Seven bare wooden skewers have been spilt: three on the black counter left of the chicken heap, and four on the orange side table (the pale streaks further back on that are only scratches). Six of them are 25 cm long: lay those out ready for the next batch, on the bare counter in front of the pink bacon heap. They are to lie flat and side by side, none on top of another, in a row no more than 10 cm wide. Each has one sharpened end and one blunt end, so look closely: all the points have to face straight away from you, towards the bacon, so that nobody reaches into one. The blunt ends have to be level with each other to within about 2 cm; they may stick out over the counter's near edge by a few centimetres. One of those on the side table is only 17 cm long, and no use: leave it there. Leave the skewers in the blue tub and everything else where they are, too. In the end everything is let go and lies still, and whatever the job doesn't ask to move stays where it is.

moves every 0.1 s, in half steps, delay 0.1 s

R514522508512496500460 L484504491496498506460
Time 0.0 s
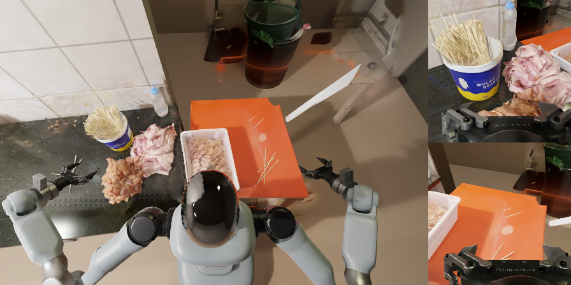C563 R601758359466558574592502540102e601724217 L339759355535559573590500457102e367729230

R529544517522490501460 L471506481492498512460
R537562517522490505460 L463506477490496514460e494446488
R537562519520490505460 L463506477488496514460e494436488
R533562521516490507460 L463510477488496514460
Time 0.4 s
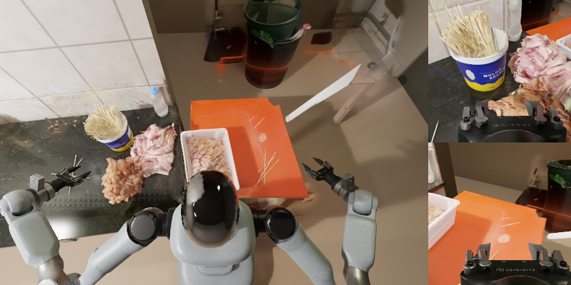C563 R606766362461546580588495547055e602728220 L334760351529566570591504459055e367723228

R533562521514488506471 L463508479490496514472
R529564523510486504487 L463508477490496514487e498456494
R529568523508486504500 L463506477490496514500e496454496
R527566523504484502500 L463508477488496514500
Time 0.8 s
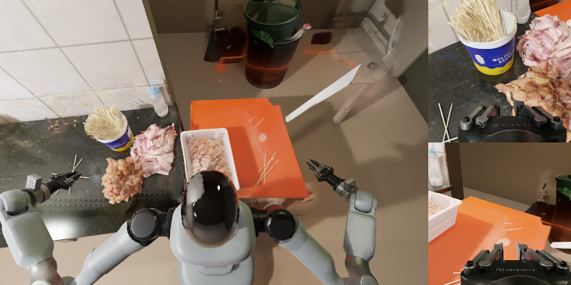C563 R611778367451536579583493555021e609732229 L326762347520573565592509461022e366715227

R525568523500482500500 L461506479488496514500
R521564527498478496500 L463506479490496514500
R519566529496476492500 L463506477490496514500
R517560527495472484500 L463508477490496514500
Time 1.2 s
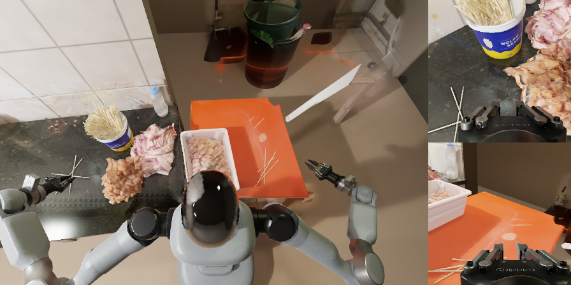C563 R614791372440536571574491567021e619733244 L319763342511580559591515462021e366710227

R515554525493470480500 L463506477490496514500
R513544522495472476500 L463506477490496512500
R509538518495472476500 L461506477490496514500e498504504
R506532512497472476500e523458575 L461508477490496514500e498508504
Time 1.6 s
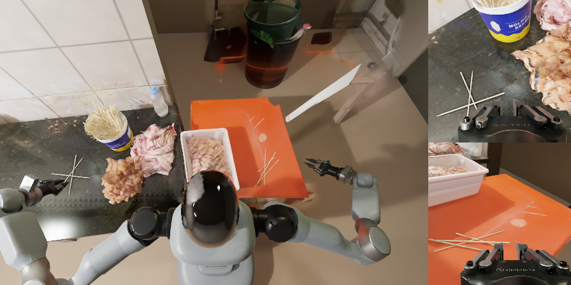C563 R616801377432548556556484581021e627728262 L311765337501585552590521463021e366707227

R508526512499472474500 L467504481490496512500
R506522510499472474500 L465504481490496514500
R506516512501472474500 L463506479490496514500
R503510516503472476500 L465508477490496514500e498508502
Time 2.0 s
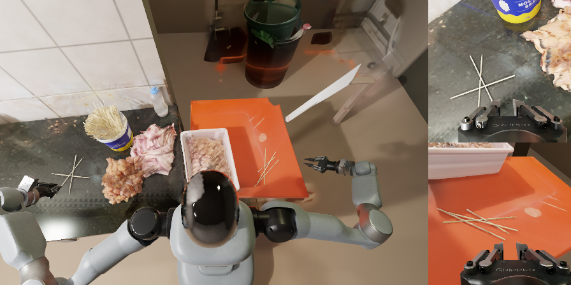C563 R617807378433562541534477591021e630724275 L304766333492589546589527464021e365707228

R501508516505472478500 L465506477490496514500e498514502
R499506516505474480500 L473506483492496512500
R500504514505478484500 L476506485492498510500
R498502512504482488500 L478506487494498508500
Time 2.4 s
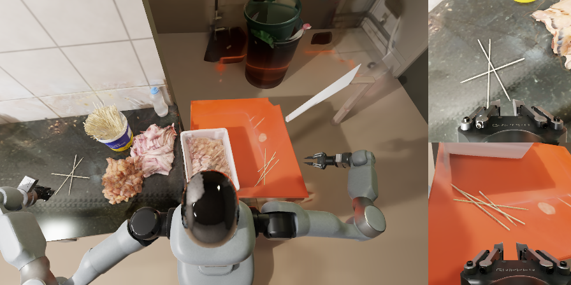C563 R618809380437572529511471595021e629729280 L297767328482590539587533464021e365708228

R500502506502490492500 L486502494e498514504
R500502504500492494500e504490510 L490502494496498504500e498516502
R498502502500490494500e504488512 L490502496
R502500502500490494500 L490504494498500504500
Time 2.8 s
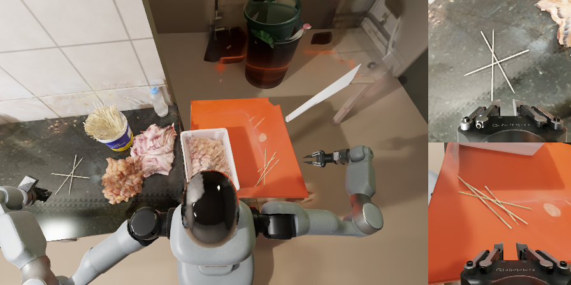C563 R617810381439575524501470595021e629730283 L294767326478591536586535464021e365709228

R502502502500492494500 L490504492
R500504502502494494500 L492502494496500504500
R498504500502492494500 L490502494
R498502500500492494500 L490502496498498504500e498510502
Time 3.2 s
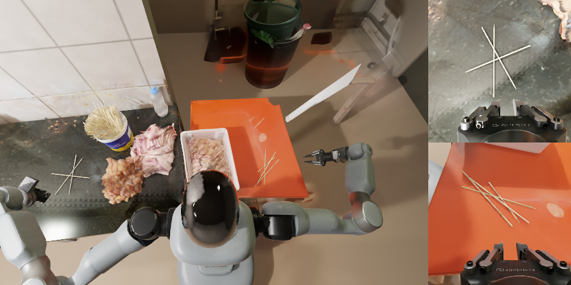C563 R618810382441578522494469595021e629730285 L292768325476591534586536463021e365709228

R498500502500494496500e504488510 L492500496e500514500
Re504486508 L500502500
hold
hold
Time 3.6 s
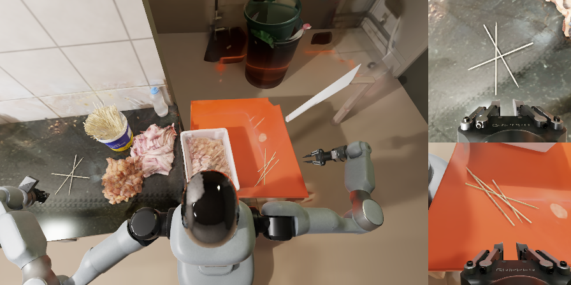C563 R618810382442579520490469595021e629729286 L291768325475591534585537464021e364710229

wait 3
R480512499494496492495 L500516514492512504500
R462522501491494482495 L499530528484526509500
R446520504493490480500 L501538538482532509500
R446520500493488480500 L497538536482530507500
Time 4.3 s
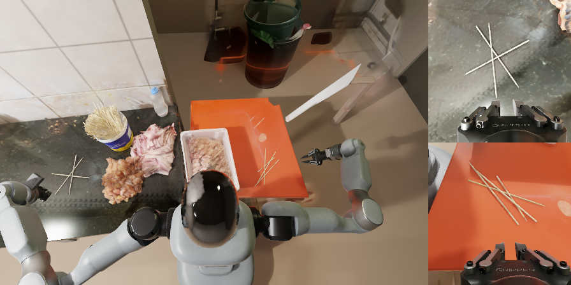C563 R614813382449585515486475596017e629729286 L291772329475592530579538451021e362709233

R446522500495486480500 L495538534482530507500e475508543
R444522500497484482500 L497538534484530507500e477516543
R444522498499482482500e498502514 L499536536486530506500
R446520496499482484500e499500516 L499536536484532505500
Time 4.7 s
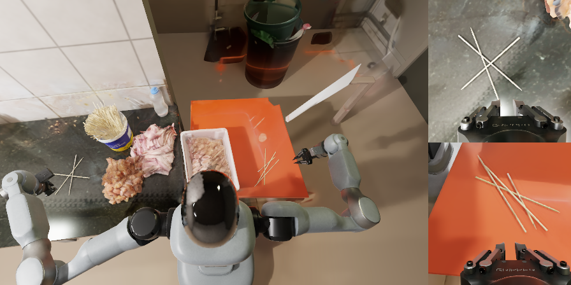C563 R604818381461592507474481595016e628731288 L290780336475594524563534431021e357709242

R450520494501480484500 L497538536482532507500
R450522494503480484500 L495538534482530505500
R446522492503478484500 L497538534484530505500e482512551
R444522490502478486500 L495538534484530505500e484514551
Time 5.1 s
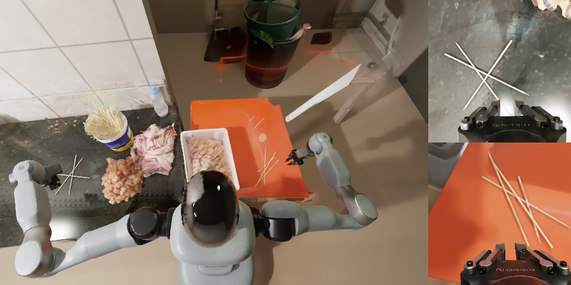C563 R595823380473596503459485590016e628733291 L290787344476595518543527414021e352707252

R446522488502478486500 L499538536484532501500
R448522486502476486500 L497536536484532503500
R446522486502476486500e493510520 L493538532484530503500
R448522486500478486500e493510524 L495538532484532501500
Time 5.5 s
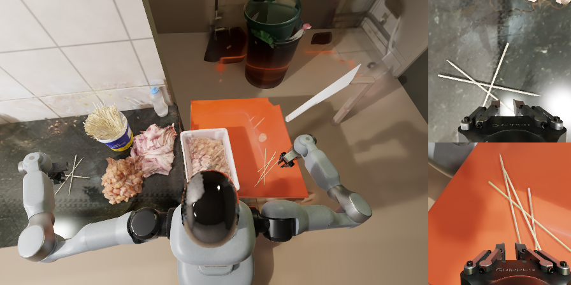C563 R586828378483599502444489582016e626737293 L290795351477597512521517404021e349708263

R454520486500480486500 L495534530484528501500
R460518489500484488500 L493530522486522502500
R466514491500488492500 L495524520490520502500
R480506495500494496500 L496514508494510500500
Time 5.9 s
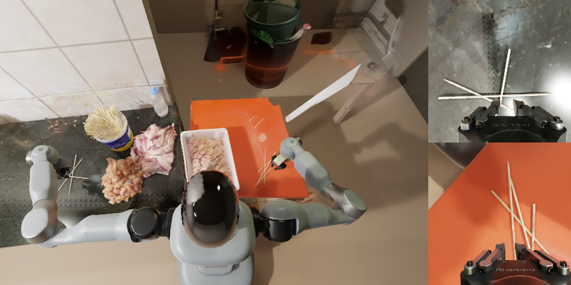C563 R578832376493600501433494574016e624740297 L290801358478597507501507400021e348707274

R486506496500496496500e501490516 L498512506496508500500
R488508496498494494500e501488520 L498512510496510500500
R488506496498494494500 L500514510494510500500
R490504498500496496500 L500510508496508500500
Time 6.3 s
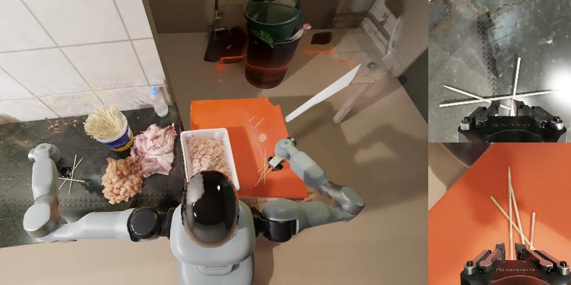C563 R574833374496600500430497571016e624740300 L289804360478598505494504400021e347707279

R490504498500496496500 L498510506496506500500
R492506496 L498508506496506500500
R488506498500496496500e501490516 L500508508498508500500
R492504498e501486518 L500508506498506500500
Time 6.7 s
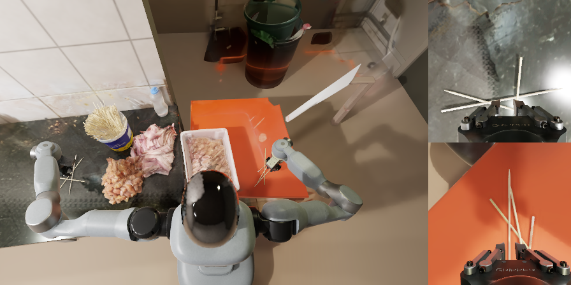C563 R572834374498600500428499570016e623741301 L289805362479598504489501401021e347707282

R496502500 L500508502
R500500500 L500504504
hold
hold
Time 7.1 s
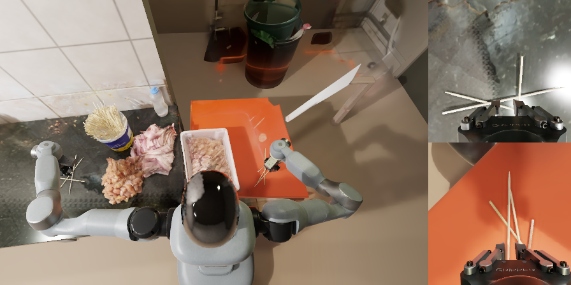C563 R571835373499600500427500569016e623739303 L289806362478598503487500401021e347707283

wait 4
L504500488498502500500
L505500480
L503500478500502500500
L503498484
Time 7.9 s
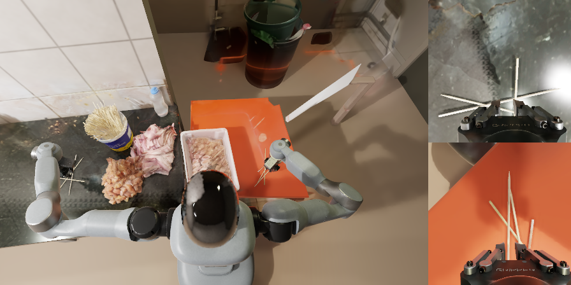C563 R571835374499600500427500569016e623739303 L289807360479598503486500401021e347707282

L502498488
L502498492500502500500
L502498490
L502496490
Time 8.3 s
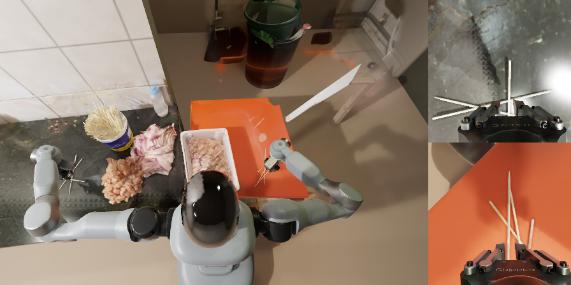C563 R571835374499600500427500569016e623739303 L290807357479598503485499401021e347707278

L500496492
hold
Le500510494
Le500510496
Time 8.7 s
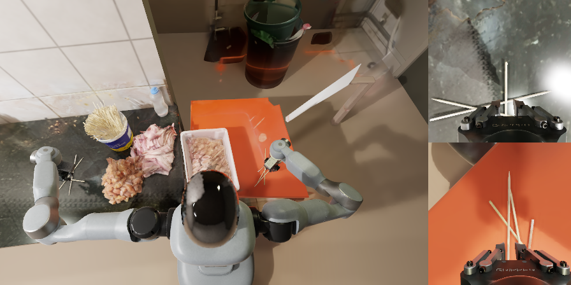C563 R571835374499600500427500569016e623739303 L290807355479598503485500401021e347707277

hold
hold
hold
hold
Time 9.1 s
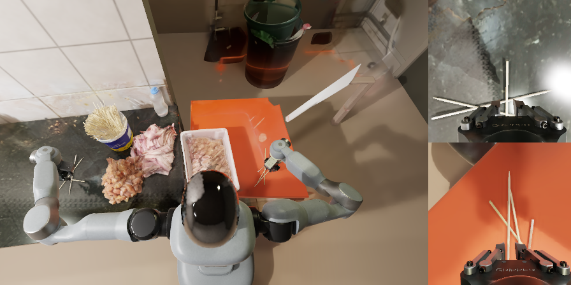C563 R571835374499600500427500569016e623739303 L290806356479598503485500401021e347708276

hold
hold
hold
hold
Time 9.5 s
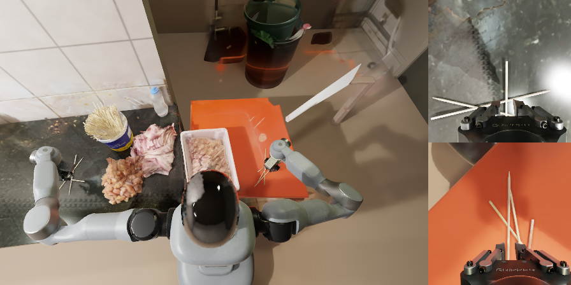C563 R571835374499600500427500569016e623739303 L290806356479598503485500401021e347708276

L500506498
L500510498
L500512498
L498512498
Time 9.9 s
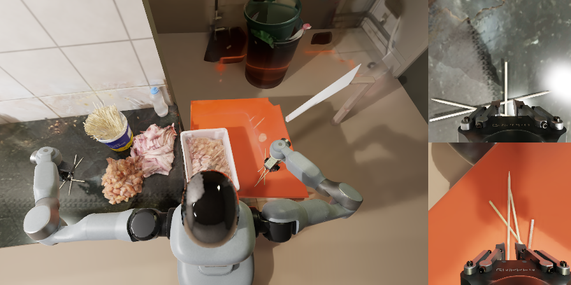C563 R571835374499600500427500569016e623739303 L290808355479598503485500401021e347708276

L498512500
L498512500
L500512500
L500514500
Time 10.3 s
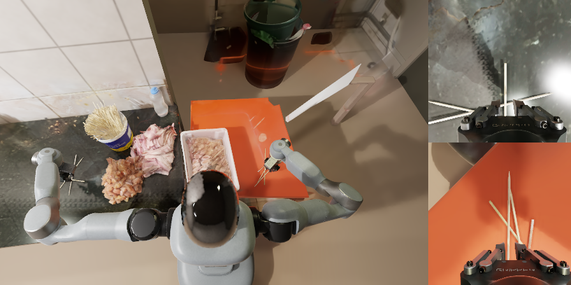C563 R571835374499600500427500569016e623739303 L290810355479598503485500401021e347708277

L500512500
L500512500
L500512502
L500512502
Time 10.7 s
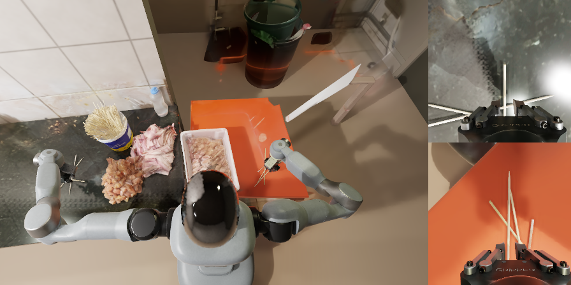C563 R571835374499600500427500569016e623739303 L290812355479598503485500401021e347708278

L500510502
L500510500
L500508502
L500508502
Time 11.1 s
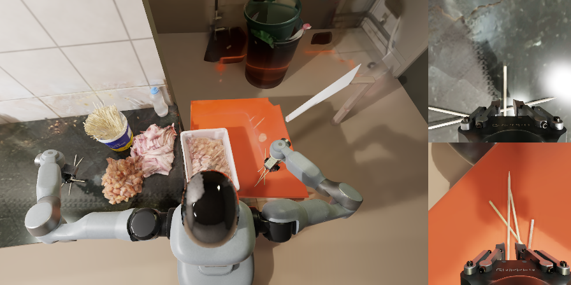C563 R571835374499600500427500569016e623739303 L290814355479598503485499401021e347707278

L500508502
L500510500
L500510500
L500508502
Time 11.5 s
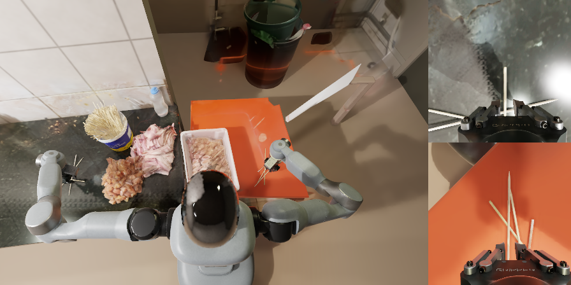C563 R571835374499600500427500569016e623739303 L290816355479598503485500401021e347707279

L500508502
L500500500
L500500500
hold
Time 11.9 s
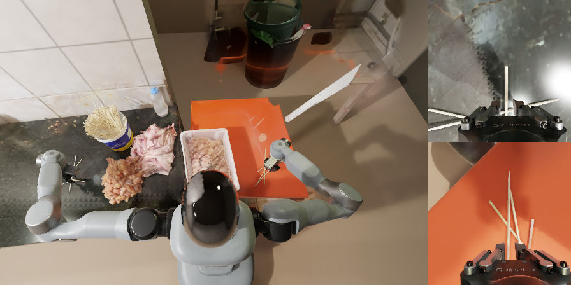C563 R571835374499600500427500569016e623739303 L290816355479598503485500401021e347707280

hold
L500504500
L502508500
L502506500500500500480
L502506500500500500480
L502504500500500500489
hold
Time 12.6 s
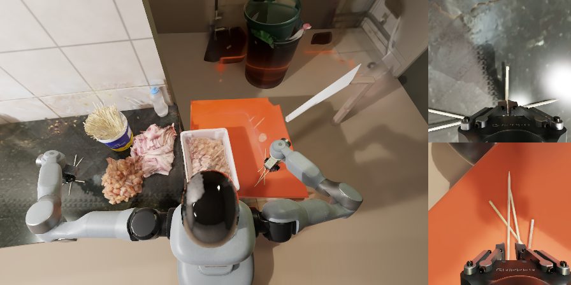C563 R571835374499600500427500569016e623739303 L290816355479598503485500401003e347707280

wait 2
L502490500
L502478500
L500450504
L498430506
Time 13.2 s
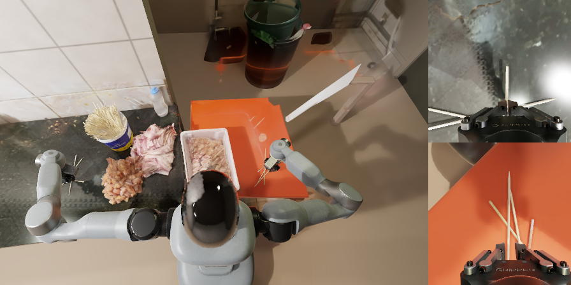C563 R571835374499600500427500569016e623739303 L290813354479598502485499401003e347708278

L500452508
L500484506
hold
hold
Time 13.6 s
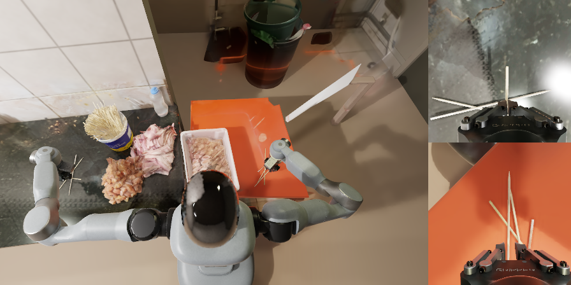C563 R571835374499600500427500569016e623739303 L290806355479598503485500401003e348709274

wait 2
L518484489508506504498
L539470477516512507498
L559468476520518505498
L568466488522520505498
L570468490522520505498
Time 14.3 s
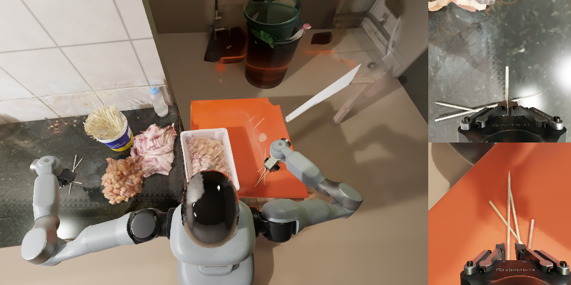C563 R571835374499600500427500569016e623739303 L296801349475596514477508403003e351712257

L570470488522522505498
L570472490520522505498
L570474488520522503498e545496417
L572476490520522503498e549490422
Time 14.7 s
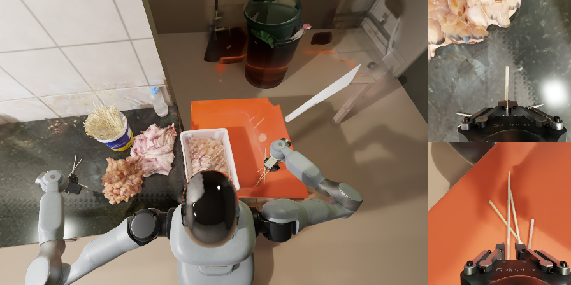C563 R571835374499600500427500569016e623739303 L309796345475592532464521409003e360716237

L569480484518522505498
L570482488518522503498
L572484488518522501498
L572488488518522503498e554482442
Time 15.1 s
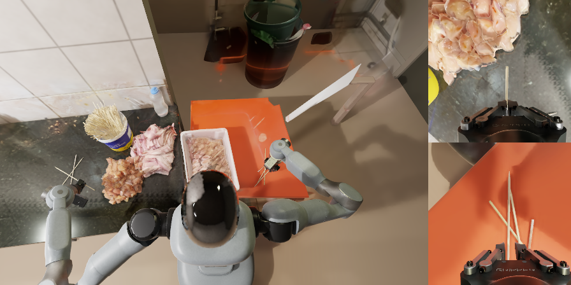C563 R571835374499600500427500569016e623739303 L322791342479586547450532420003e371715222

L572490488516522503498e552468448
L573494484514522502498
L573496484514522500498
L573498486512522500498e545476466
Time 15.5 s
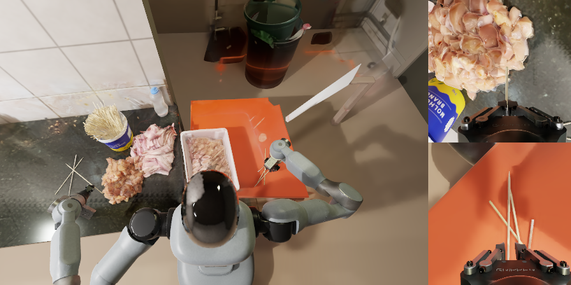C563 R571835374499600500427500569016e623739303 L336789339485579560437539433003e382713211

L572498488512522500498e539464471
L571502484508520502498
L569504484508520502498
L571504486508522500498
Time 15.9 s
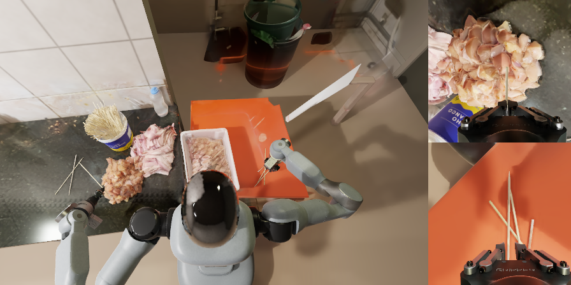C563 R571835374499600500427500569016e623739303 L350789336494574567427543447003e391709205

L569508484506520500498e531476483
L567508484504520500498e524474487
L571510482502520500498
L567512480500520500498
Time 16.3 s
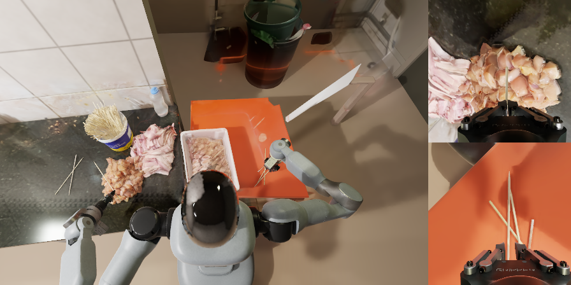C563 R571835374499600500427500569016e623739303 L364791333504571570419544460003e397705201

L567512480500522500498
L563514478498520500498
L565516476494520498498e512494494
L565516476492522498498e506498498
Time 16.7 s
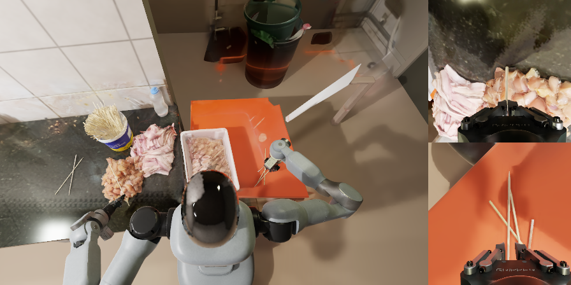C563 R571835374499600500427500569016e623739303 L377794328514572567414543472003e400701200

L563516478492522498498
L563520474488522498498
L563522472486522496498
L561522472484524495498e476490513
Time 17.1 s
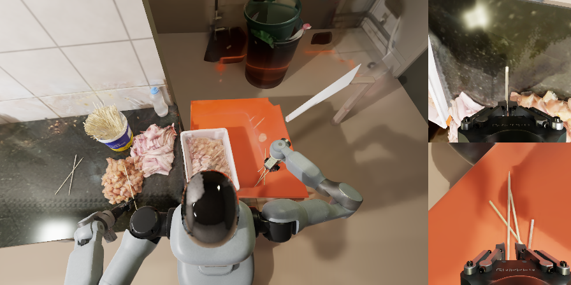C563 R571835374499600500427500569016e623739303 L389798323525577559411543483003e399699201

L559524468482524495498e471494515
L553522474484522493498
L545520474484518493498
L535516477486514496498
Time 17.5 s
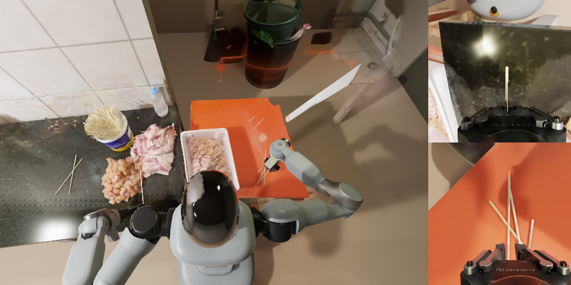C563 R571835374499600500427500569016e623739303 L400803316537582544411544492003e392697204

L520508487492508498498
L514508490494508500498
L516510487492508498498
L518508487490508498498
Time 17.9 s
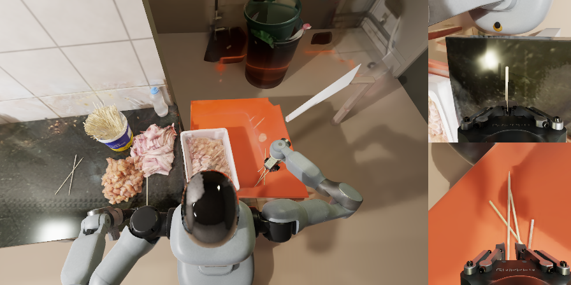C563 R571835374499600500427500569016e623739303 L405805313541584536411545495003e388696207

L514508490492506498498
L510504494496506498498
L510504492496504498498
L508506490494504498498
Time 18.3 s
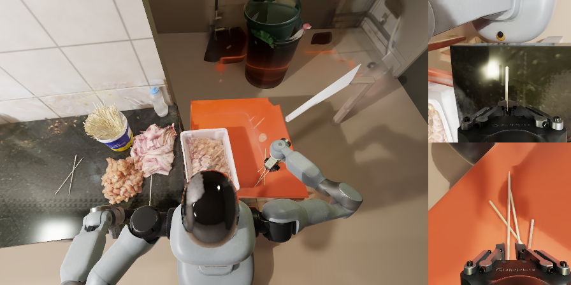C563 R571835374499600500427500569016e623739303 L407806312543585531412547497003e384696210

L510506492494504498498
L508506494
L504502496
Le492492508
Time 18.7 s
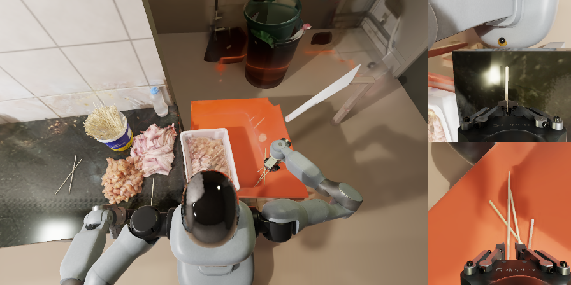C563 R571835374499600500427500569016e623739303 L409807310545585527412547497003e382696211

Le492492508
hold
hold
hold
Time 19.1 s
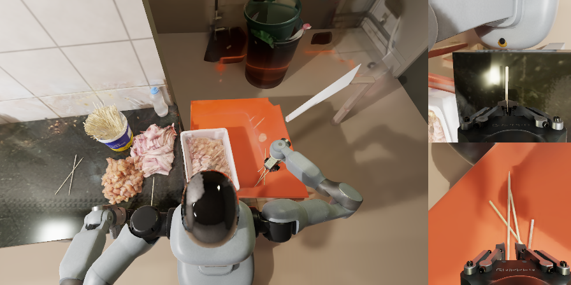C563 R571835374499600500427500569016e623739303 L409807310545585527412547497003e382694212

R502504502 L502504502
R504506504 L504506502500502500498
R506510504 L506508502
R504510504 L504508502
R502508502e502488512 L502506500
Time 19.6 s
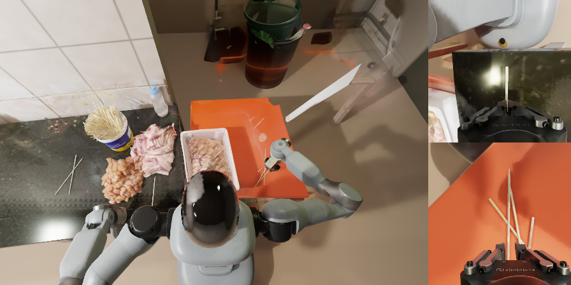C563 R572835374500600500428500569016e623739303 L410808310545585526412547498003e381695212

R502508500e502484514 L504506500
R508508502 L504508500
R508510504 L506510502
R504510504 L506508502
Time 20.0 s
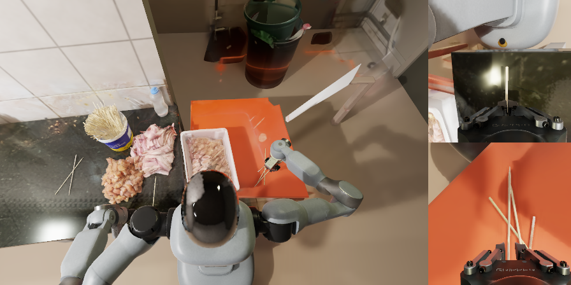C563 R573837375499600500427500569016e623737305 L411810310545585526412547498003e380696213

R502510502 L506508500
R502510502500500498500 L506508500
R502512500e500492512 L506510502
R500512498e500490512 L506508502498500502498e488498510
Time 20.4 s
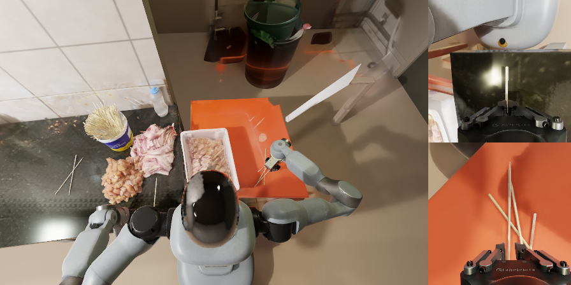C563 R573839376500600500428500569016e623738305 L412811311545585526412547498003e379697213

R504508500 L506508500e488496510
R504508502 L508508498
R502510502 L506510498
R500510500 L506508502
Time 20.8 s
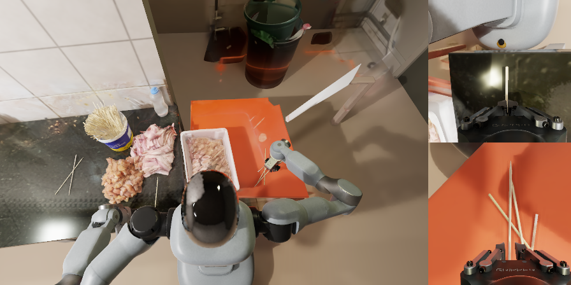C563 R574840376500600500428500569016e623737306 L413813311544586526411546497003e378697215

R500510498 L502504500
R500510498
R500510500e500494510
R500510498e500492512
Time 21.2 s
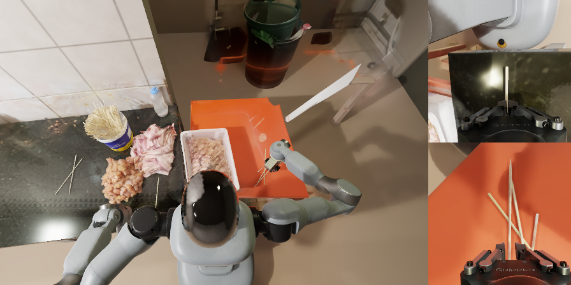C563 R574842376500600500428500569016e623737307 L413813311544586526411546497003e377698215

R502508500
R502508500
R500508500
R500510500
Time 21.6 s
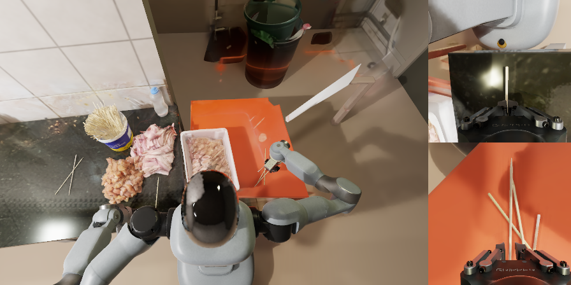C563 R574843376500600500428500569016e623736308 L413813311544586526411546497003e377698215

R500510500
R500510498
R500500500
hold
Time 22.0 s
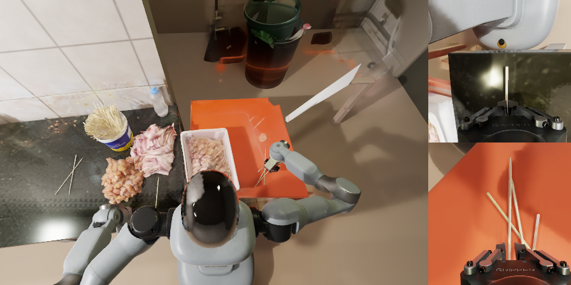C563 R574844376500600500428500569015e622737308 L413813311544586526412547497003e377698215

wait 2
R500504500 L502504500
R500508500 L506508502
R500508500500500500485 L504506502500500500514
R500506500500500500485 L502502502500500500508
R502506496500500500492 L500500502500500500505
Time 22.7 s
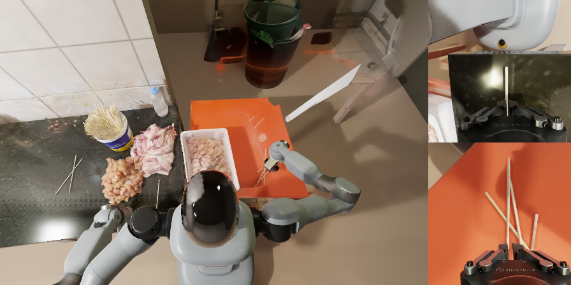C563 R573844377500600500427500569005e622737308 L414815311544586526412547497007e377698215

R502504496
R502504496
R502504496
R502492496 L494490500
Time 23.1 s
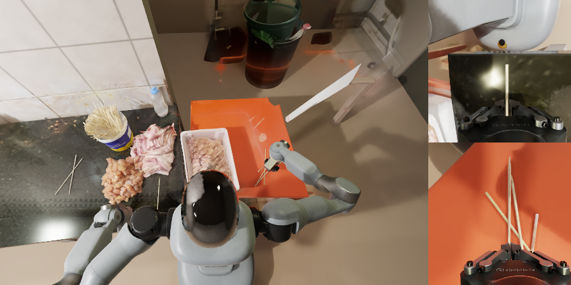C563 R573844377500600501427499569002e622737308 L414815311545586526412547497010e377698215

R502480496 L488480496
R500452498 L474462493
R498430504 L466450495
R498452508 L474470499
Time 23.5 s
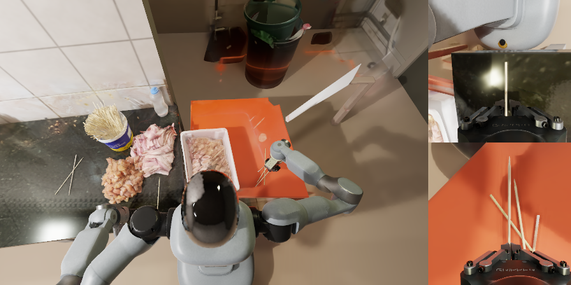C563 R574839375500600499428501569002e623735307 L411809310545586526412547497010e379695214

R498484506 L490492500
hold
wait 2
R480478493498508510499 L484492507508496500500
R462456487495518520499 L465484519514494500500
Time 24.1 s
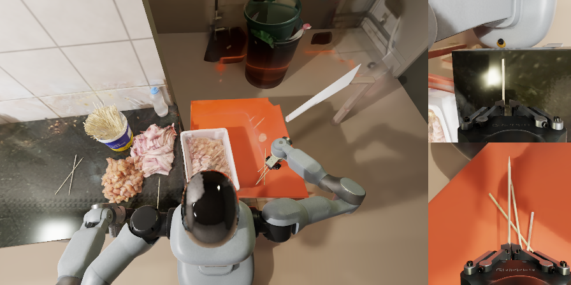C563 R573834375498600500428499570002e624732306 L408806311545585527412547497010e381693213

R458442489495520522499 L451484522516492503500
R458442489495520522499 L449484522516492503500e525520479
R456444489495520522499 L449486520516494503511e525526479
R458446491495522522499 L447486524516494503511
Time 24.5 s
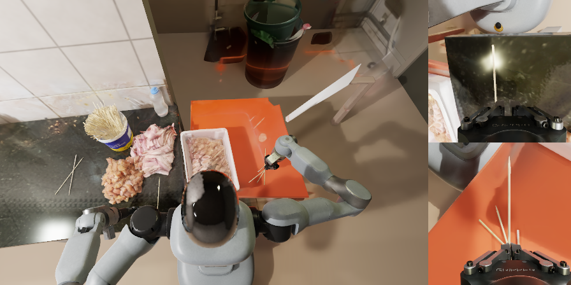C563 R564824372482598496440492580002e626729303 L400803315543582538412547498011e385694209

R454446490493522522499 L447486522514494502508
R454448488491522522499 L445486518514496502500
R454448488491522522499 L445488518514498504500e514530488
R454450488491522522499 L443488516514496506500e514538486
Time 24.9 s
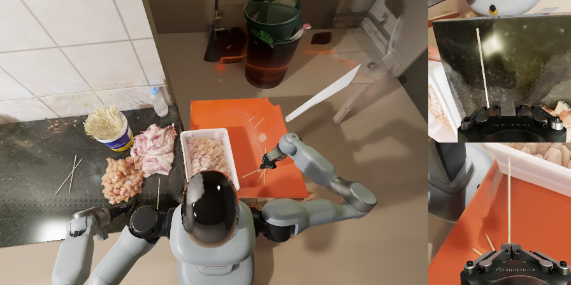C563 R554813369465594494455489589002e628726300 L390800319541578548411546501020e387697207

R452452488491522520499 L447486518514496504500
R452452486489524520499 L445488516512498504500
R448452486489524520499 L445490514512498506500
R450456486489522520499 L445492514512498508500e502530498
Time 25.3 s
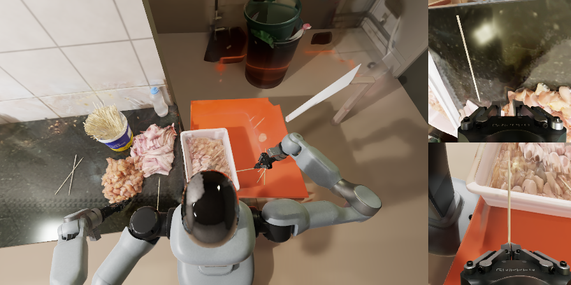C563 R543803366450587494473491596002e629723296 L380797323538574555410543504020e389702206

R447458484487522520499 L445492514510500508500e500534498
R449460484485524520499 L445490516510500506500
R445460484485522518499 L443492514508500506500
R445464484483522517499 L444494512508500508500
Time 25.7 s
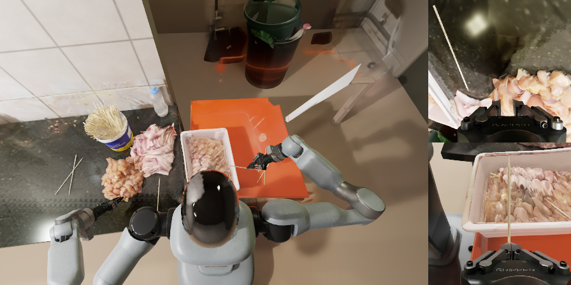C563 R532794363437578496491499600002e630721293 L370795325534572560408538506020e388707207

R441466482483524517499 L444494512508500510500e492524506
R441470482481524515499 L446494512506500508500e492528508
R439472478482522513499 L445492514506500508500
R435474480482522513499 L443494514506500508500
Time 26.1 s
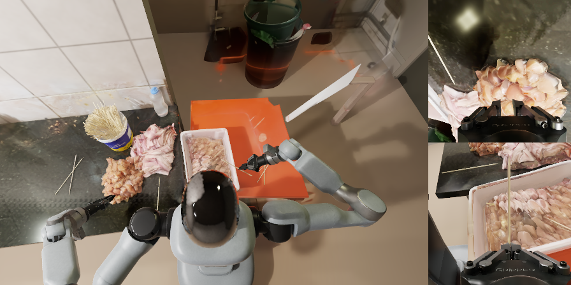C563 R520787359428569498509512599002e630721292 L359794328530571564406533508020e385710208

R433478478480520513499 L444498512504500510500
R433482476480520511499 L444498512502502510500
R433486476480520509499 L446498512502502508500
R431490474480518509499 L444498512502500510500e481516517
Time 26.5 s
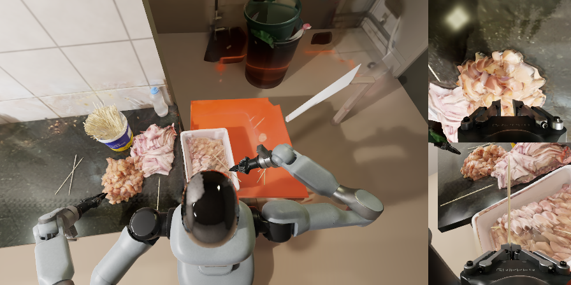C563 R507783356422563501524528593002e629724293 L349793331527571565404527510020e381712212

R429494476480518509499 L444500510500500510500e481518517
R429496474478518507499 L445500514500500508500
R429500472478518505499 L445502514498500508500
R429504472480516503499 L444502512496502510500
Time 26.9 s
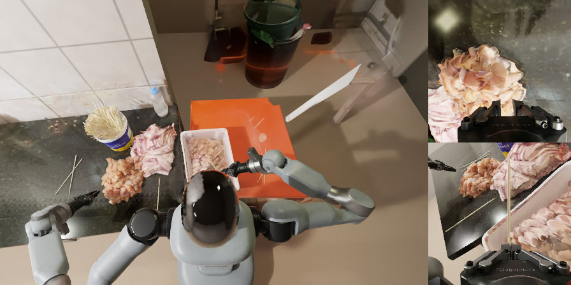C563 R493782351419558503535544583002e627731297 L338793333523573564403521510020e376714216

R431508470480514501499 L446502512496502510500
R431508470480514501499 L446504512494500508500
R431510470480514499499 L446508512492500508500
R431512470478514499499e464540555 L446508512492500510500
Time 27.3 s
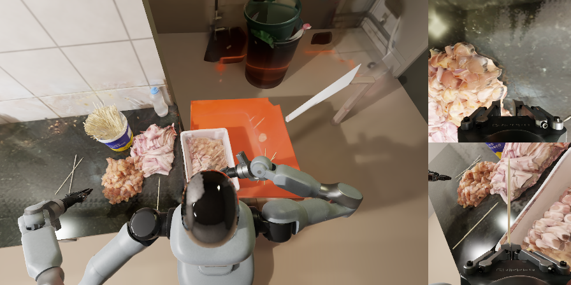C563 R480784347419559505545556570002e622739305 L328794336519577562402515511020e370713222

R431514470480512499499e460534561 L446510512492498508500e473504533
R435520472482512497499 L446510512490498508500e471504537
R433518470480512497499 L447510516488498508500
R435520468478512495499e440544556 L447510516488498506500
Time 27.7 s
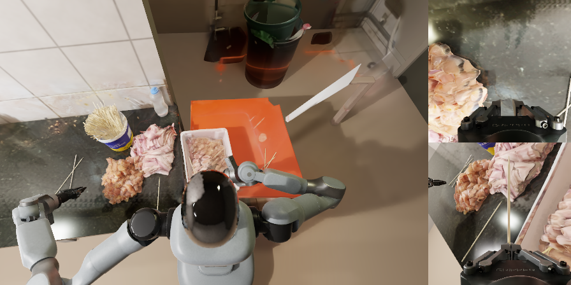C563 R466788341421561505553564556002e613748316 L317796339514582556401511510020e364712229

R435522472480512493499e436540558 L447512516486498506500
R437526474482510493499 L447514514484496507500
R435526472482510493499 L449516518484496507500
R439528472480512491499 L449516518484496505500
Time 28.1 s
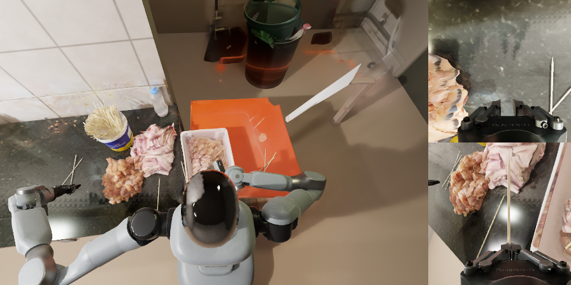C563 R454792336424565503560569541002e600758326 L308798343510587548401508507020e358710240

R437526470480512491499 L449518518480494505500
R437528472482512491499 L451520516480492505500
R437530470482510491499 L453520520480492505500
R439532470480510491499e412550497 L451522518478492505500
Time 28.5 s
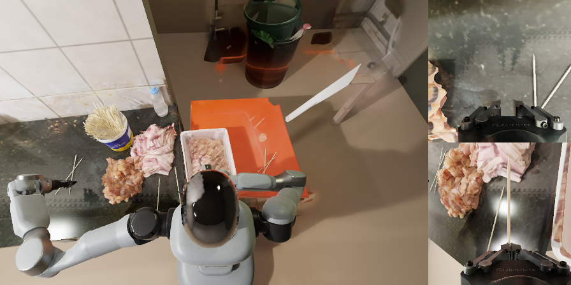C563 R441798330429570501568569526002e583768331 L299802348506593536400505502020e352708253

R445530474482510489499e418546491 L455522518478492503500
R453524478486510492499 L463518515482492503500
R460518485490508494499 L468516507484492503500e492506556
R478514489494504496499 L480510501490494502500
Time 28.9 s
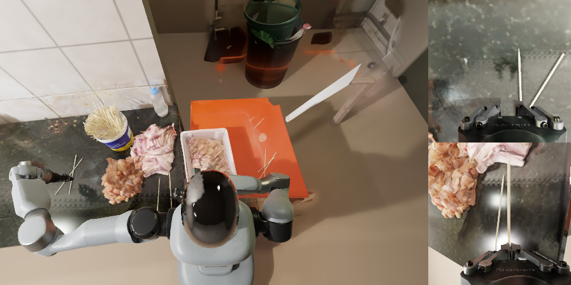C563 R431803325433574498573567514002e568775331 L292806352502597523400503497020e348707269

R482512491494502496499 L486506508494496502500
R484514491494504496499e478498511 L486508504492496502500
R482512491494504496499e477496515 L488508508492496502500
R486510494 L488506504494496502500
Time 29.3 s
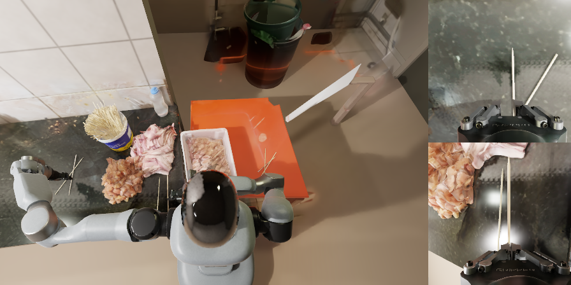C563 R427805323435576496575565509002e562777331 L289807354500599517400501494020e347708276

R488508496496502498499 L488506500494496502500
R490508496 L492506502
R492508496496502498499e487492516 L494506502496498500500
R492506496e487488520 L492506500494498500500
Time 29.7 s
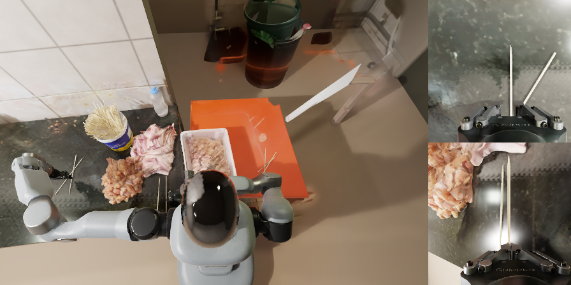C563 R425806322436576495576565506002e559776332 L287808355500599514400501492020e347707280

R492506500500502496499 L492504502
R492506498 L492504502496498502500
R496504498 L494502498
hold
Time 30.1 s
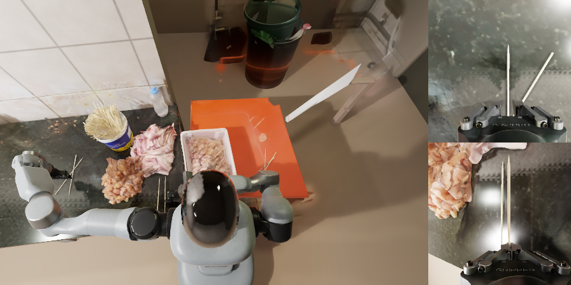C563 R423807321437577495577564505002e557775334 L286809356499599511400500491020e347707284

hold
hold
R496504502 L498504498
R494508502 L498506500
R492508502 L498508500
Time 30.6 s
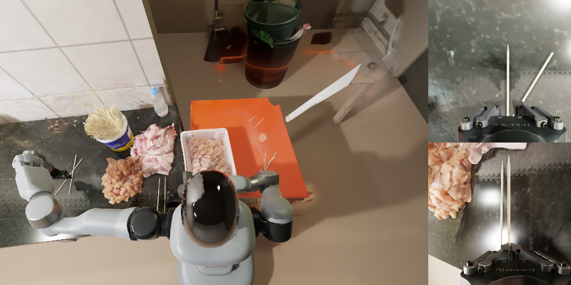C563 R423808322437577495577563505002e557775335 L286810356499599511400500490020e347707285

R494506500 L498506502
R492506500e496490514 L496506500
R492506500e496490514 L496506500
R494508502498500500499 L496506500
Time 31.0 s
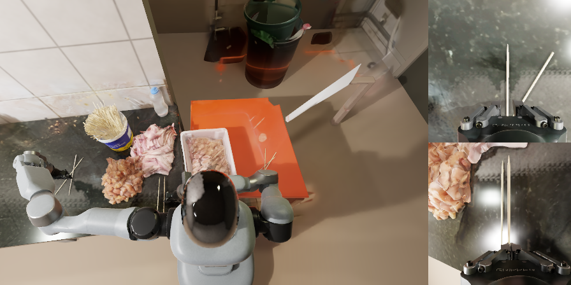C563 R422809322437577495577563505002e556775335 L286811356499599511400500490020e347707286

R494506500 L498506500
R494506500 L498506500
R492506500 L498506500
R490508500 L498506500
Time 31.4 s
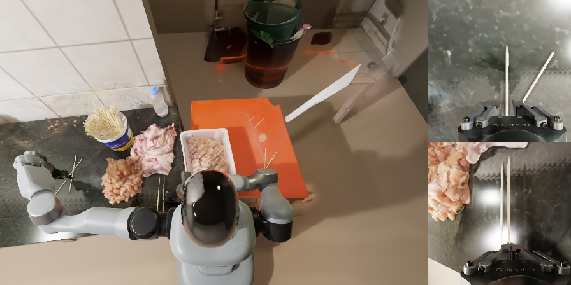C563 R421810322437577494577563504002e555774336 L285812356499599511400500490020e348707287

R492506500e492496508 L498506500
R492506498e492494508 L498506500
R494506502 L498506500
R492508502 L498508500
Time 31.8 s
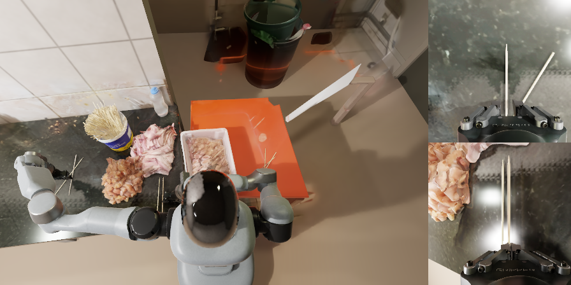C563 R419812322437577494577563504002e554774337 L285813356499599511400500490020e348707287

R494506502 L498506500
R494506500 L498506500
R492506500 L500506502
R490506500 L500508500
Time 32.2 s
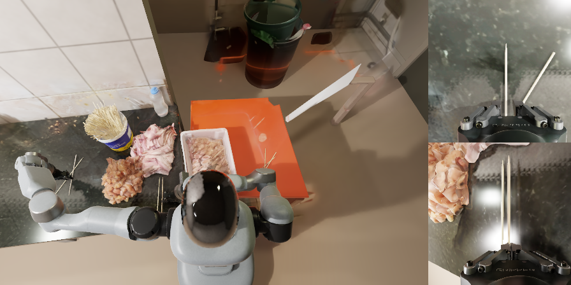C563 R418813322437577494577563504002e554774337 L285814356499599511400500490020e348707288

R492506498 L500506500
R496504498 L498506500
L498506500
L498508500
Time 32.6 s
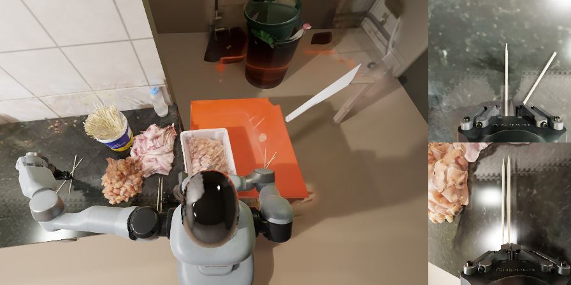C563 R417814322437577494577563504002e553774337 L285815356499599511400500490020e348707289

L500508500e502490508
L500508500e502490510
L500500500500500500500
L500500500
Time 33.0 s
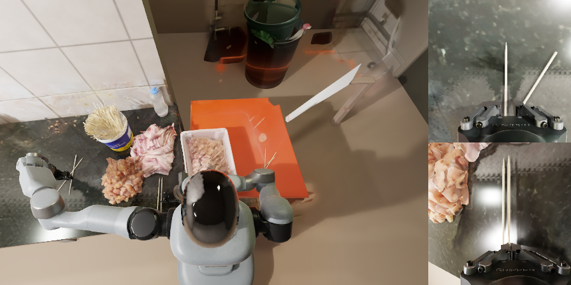C563 R417814322437577494577563504002e553774337 L285816356499599511401500490020e348706290

hold
hold
R496504500 L500504500
R492508500 L500508500
R496506500500500500514 L500506498500500500480
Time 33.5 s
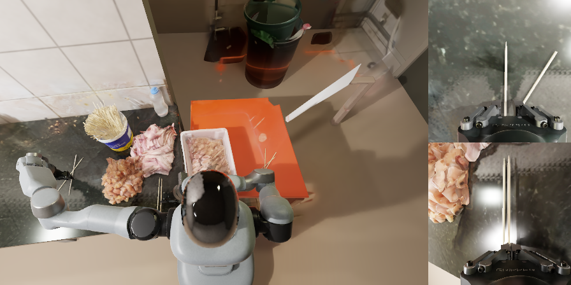C563 R416814322437577494577563504002e552774336 L285816357499599512401500489020e348706291

R500502500500500500508 L502506496498502500480
R500500500500500500505 L500500500500500500500
L500500500500500500510
L502502500500500500510
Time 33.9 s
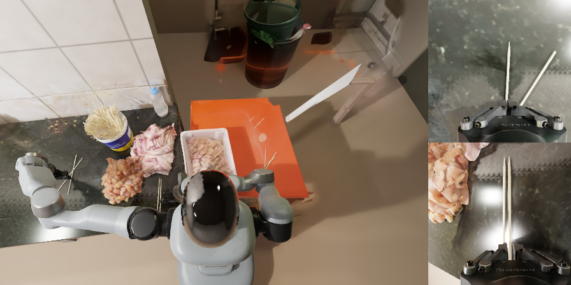C563 R416815322437577494577563504009e552775336 L284816357499599512401500489003e348706291

L500502500500500500507
hold
hold
hold
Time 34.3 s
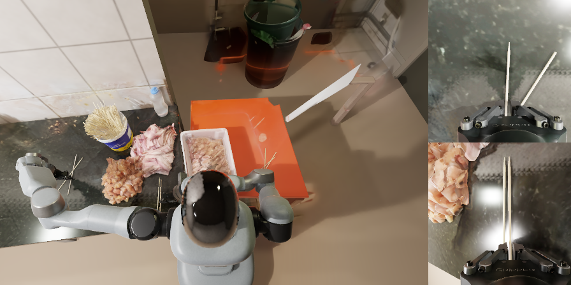C563 R416815322437577494577563504009e552775336 L284816357499599512401500489010e348706291

hold
L502502500
R500498500 L506504498
L504504498500500500490
L504502498500500500490
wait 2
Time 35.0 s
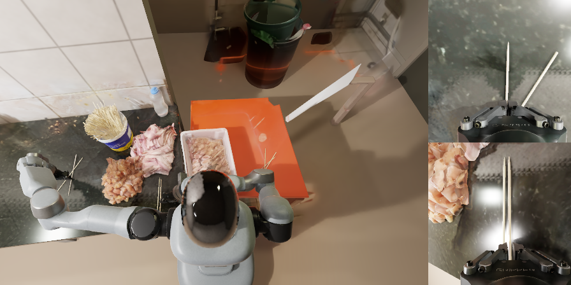C563 R416815322437577494577563504009e552775336 L285816357499599512401500489002e348706290

hold
hold
R508490500 L500488498
R516480503 L500476498
R534462505 L500450506
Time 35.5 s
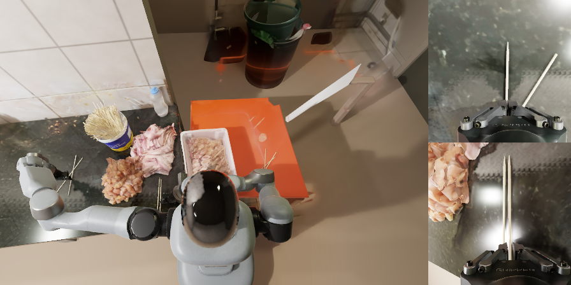C563 R417813321437577494577563504009e553774337 L285815356498599511401500489002e348706289

R550450506 L502432508
R534464503 L504454512
R510486502 L504486510
hold
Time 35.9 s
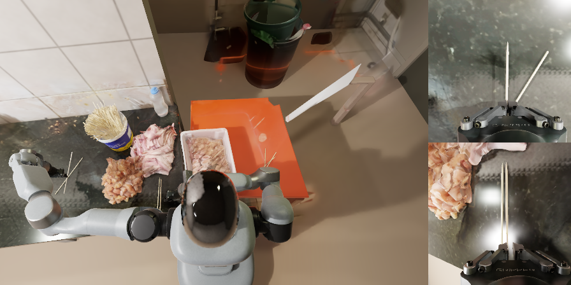C563 R423806322437577494577564504009e558772338 L285806356499599511401500489002e347707284

hold
hold
R524494513508492506500 L496494502506488492499
R524494513508492506500 L496496502506488492499
R514498508 L490500494
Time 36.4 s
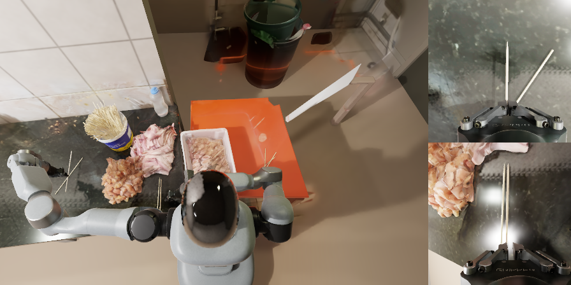C563 R426806323435576494576565508009e561772338 L285805357501599514401503485002e347707285

R498496500
hold
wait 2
Le500498500
Le500490504
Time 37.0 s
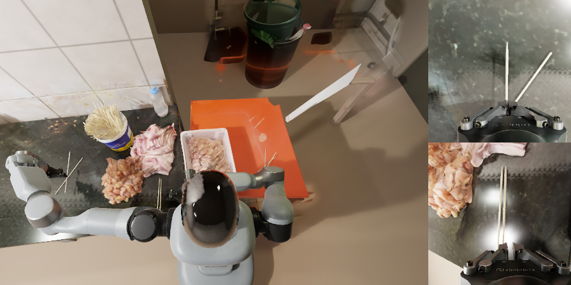C563 R427806323435576494575565509009e563771338 L285806356502599514401504484002e347706285

Le502476512
Le503450524
Le507430538
L492494496e512416550
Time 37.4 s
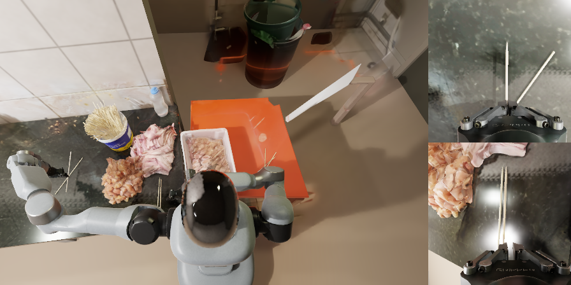C563 R427806324435576494575565509009e563771338 L286807358503599514401505485002e348703288

L484490485e516412559
L477488479498498506499e522418565
L477488477498498506499e524434567
L481492475496498506499
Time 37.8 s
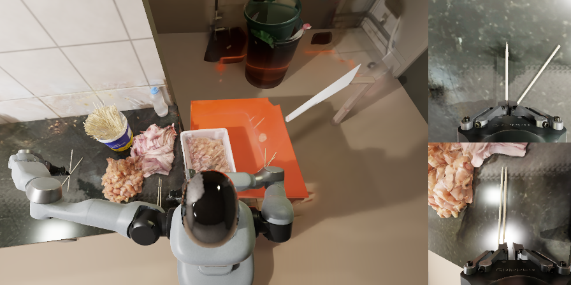C563 R427806324435576494575565509009e563771338 L287806360503599516401505485002e350692298

L487496478
L492492490
L492490496
L490490496
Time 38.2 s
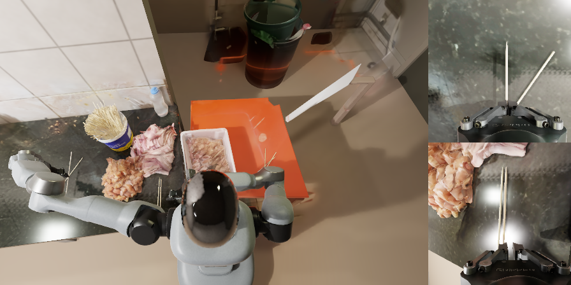C563 R427806324435576494575565509009e563771338 L286806357501599514401503485002e352688302

L492492498
L496494500
hold
hold
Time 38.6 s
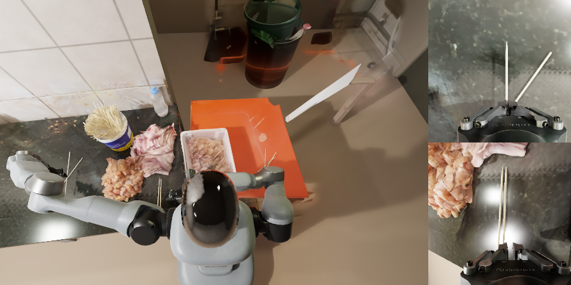C563 R427806324435576494575565509009e563771338 L285805357501599514401503484002e352688301

hold
hold
R524492509510492506511 L524494487502488496499
R547484520518484513511 L549490474504478494499
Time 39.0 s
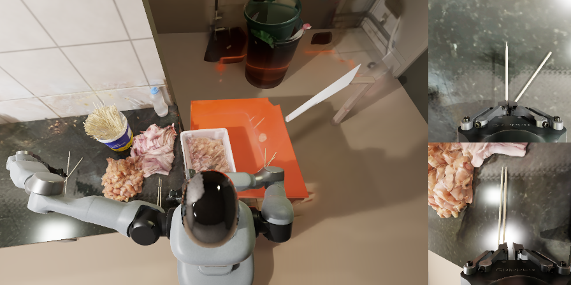C563 R427805324434575495574566511010e565770338 L285805356500599515402503482002e352686300

R565486522522484513509 L569492468504474492499
R565486520522484513500 L573494464502474492499e525424485
R565484516522482511500 L573494464502472492499e530424499
R567484520522482509500e587468467 L571494462500472492499
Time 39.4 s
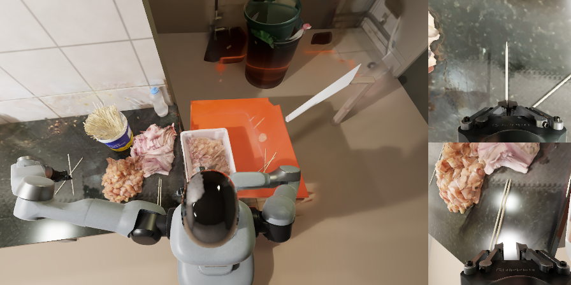C563 R438802329427568497565570530020e582764336 L296801352501598520407508463002e355673293

R565484516522482509500e585466461 L573494464500472490499
R565486518522484509500 L573490468500470490499
R565486516524484507500 L573488470500470490499e538442509
R565486518524482507500 L575488473500470490499e541442517
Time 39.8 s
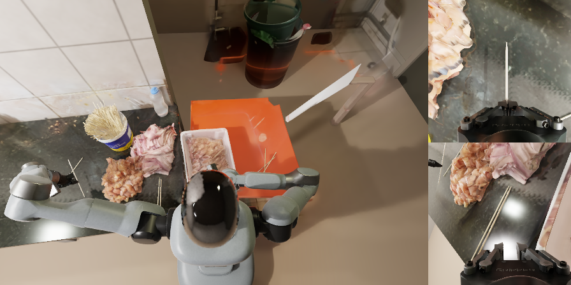C563 R451798333423563499554567550020e599756329 L308798347501598522418514444002e361661291

R566488514522482505500 L569490470498468492499
R567492518524484503500e565428474 L573490472498466490499
R565490516524484503500e559424474 L573488478498466490499
R570492514524482501500 L571488480498466490499
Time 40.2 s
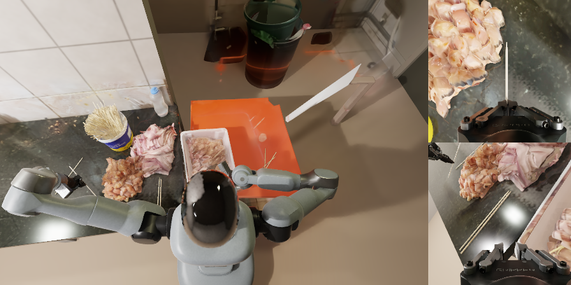C563 R463795337420560499543559568020e612744323 L321795342501597523436518425002e369650293

R570494512524482499500 L569488482498466490499e541460519
R568496512524482497500 L567488484498464492499e543462523
R568498510522482497500 L563492484494464492499
R568498512522482495500 L565494484494466490499
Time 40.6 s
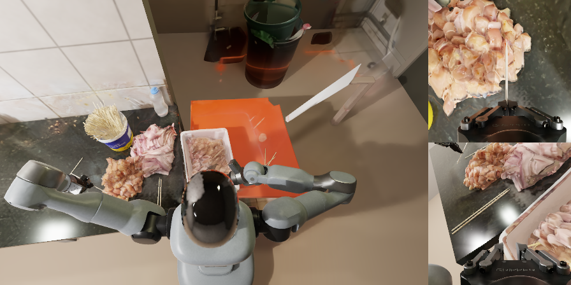C563 R477794339420560498532545584020e621732315 L334792340501597523460521411002e377642296

R568500514524482493500e527446463 L562492490496466492499
R568502514524480493500e523450465 L560492492496466492499
R568506512522480491500 L560494492494466492499
R567508516522480491500 L556496494494466494499
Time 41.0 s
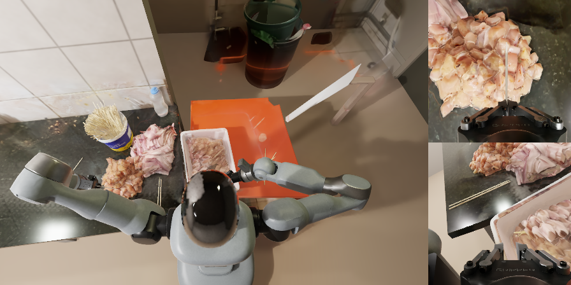C563 R490793342424564497520527594020e627722308 L345789338501598521487521403002e385637298

R568510514522480489500 L556498496494466494499
R567514516522480487500 L556500494494466492499
R564514514520478487500 L554500496494466494499
R564518514520478487500 L552502496494466494499
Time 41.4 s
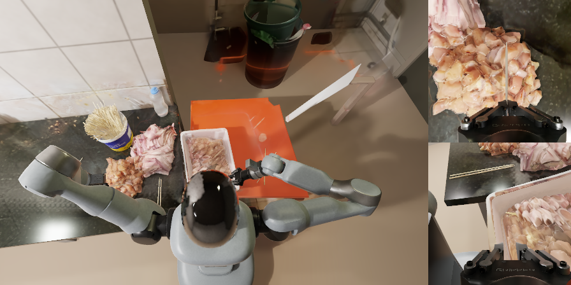C563 R504796344430571497505510599020e629717301 L355788338500598518514517403002e392633301

R563522516521478485500 L554504496494466494499
R564524514519476483500 L552506496494466494499
R559524516517476483500 L552506498494466494499
R559528516517476483500 L550508498492466496499
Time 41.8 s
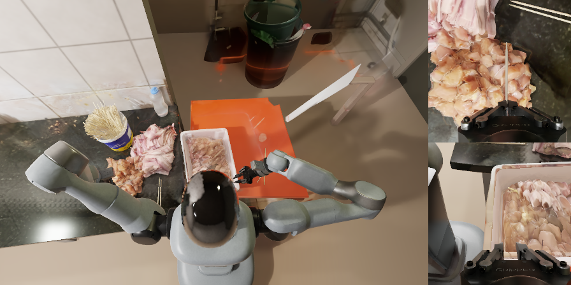C563 R516800348440580496487495599020e630714299 L365789338500599514541513410002e396631304

R557532516515476482500 L548510498492466496499
R556534514513478482500 L550512498494466496499
R553534516513476482500e498514504 L548514496494466496499
R551536516513476480500e498516506 L548516496492466496499
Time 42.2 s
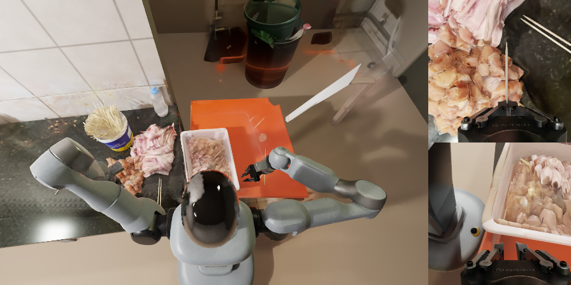C563 R529807351452588496468487594020e630714299 L374791337500600510564508424002e398631306

R547538518511478482500 L546518498492466498499
R545540516509476482500 L548518498494466498499
R547544518509476480500 L548520496494466498499
R545544518509476480500 L548522496492466498499
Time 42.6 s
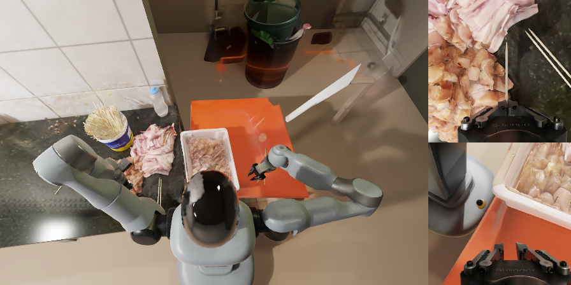C563 R539814355466594496450485585020e629716302 L383794337499600505582503443002e398632308

R544544515507478482500 L548524496492466500499
R543546517505478482500 L546526494494466500499
R543548517505478480500 L548528492492468500499
R543548519505478480500 L546530492492466500499
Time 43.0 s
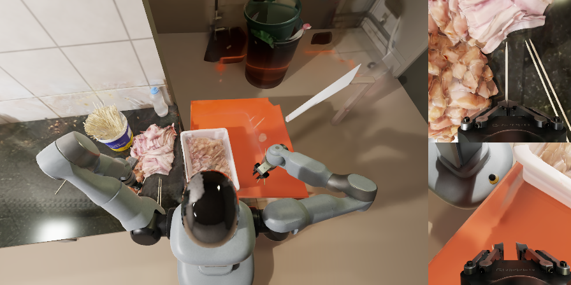C563 R549823360480598498435488575020e627719307 L392799336499600500595501468002e396635313

R538544515503480484500e489526518 L542528493494468500499e479526527
R532540511502484486500e492526514 L536526491494474500499e481524523
R522532509502488490500 L530520493496480500499
R510518502500492494500 L516512497498490500499
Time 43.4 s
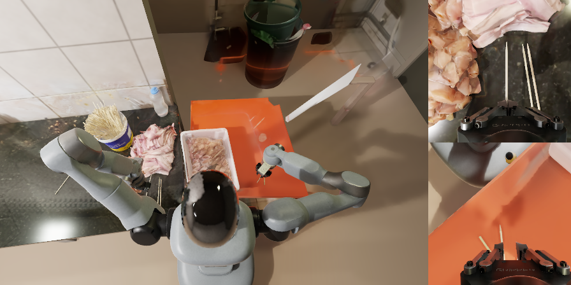C563 R556831364492600499424494565020e626722311 L400804334500600495599500490002e393639319

R512516500498494496500 L514510498498492500499
R512518502498494494500 L514512498498490500499
R514518504500494494500 L514512498498490500499
R508516500500494496500 L510510500498492502499
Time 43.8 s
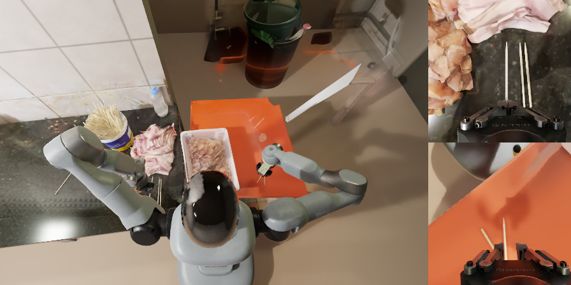C563 R558834366496600500421497561020e625724313 L403806333500600493600500497002e393641322

R508514498 L508508502500494502499
R504512498498496498500 L506508502500494500499e484510499
R506510500 L506506498500494500499e480512495
R506510498500496496500 L508506498500494500499
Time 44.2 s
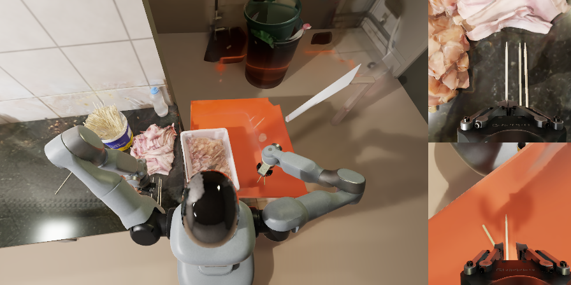C563 R560836367498600500419499559020e624724314 L405808333500600493600500503002e392643323

R508510500 L510506500498496500499
R502508496 L506506500
R502506496 Le486506496
R500504494 Le486504492
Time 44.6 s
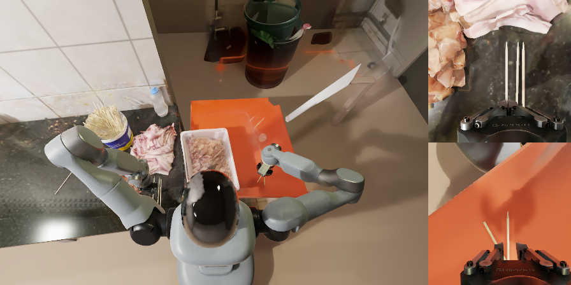C563 R561837368500600500419500558020e624725315 L406809333500600491600500505002e390644324

R498504494
R500502496
hold
hold
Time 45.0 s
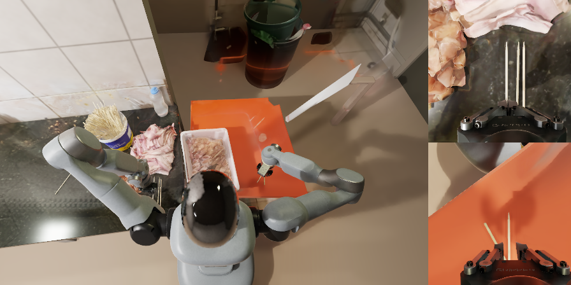C563 R561838367500600500418500558020e624725315 L406809333500600492600500505002e389645323

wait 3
R498504500 L502504500
R498508498 L502508500
R498510498 L502510498500498500499
R500506500 L502506500e480510493
R500506502500498498500 L504506500e476512491
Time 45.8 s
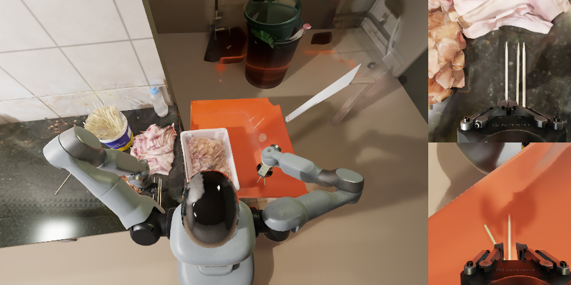C563 R561839366500600500418500558020e623725315 L406810333500600492600501505002e388646324

R500508502 L504508500
R500510498 L502510500
R502506500 L502508500
R500506500 L502508500
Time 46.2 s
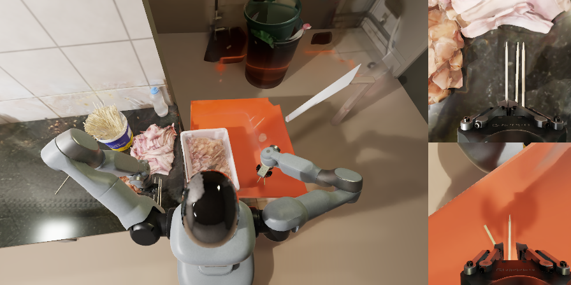C563 R561840366500600500418500557020e623726316 L407812333500600492600500506002e385649323

R500508502 L502508500e478516495
R500510500 L502510498e474518493
R500506502 L504506500
R500506502 L504506500
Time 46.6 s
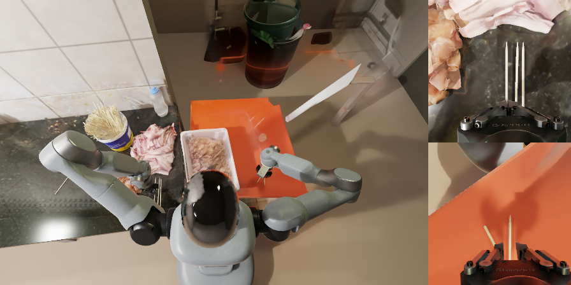C563 R561842366500600500418500557020e623726316 L407813333500600492600500506002e382651323

R500508502 L502510500
R500510500 L502512498e482518497
R500506500 L502506498e478514491
R500506502
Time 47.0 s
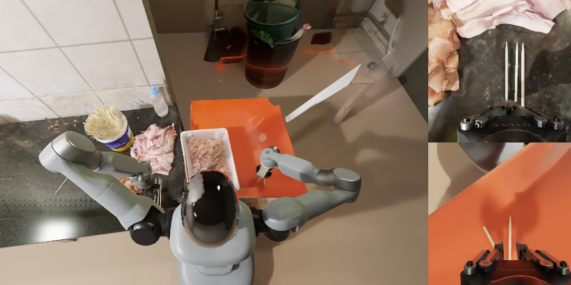C563 R561843366500600500418500557020e622727316 L408815333500600492600501506002e380653323

R500508502
R500508502
R500508500
R500508502 Le484508487
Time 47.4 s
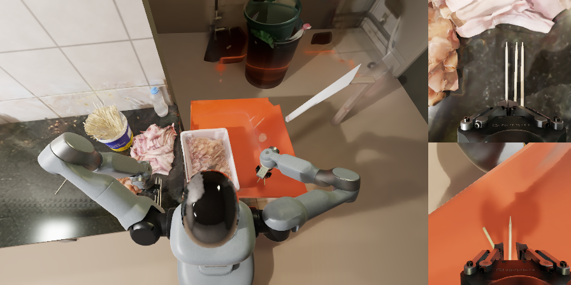C563 R561844366500600500418500557020e622727316 L408815333500600492600500506002e379654323

R500510500 Le480510485
R500500500 L500500500
L500500500
R500494498
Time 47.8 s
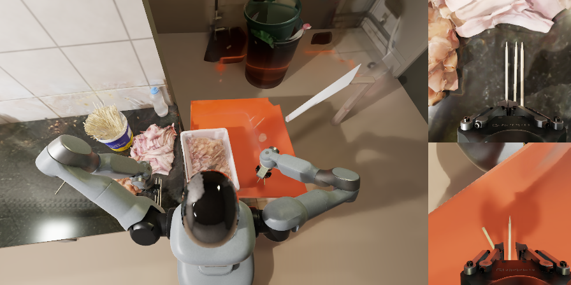C563 R561844366500600500418500557019e622727317 L408815333500600492600500506002e377655321

R502494498
R502496500
R500500502 L500504500
R500504502 L502508500
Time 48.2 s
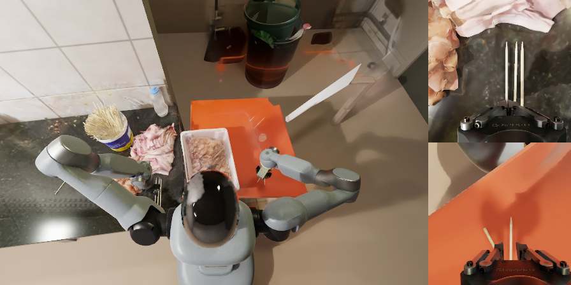C563 R561844366500600500418501557020e622727316 L408815333500600492600500506002e377655321

R500502502500500500480 L500506500500500500514
R500502502500500500480 L498502502500500500508
R500502500500500500488 L498502502500500500505
hold
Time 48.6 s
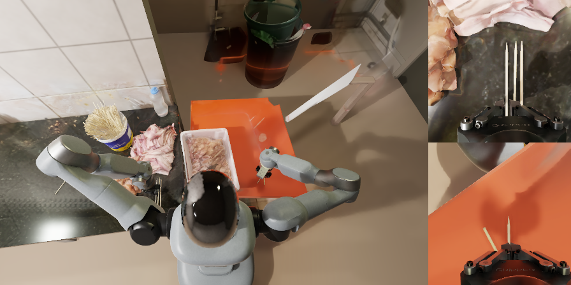C563 R561844366500600500418500557002e622727316 L408816333500600491600500506010e376656322

hold
hold
R500488500 L500488502
R500476500 L500476502
R500450502 L496462502
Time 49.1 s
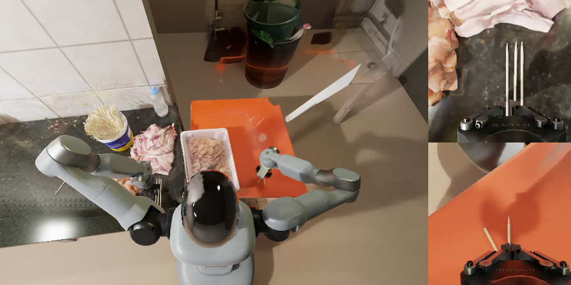C563 R561843366501600499418501557002e623727316 L408814333500600491600500506009e376655320

R498430506 L492454498e502464450
R496452508 L494472500e497480464
R496482506 L498492500
L498500496
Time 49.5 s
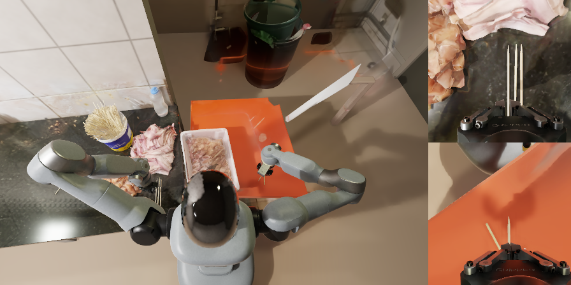C563 R561834366500600500418501557002e624724314 L407808334500600492600500505009e377650314

hold
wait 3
R484474497496508508499 L482486497502504502500
R470448493489518516499 L462472497504508502500
R464436499489522520499 L454468498504510502500
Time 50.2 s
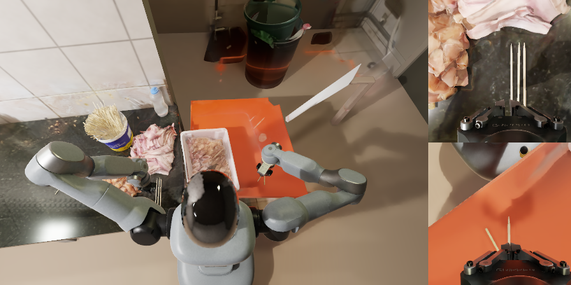C563 R558831364496600496420499560002e624723314 L404806333500600492600501503009e377648311

R464438501491522518499 L452470498504510502500
R464440501489522516499 L450472500504508500511e531460469
R462440499489522516499 L448472500504508500511e539460477
R462442501489524516499 L442474504504508502508
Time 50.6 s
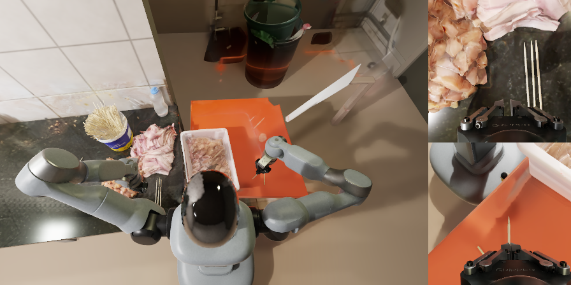C563 R550818363482598489431496573002e626720312 L395800332499600495600501496015e381641303

R460442501489524516499 L444476506504506502500
R458444503489524516499 L444478508504506502500e530476493
R458444501488524514499 L444478508502506500500e538476507
R456446501488524512499 L440482508502506502500
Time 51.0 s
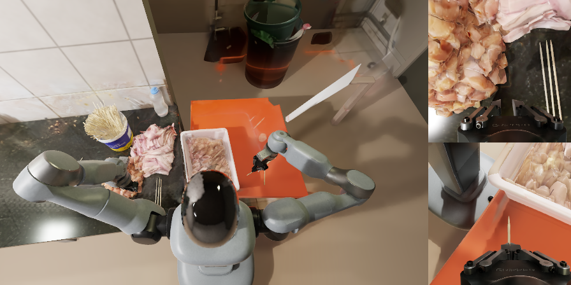C563 R541807362468594484446496584002e626719311 L385795333499600497600501490019e386636299

R454446502488524514499 L438484510502506502500
R450448500488522514499 L441484514502506500500
R450450502488524512499 L439484514504504500500e517494517
R446452504488524512499 L439488514504504500500e519494525
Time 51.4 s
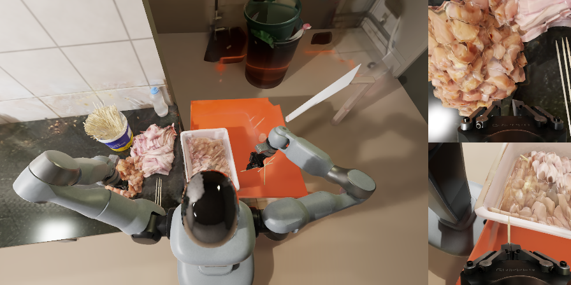C563 R532796361457588481462501593002e626718312 L374792335499600498599501485019e388635298

R446454504488524510499 L438490510500504500500
R444456504488526510499 L439490514500504500500
R440456502488526510499 L437492518502504500500
R440460502488524508499 L439494518
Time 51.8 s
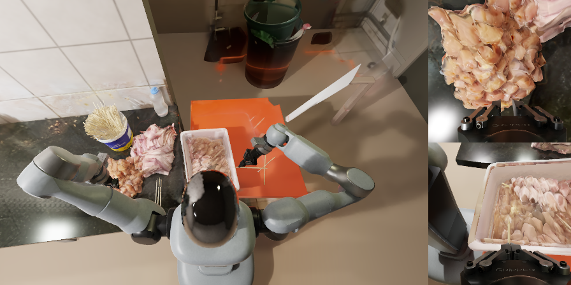C563 R520786362447583482481509598002e625719314 L362790337500600499598500482019e388635301

R438462502488524508499 L437494516502504498500
R436466502488526508499 L439496518
R436470500488526508499 L437498518502502500500e485518520
R436476500486524506499 L439498518502504500500e483518519
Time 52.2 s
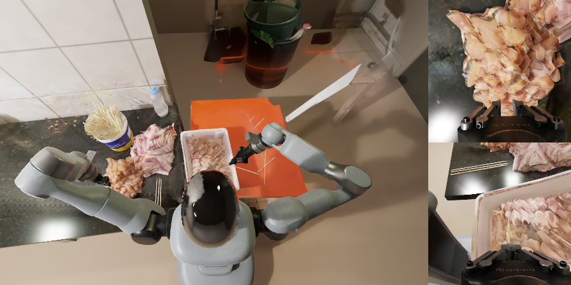C563 R507778362438577486499518598002e623717318 L351789340502600500598498480019e384638302

R442482502486526502499 L437498516
R440488502486526500499 L439500520500502500500
R438492498488524500499 L439502520500504498500
R434496498486526500499 L439502522
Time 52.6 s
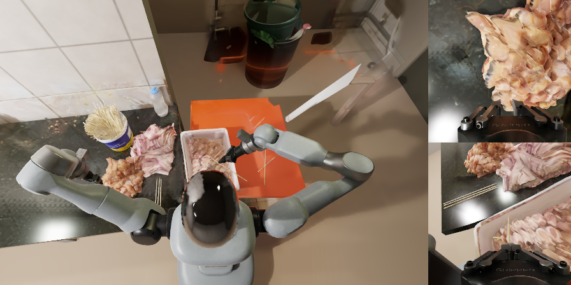C563 R493773363432573491518529594002e620703325 L340790342503600500597497478019e380643305

R434498494486526502499 L437502524
R434504494486524500499 L441504524502504500500
R430506492484526501499e458484553 L441506524
R426510491484524501499e450476558 L441506524500504500500
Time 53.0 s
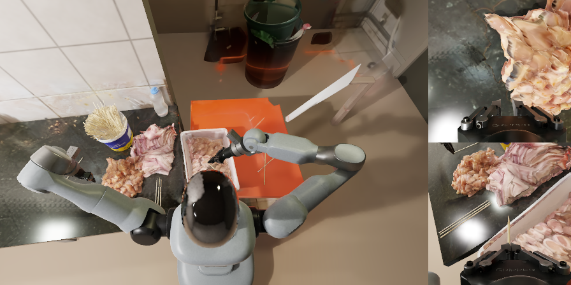C563 R479772363430571497537540584002e614700334 L329791346504600500597496476019e375649308

R434520490484524497499 L441506524e468538503
R434522488484524495499 L439508524e468540501
R433524484484524497499 L441510524502502502500
R433526484486522498499 L441508524
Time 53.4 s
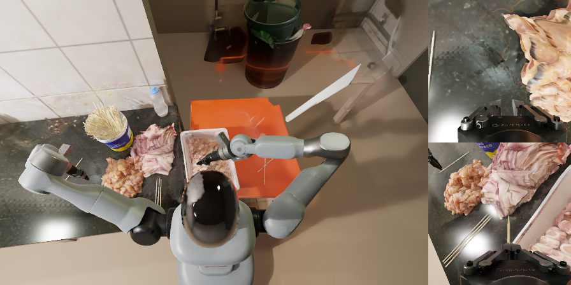C563 R465775362430572502552549570002e603698346 L318793350505600500597496474019e369657309

R437532482484522495499 L443510524502504502500
R437534482484522495499 L443512524
R439536484484522495499 L443512524502504502500
R439540480482520495499 L443512526502506504500
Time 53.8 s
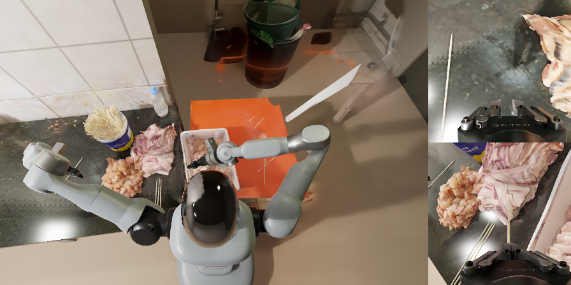C563 R452781359433574506565554554002e590702356 L308796354504600500596496472019e364666312

R441542480482520495499e435566534 L443514526502506504500
R445544480482520495499e437578526 L445516524502504504500
R443544476480520495499 L443518522502504506500
R447546476482520493499 L445518524502506508500
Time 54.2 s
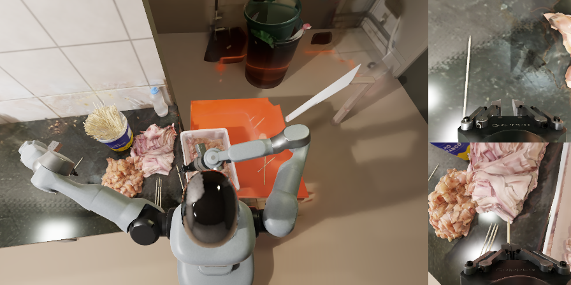C563 R441790355437577506574558536002e577714363 L298800358502600501595498469019e361677316

R447548476482520493499e436590506 L445518524502506508500
R468530485490510496499e468584493 L465510515502504504500e490536504
R471526483488510498499 L470510513502504506500e492530500
R470528485488512496499 L471514515502504506500
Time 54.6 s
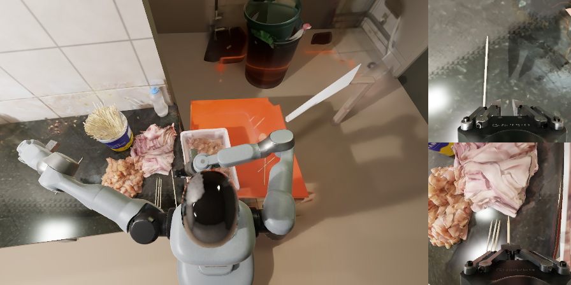C563 R433798351441580505579557521002e566728364 L289804362498600502594502466019e359686319

R471532481488510496499e464570487 L471514515502506506500
R484520491494506498499e485568481 L480506507
R484516489492506500499 L486506508502502504500
R484514491494506498499 L486510510502502504500
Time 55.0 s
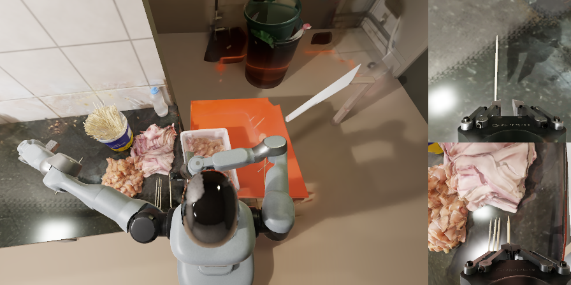C563 R429802348443582504582557513002e561738362 L285806364495600503593506464019e358691320

R486516492494506496499e481546483 L488510508500504504500
R488514492494504498499e485550479 L488506506
R488512492494504500499 L490504508502502504500
R492510496 L492504508
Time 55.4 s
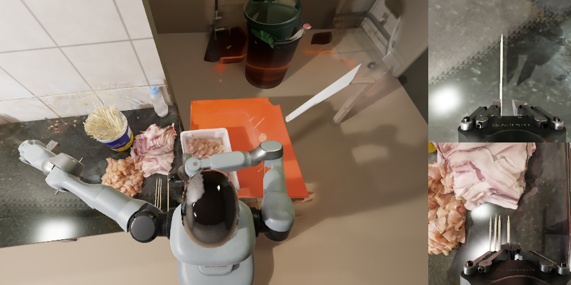C563 R426805347444583503583556507002e558745359 L282808364492600503592508462019e358693321

R492508496498502498499 L496504506500502502500
R494510496496504498499e489534484 L496504504
R494510496e491540480 L496504506500504502500
R492508494496502500499 L496504506
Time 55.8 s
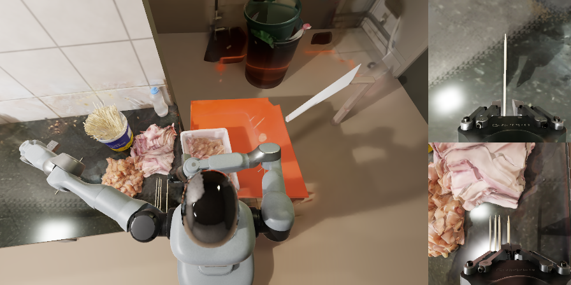C563 R425806346445583503583555505002e556748358 L281809365491600503592510462019e359694322

R496504496 L498502506
L500498504
L502498504
L502500504
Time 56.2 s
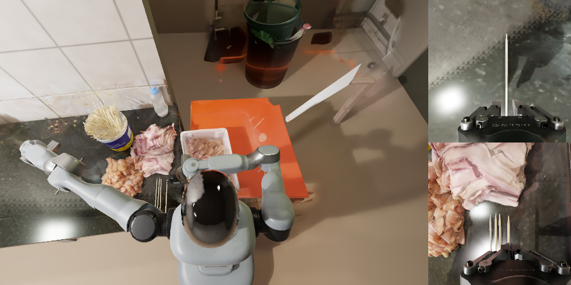C563 R424807346445583502583555504002e555751357 L280809365490599503591511461019e359695322

hold
hold
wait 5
R496504500 L500502500
R494506500 L500504502
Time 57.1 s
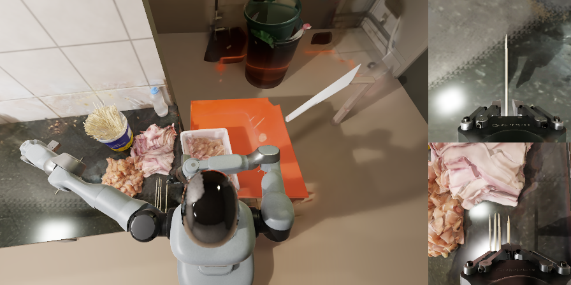C563 R424807346445584502584555504002e555751357 L280809366490599503591510461019e359695322

R492508500 L500506502
R494506500 L498504502
R496508498e492518490 L498504500
R494508498e492520488 L498506502
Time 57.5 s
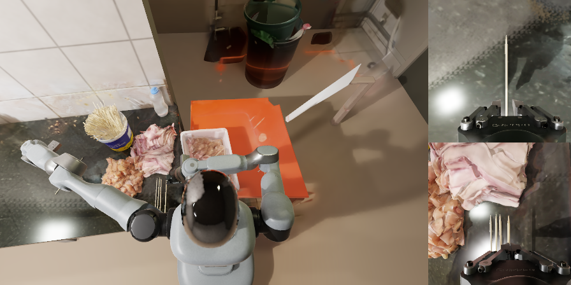C563 R423808346445584502584555504002e554752356 L280810366490599503591510461019e359697323

R492508498 L500508502
R494504502 L500504502
R494506502 L500504502
R492508500 L498506502
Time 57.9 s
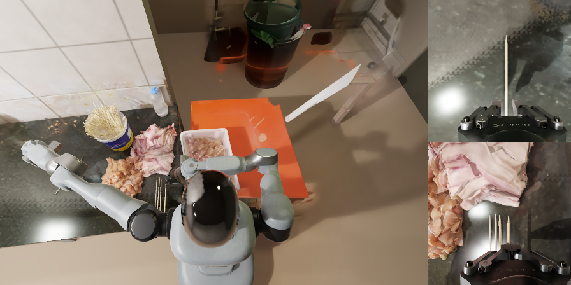C563 R422810346445584502584555504002e553754355 L280811366490599503591510461019e359698323

R492508498 L498506500
R496508498 L498504500
R496508498 L500504502502500500500
R494508498 L500506500
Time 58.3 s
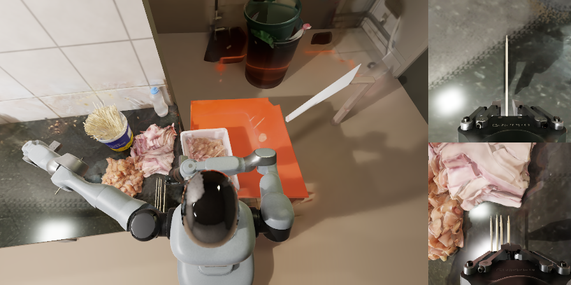C563 R421811346445584502584555503002e552755355 L280812367490599503591510460019e359699323

R492508498 L500508500
R494508500e492510494 L498506498
R496508500e492512492 L498504498
R494508498 L498504500
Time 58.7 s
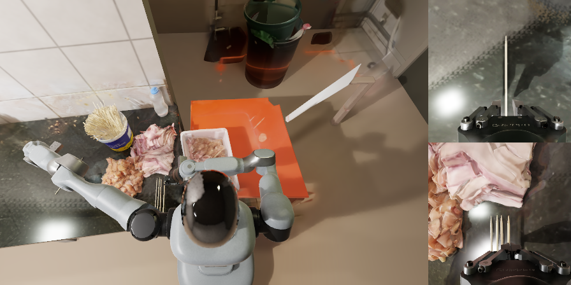C563 R420812346445584502584555504002e551756354 L281813367490599504591510460019e359699323

R492506500 L498508500
R494506500 L498506498
R498504500 L498504500
L498506500
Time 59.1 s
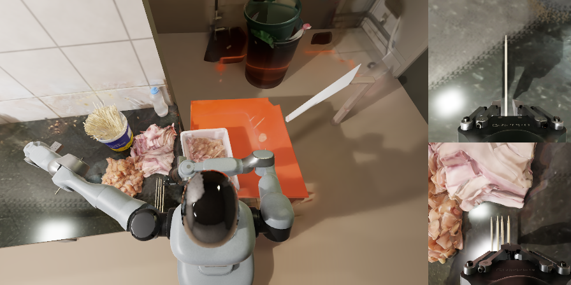C563 R419813346445584502584555503002e550757353 L281814367490599504591510461019e359700324

L498508500
L498508500
L498508500
L498508500
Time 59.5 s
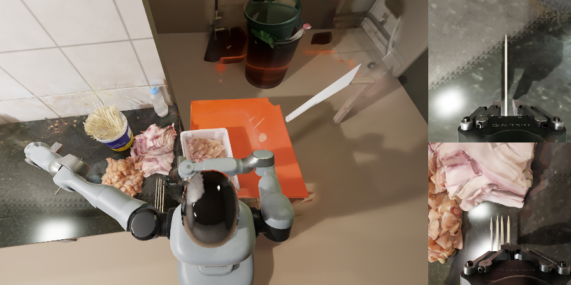C563 R419813346445584502584555504002e550757353 L280816367490599504591511461019e359701324

L500500500
L500500500
hold
hold
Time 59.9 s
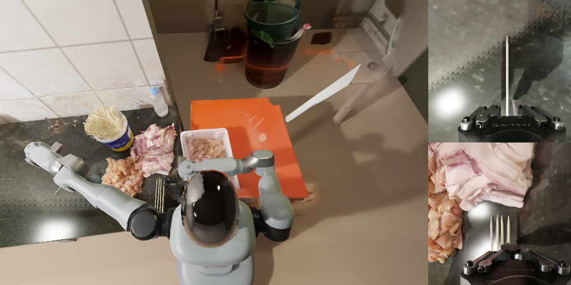C563 R419813346445584502584555504002e550757353 L280816367490599504591511461019e359702324

R496504500 L500506498
R494508500 L500510498
R496506500500500500514 L500508498500500500481
R498502500500500500509 L500508498500500500481
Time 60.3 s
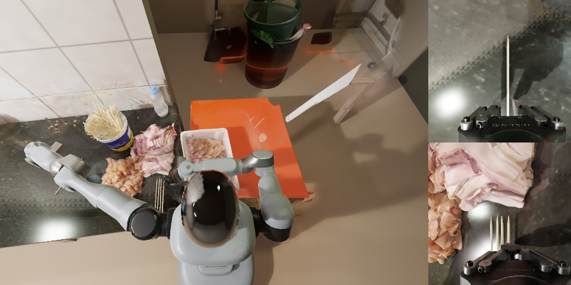C563 R418814346445584502584555504003e550757353 L280816368490599505591511461016e359702324

R498500500500500500506 L500504496500500500489
hold
hold
hold
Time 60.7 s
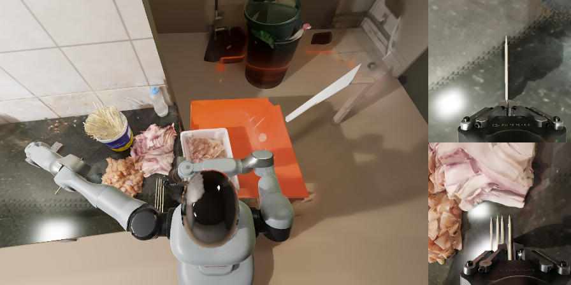C563 R418814346445584502584555504011e550757353 L280816368490599505591511461002e359702324

R506490500 L498490496
R514480500 L498478496
R530460501 L500452500
R542446503 L502434500
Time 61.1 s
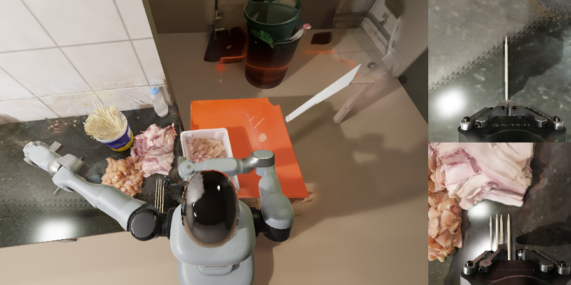C563 R420812345445584502584555504011e551756353 L280813367490599505591511460002e359700323

R526462503 L502456502
R508484502e508504496 L502488500
Re500508494 L502502496
hold
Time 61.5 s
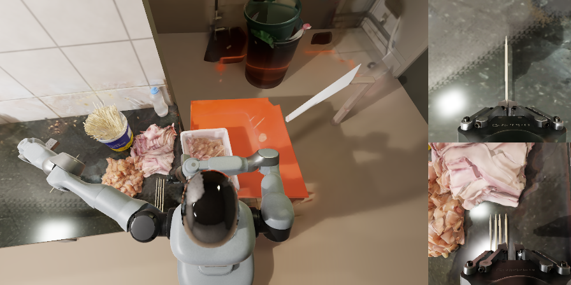C563 R424807346445584502584555504011e555755354 L280806368490599505591511460002e359693322

hold
hold
R526486511510490506500 L518492489498496498499
R549478520522480511500 L537484477498492496499
R563476526526478511500 L551482478500490492499
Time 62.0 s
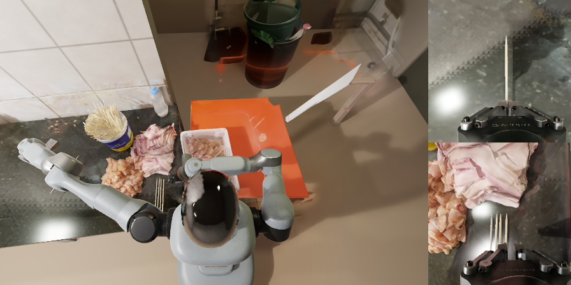C563 R427805347442582503581557511011e560754353 L282804366490599504592510462002e359690320

R561476518524476511500 L555484476500490492499
R563478520526478511510e593482473 L553484478500492494499
R565480520526478509510e591484467 L555482478498492494499
R563482518524478509507 L555484476498492494499
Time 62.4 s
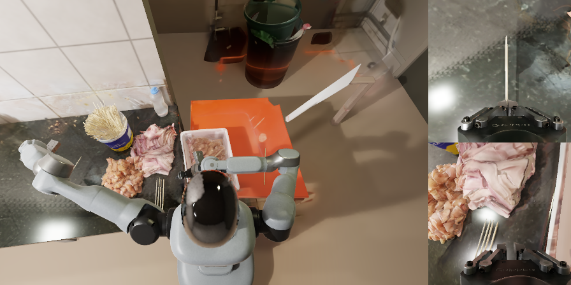C563 R440800352435576508573559535016e579749350 L291800361494600503595506469002e359678314

R563480522526478507500 L555482480500492494499e505454462
R567484522528478505500 L555484480500492496499e507456462
R567486520528476503500 L555484482500494496499
R567490520526476501500 L557482482500494494499
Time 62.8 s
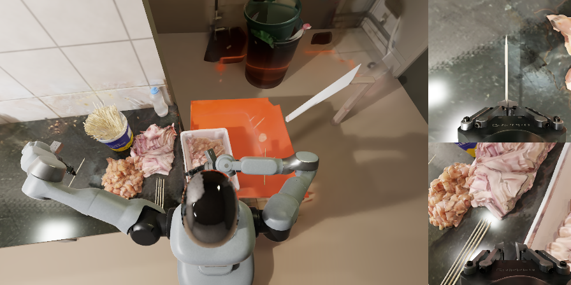C563 R452796357429570511561553558020e595742343 L301796356497600502597504475002e361668308

R565490522526478501500 L555482480500492496499
R569494522526478499500 L555484480502492498499
R569496520526476499500e555436468 L557486482502494496499
R569498522526476497500e549432470 L559486480500494496499e528456493
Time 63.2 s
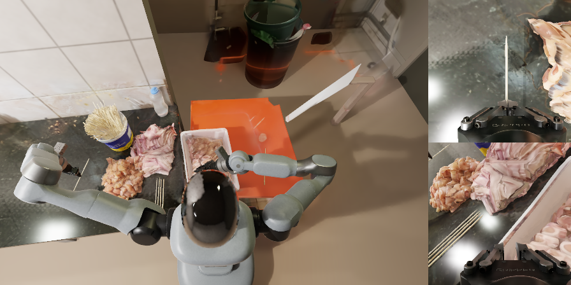C563 R465794361427567511549540578020e608734335 L312793353499600503598502480002e364659303

R571500524526478495500 L557484482500494498499e532456497
R569502524526478495500 L555486482500496498499
R569504526526478493500 L557488482502494498499
R569506526526476493500e527454471 L557488484502494498499
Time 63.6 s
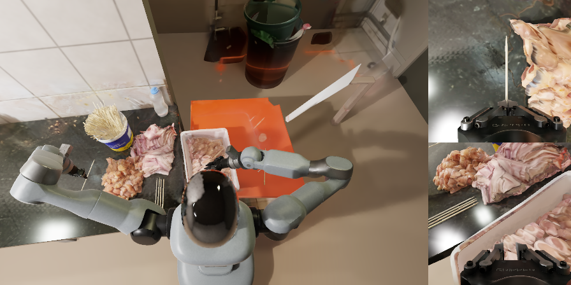C563 R479793365427567511534521592020e617723328 L322789349500600504599501484002e370651301

R567506526524476491500e523458473 L559490484500496498499e536462499
R571512528524476489500 L559492484500496498499e540462507
R567510528524476491500 L557492484500496500499
R569514528522476489500 L559494482502494500499
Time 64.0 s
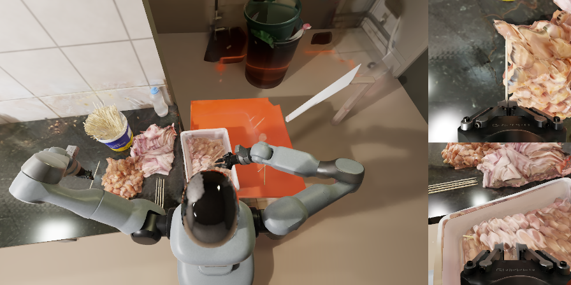C563 R492795370429569510516502599020e621716323 L333787346500600505599501488002e376644300

R567516528522476487500 L561494484
R567518528522476487500 L561498484500496498499e536472501
R565518526522476487500 L561498486500494500499e538472507
R565522526521474485500 L557500484
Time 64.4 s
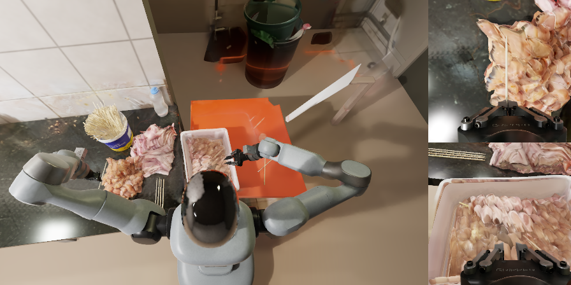C563 R505798375433574509496484599020e624712319 L344785344500600506600501492002e382638298

R565522524519474485500e504504488 L563502486502496498499
R565524528519474483500e504508490 L560504490
R563524528519474485500 L560506488500498500499e530482505
R559526526517474485500 L560508490500496500499e532482513
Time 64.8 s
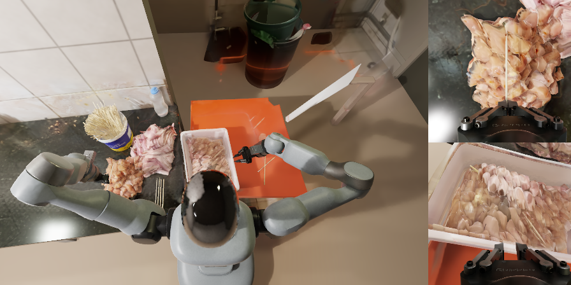C563 R518802379440580507473472592020e625712317 L355786341499600507600501495002e387635296

R561528526517474483500 L560510488
R561530526517472481500 L559512486500498500499
R559530524515472480500 L558514488500498500499
R559532524513472480500 L558516490500498500499
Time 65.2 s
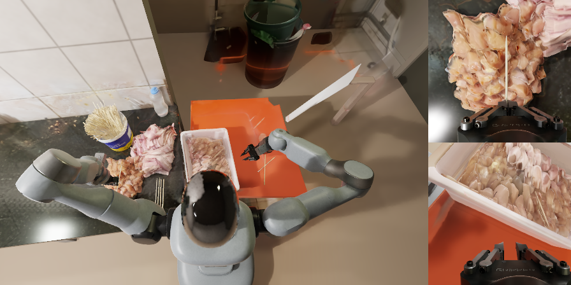C563 R530808384450586506451466580020e624711318 L366788338498600507600502498002e392632298

R559534526511472480500e494514510 L558518490500496500499
R557534526511472480500e494516512 L556520488
R553534526511474480500 L557522486498498498499
R555536524511474480500 L554524488496498498499
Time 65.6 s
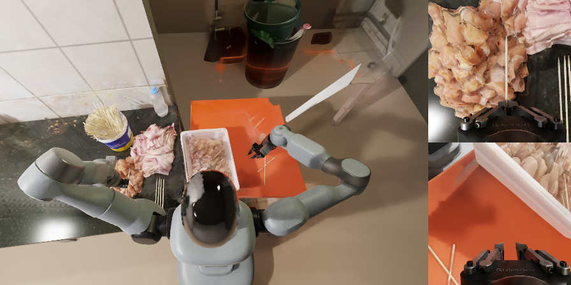C563 R542814389462592505430468564020e623713320 L377792336498600506600502501002e392632299

R555538522509472480500 L552526488
R555538524507472478500 L550528488498498500499
R553540526507472478500 L552530488496496498499
R553540526505472478500e485518522 L552532488
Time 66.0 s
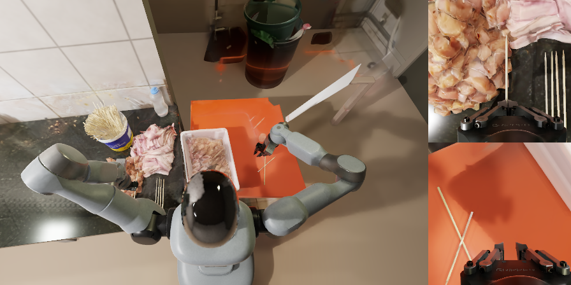C563 R553822394475597505414476545020e621713324 L387797334498600504600502503002e391634304

R553540524505474478500e485520520 L548532490496498498499
R545538522503476482500 L544530487
R537532517503480484500 L536526491498498498499
R534528513502484486500 L530522491
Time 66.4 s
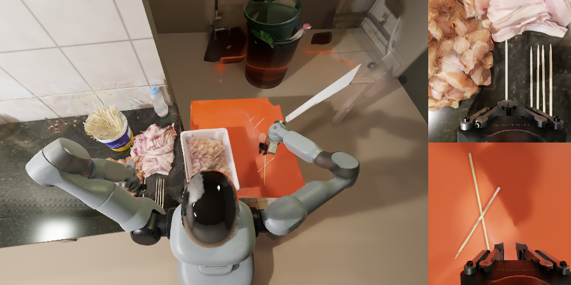C563 R563829399489599505405488527020e618716328 L396803332499600502600501504002e388638310

R518516505500492492500 L518512497
R516514505498494494500 L514510496498498500499
R516516507500492492500 L514510498
R516516507500492492500 L514512498
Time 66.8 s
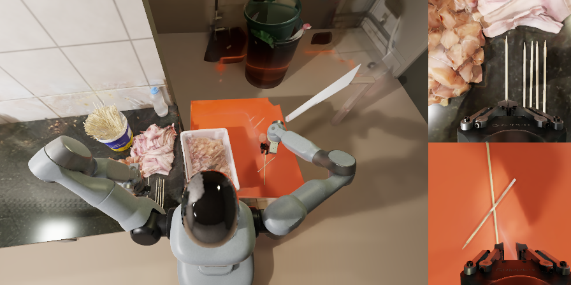C563 R567832401495600505402494520020e616716331 L400806331500600501600500506002e386641313

R512514502498492496500e489488516 L512510498
R512510504500494496500e491484516 L510508498498500500499
R516506507500496494500 L508506498
R508506504500496496500 L506506498e486510498
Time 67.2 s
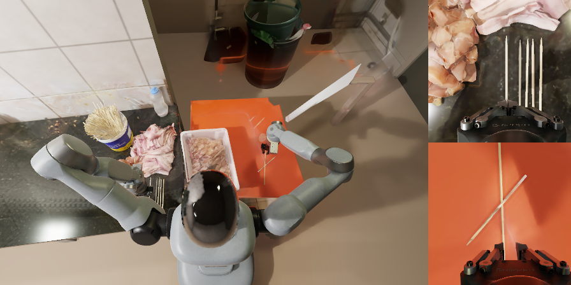C563 R569835402498600505401497516020e615715333 L402808330500600500600500506002e385643315

R508508504500496496500 L506506500e484510495
R508508502500496496500 L508504500500498498499
R508508502e492484514 L506504500
R504506500e494484512
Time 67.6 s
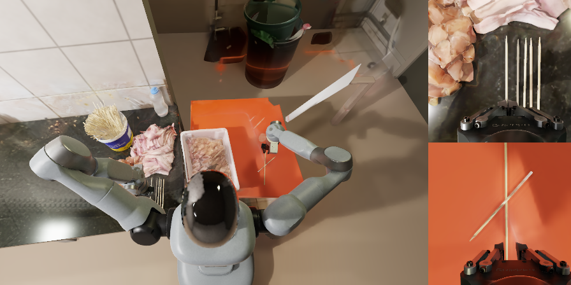C563 R571836403500600505401499513020e614715334 L403809330500600500600500506002e383645315

R506500502
hold
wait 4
R500504500 L500504500
R500508500 L502508500
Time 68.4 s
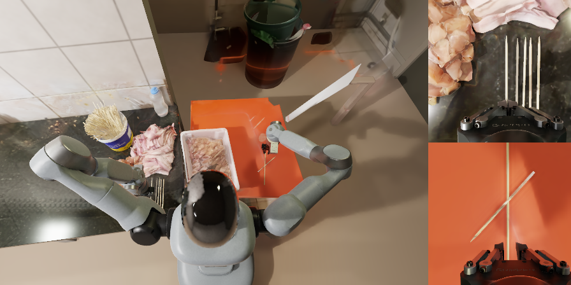C563 R571836403501600505401500513020e613713335 L403809330500600500600500507002e383645316

R502510498 L502508500
R502512496 L504508502
R502512498e492488512 L502510502
R502512498e489486516 L502510500
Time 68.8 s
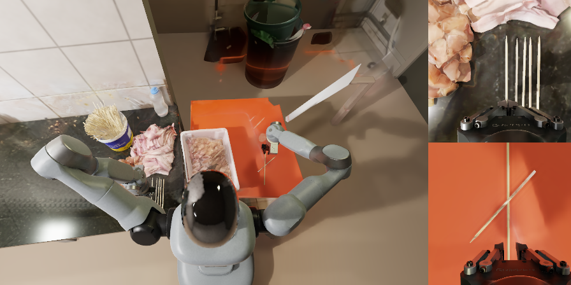C563 R571838403500600505401500513020e613714336 L404811330500600500600500507002e382647317

R504508500 L502510500
R502510500 L504510502
R500510500 L502508502
R500512498 L502508502
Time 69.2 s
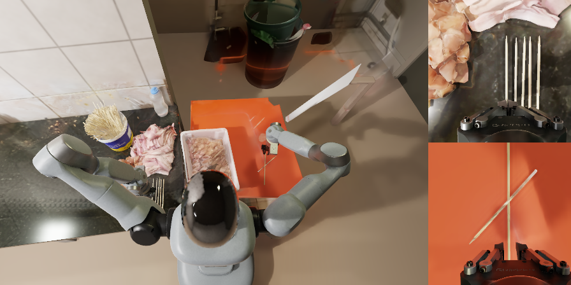C563 R571840403501600505401500513020e612712338 L404813330500600500600500507002e380649319

R500512498500498498500e490492512 L502510500e484516501
R500512498e490488514 L504510500e484516499
R502508500 L502506500
R502508500
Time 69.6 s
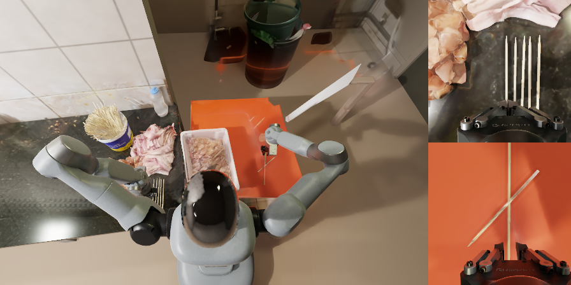C563 R571842403501600505401501512020e610711340 L405815330500600500600500507002e378652319

R502508500
R500510498
R500510498e492490512
R500500500
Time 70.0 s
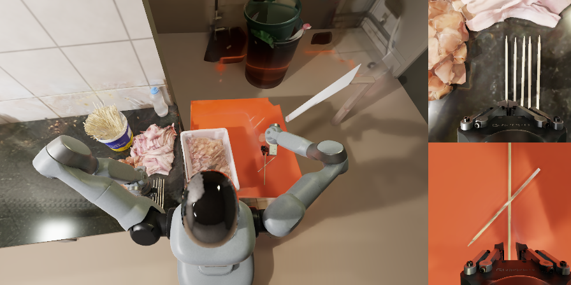C563 R571842403501600506401500512020e610711340 L405815330500600500600500507002e378652319

R500500500
hold
hold
R500504498 L500504500
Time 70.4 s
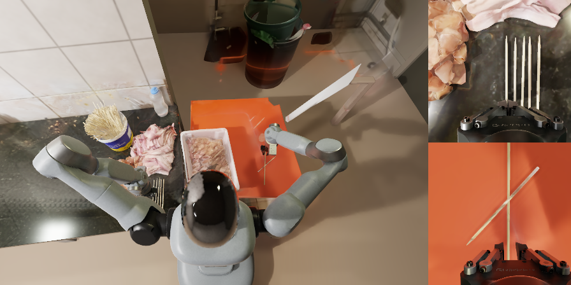C563 R571842403501600506401501512020e608710341 L405815330500600500600500507002e378652319

R500508498e502506498 L502508500
R500508498500500500481 L502506500500500500514
R500506496500500500481 L500502502500500500508
R504506494500500500489 L500500502500500500505
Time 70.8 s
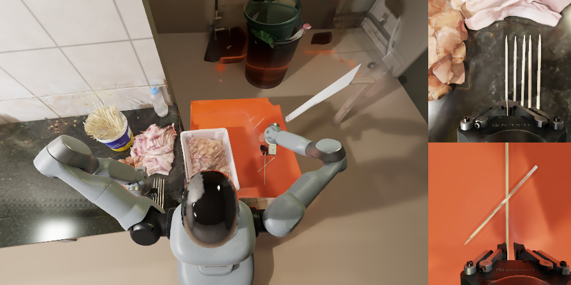C563 R570843404501600506401500512007e608710341 L405816330500600499600500507007e378653320

R504504496
R504504496
R504504496
R504500496 L502488502
R504498496 L502478502
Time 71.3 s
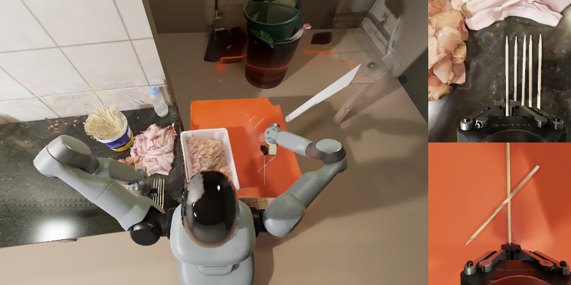C563 R571843404501600506401500512002e609710341 L405815330500600499600500507009e378653320

R504498496 L500480500
Re494486508 L500484496
Re492484510 L498484496
L498484498
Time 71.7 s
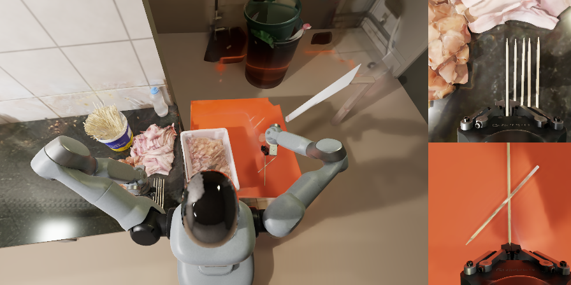C563 R572843403501600506401500512002e609709341 L404812331500600500600500507009e379649317

R496498502 L498486498e497490480
L500488498e495492480
L500490500
L498490498
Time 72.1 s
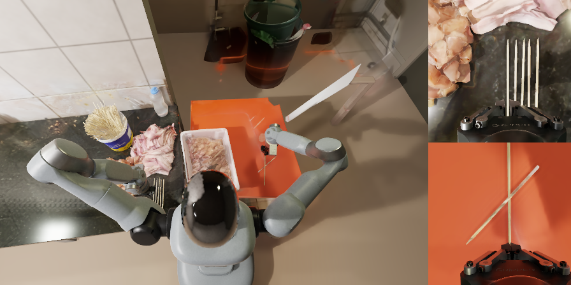C563 R571843403501600506401500512002e608708342 L404809331500600500600500507009e380647314

Re490484512 L498488498
Re490482512 L500492498
L502496498
hold
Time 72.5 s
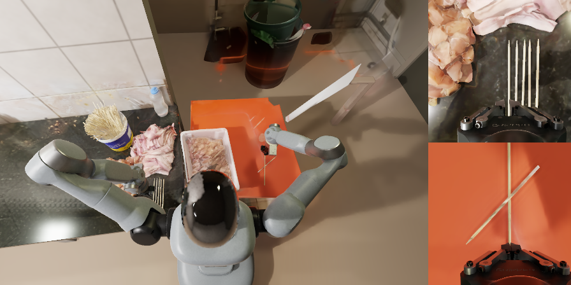C563 R571843403501600506401500512002e607707343 L404808331500600500600500507009e380646312

hold
hold
hold
hold
hold
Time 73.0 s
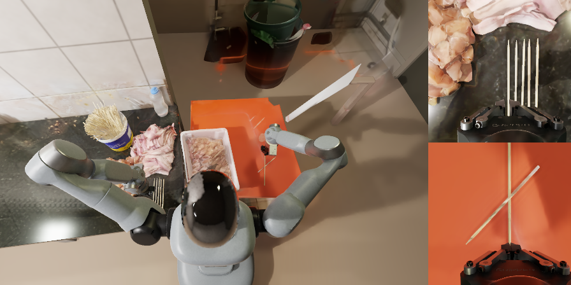C563 R571843403501600506401500512002e607707343 L404808330500600500600500507009e381645312

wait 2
R506500498500510500499
R512500498500518500499
R522500497500526500499
R524500497500534502499
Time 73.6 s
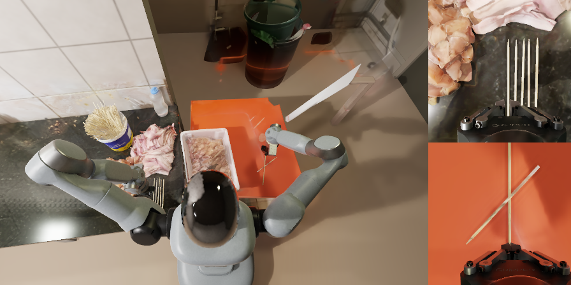C563 R572843403501600506402500521002e607707343 L404808330500600500600500507009e381645312

R526502493498536502499
R526502493498536500499
R526502491500536500499
R524500489500534502499
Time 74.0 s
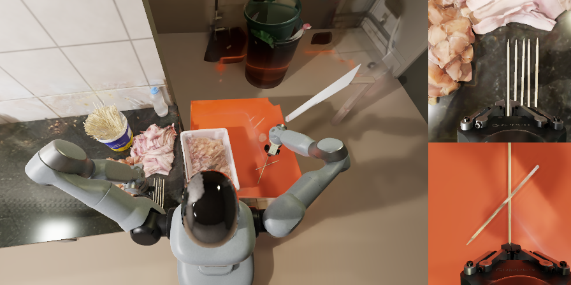C563 R577843402501600505411499546002e610708340 L404808330500600500600500507009e381645312

R523502485498534502499
R521502485498536502499e521518475
R516502487500530500499e519518475
R512502488500524502499
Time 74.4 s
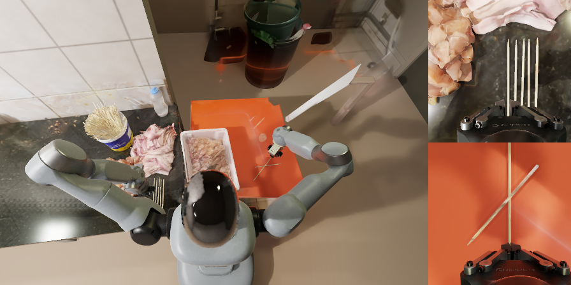C563 R582843399502600504425499566002e613709337 L404808330500600500600500507009e381645312

R500498492500510502499
R502494498
R498488502
R498482504
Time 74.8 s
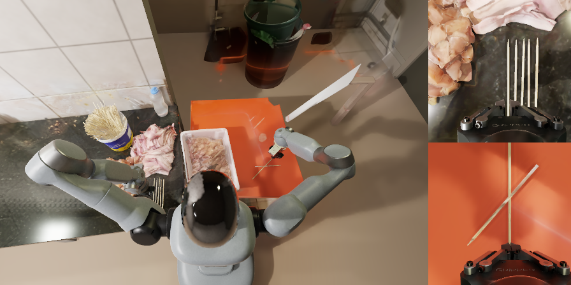C563 R583843398501600504430498572002e614710334 L404808330500600500600500507009e381645312

R496478506
R494474506
R494472508
R494470508
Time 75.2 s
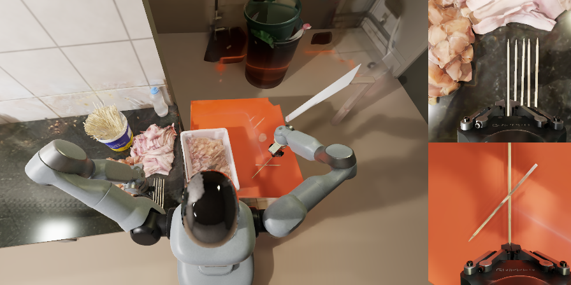C563 R582838399502600504430499572002e615708334 L404808330500600500600500507009e381645312

R494470506
R494470508
R496482504e504504494
R498494502e504508494
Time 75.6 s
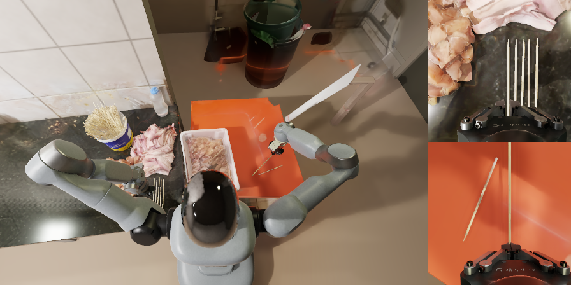C563 R581833400502600504430498572002e615706333 L404808330500600500600500507009e381645312

hold
hold
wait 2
R478484491496492504499 L486486492500500492500
R455466484494484510499 L475472483501500482500
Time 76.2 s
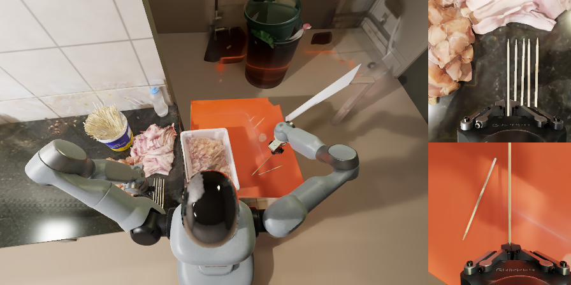C563 R580832400501600503430499571002e616707332 L404807330502600499600498506009e381645311

R440456486496480512499 L463464483503498482500
R442456486498480512499 L463462481503498484500
R441458484498482512499e508498488 L469460479500498486500
R441458484500482510499e508502488 L473460477500498486500
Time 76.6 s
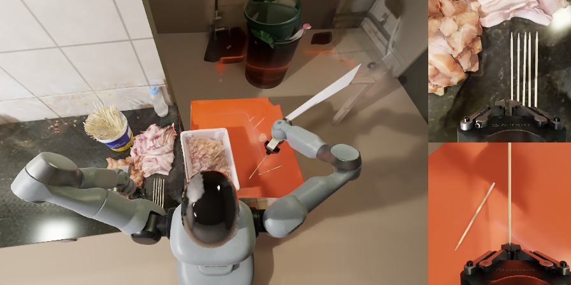C563 R569825396493600499421495561002e616705332 L399800325516599500599484506009e383638298

R439460484500484512499 L477460477502500488500
R439462480500484512499 L477460475502500490500
R441462484502484510499 L481458475502500490500
R439462484502484510499 L481458475502500490500e535476479
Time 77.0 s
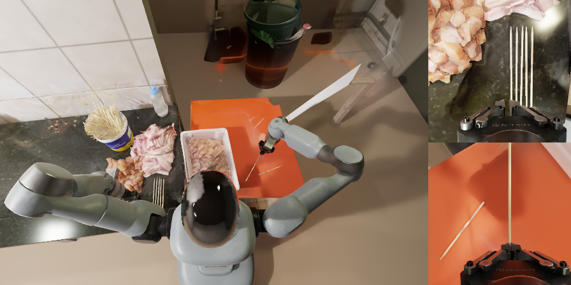C563 R558817393486599497415489551002e617704330 L396791320525597501597475506009e387633289

R437462484502486510499 L483458475500500492500e539476485
R437464484502486508499e502510498 L483458475500500494500
R435466482504486508499e500514500 L487456478502500492500
R433468482504488510499 L489454476502500492500
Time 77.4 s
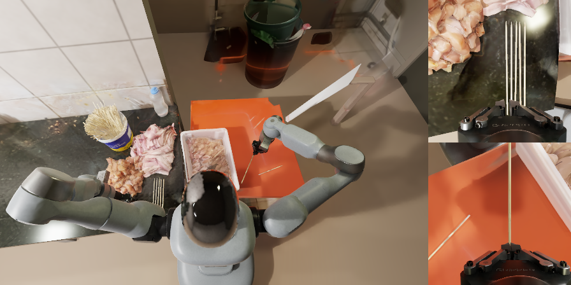C563 R545810389480598497411483542002e617704330 L394782314532595501594468505009e395629284

R437468482504488510499 L489454478500498494500e536482487
R435468484504488508499 L491454478500498494500e536484493
R433468484504490508499 L491456480500500494500
R431470482506490508499e494512510 L491454482502500492500
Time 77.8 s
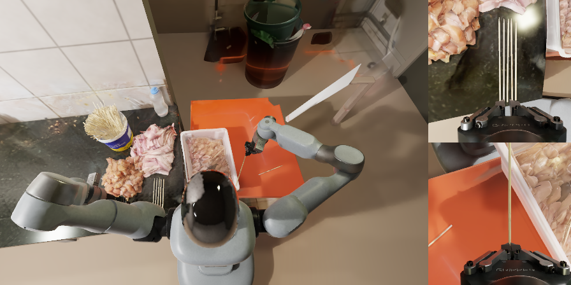C563 R533804385474597497409477535002e617704331 L393773309538592502592462506009e401625280

R433472482506490508499e494516510 L491452484502500492500
R431476480504490508499 L489452484500498492500
R431476480504492508499 L490472492
R431478480506492508499 L492492498
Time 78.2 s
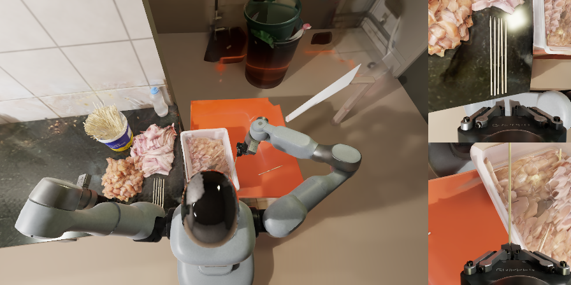C563 R519798382469595499409471528002e615706334 L392763306544590502589456506009e406624277

R431480478506492506499
R431480478506492506499e481520523
R429482478506492506499e479524525
R429486478504492506499
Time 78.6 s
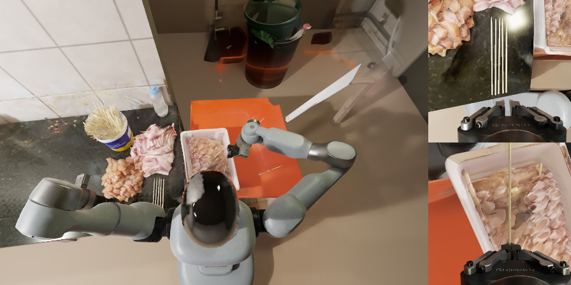C563 R506794378465594501409466522002e611707339 L392763306544590503590456506009e406623277

R429488476504492506499
R429488478506494506499
R429490476506492506499 Le504498510
R429492474504492506499e465530531 Le504498510
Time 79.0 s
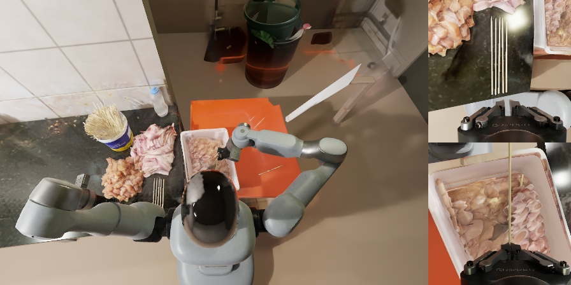C563 R492792374461592503409461517002e605709344 L392763306544590502590456506009e406623277

R431496476504494506499e463536531
R429498472504494506499
R429500472504494506499
R429502472504494506499
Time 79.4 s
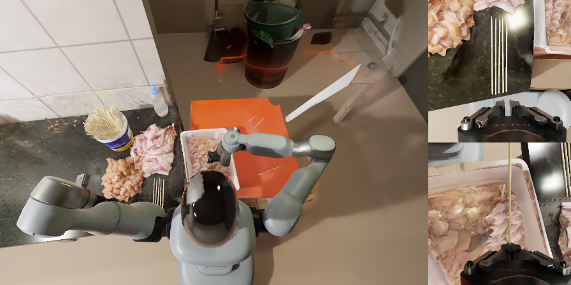C563 R478791369458591504410458512002e598714351 L392763306544590502590456506009e407623278

R431506472504494504499
R431508470502494504499e447536528
R433512470502494504499e447542524
R433512472502496506499
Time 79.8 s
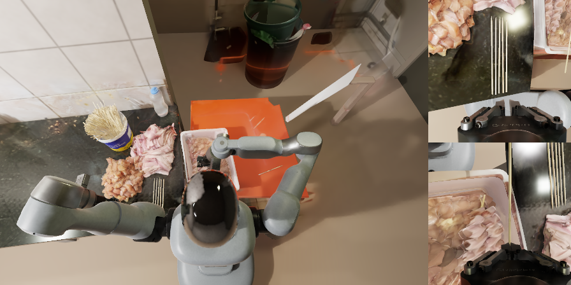C563 R464792364455589505411454507002e588719357 L392763306544590502590456506009e407623278

R433514472500494504499
R435518472500494504499
R437524472502496504499
R439526468500496504499e446542510
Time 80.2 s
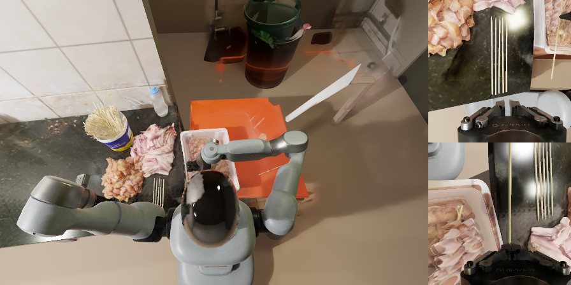C563 R451795359451587505413451504002e577724361 L392763306544590502590456506009e407623278

R439528468500494504499e446546506
R439528470500494504499
R463516481
R471518483498498502499
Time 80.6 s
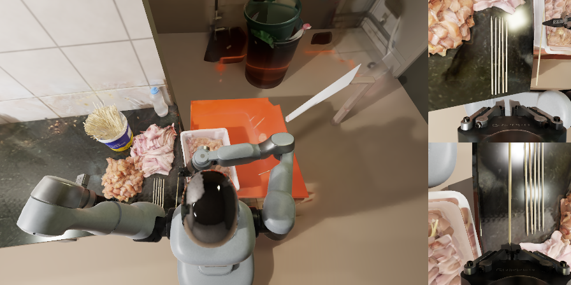C563 R440800353449586503414449500002e567731363 L392763306544590502590456506009e407623278

R464520485498498502499
R463522481498496502499
R480514491e484524495
R486512494e488526494
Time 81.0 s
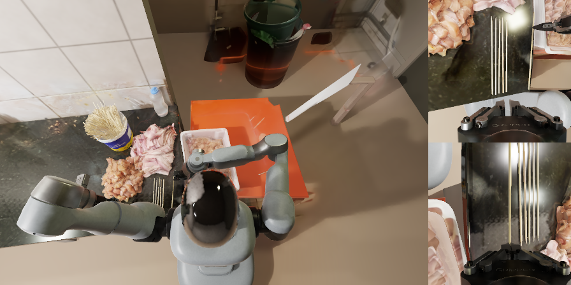C563 R433803350448585501415448498002e561734363 L392763306544590502590456506009e407623278

R482512489500500502499
R480510489
R486510492498498502499
R488510494
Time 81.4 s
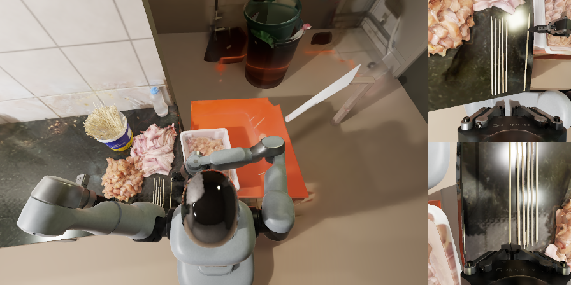C563 R430805348447585501415447498002e559738362 L392763306544590502590456506009e407623278

R490510496
R490508494
R492506496
R492506496e494518494
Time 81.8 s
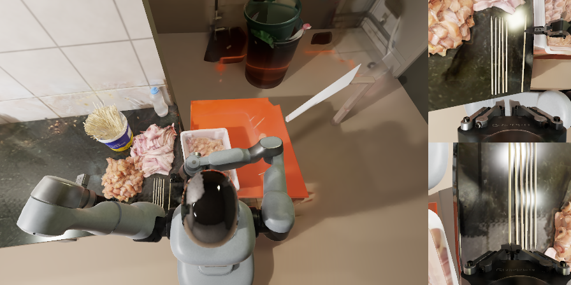C563 R428806347446584500416446498002e557739362 L392763306544590502590456506009e407623278

R492506498500498500499e494520492
R494504498
hold
hold
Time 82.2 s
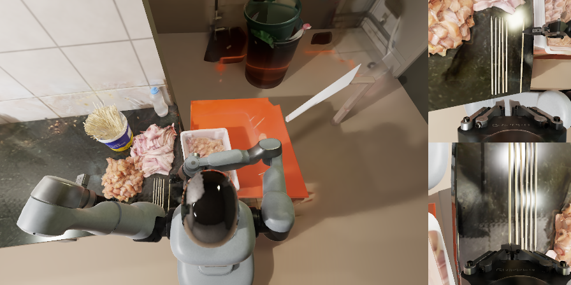C563 R428807346446584500416446497002e556742361 L392763306544590502590456506009e407623278

hold
R492508500
R486516500
R482520497
R484522497
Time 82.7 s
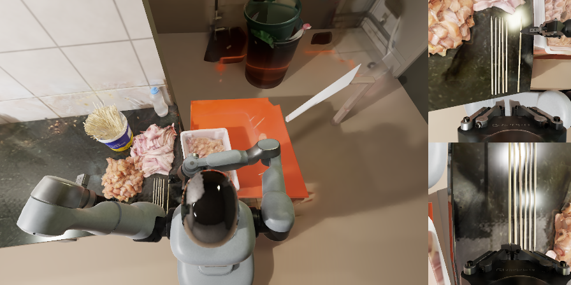C563 R425808346446584500416446497002e555743361 L392763306544590502590456506009e407623278

R484522499500500502499e488526490
R484524499e490528488
R486518498
R488512500
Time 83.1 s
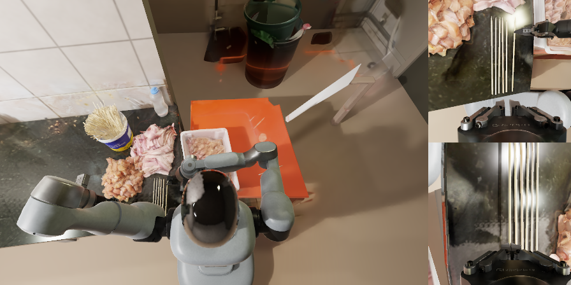C563 R422813346446584500416446497002e552747359 L392763306544590502590456506009e407623278

R496508500
R500504498
R500502498500500500514
R500502498500500500509
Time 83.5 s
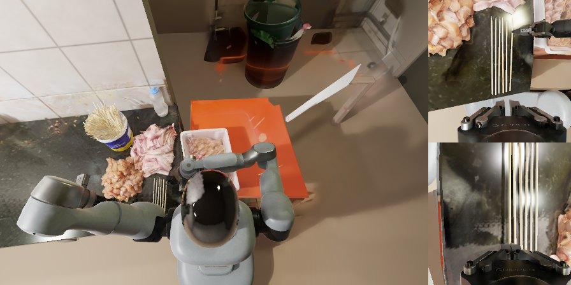C563 R421814346445584500416445497002e551747359 L392763306544590502590456506009e407623278

R500502498500500500506
hold
hold
hold
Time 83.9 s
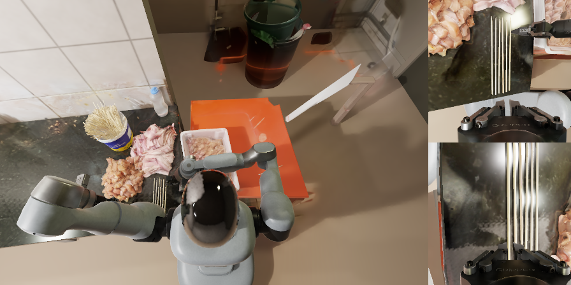C563 R421814346445584500416445497010e552747359 L392763306544590502590456506009e407623278

R506490500
R514480500
R530460503
R542448503e542494497
R546440512e546492498
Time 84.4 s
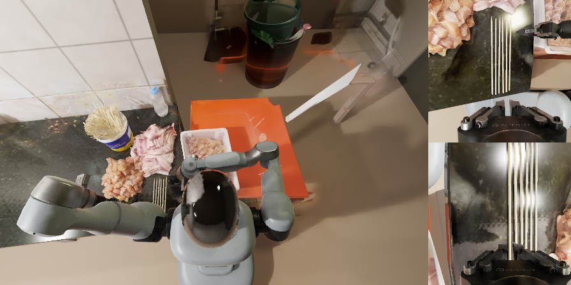C563 R426809346446584500416446497010e555745359 L392763306544590502590456506009e407623278

R544438515
R543436523
R543434525
R543436525
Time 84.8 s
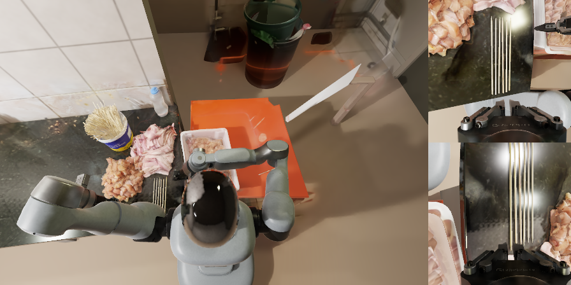C563 R435797349446584499416446497010e564742359 L392763306544590502590456506009e407623278

R543436523
R527460517
R510484508
hold
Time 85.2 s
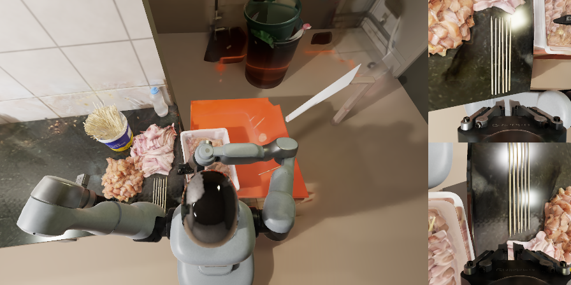C563 R441788352445584500416445497010e571737359 L392763306544590502590456506009e407623278

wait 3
R528502507498504496500
R556502512498508494500
R567502518498512494500
R570502514496512496500
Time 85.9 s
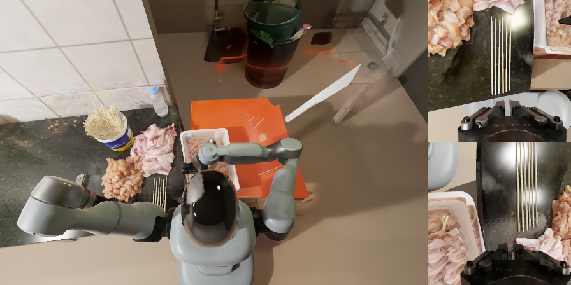C563 R448789354448585501415448501010e576736358 L392763306544590502590456506009e407623278

R568502514496512496511
R568504514496512494511
R568506514496514494508
R570506514496514496500
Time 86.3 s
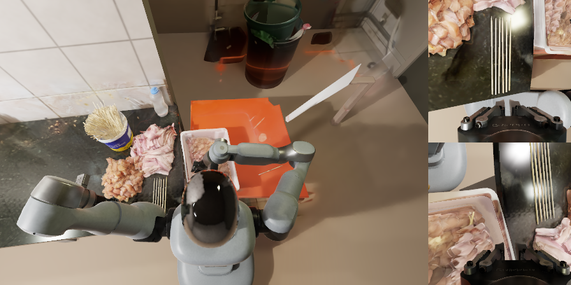C563 R462790357451587503413451510019e588734353 L392763306544590502590456506009e407623278

R568506512496514496500
R568506514496514494500
R568506514496514494500
R568508514496514496500
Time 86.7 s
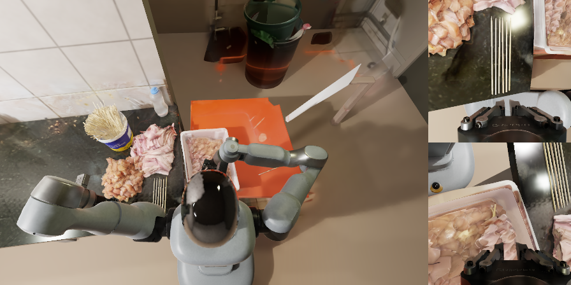C563 R476791359455589505413455520020e598732346 L392763306544590502590456506009e407623278

R568510512496514496500
R568510512494514494500
R568510514494516494500
R567512516496516496500
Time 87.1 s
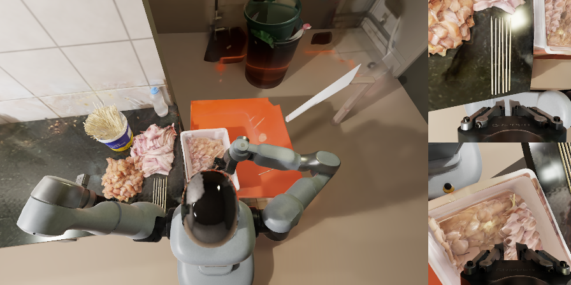C563 R490793362459591506414460530020e608730337 L392763306544590502590456506009e407623278

R568514512496516496500
R568516512496516496500
R566516512494516494500
R566518512494518494500
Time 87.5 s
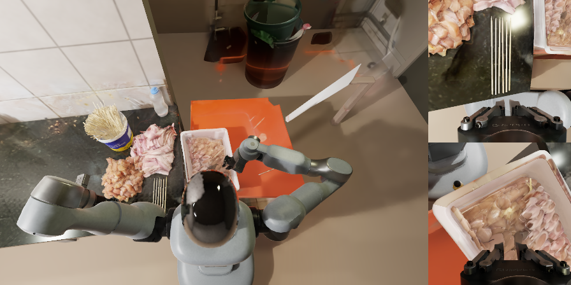C563 R504797365464593507416464541020e616727328 L392763306544590502590456506009e407623278

R566520514496518494500
R568522514494518496500
R566526514494518496500
R568528514494520494500
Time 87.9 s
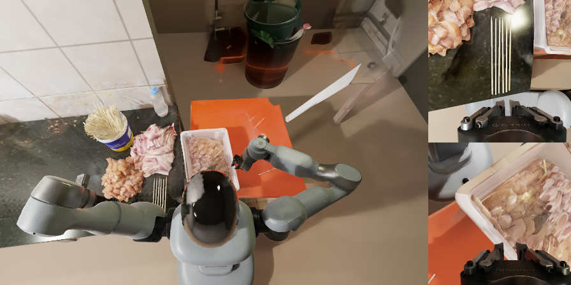C563 R517800367468594508420469552020e621725321 L392763306544590502590456506009e407623278

R566530512494518492500
R566530512494518492500
R566532512494520494500
R566534512494520494500
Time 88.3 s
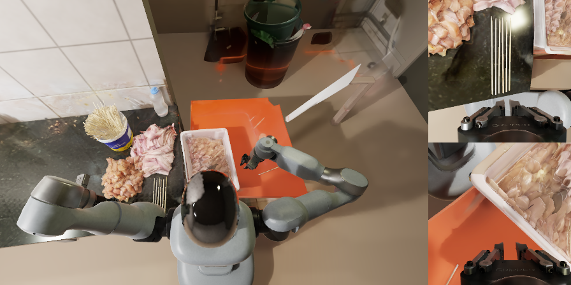C563 R530806369473596508426474562020e624723315 L392763306544590502590456506009e407623278

R564536510492520492500
R564538510492518492500
R564538510494518492500
R564538512494520492500
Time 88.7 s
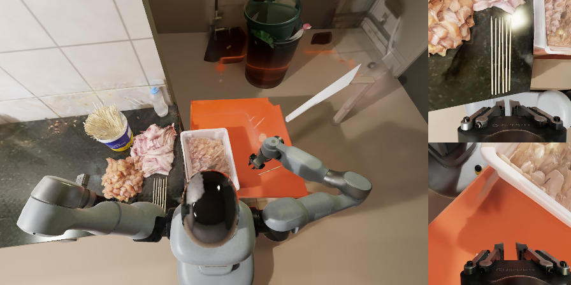C563 R542813372479598507434481573020e626723311 L392763306544590502590456506009e407623278

R562540512494520492500
R562540512494518492500
R562542510494518490500
R562542510494518490500
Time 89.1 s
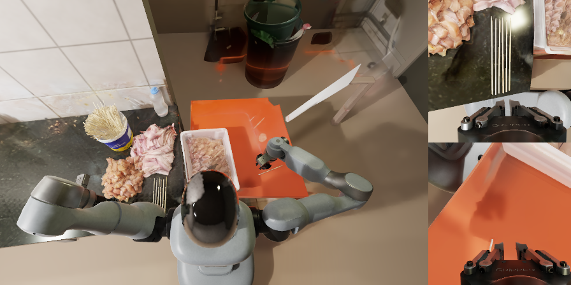C563 R555820374486599505443488581020e626723309 L392763306544590502590456506009e407623278

R560544510494518490500e498518496
R560544512494518490500e496520498
R534526507496512496500
R532522507498510496500
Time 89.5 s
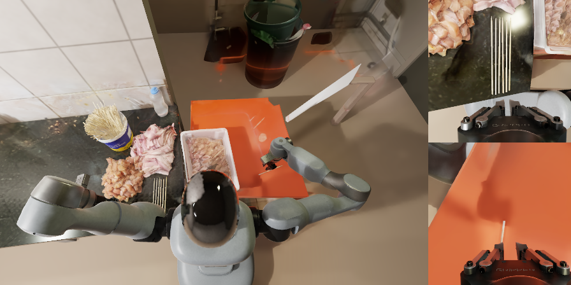C563 R566828375493600502452494588020e626725308 L392763306544590502590456506009e407623278

R534524509498510494500
R536526507498510494500
R520516503498506496500
R518514503498506496500
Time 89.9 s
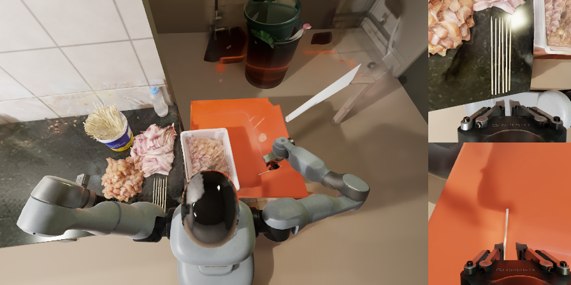C563 R572832377496600502457497590020e625726309 L392763306544590502590456506009e407623278

R518514505498506496500
R520516503498506496500
R516514501
R512512500498504498500
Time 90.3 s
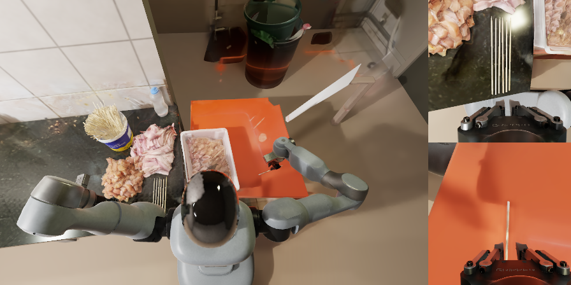C563 R575835377498600501461499592020e625727309 L392763306544590502590456506009e407623278

R510510502
R510508502500502498500
R510508500500502498500
R510508500500504498500
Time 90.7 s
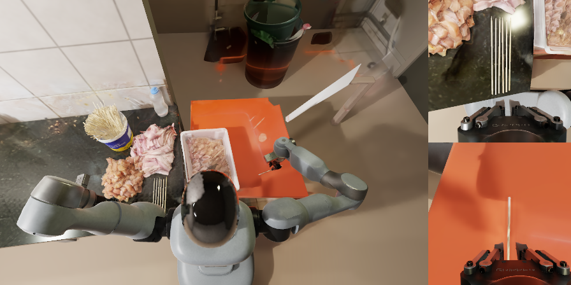C563 R577836378499600500462500593020e625727310 L392763306544590502590456506009e407623278

R508508502
R504506502
hold
hold
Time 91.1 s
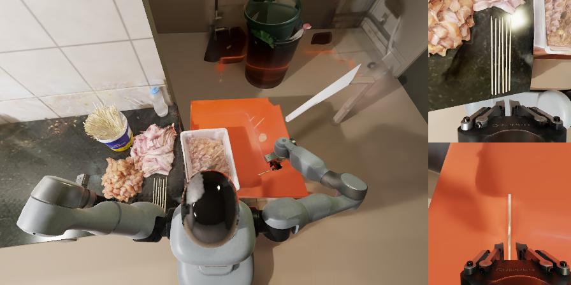C563 R578837378500600500464500593020e625728310 L392763306544590502590456506009e407623278

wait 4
R500504500
R500508500
R500510498
R500510500
R500510500
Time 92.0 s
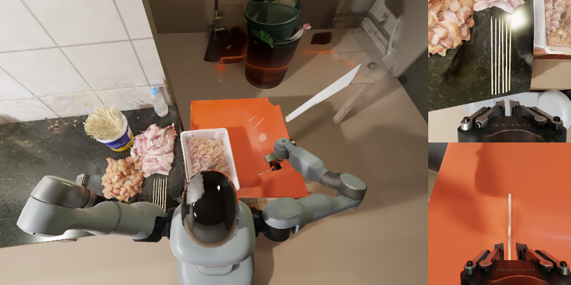C563 R578839378500600500464500593020e625728310 L392763306544590502590456506009e407623278

R500510500
R500510500
R500508500
R500508500
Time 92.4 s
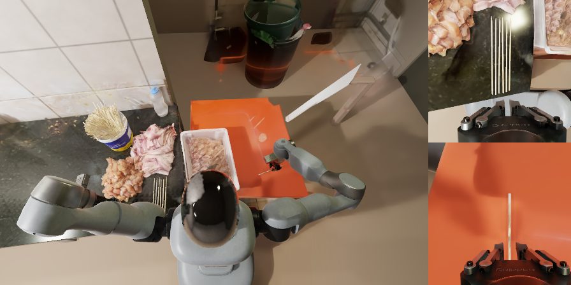C563 R578841378500600500464500593020e624729310 L392763306544590502590456506009e407623278

R500510500
R498512500
R500510500
R500508500
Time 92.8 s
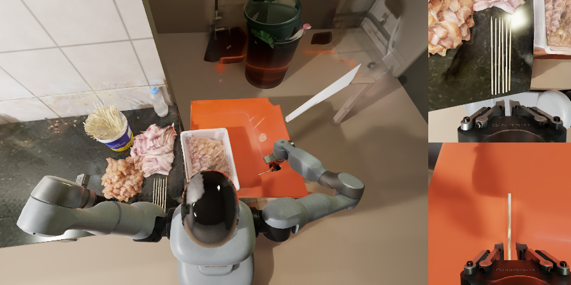C563 R578843378500600500464500593020e624730311 L392763306544590502590456506009e407623278

R500506500
R498508498
R500508500
R500508500
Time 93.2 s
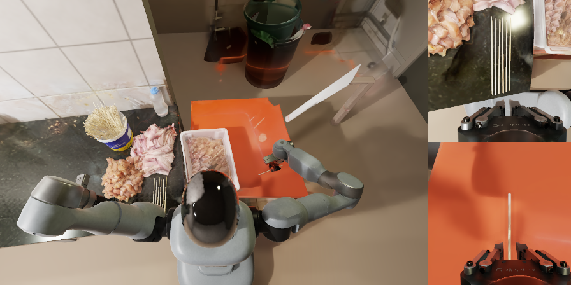C563 R578844378500600500464500593020e624730311 L392763306544590502590456506009e407623278

R500500500
hold
R500500500
R500498498
hold
R500500500
R500504500
R500504500500500500480
R500504500500500500480
R500502498500500500489
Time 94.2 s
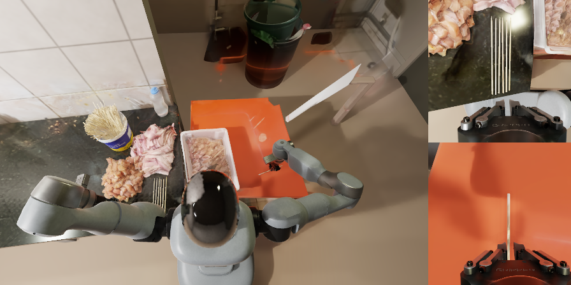C563 R578844378500600500464500593007e623730311 L392763306544590502590456506009e407623278

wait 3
R500492500
R500484498
R500486500
R500492504
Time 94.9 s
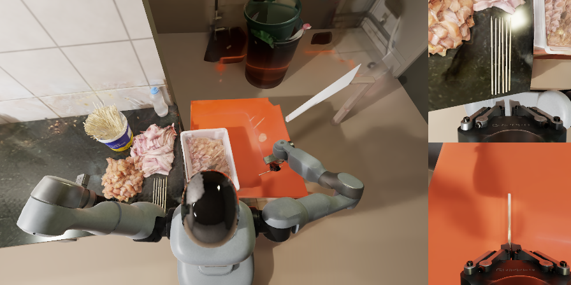C563 R578843378500600500464500593003e624730311 L392763306544590502590456506009e407623278

R498496504
R498496502
R498496502
R500496502
R500496502
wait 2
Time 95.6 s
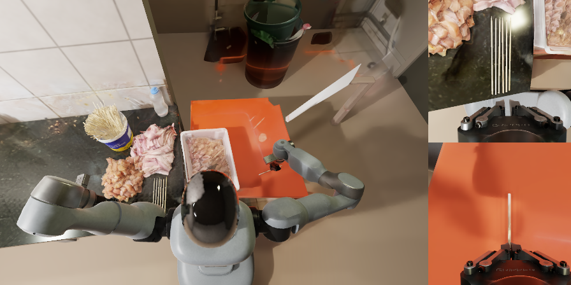C563 R578842378500600500464500593003e624730311 L392763306544590502590456506009e407623278

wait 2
R496500508500492500498
R493498516500484500498
R489500526500478498498
R489502530500472498498
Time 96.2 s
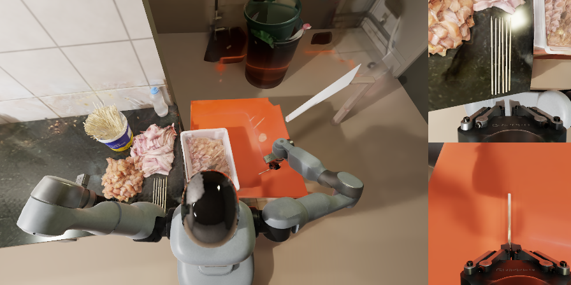C563 R577842380500600501457500590003e623730313 L392763306544590502590456506009e407623278

R487504532500470498498
R491504532500472498498
R491506526500478498498
R495506518500484498498
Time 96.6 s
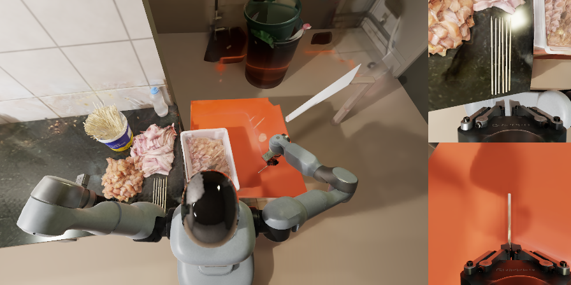C563 R574842386501600501439500579003e620731318 L392763306544590502590456506009e407623278

R498506508500492500498
R500504502
R502504500500500500514
R500504498500500500510
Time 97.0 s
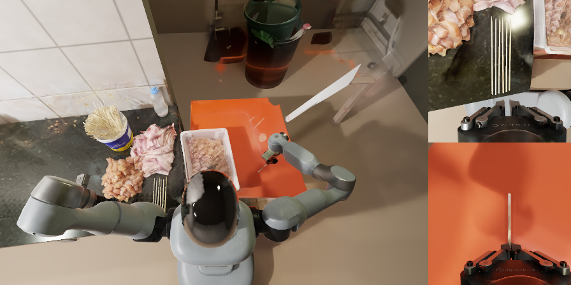C563 R573842388501600501435500576003e619732319 L392763306544590502590456506009e407623278

R500504498500500500508
hold
hold
hold
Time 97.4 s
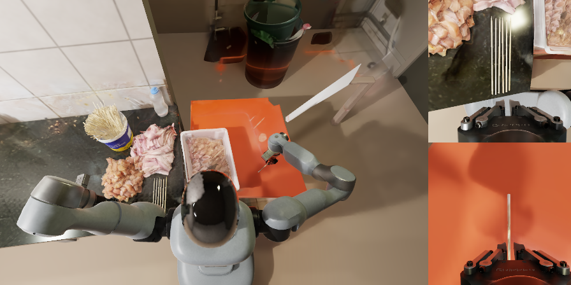C563 R573843388501600501435500576012e620732319 L392763306544590502590456506009e407623278

R500488500
R500472500
R500446502500500500508
R498426506502500500508
R498408508502500500506
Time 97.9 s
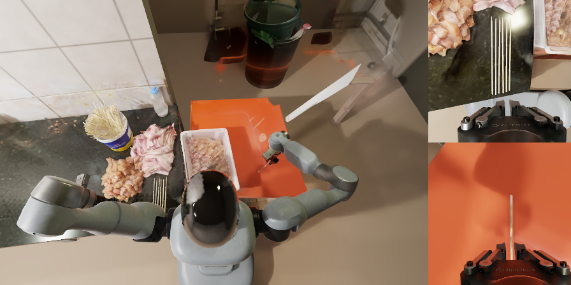C563 R574836387501600500435501576016e621730318 L392763306544590502590456506009e407623278

R496400506
R498436508
R498476506
hold
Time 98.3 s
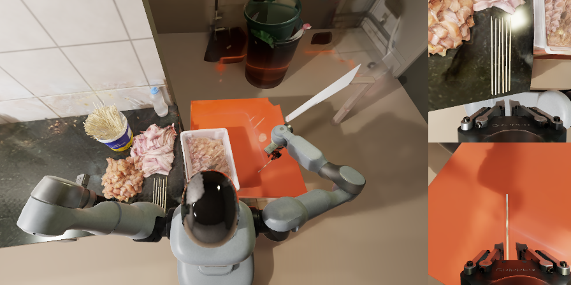C563 R573822388501600501435500576020e623725317 L392763306544590502590456506009e407623278

hold
hold
hold
hold
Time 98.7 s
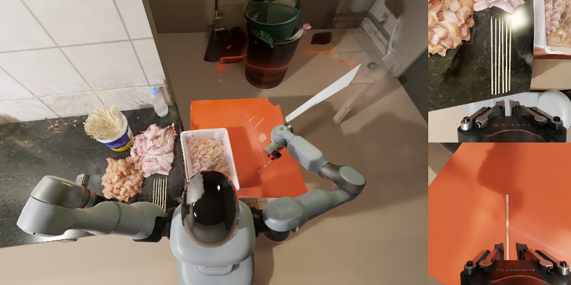C563 R573822388501600501435500576020e623725316 L392763306544590502590456506009e407623278

hold
hold
hold
hold
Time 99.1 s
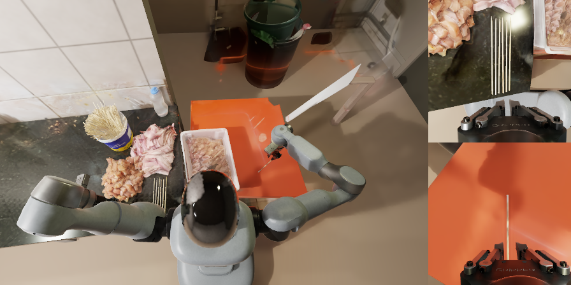C563 R573822388501600501435500576020e623725316 L392763306544590502590456506009e407623278

hold
hold
hold
hold
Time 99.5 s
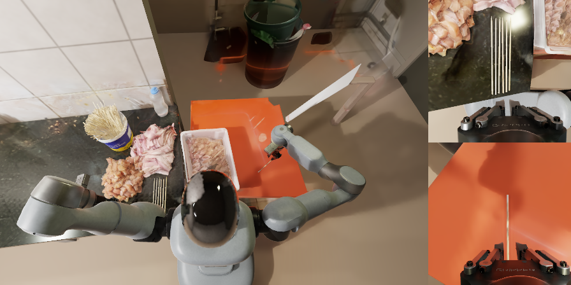C563 R573822388501600501435500576020e623725316 L392763306544590502590456506009e407623278

done
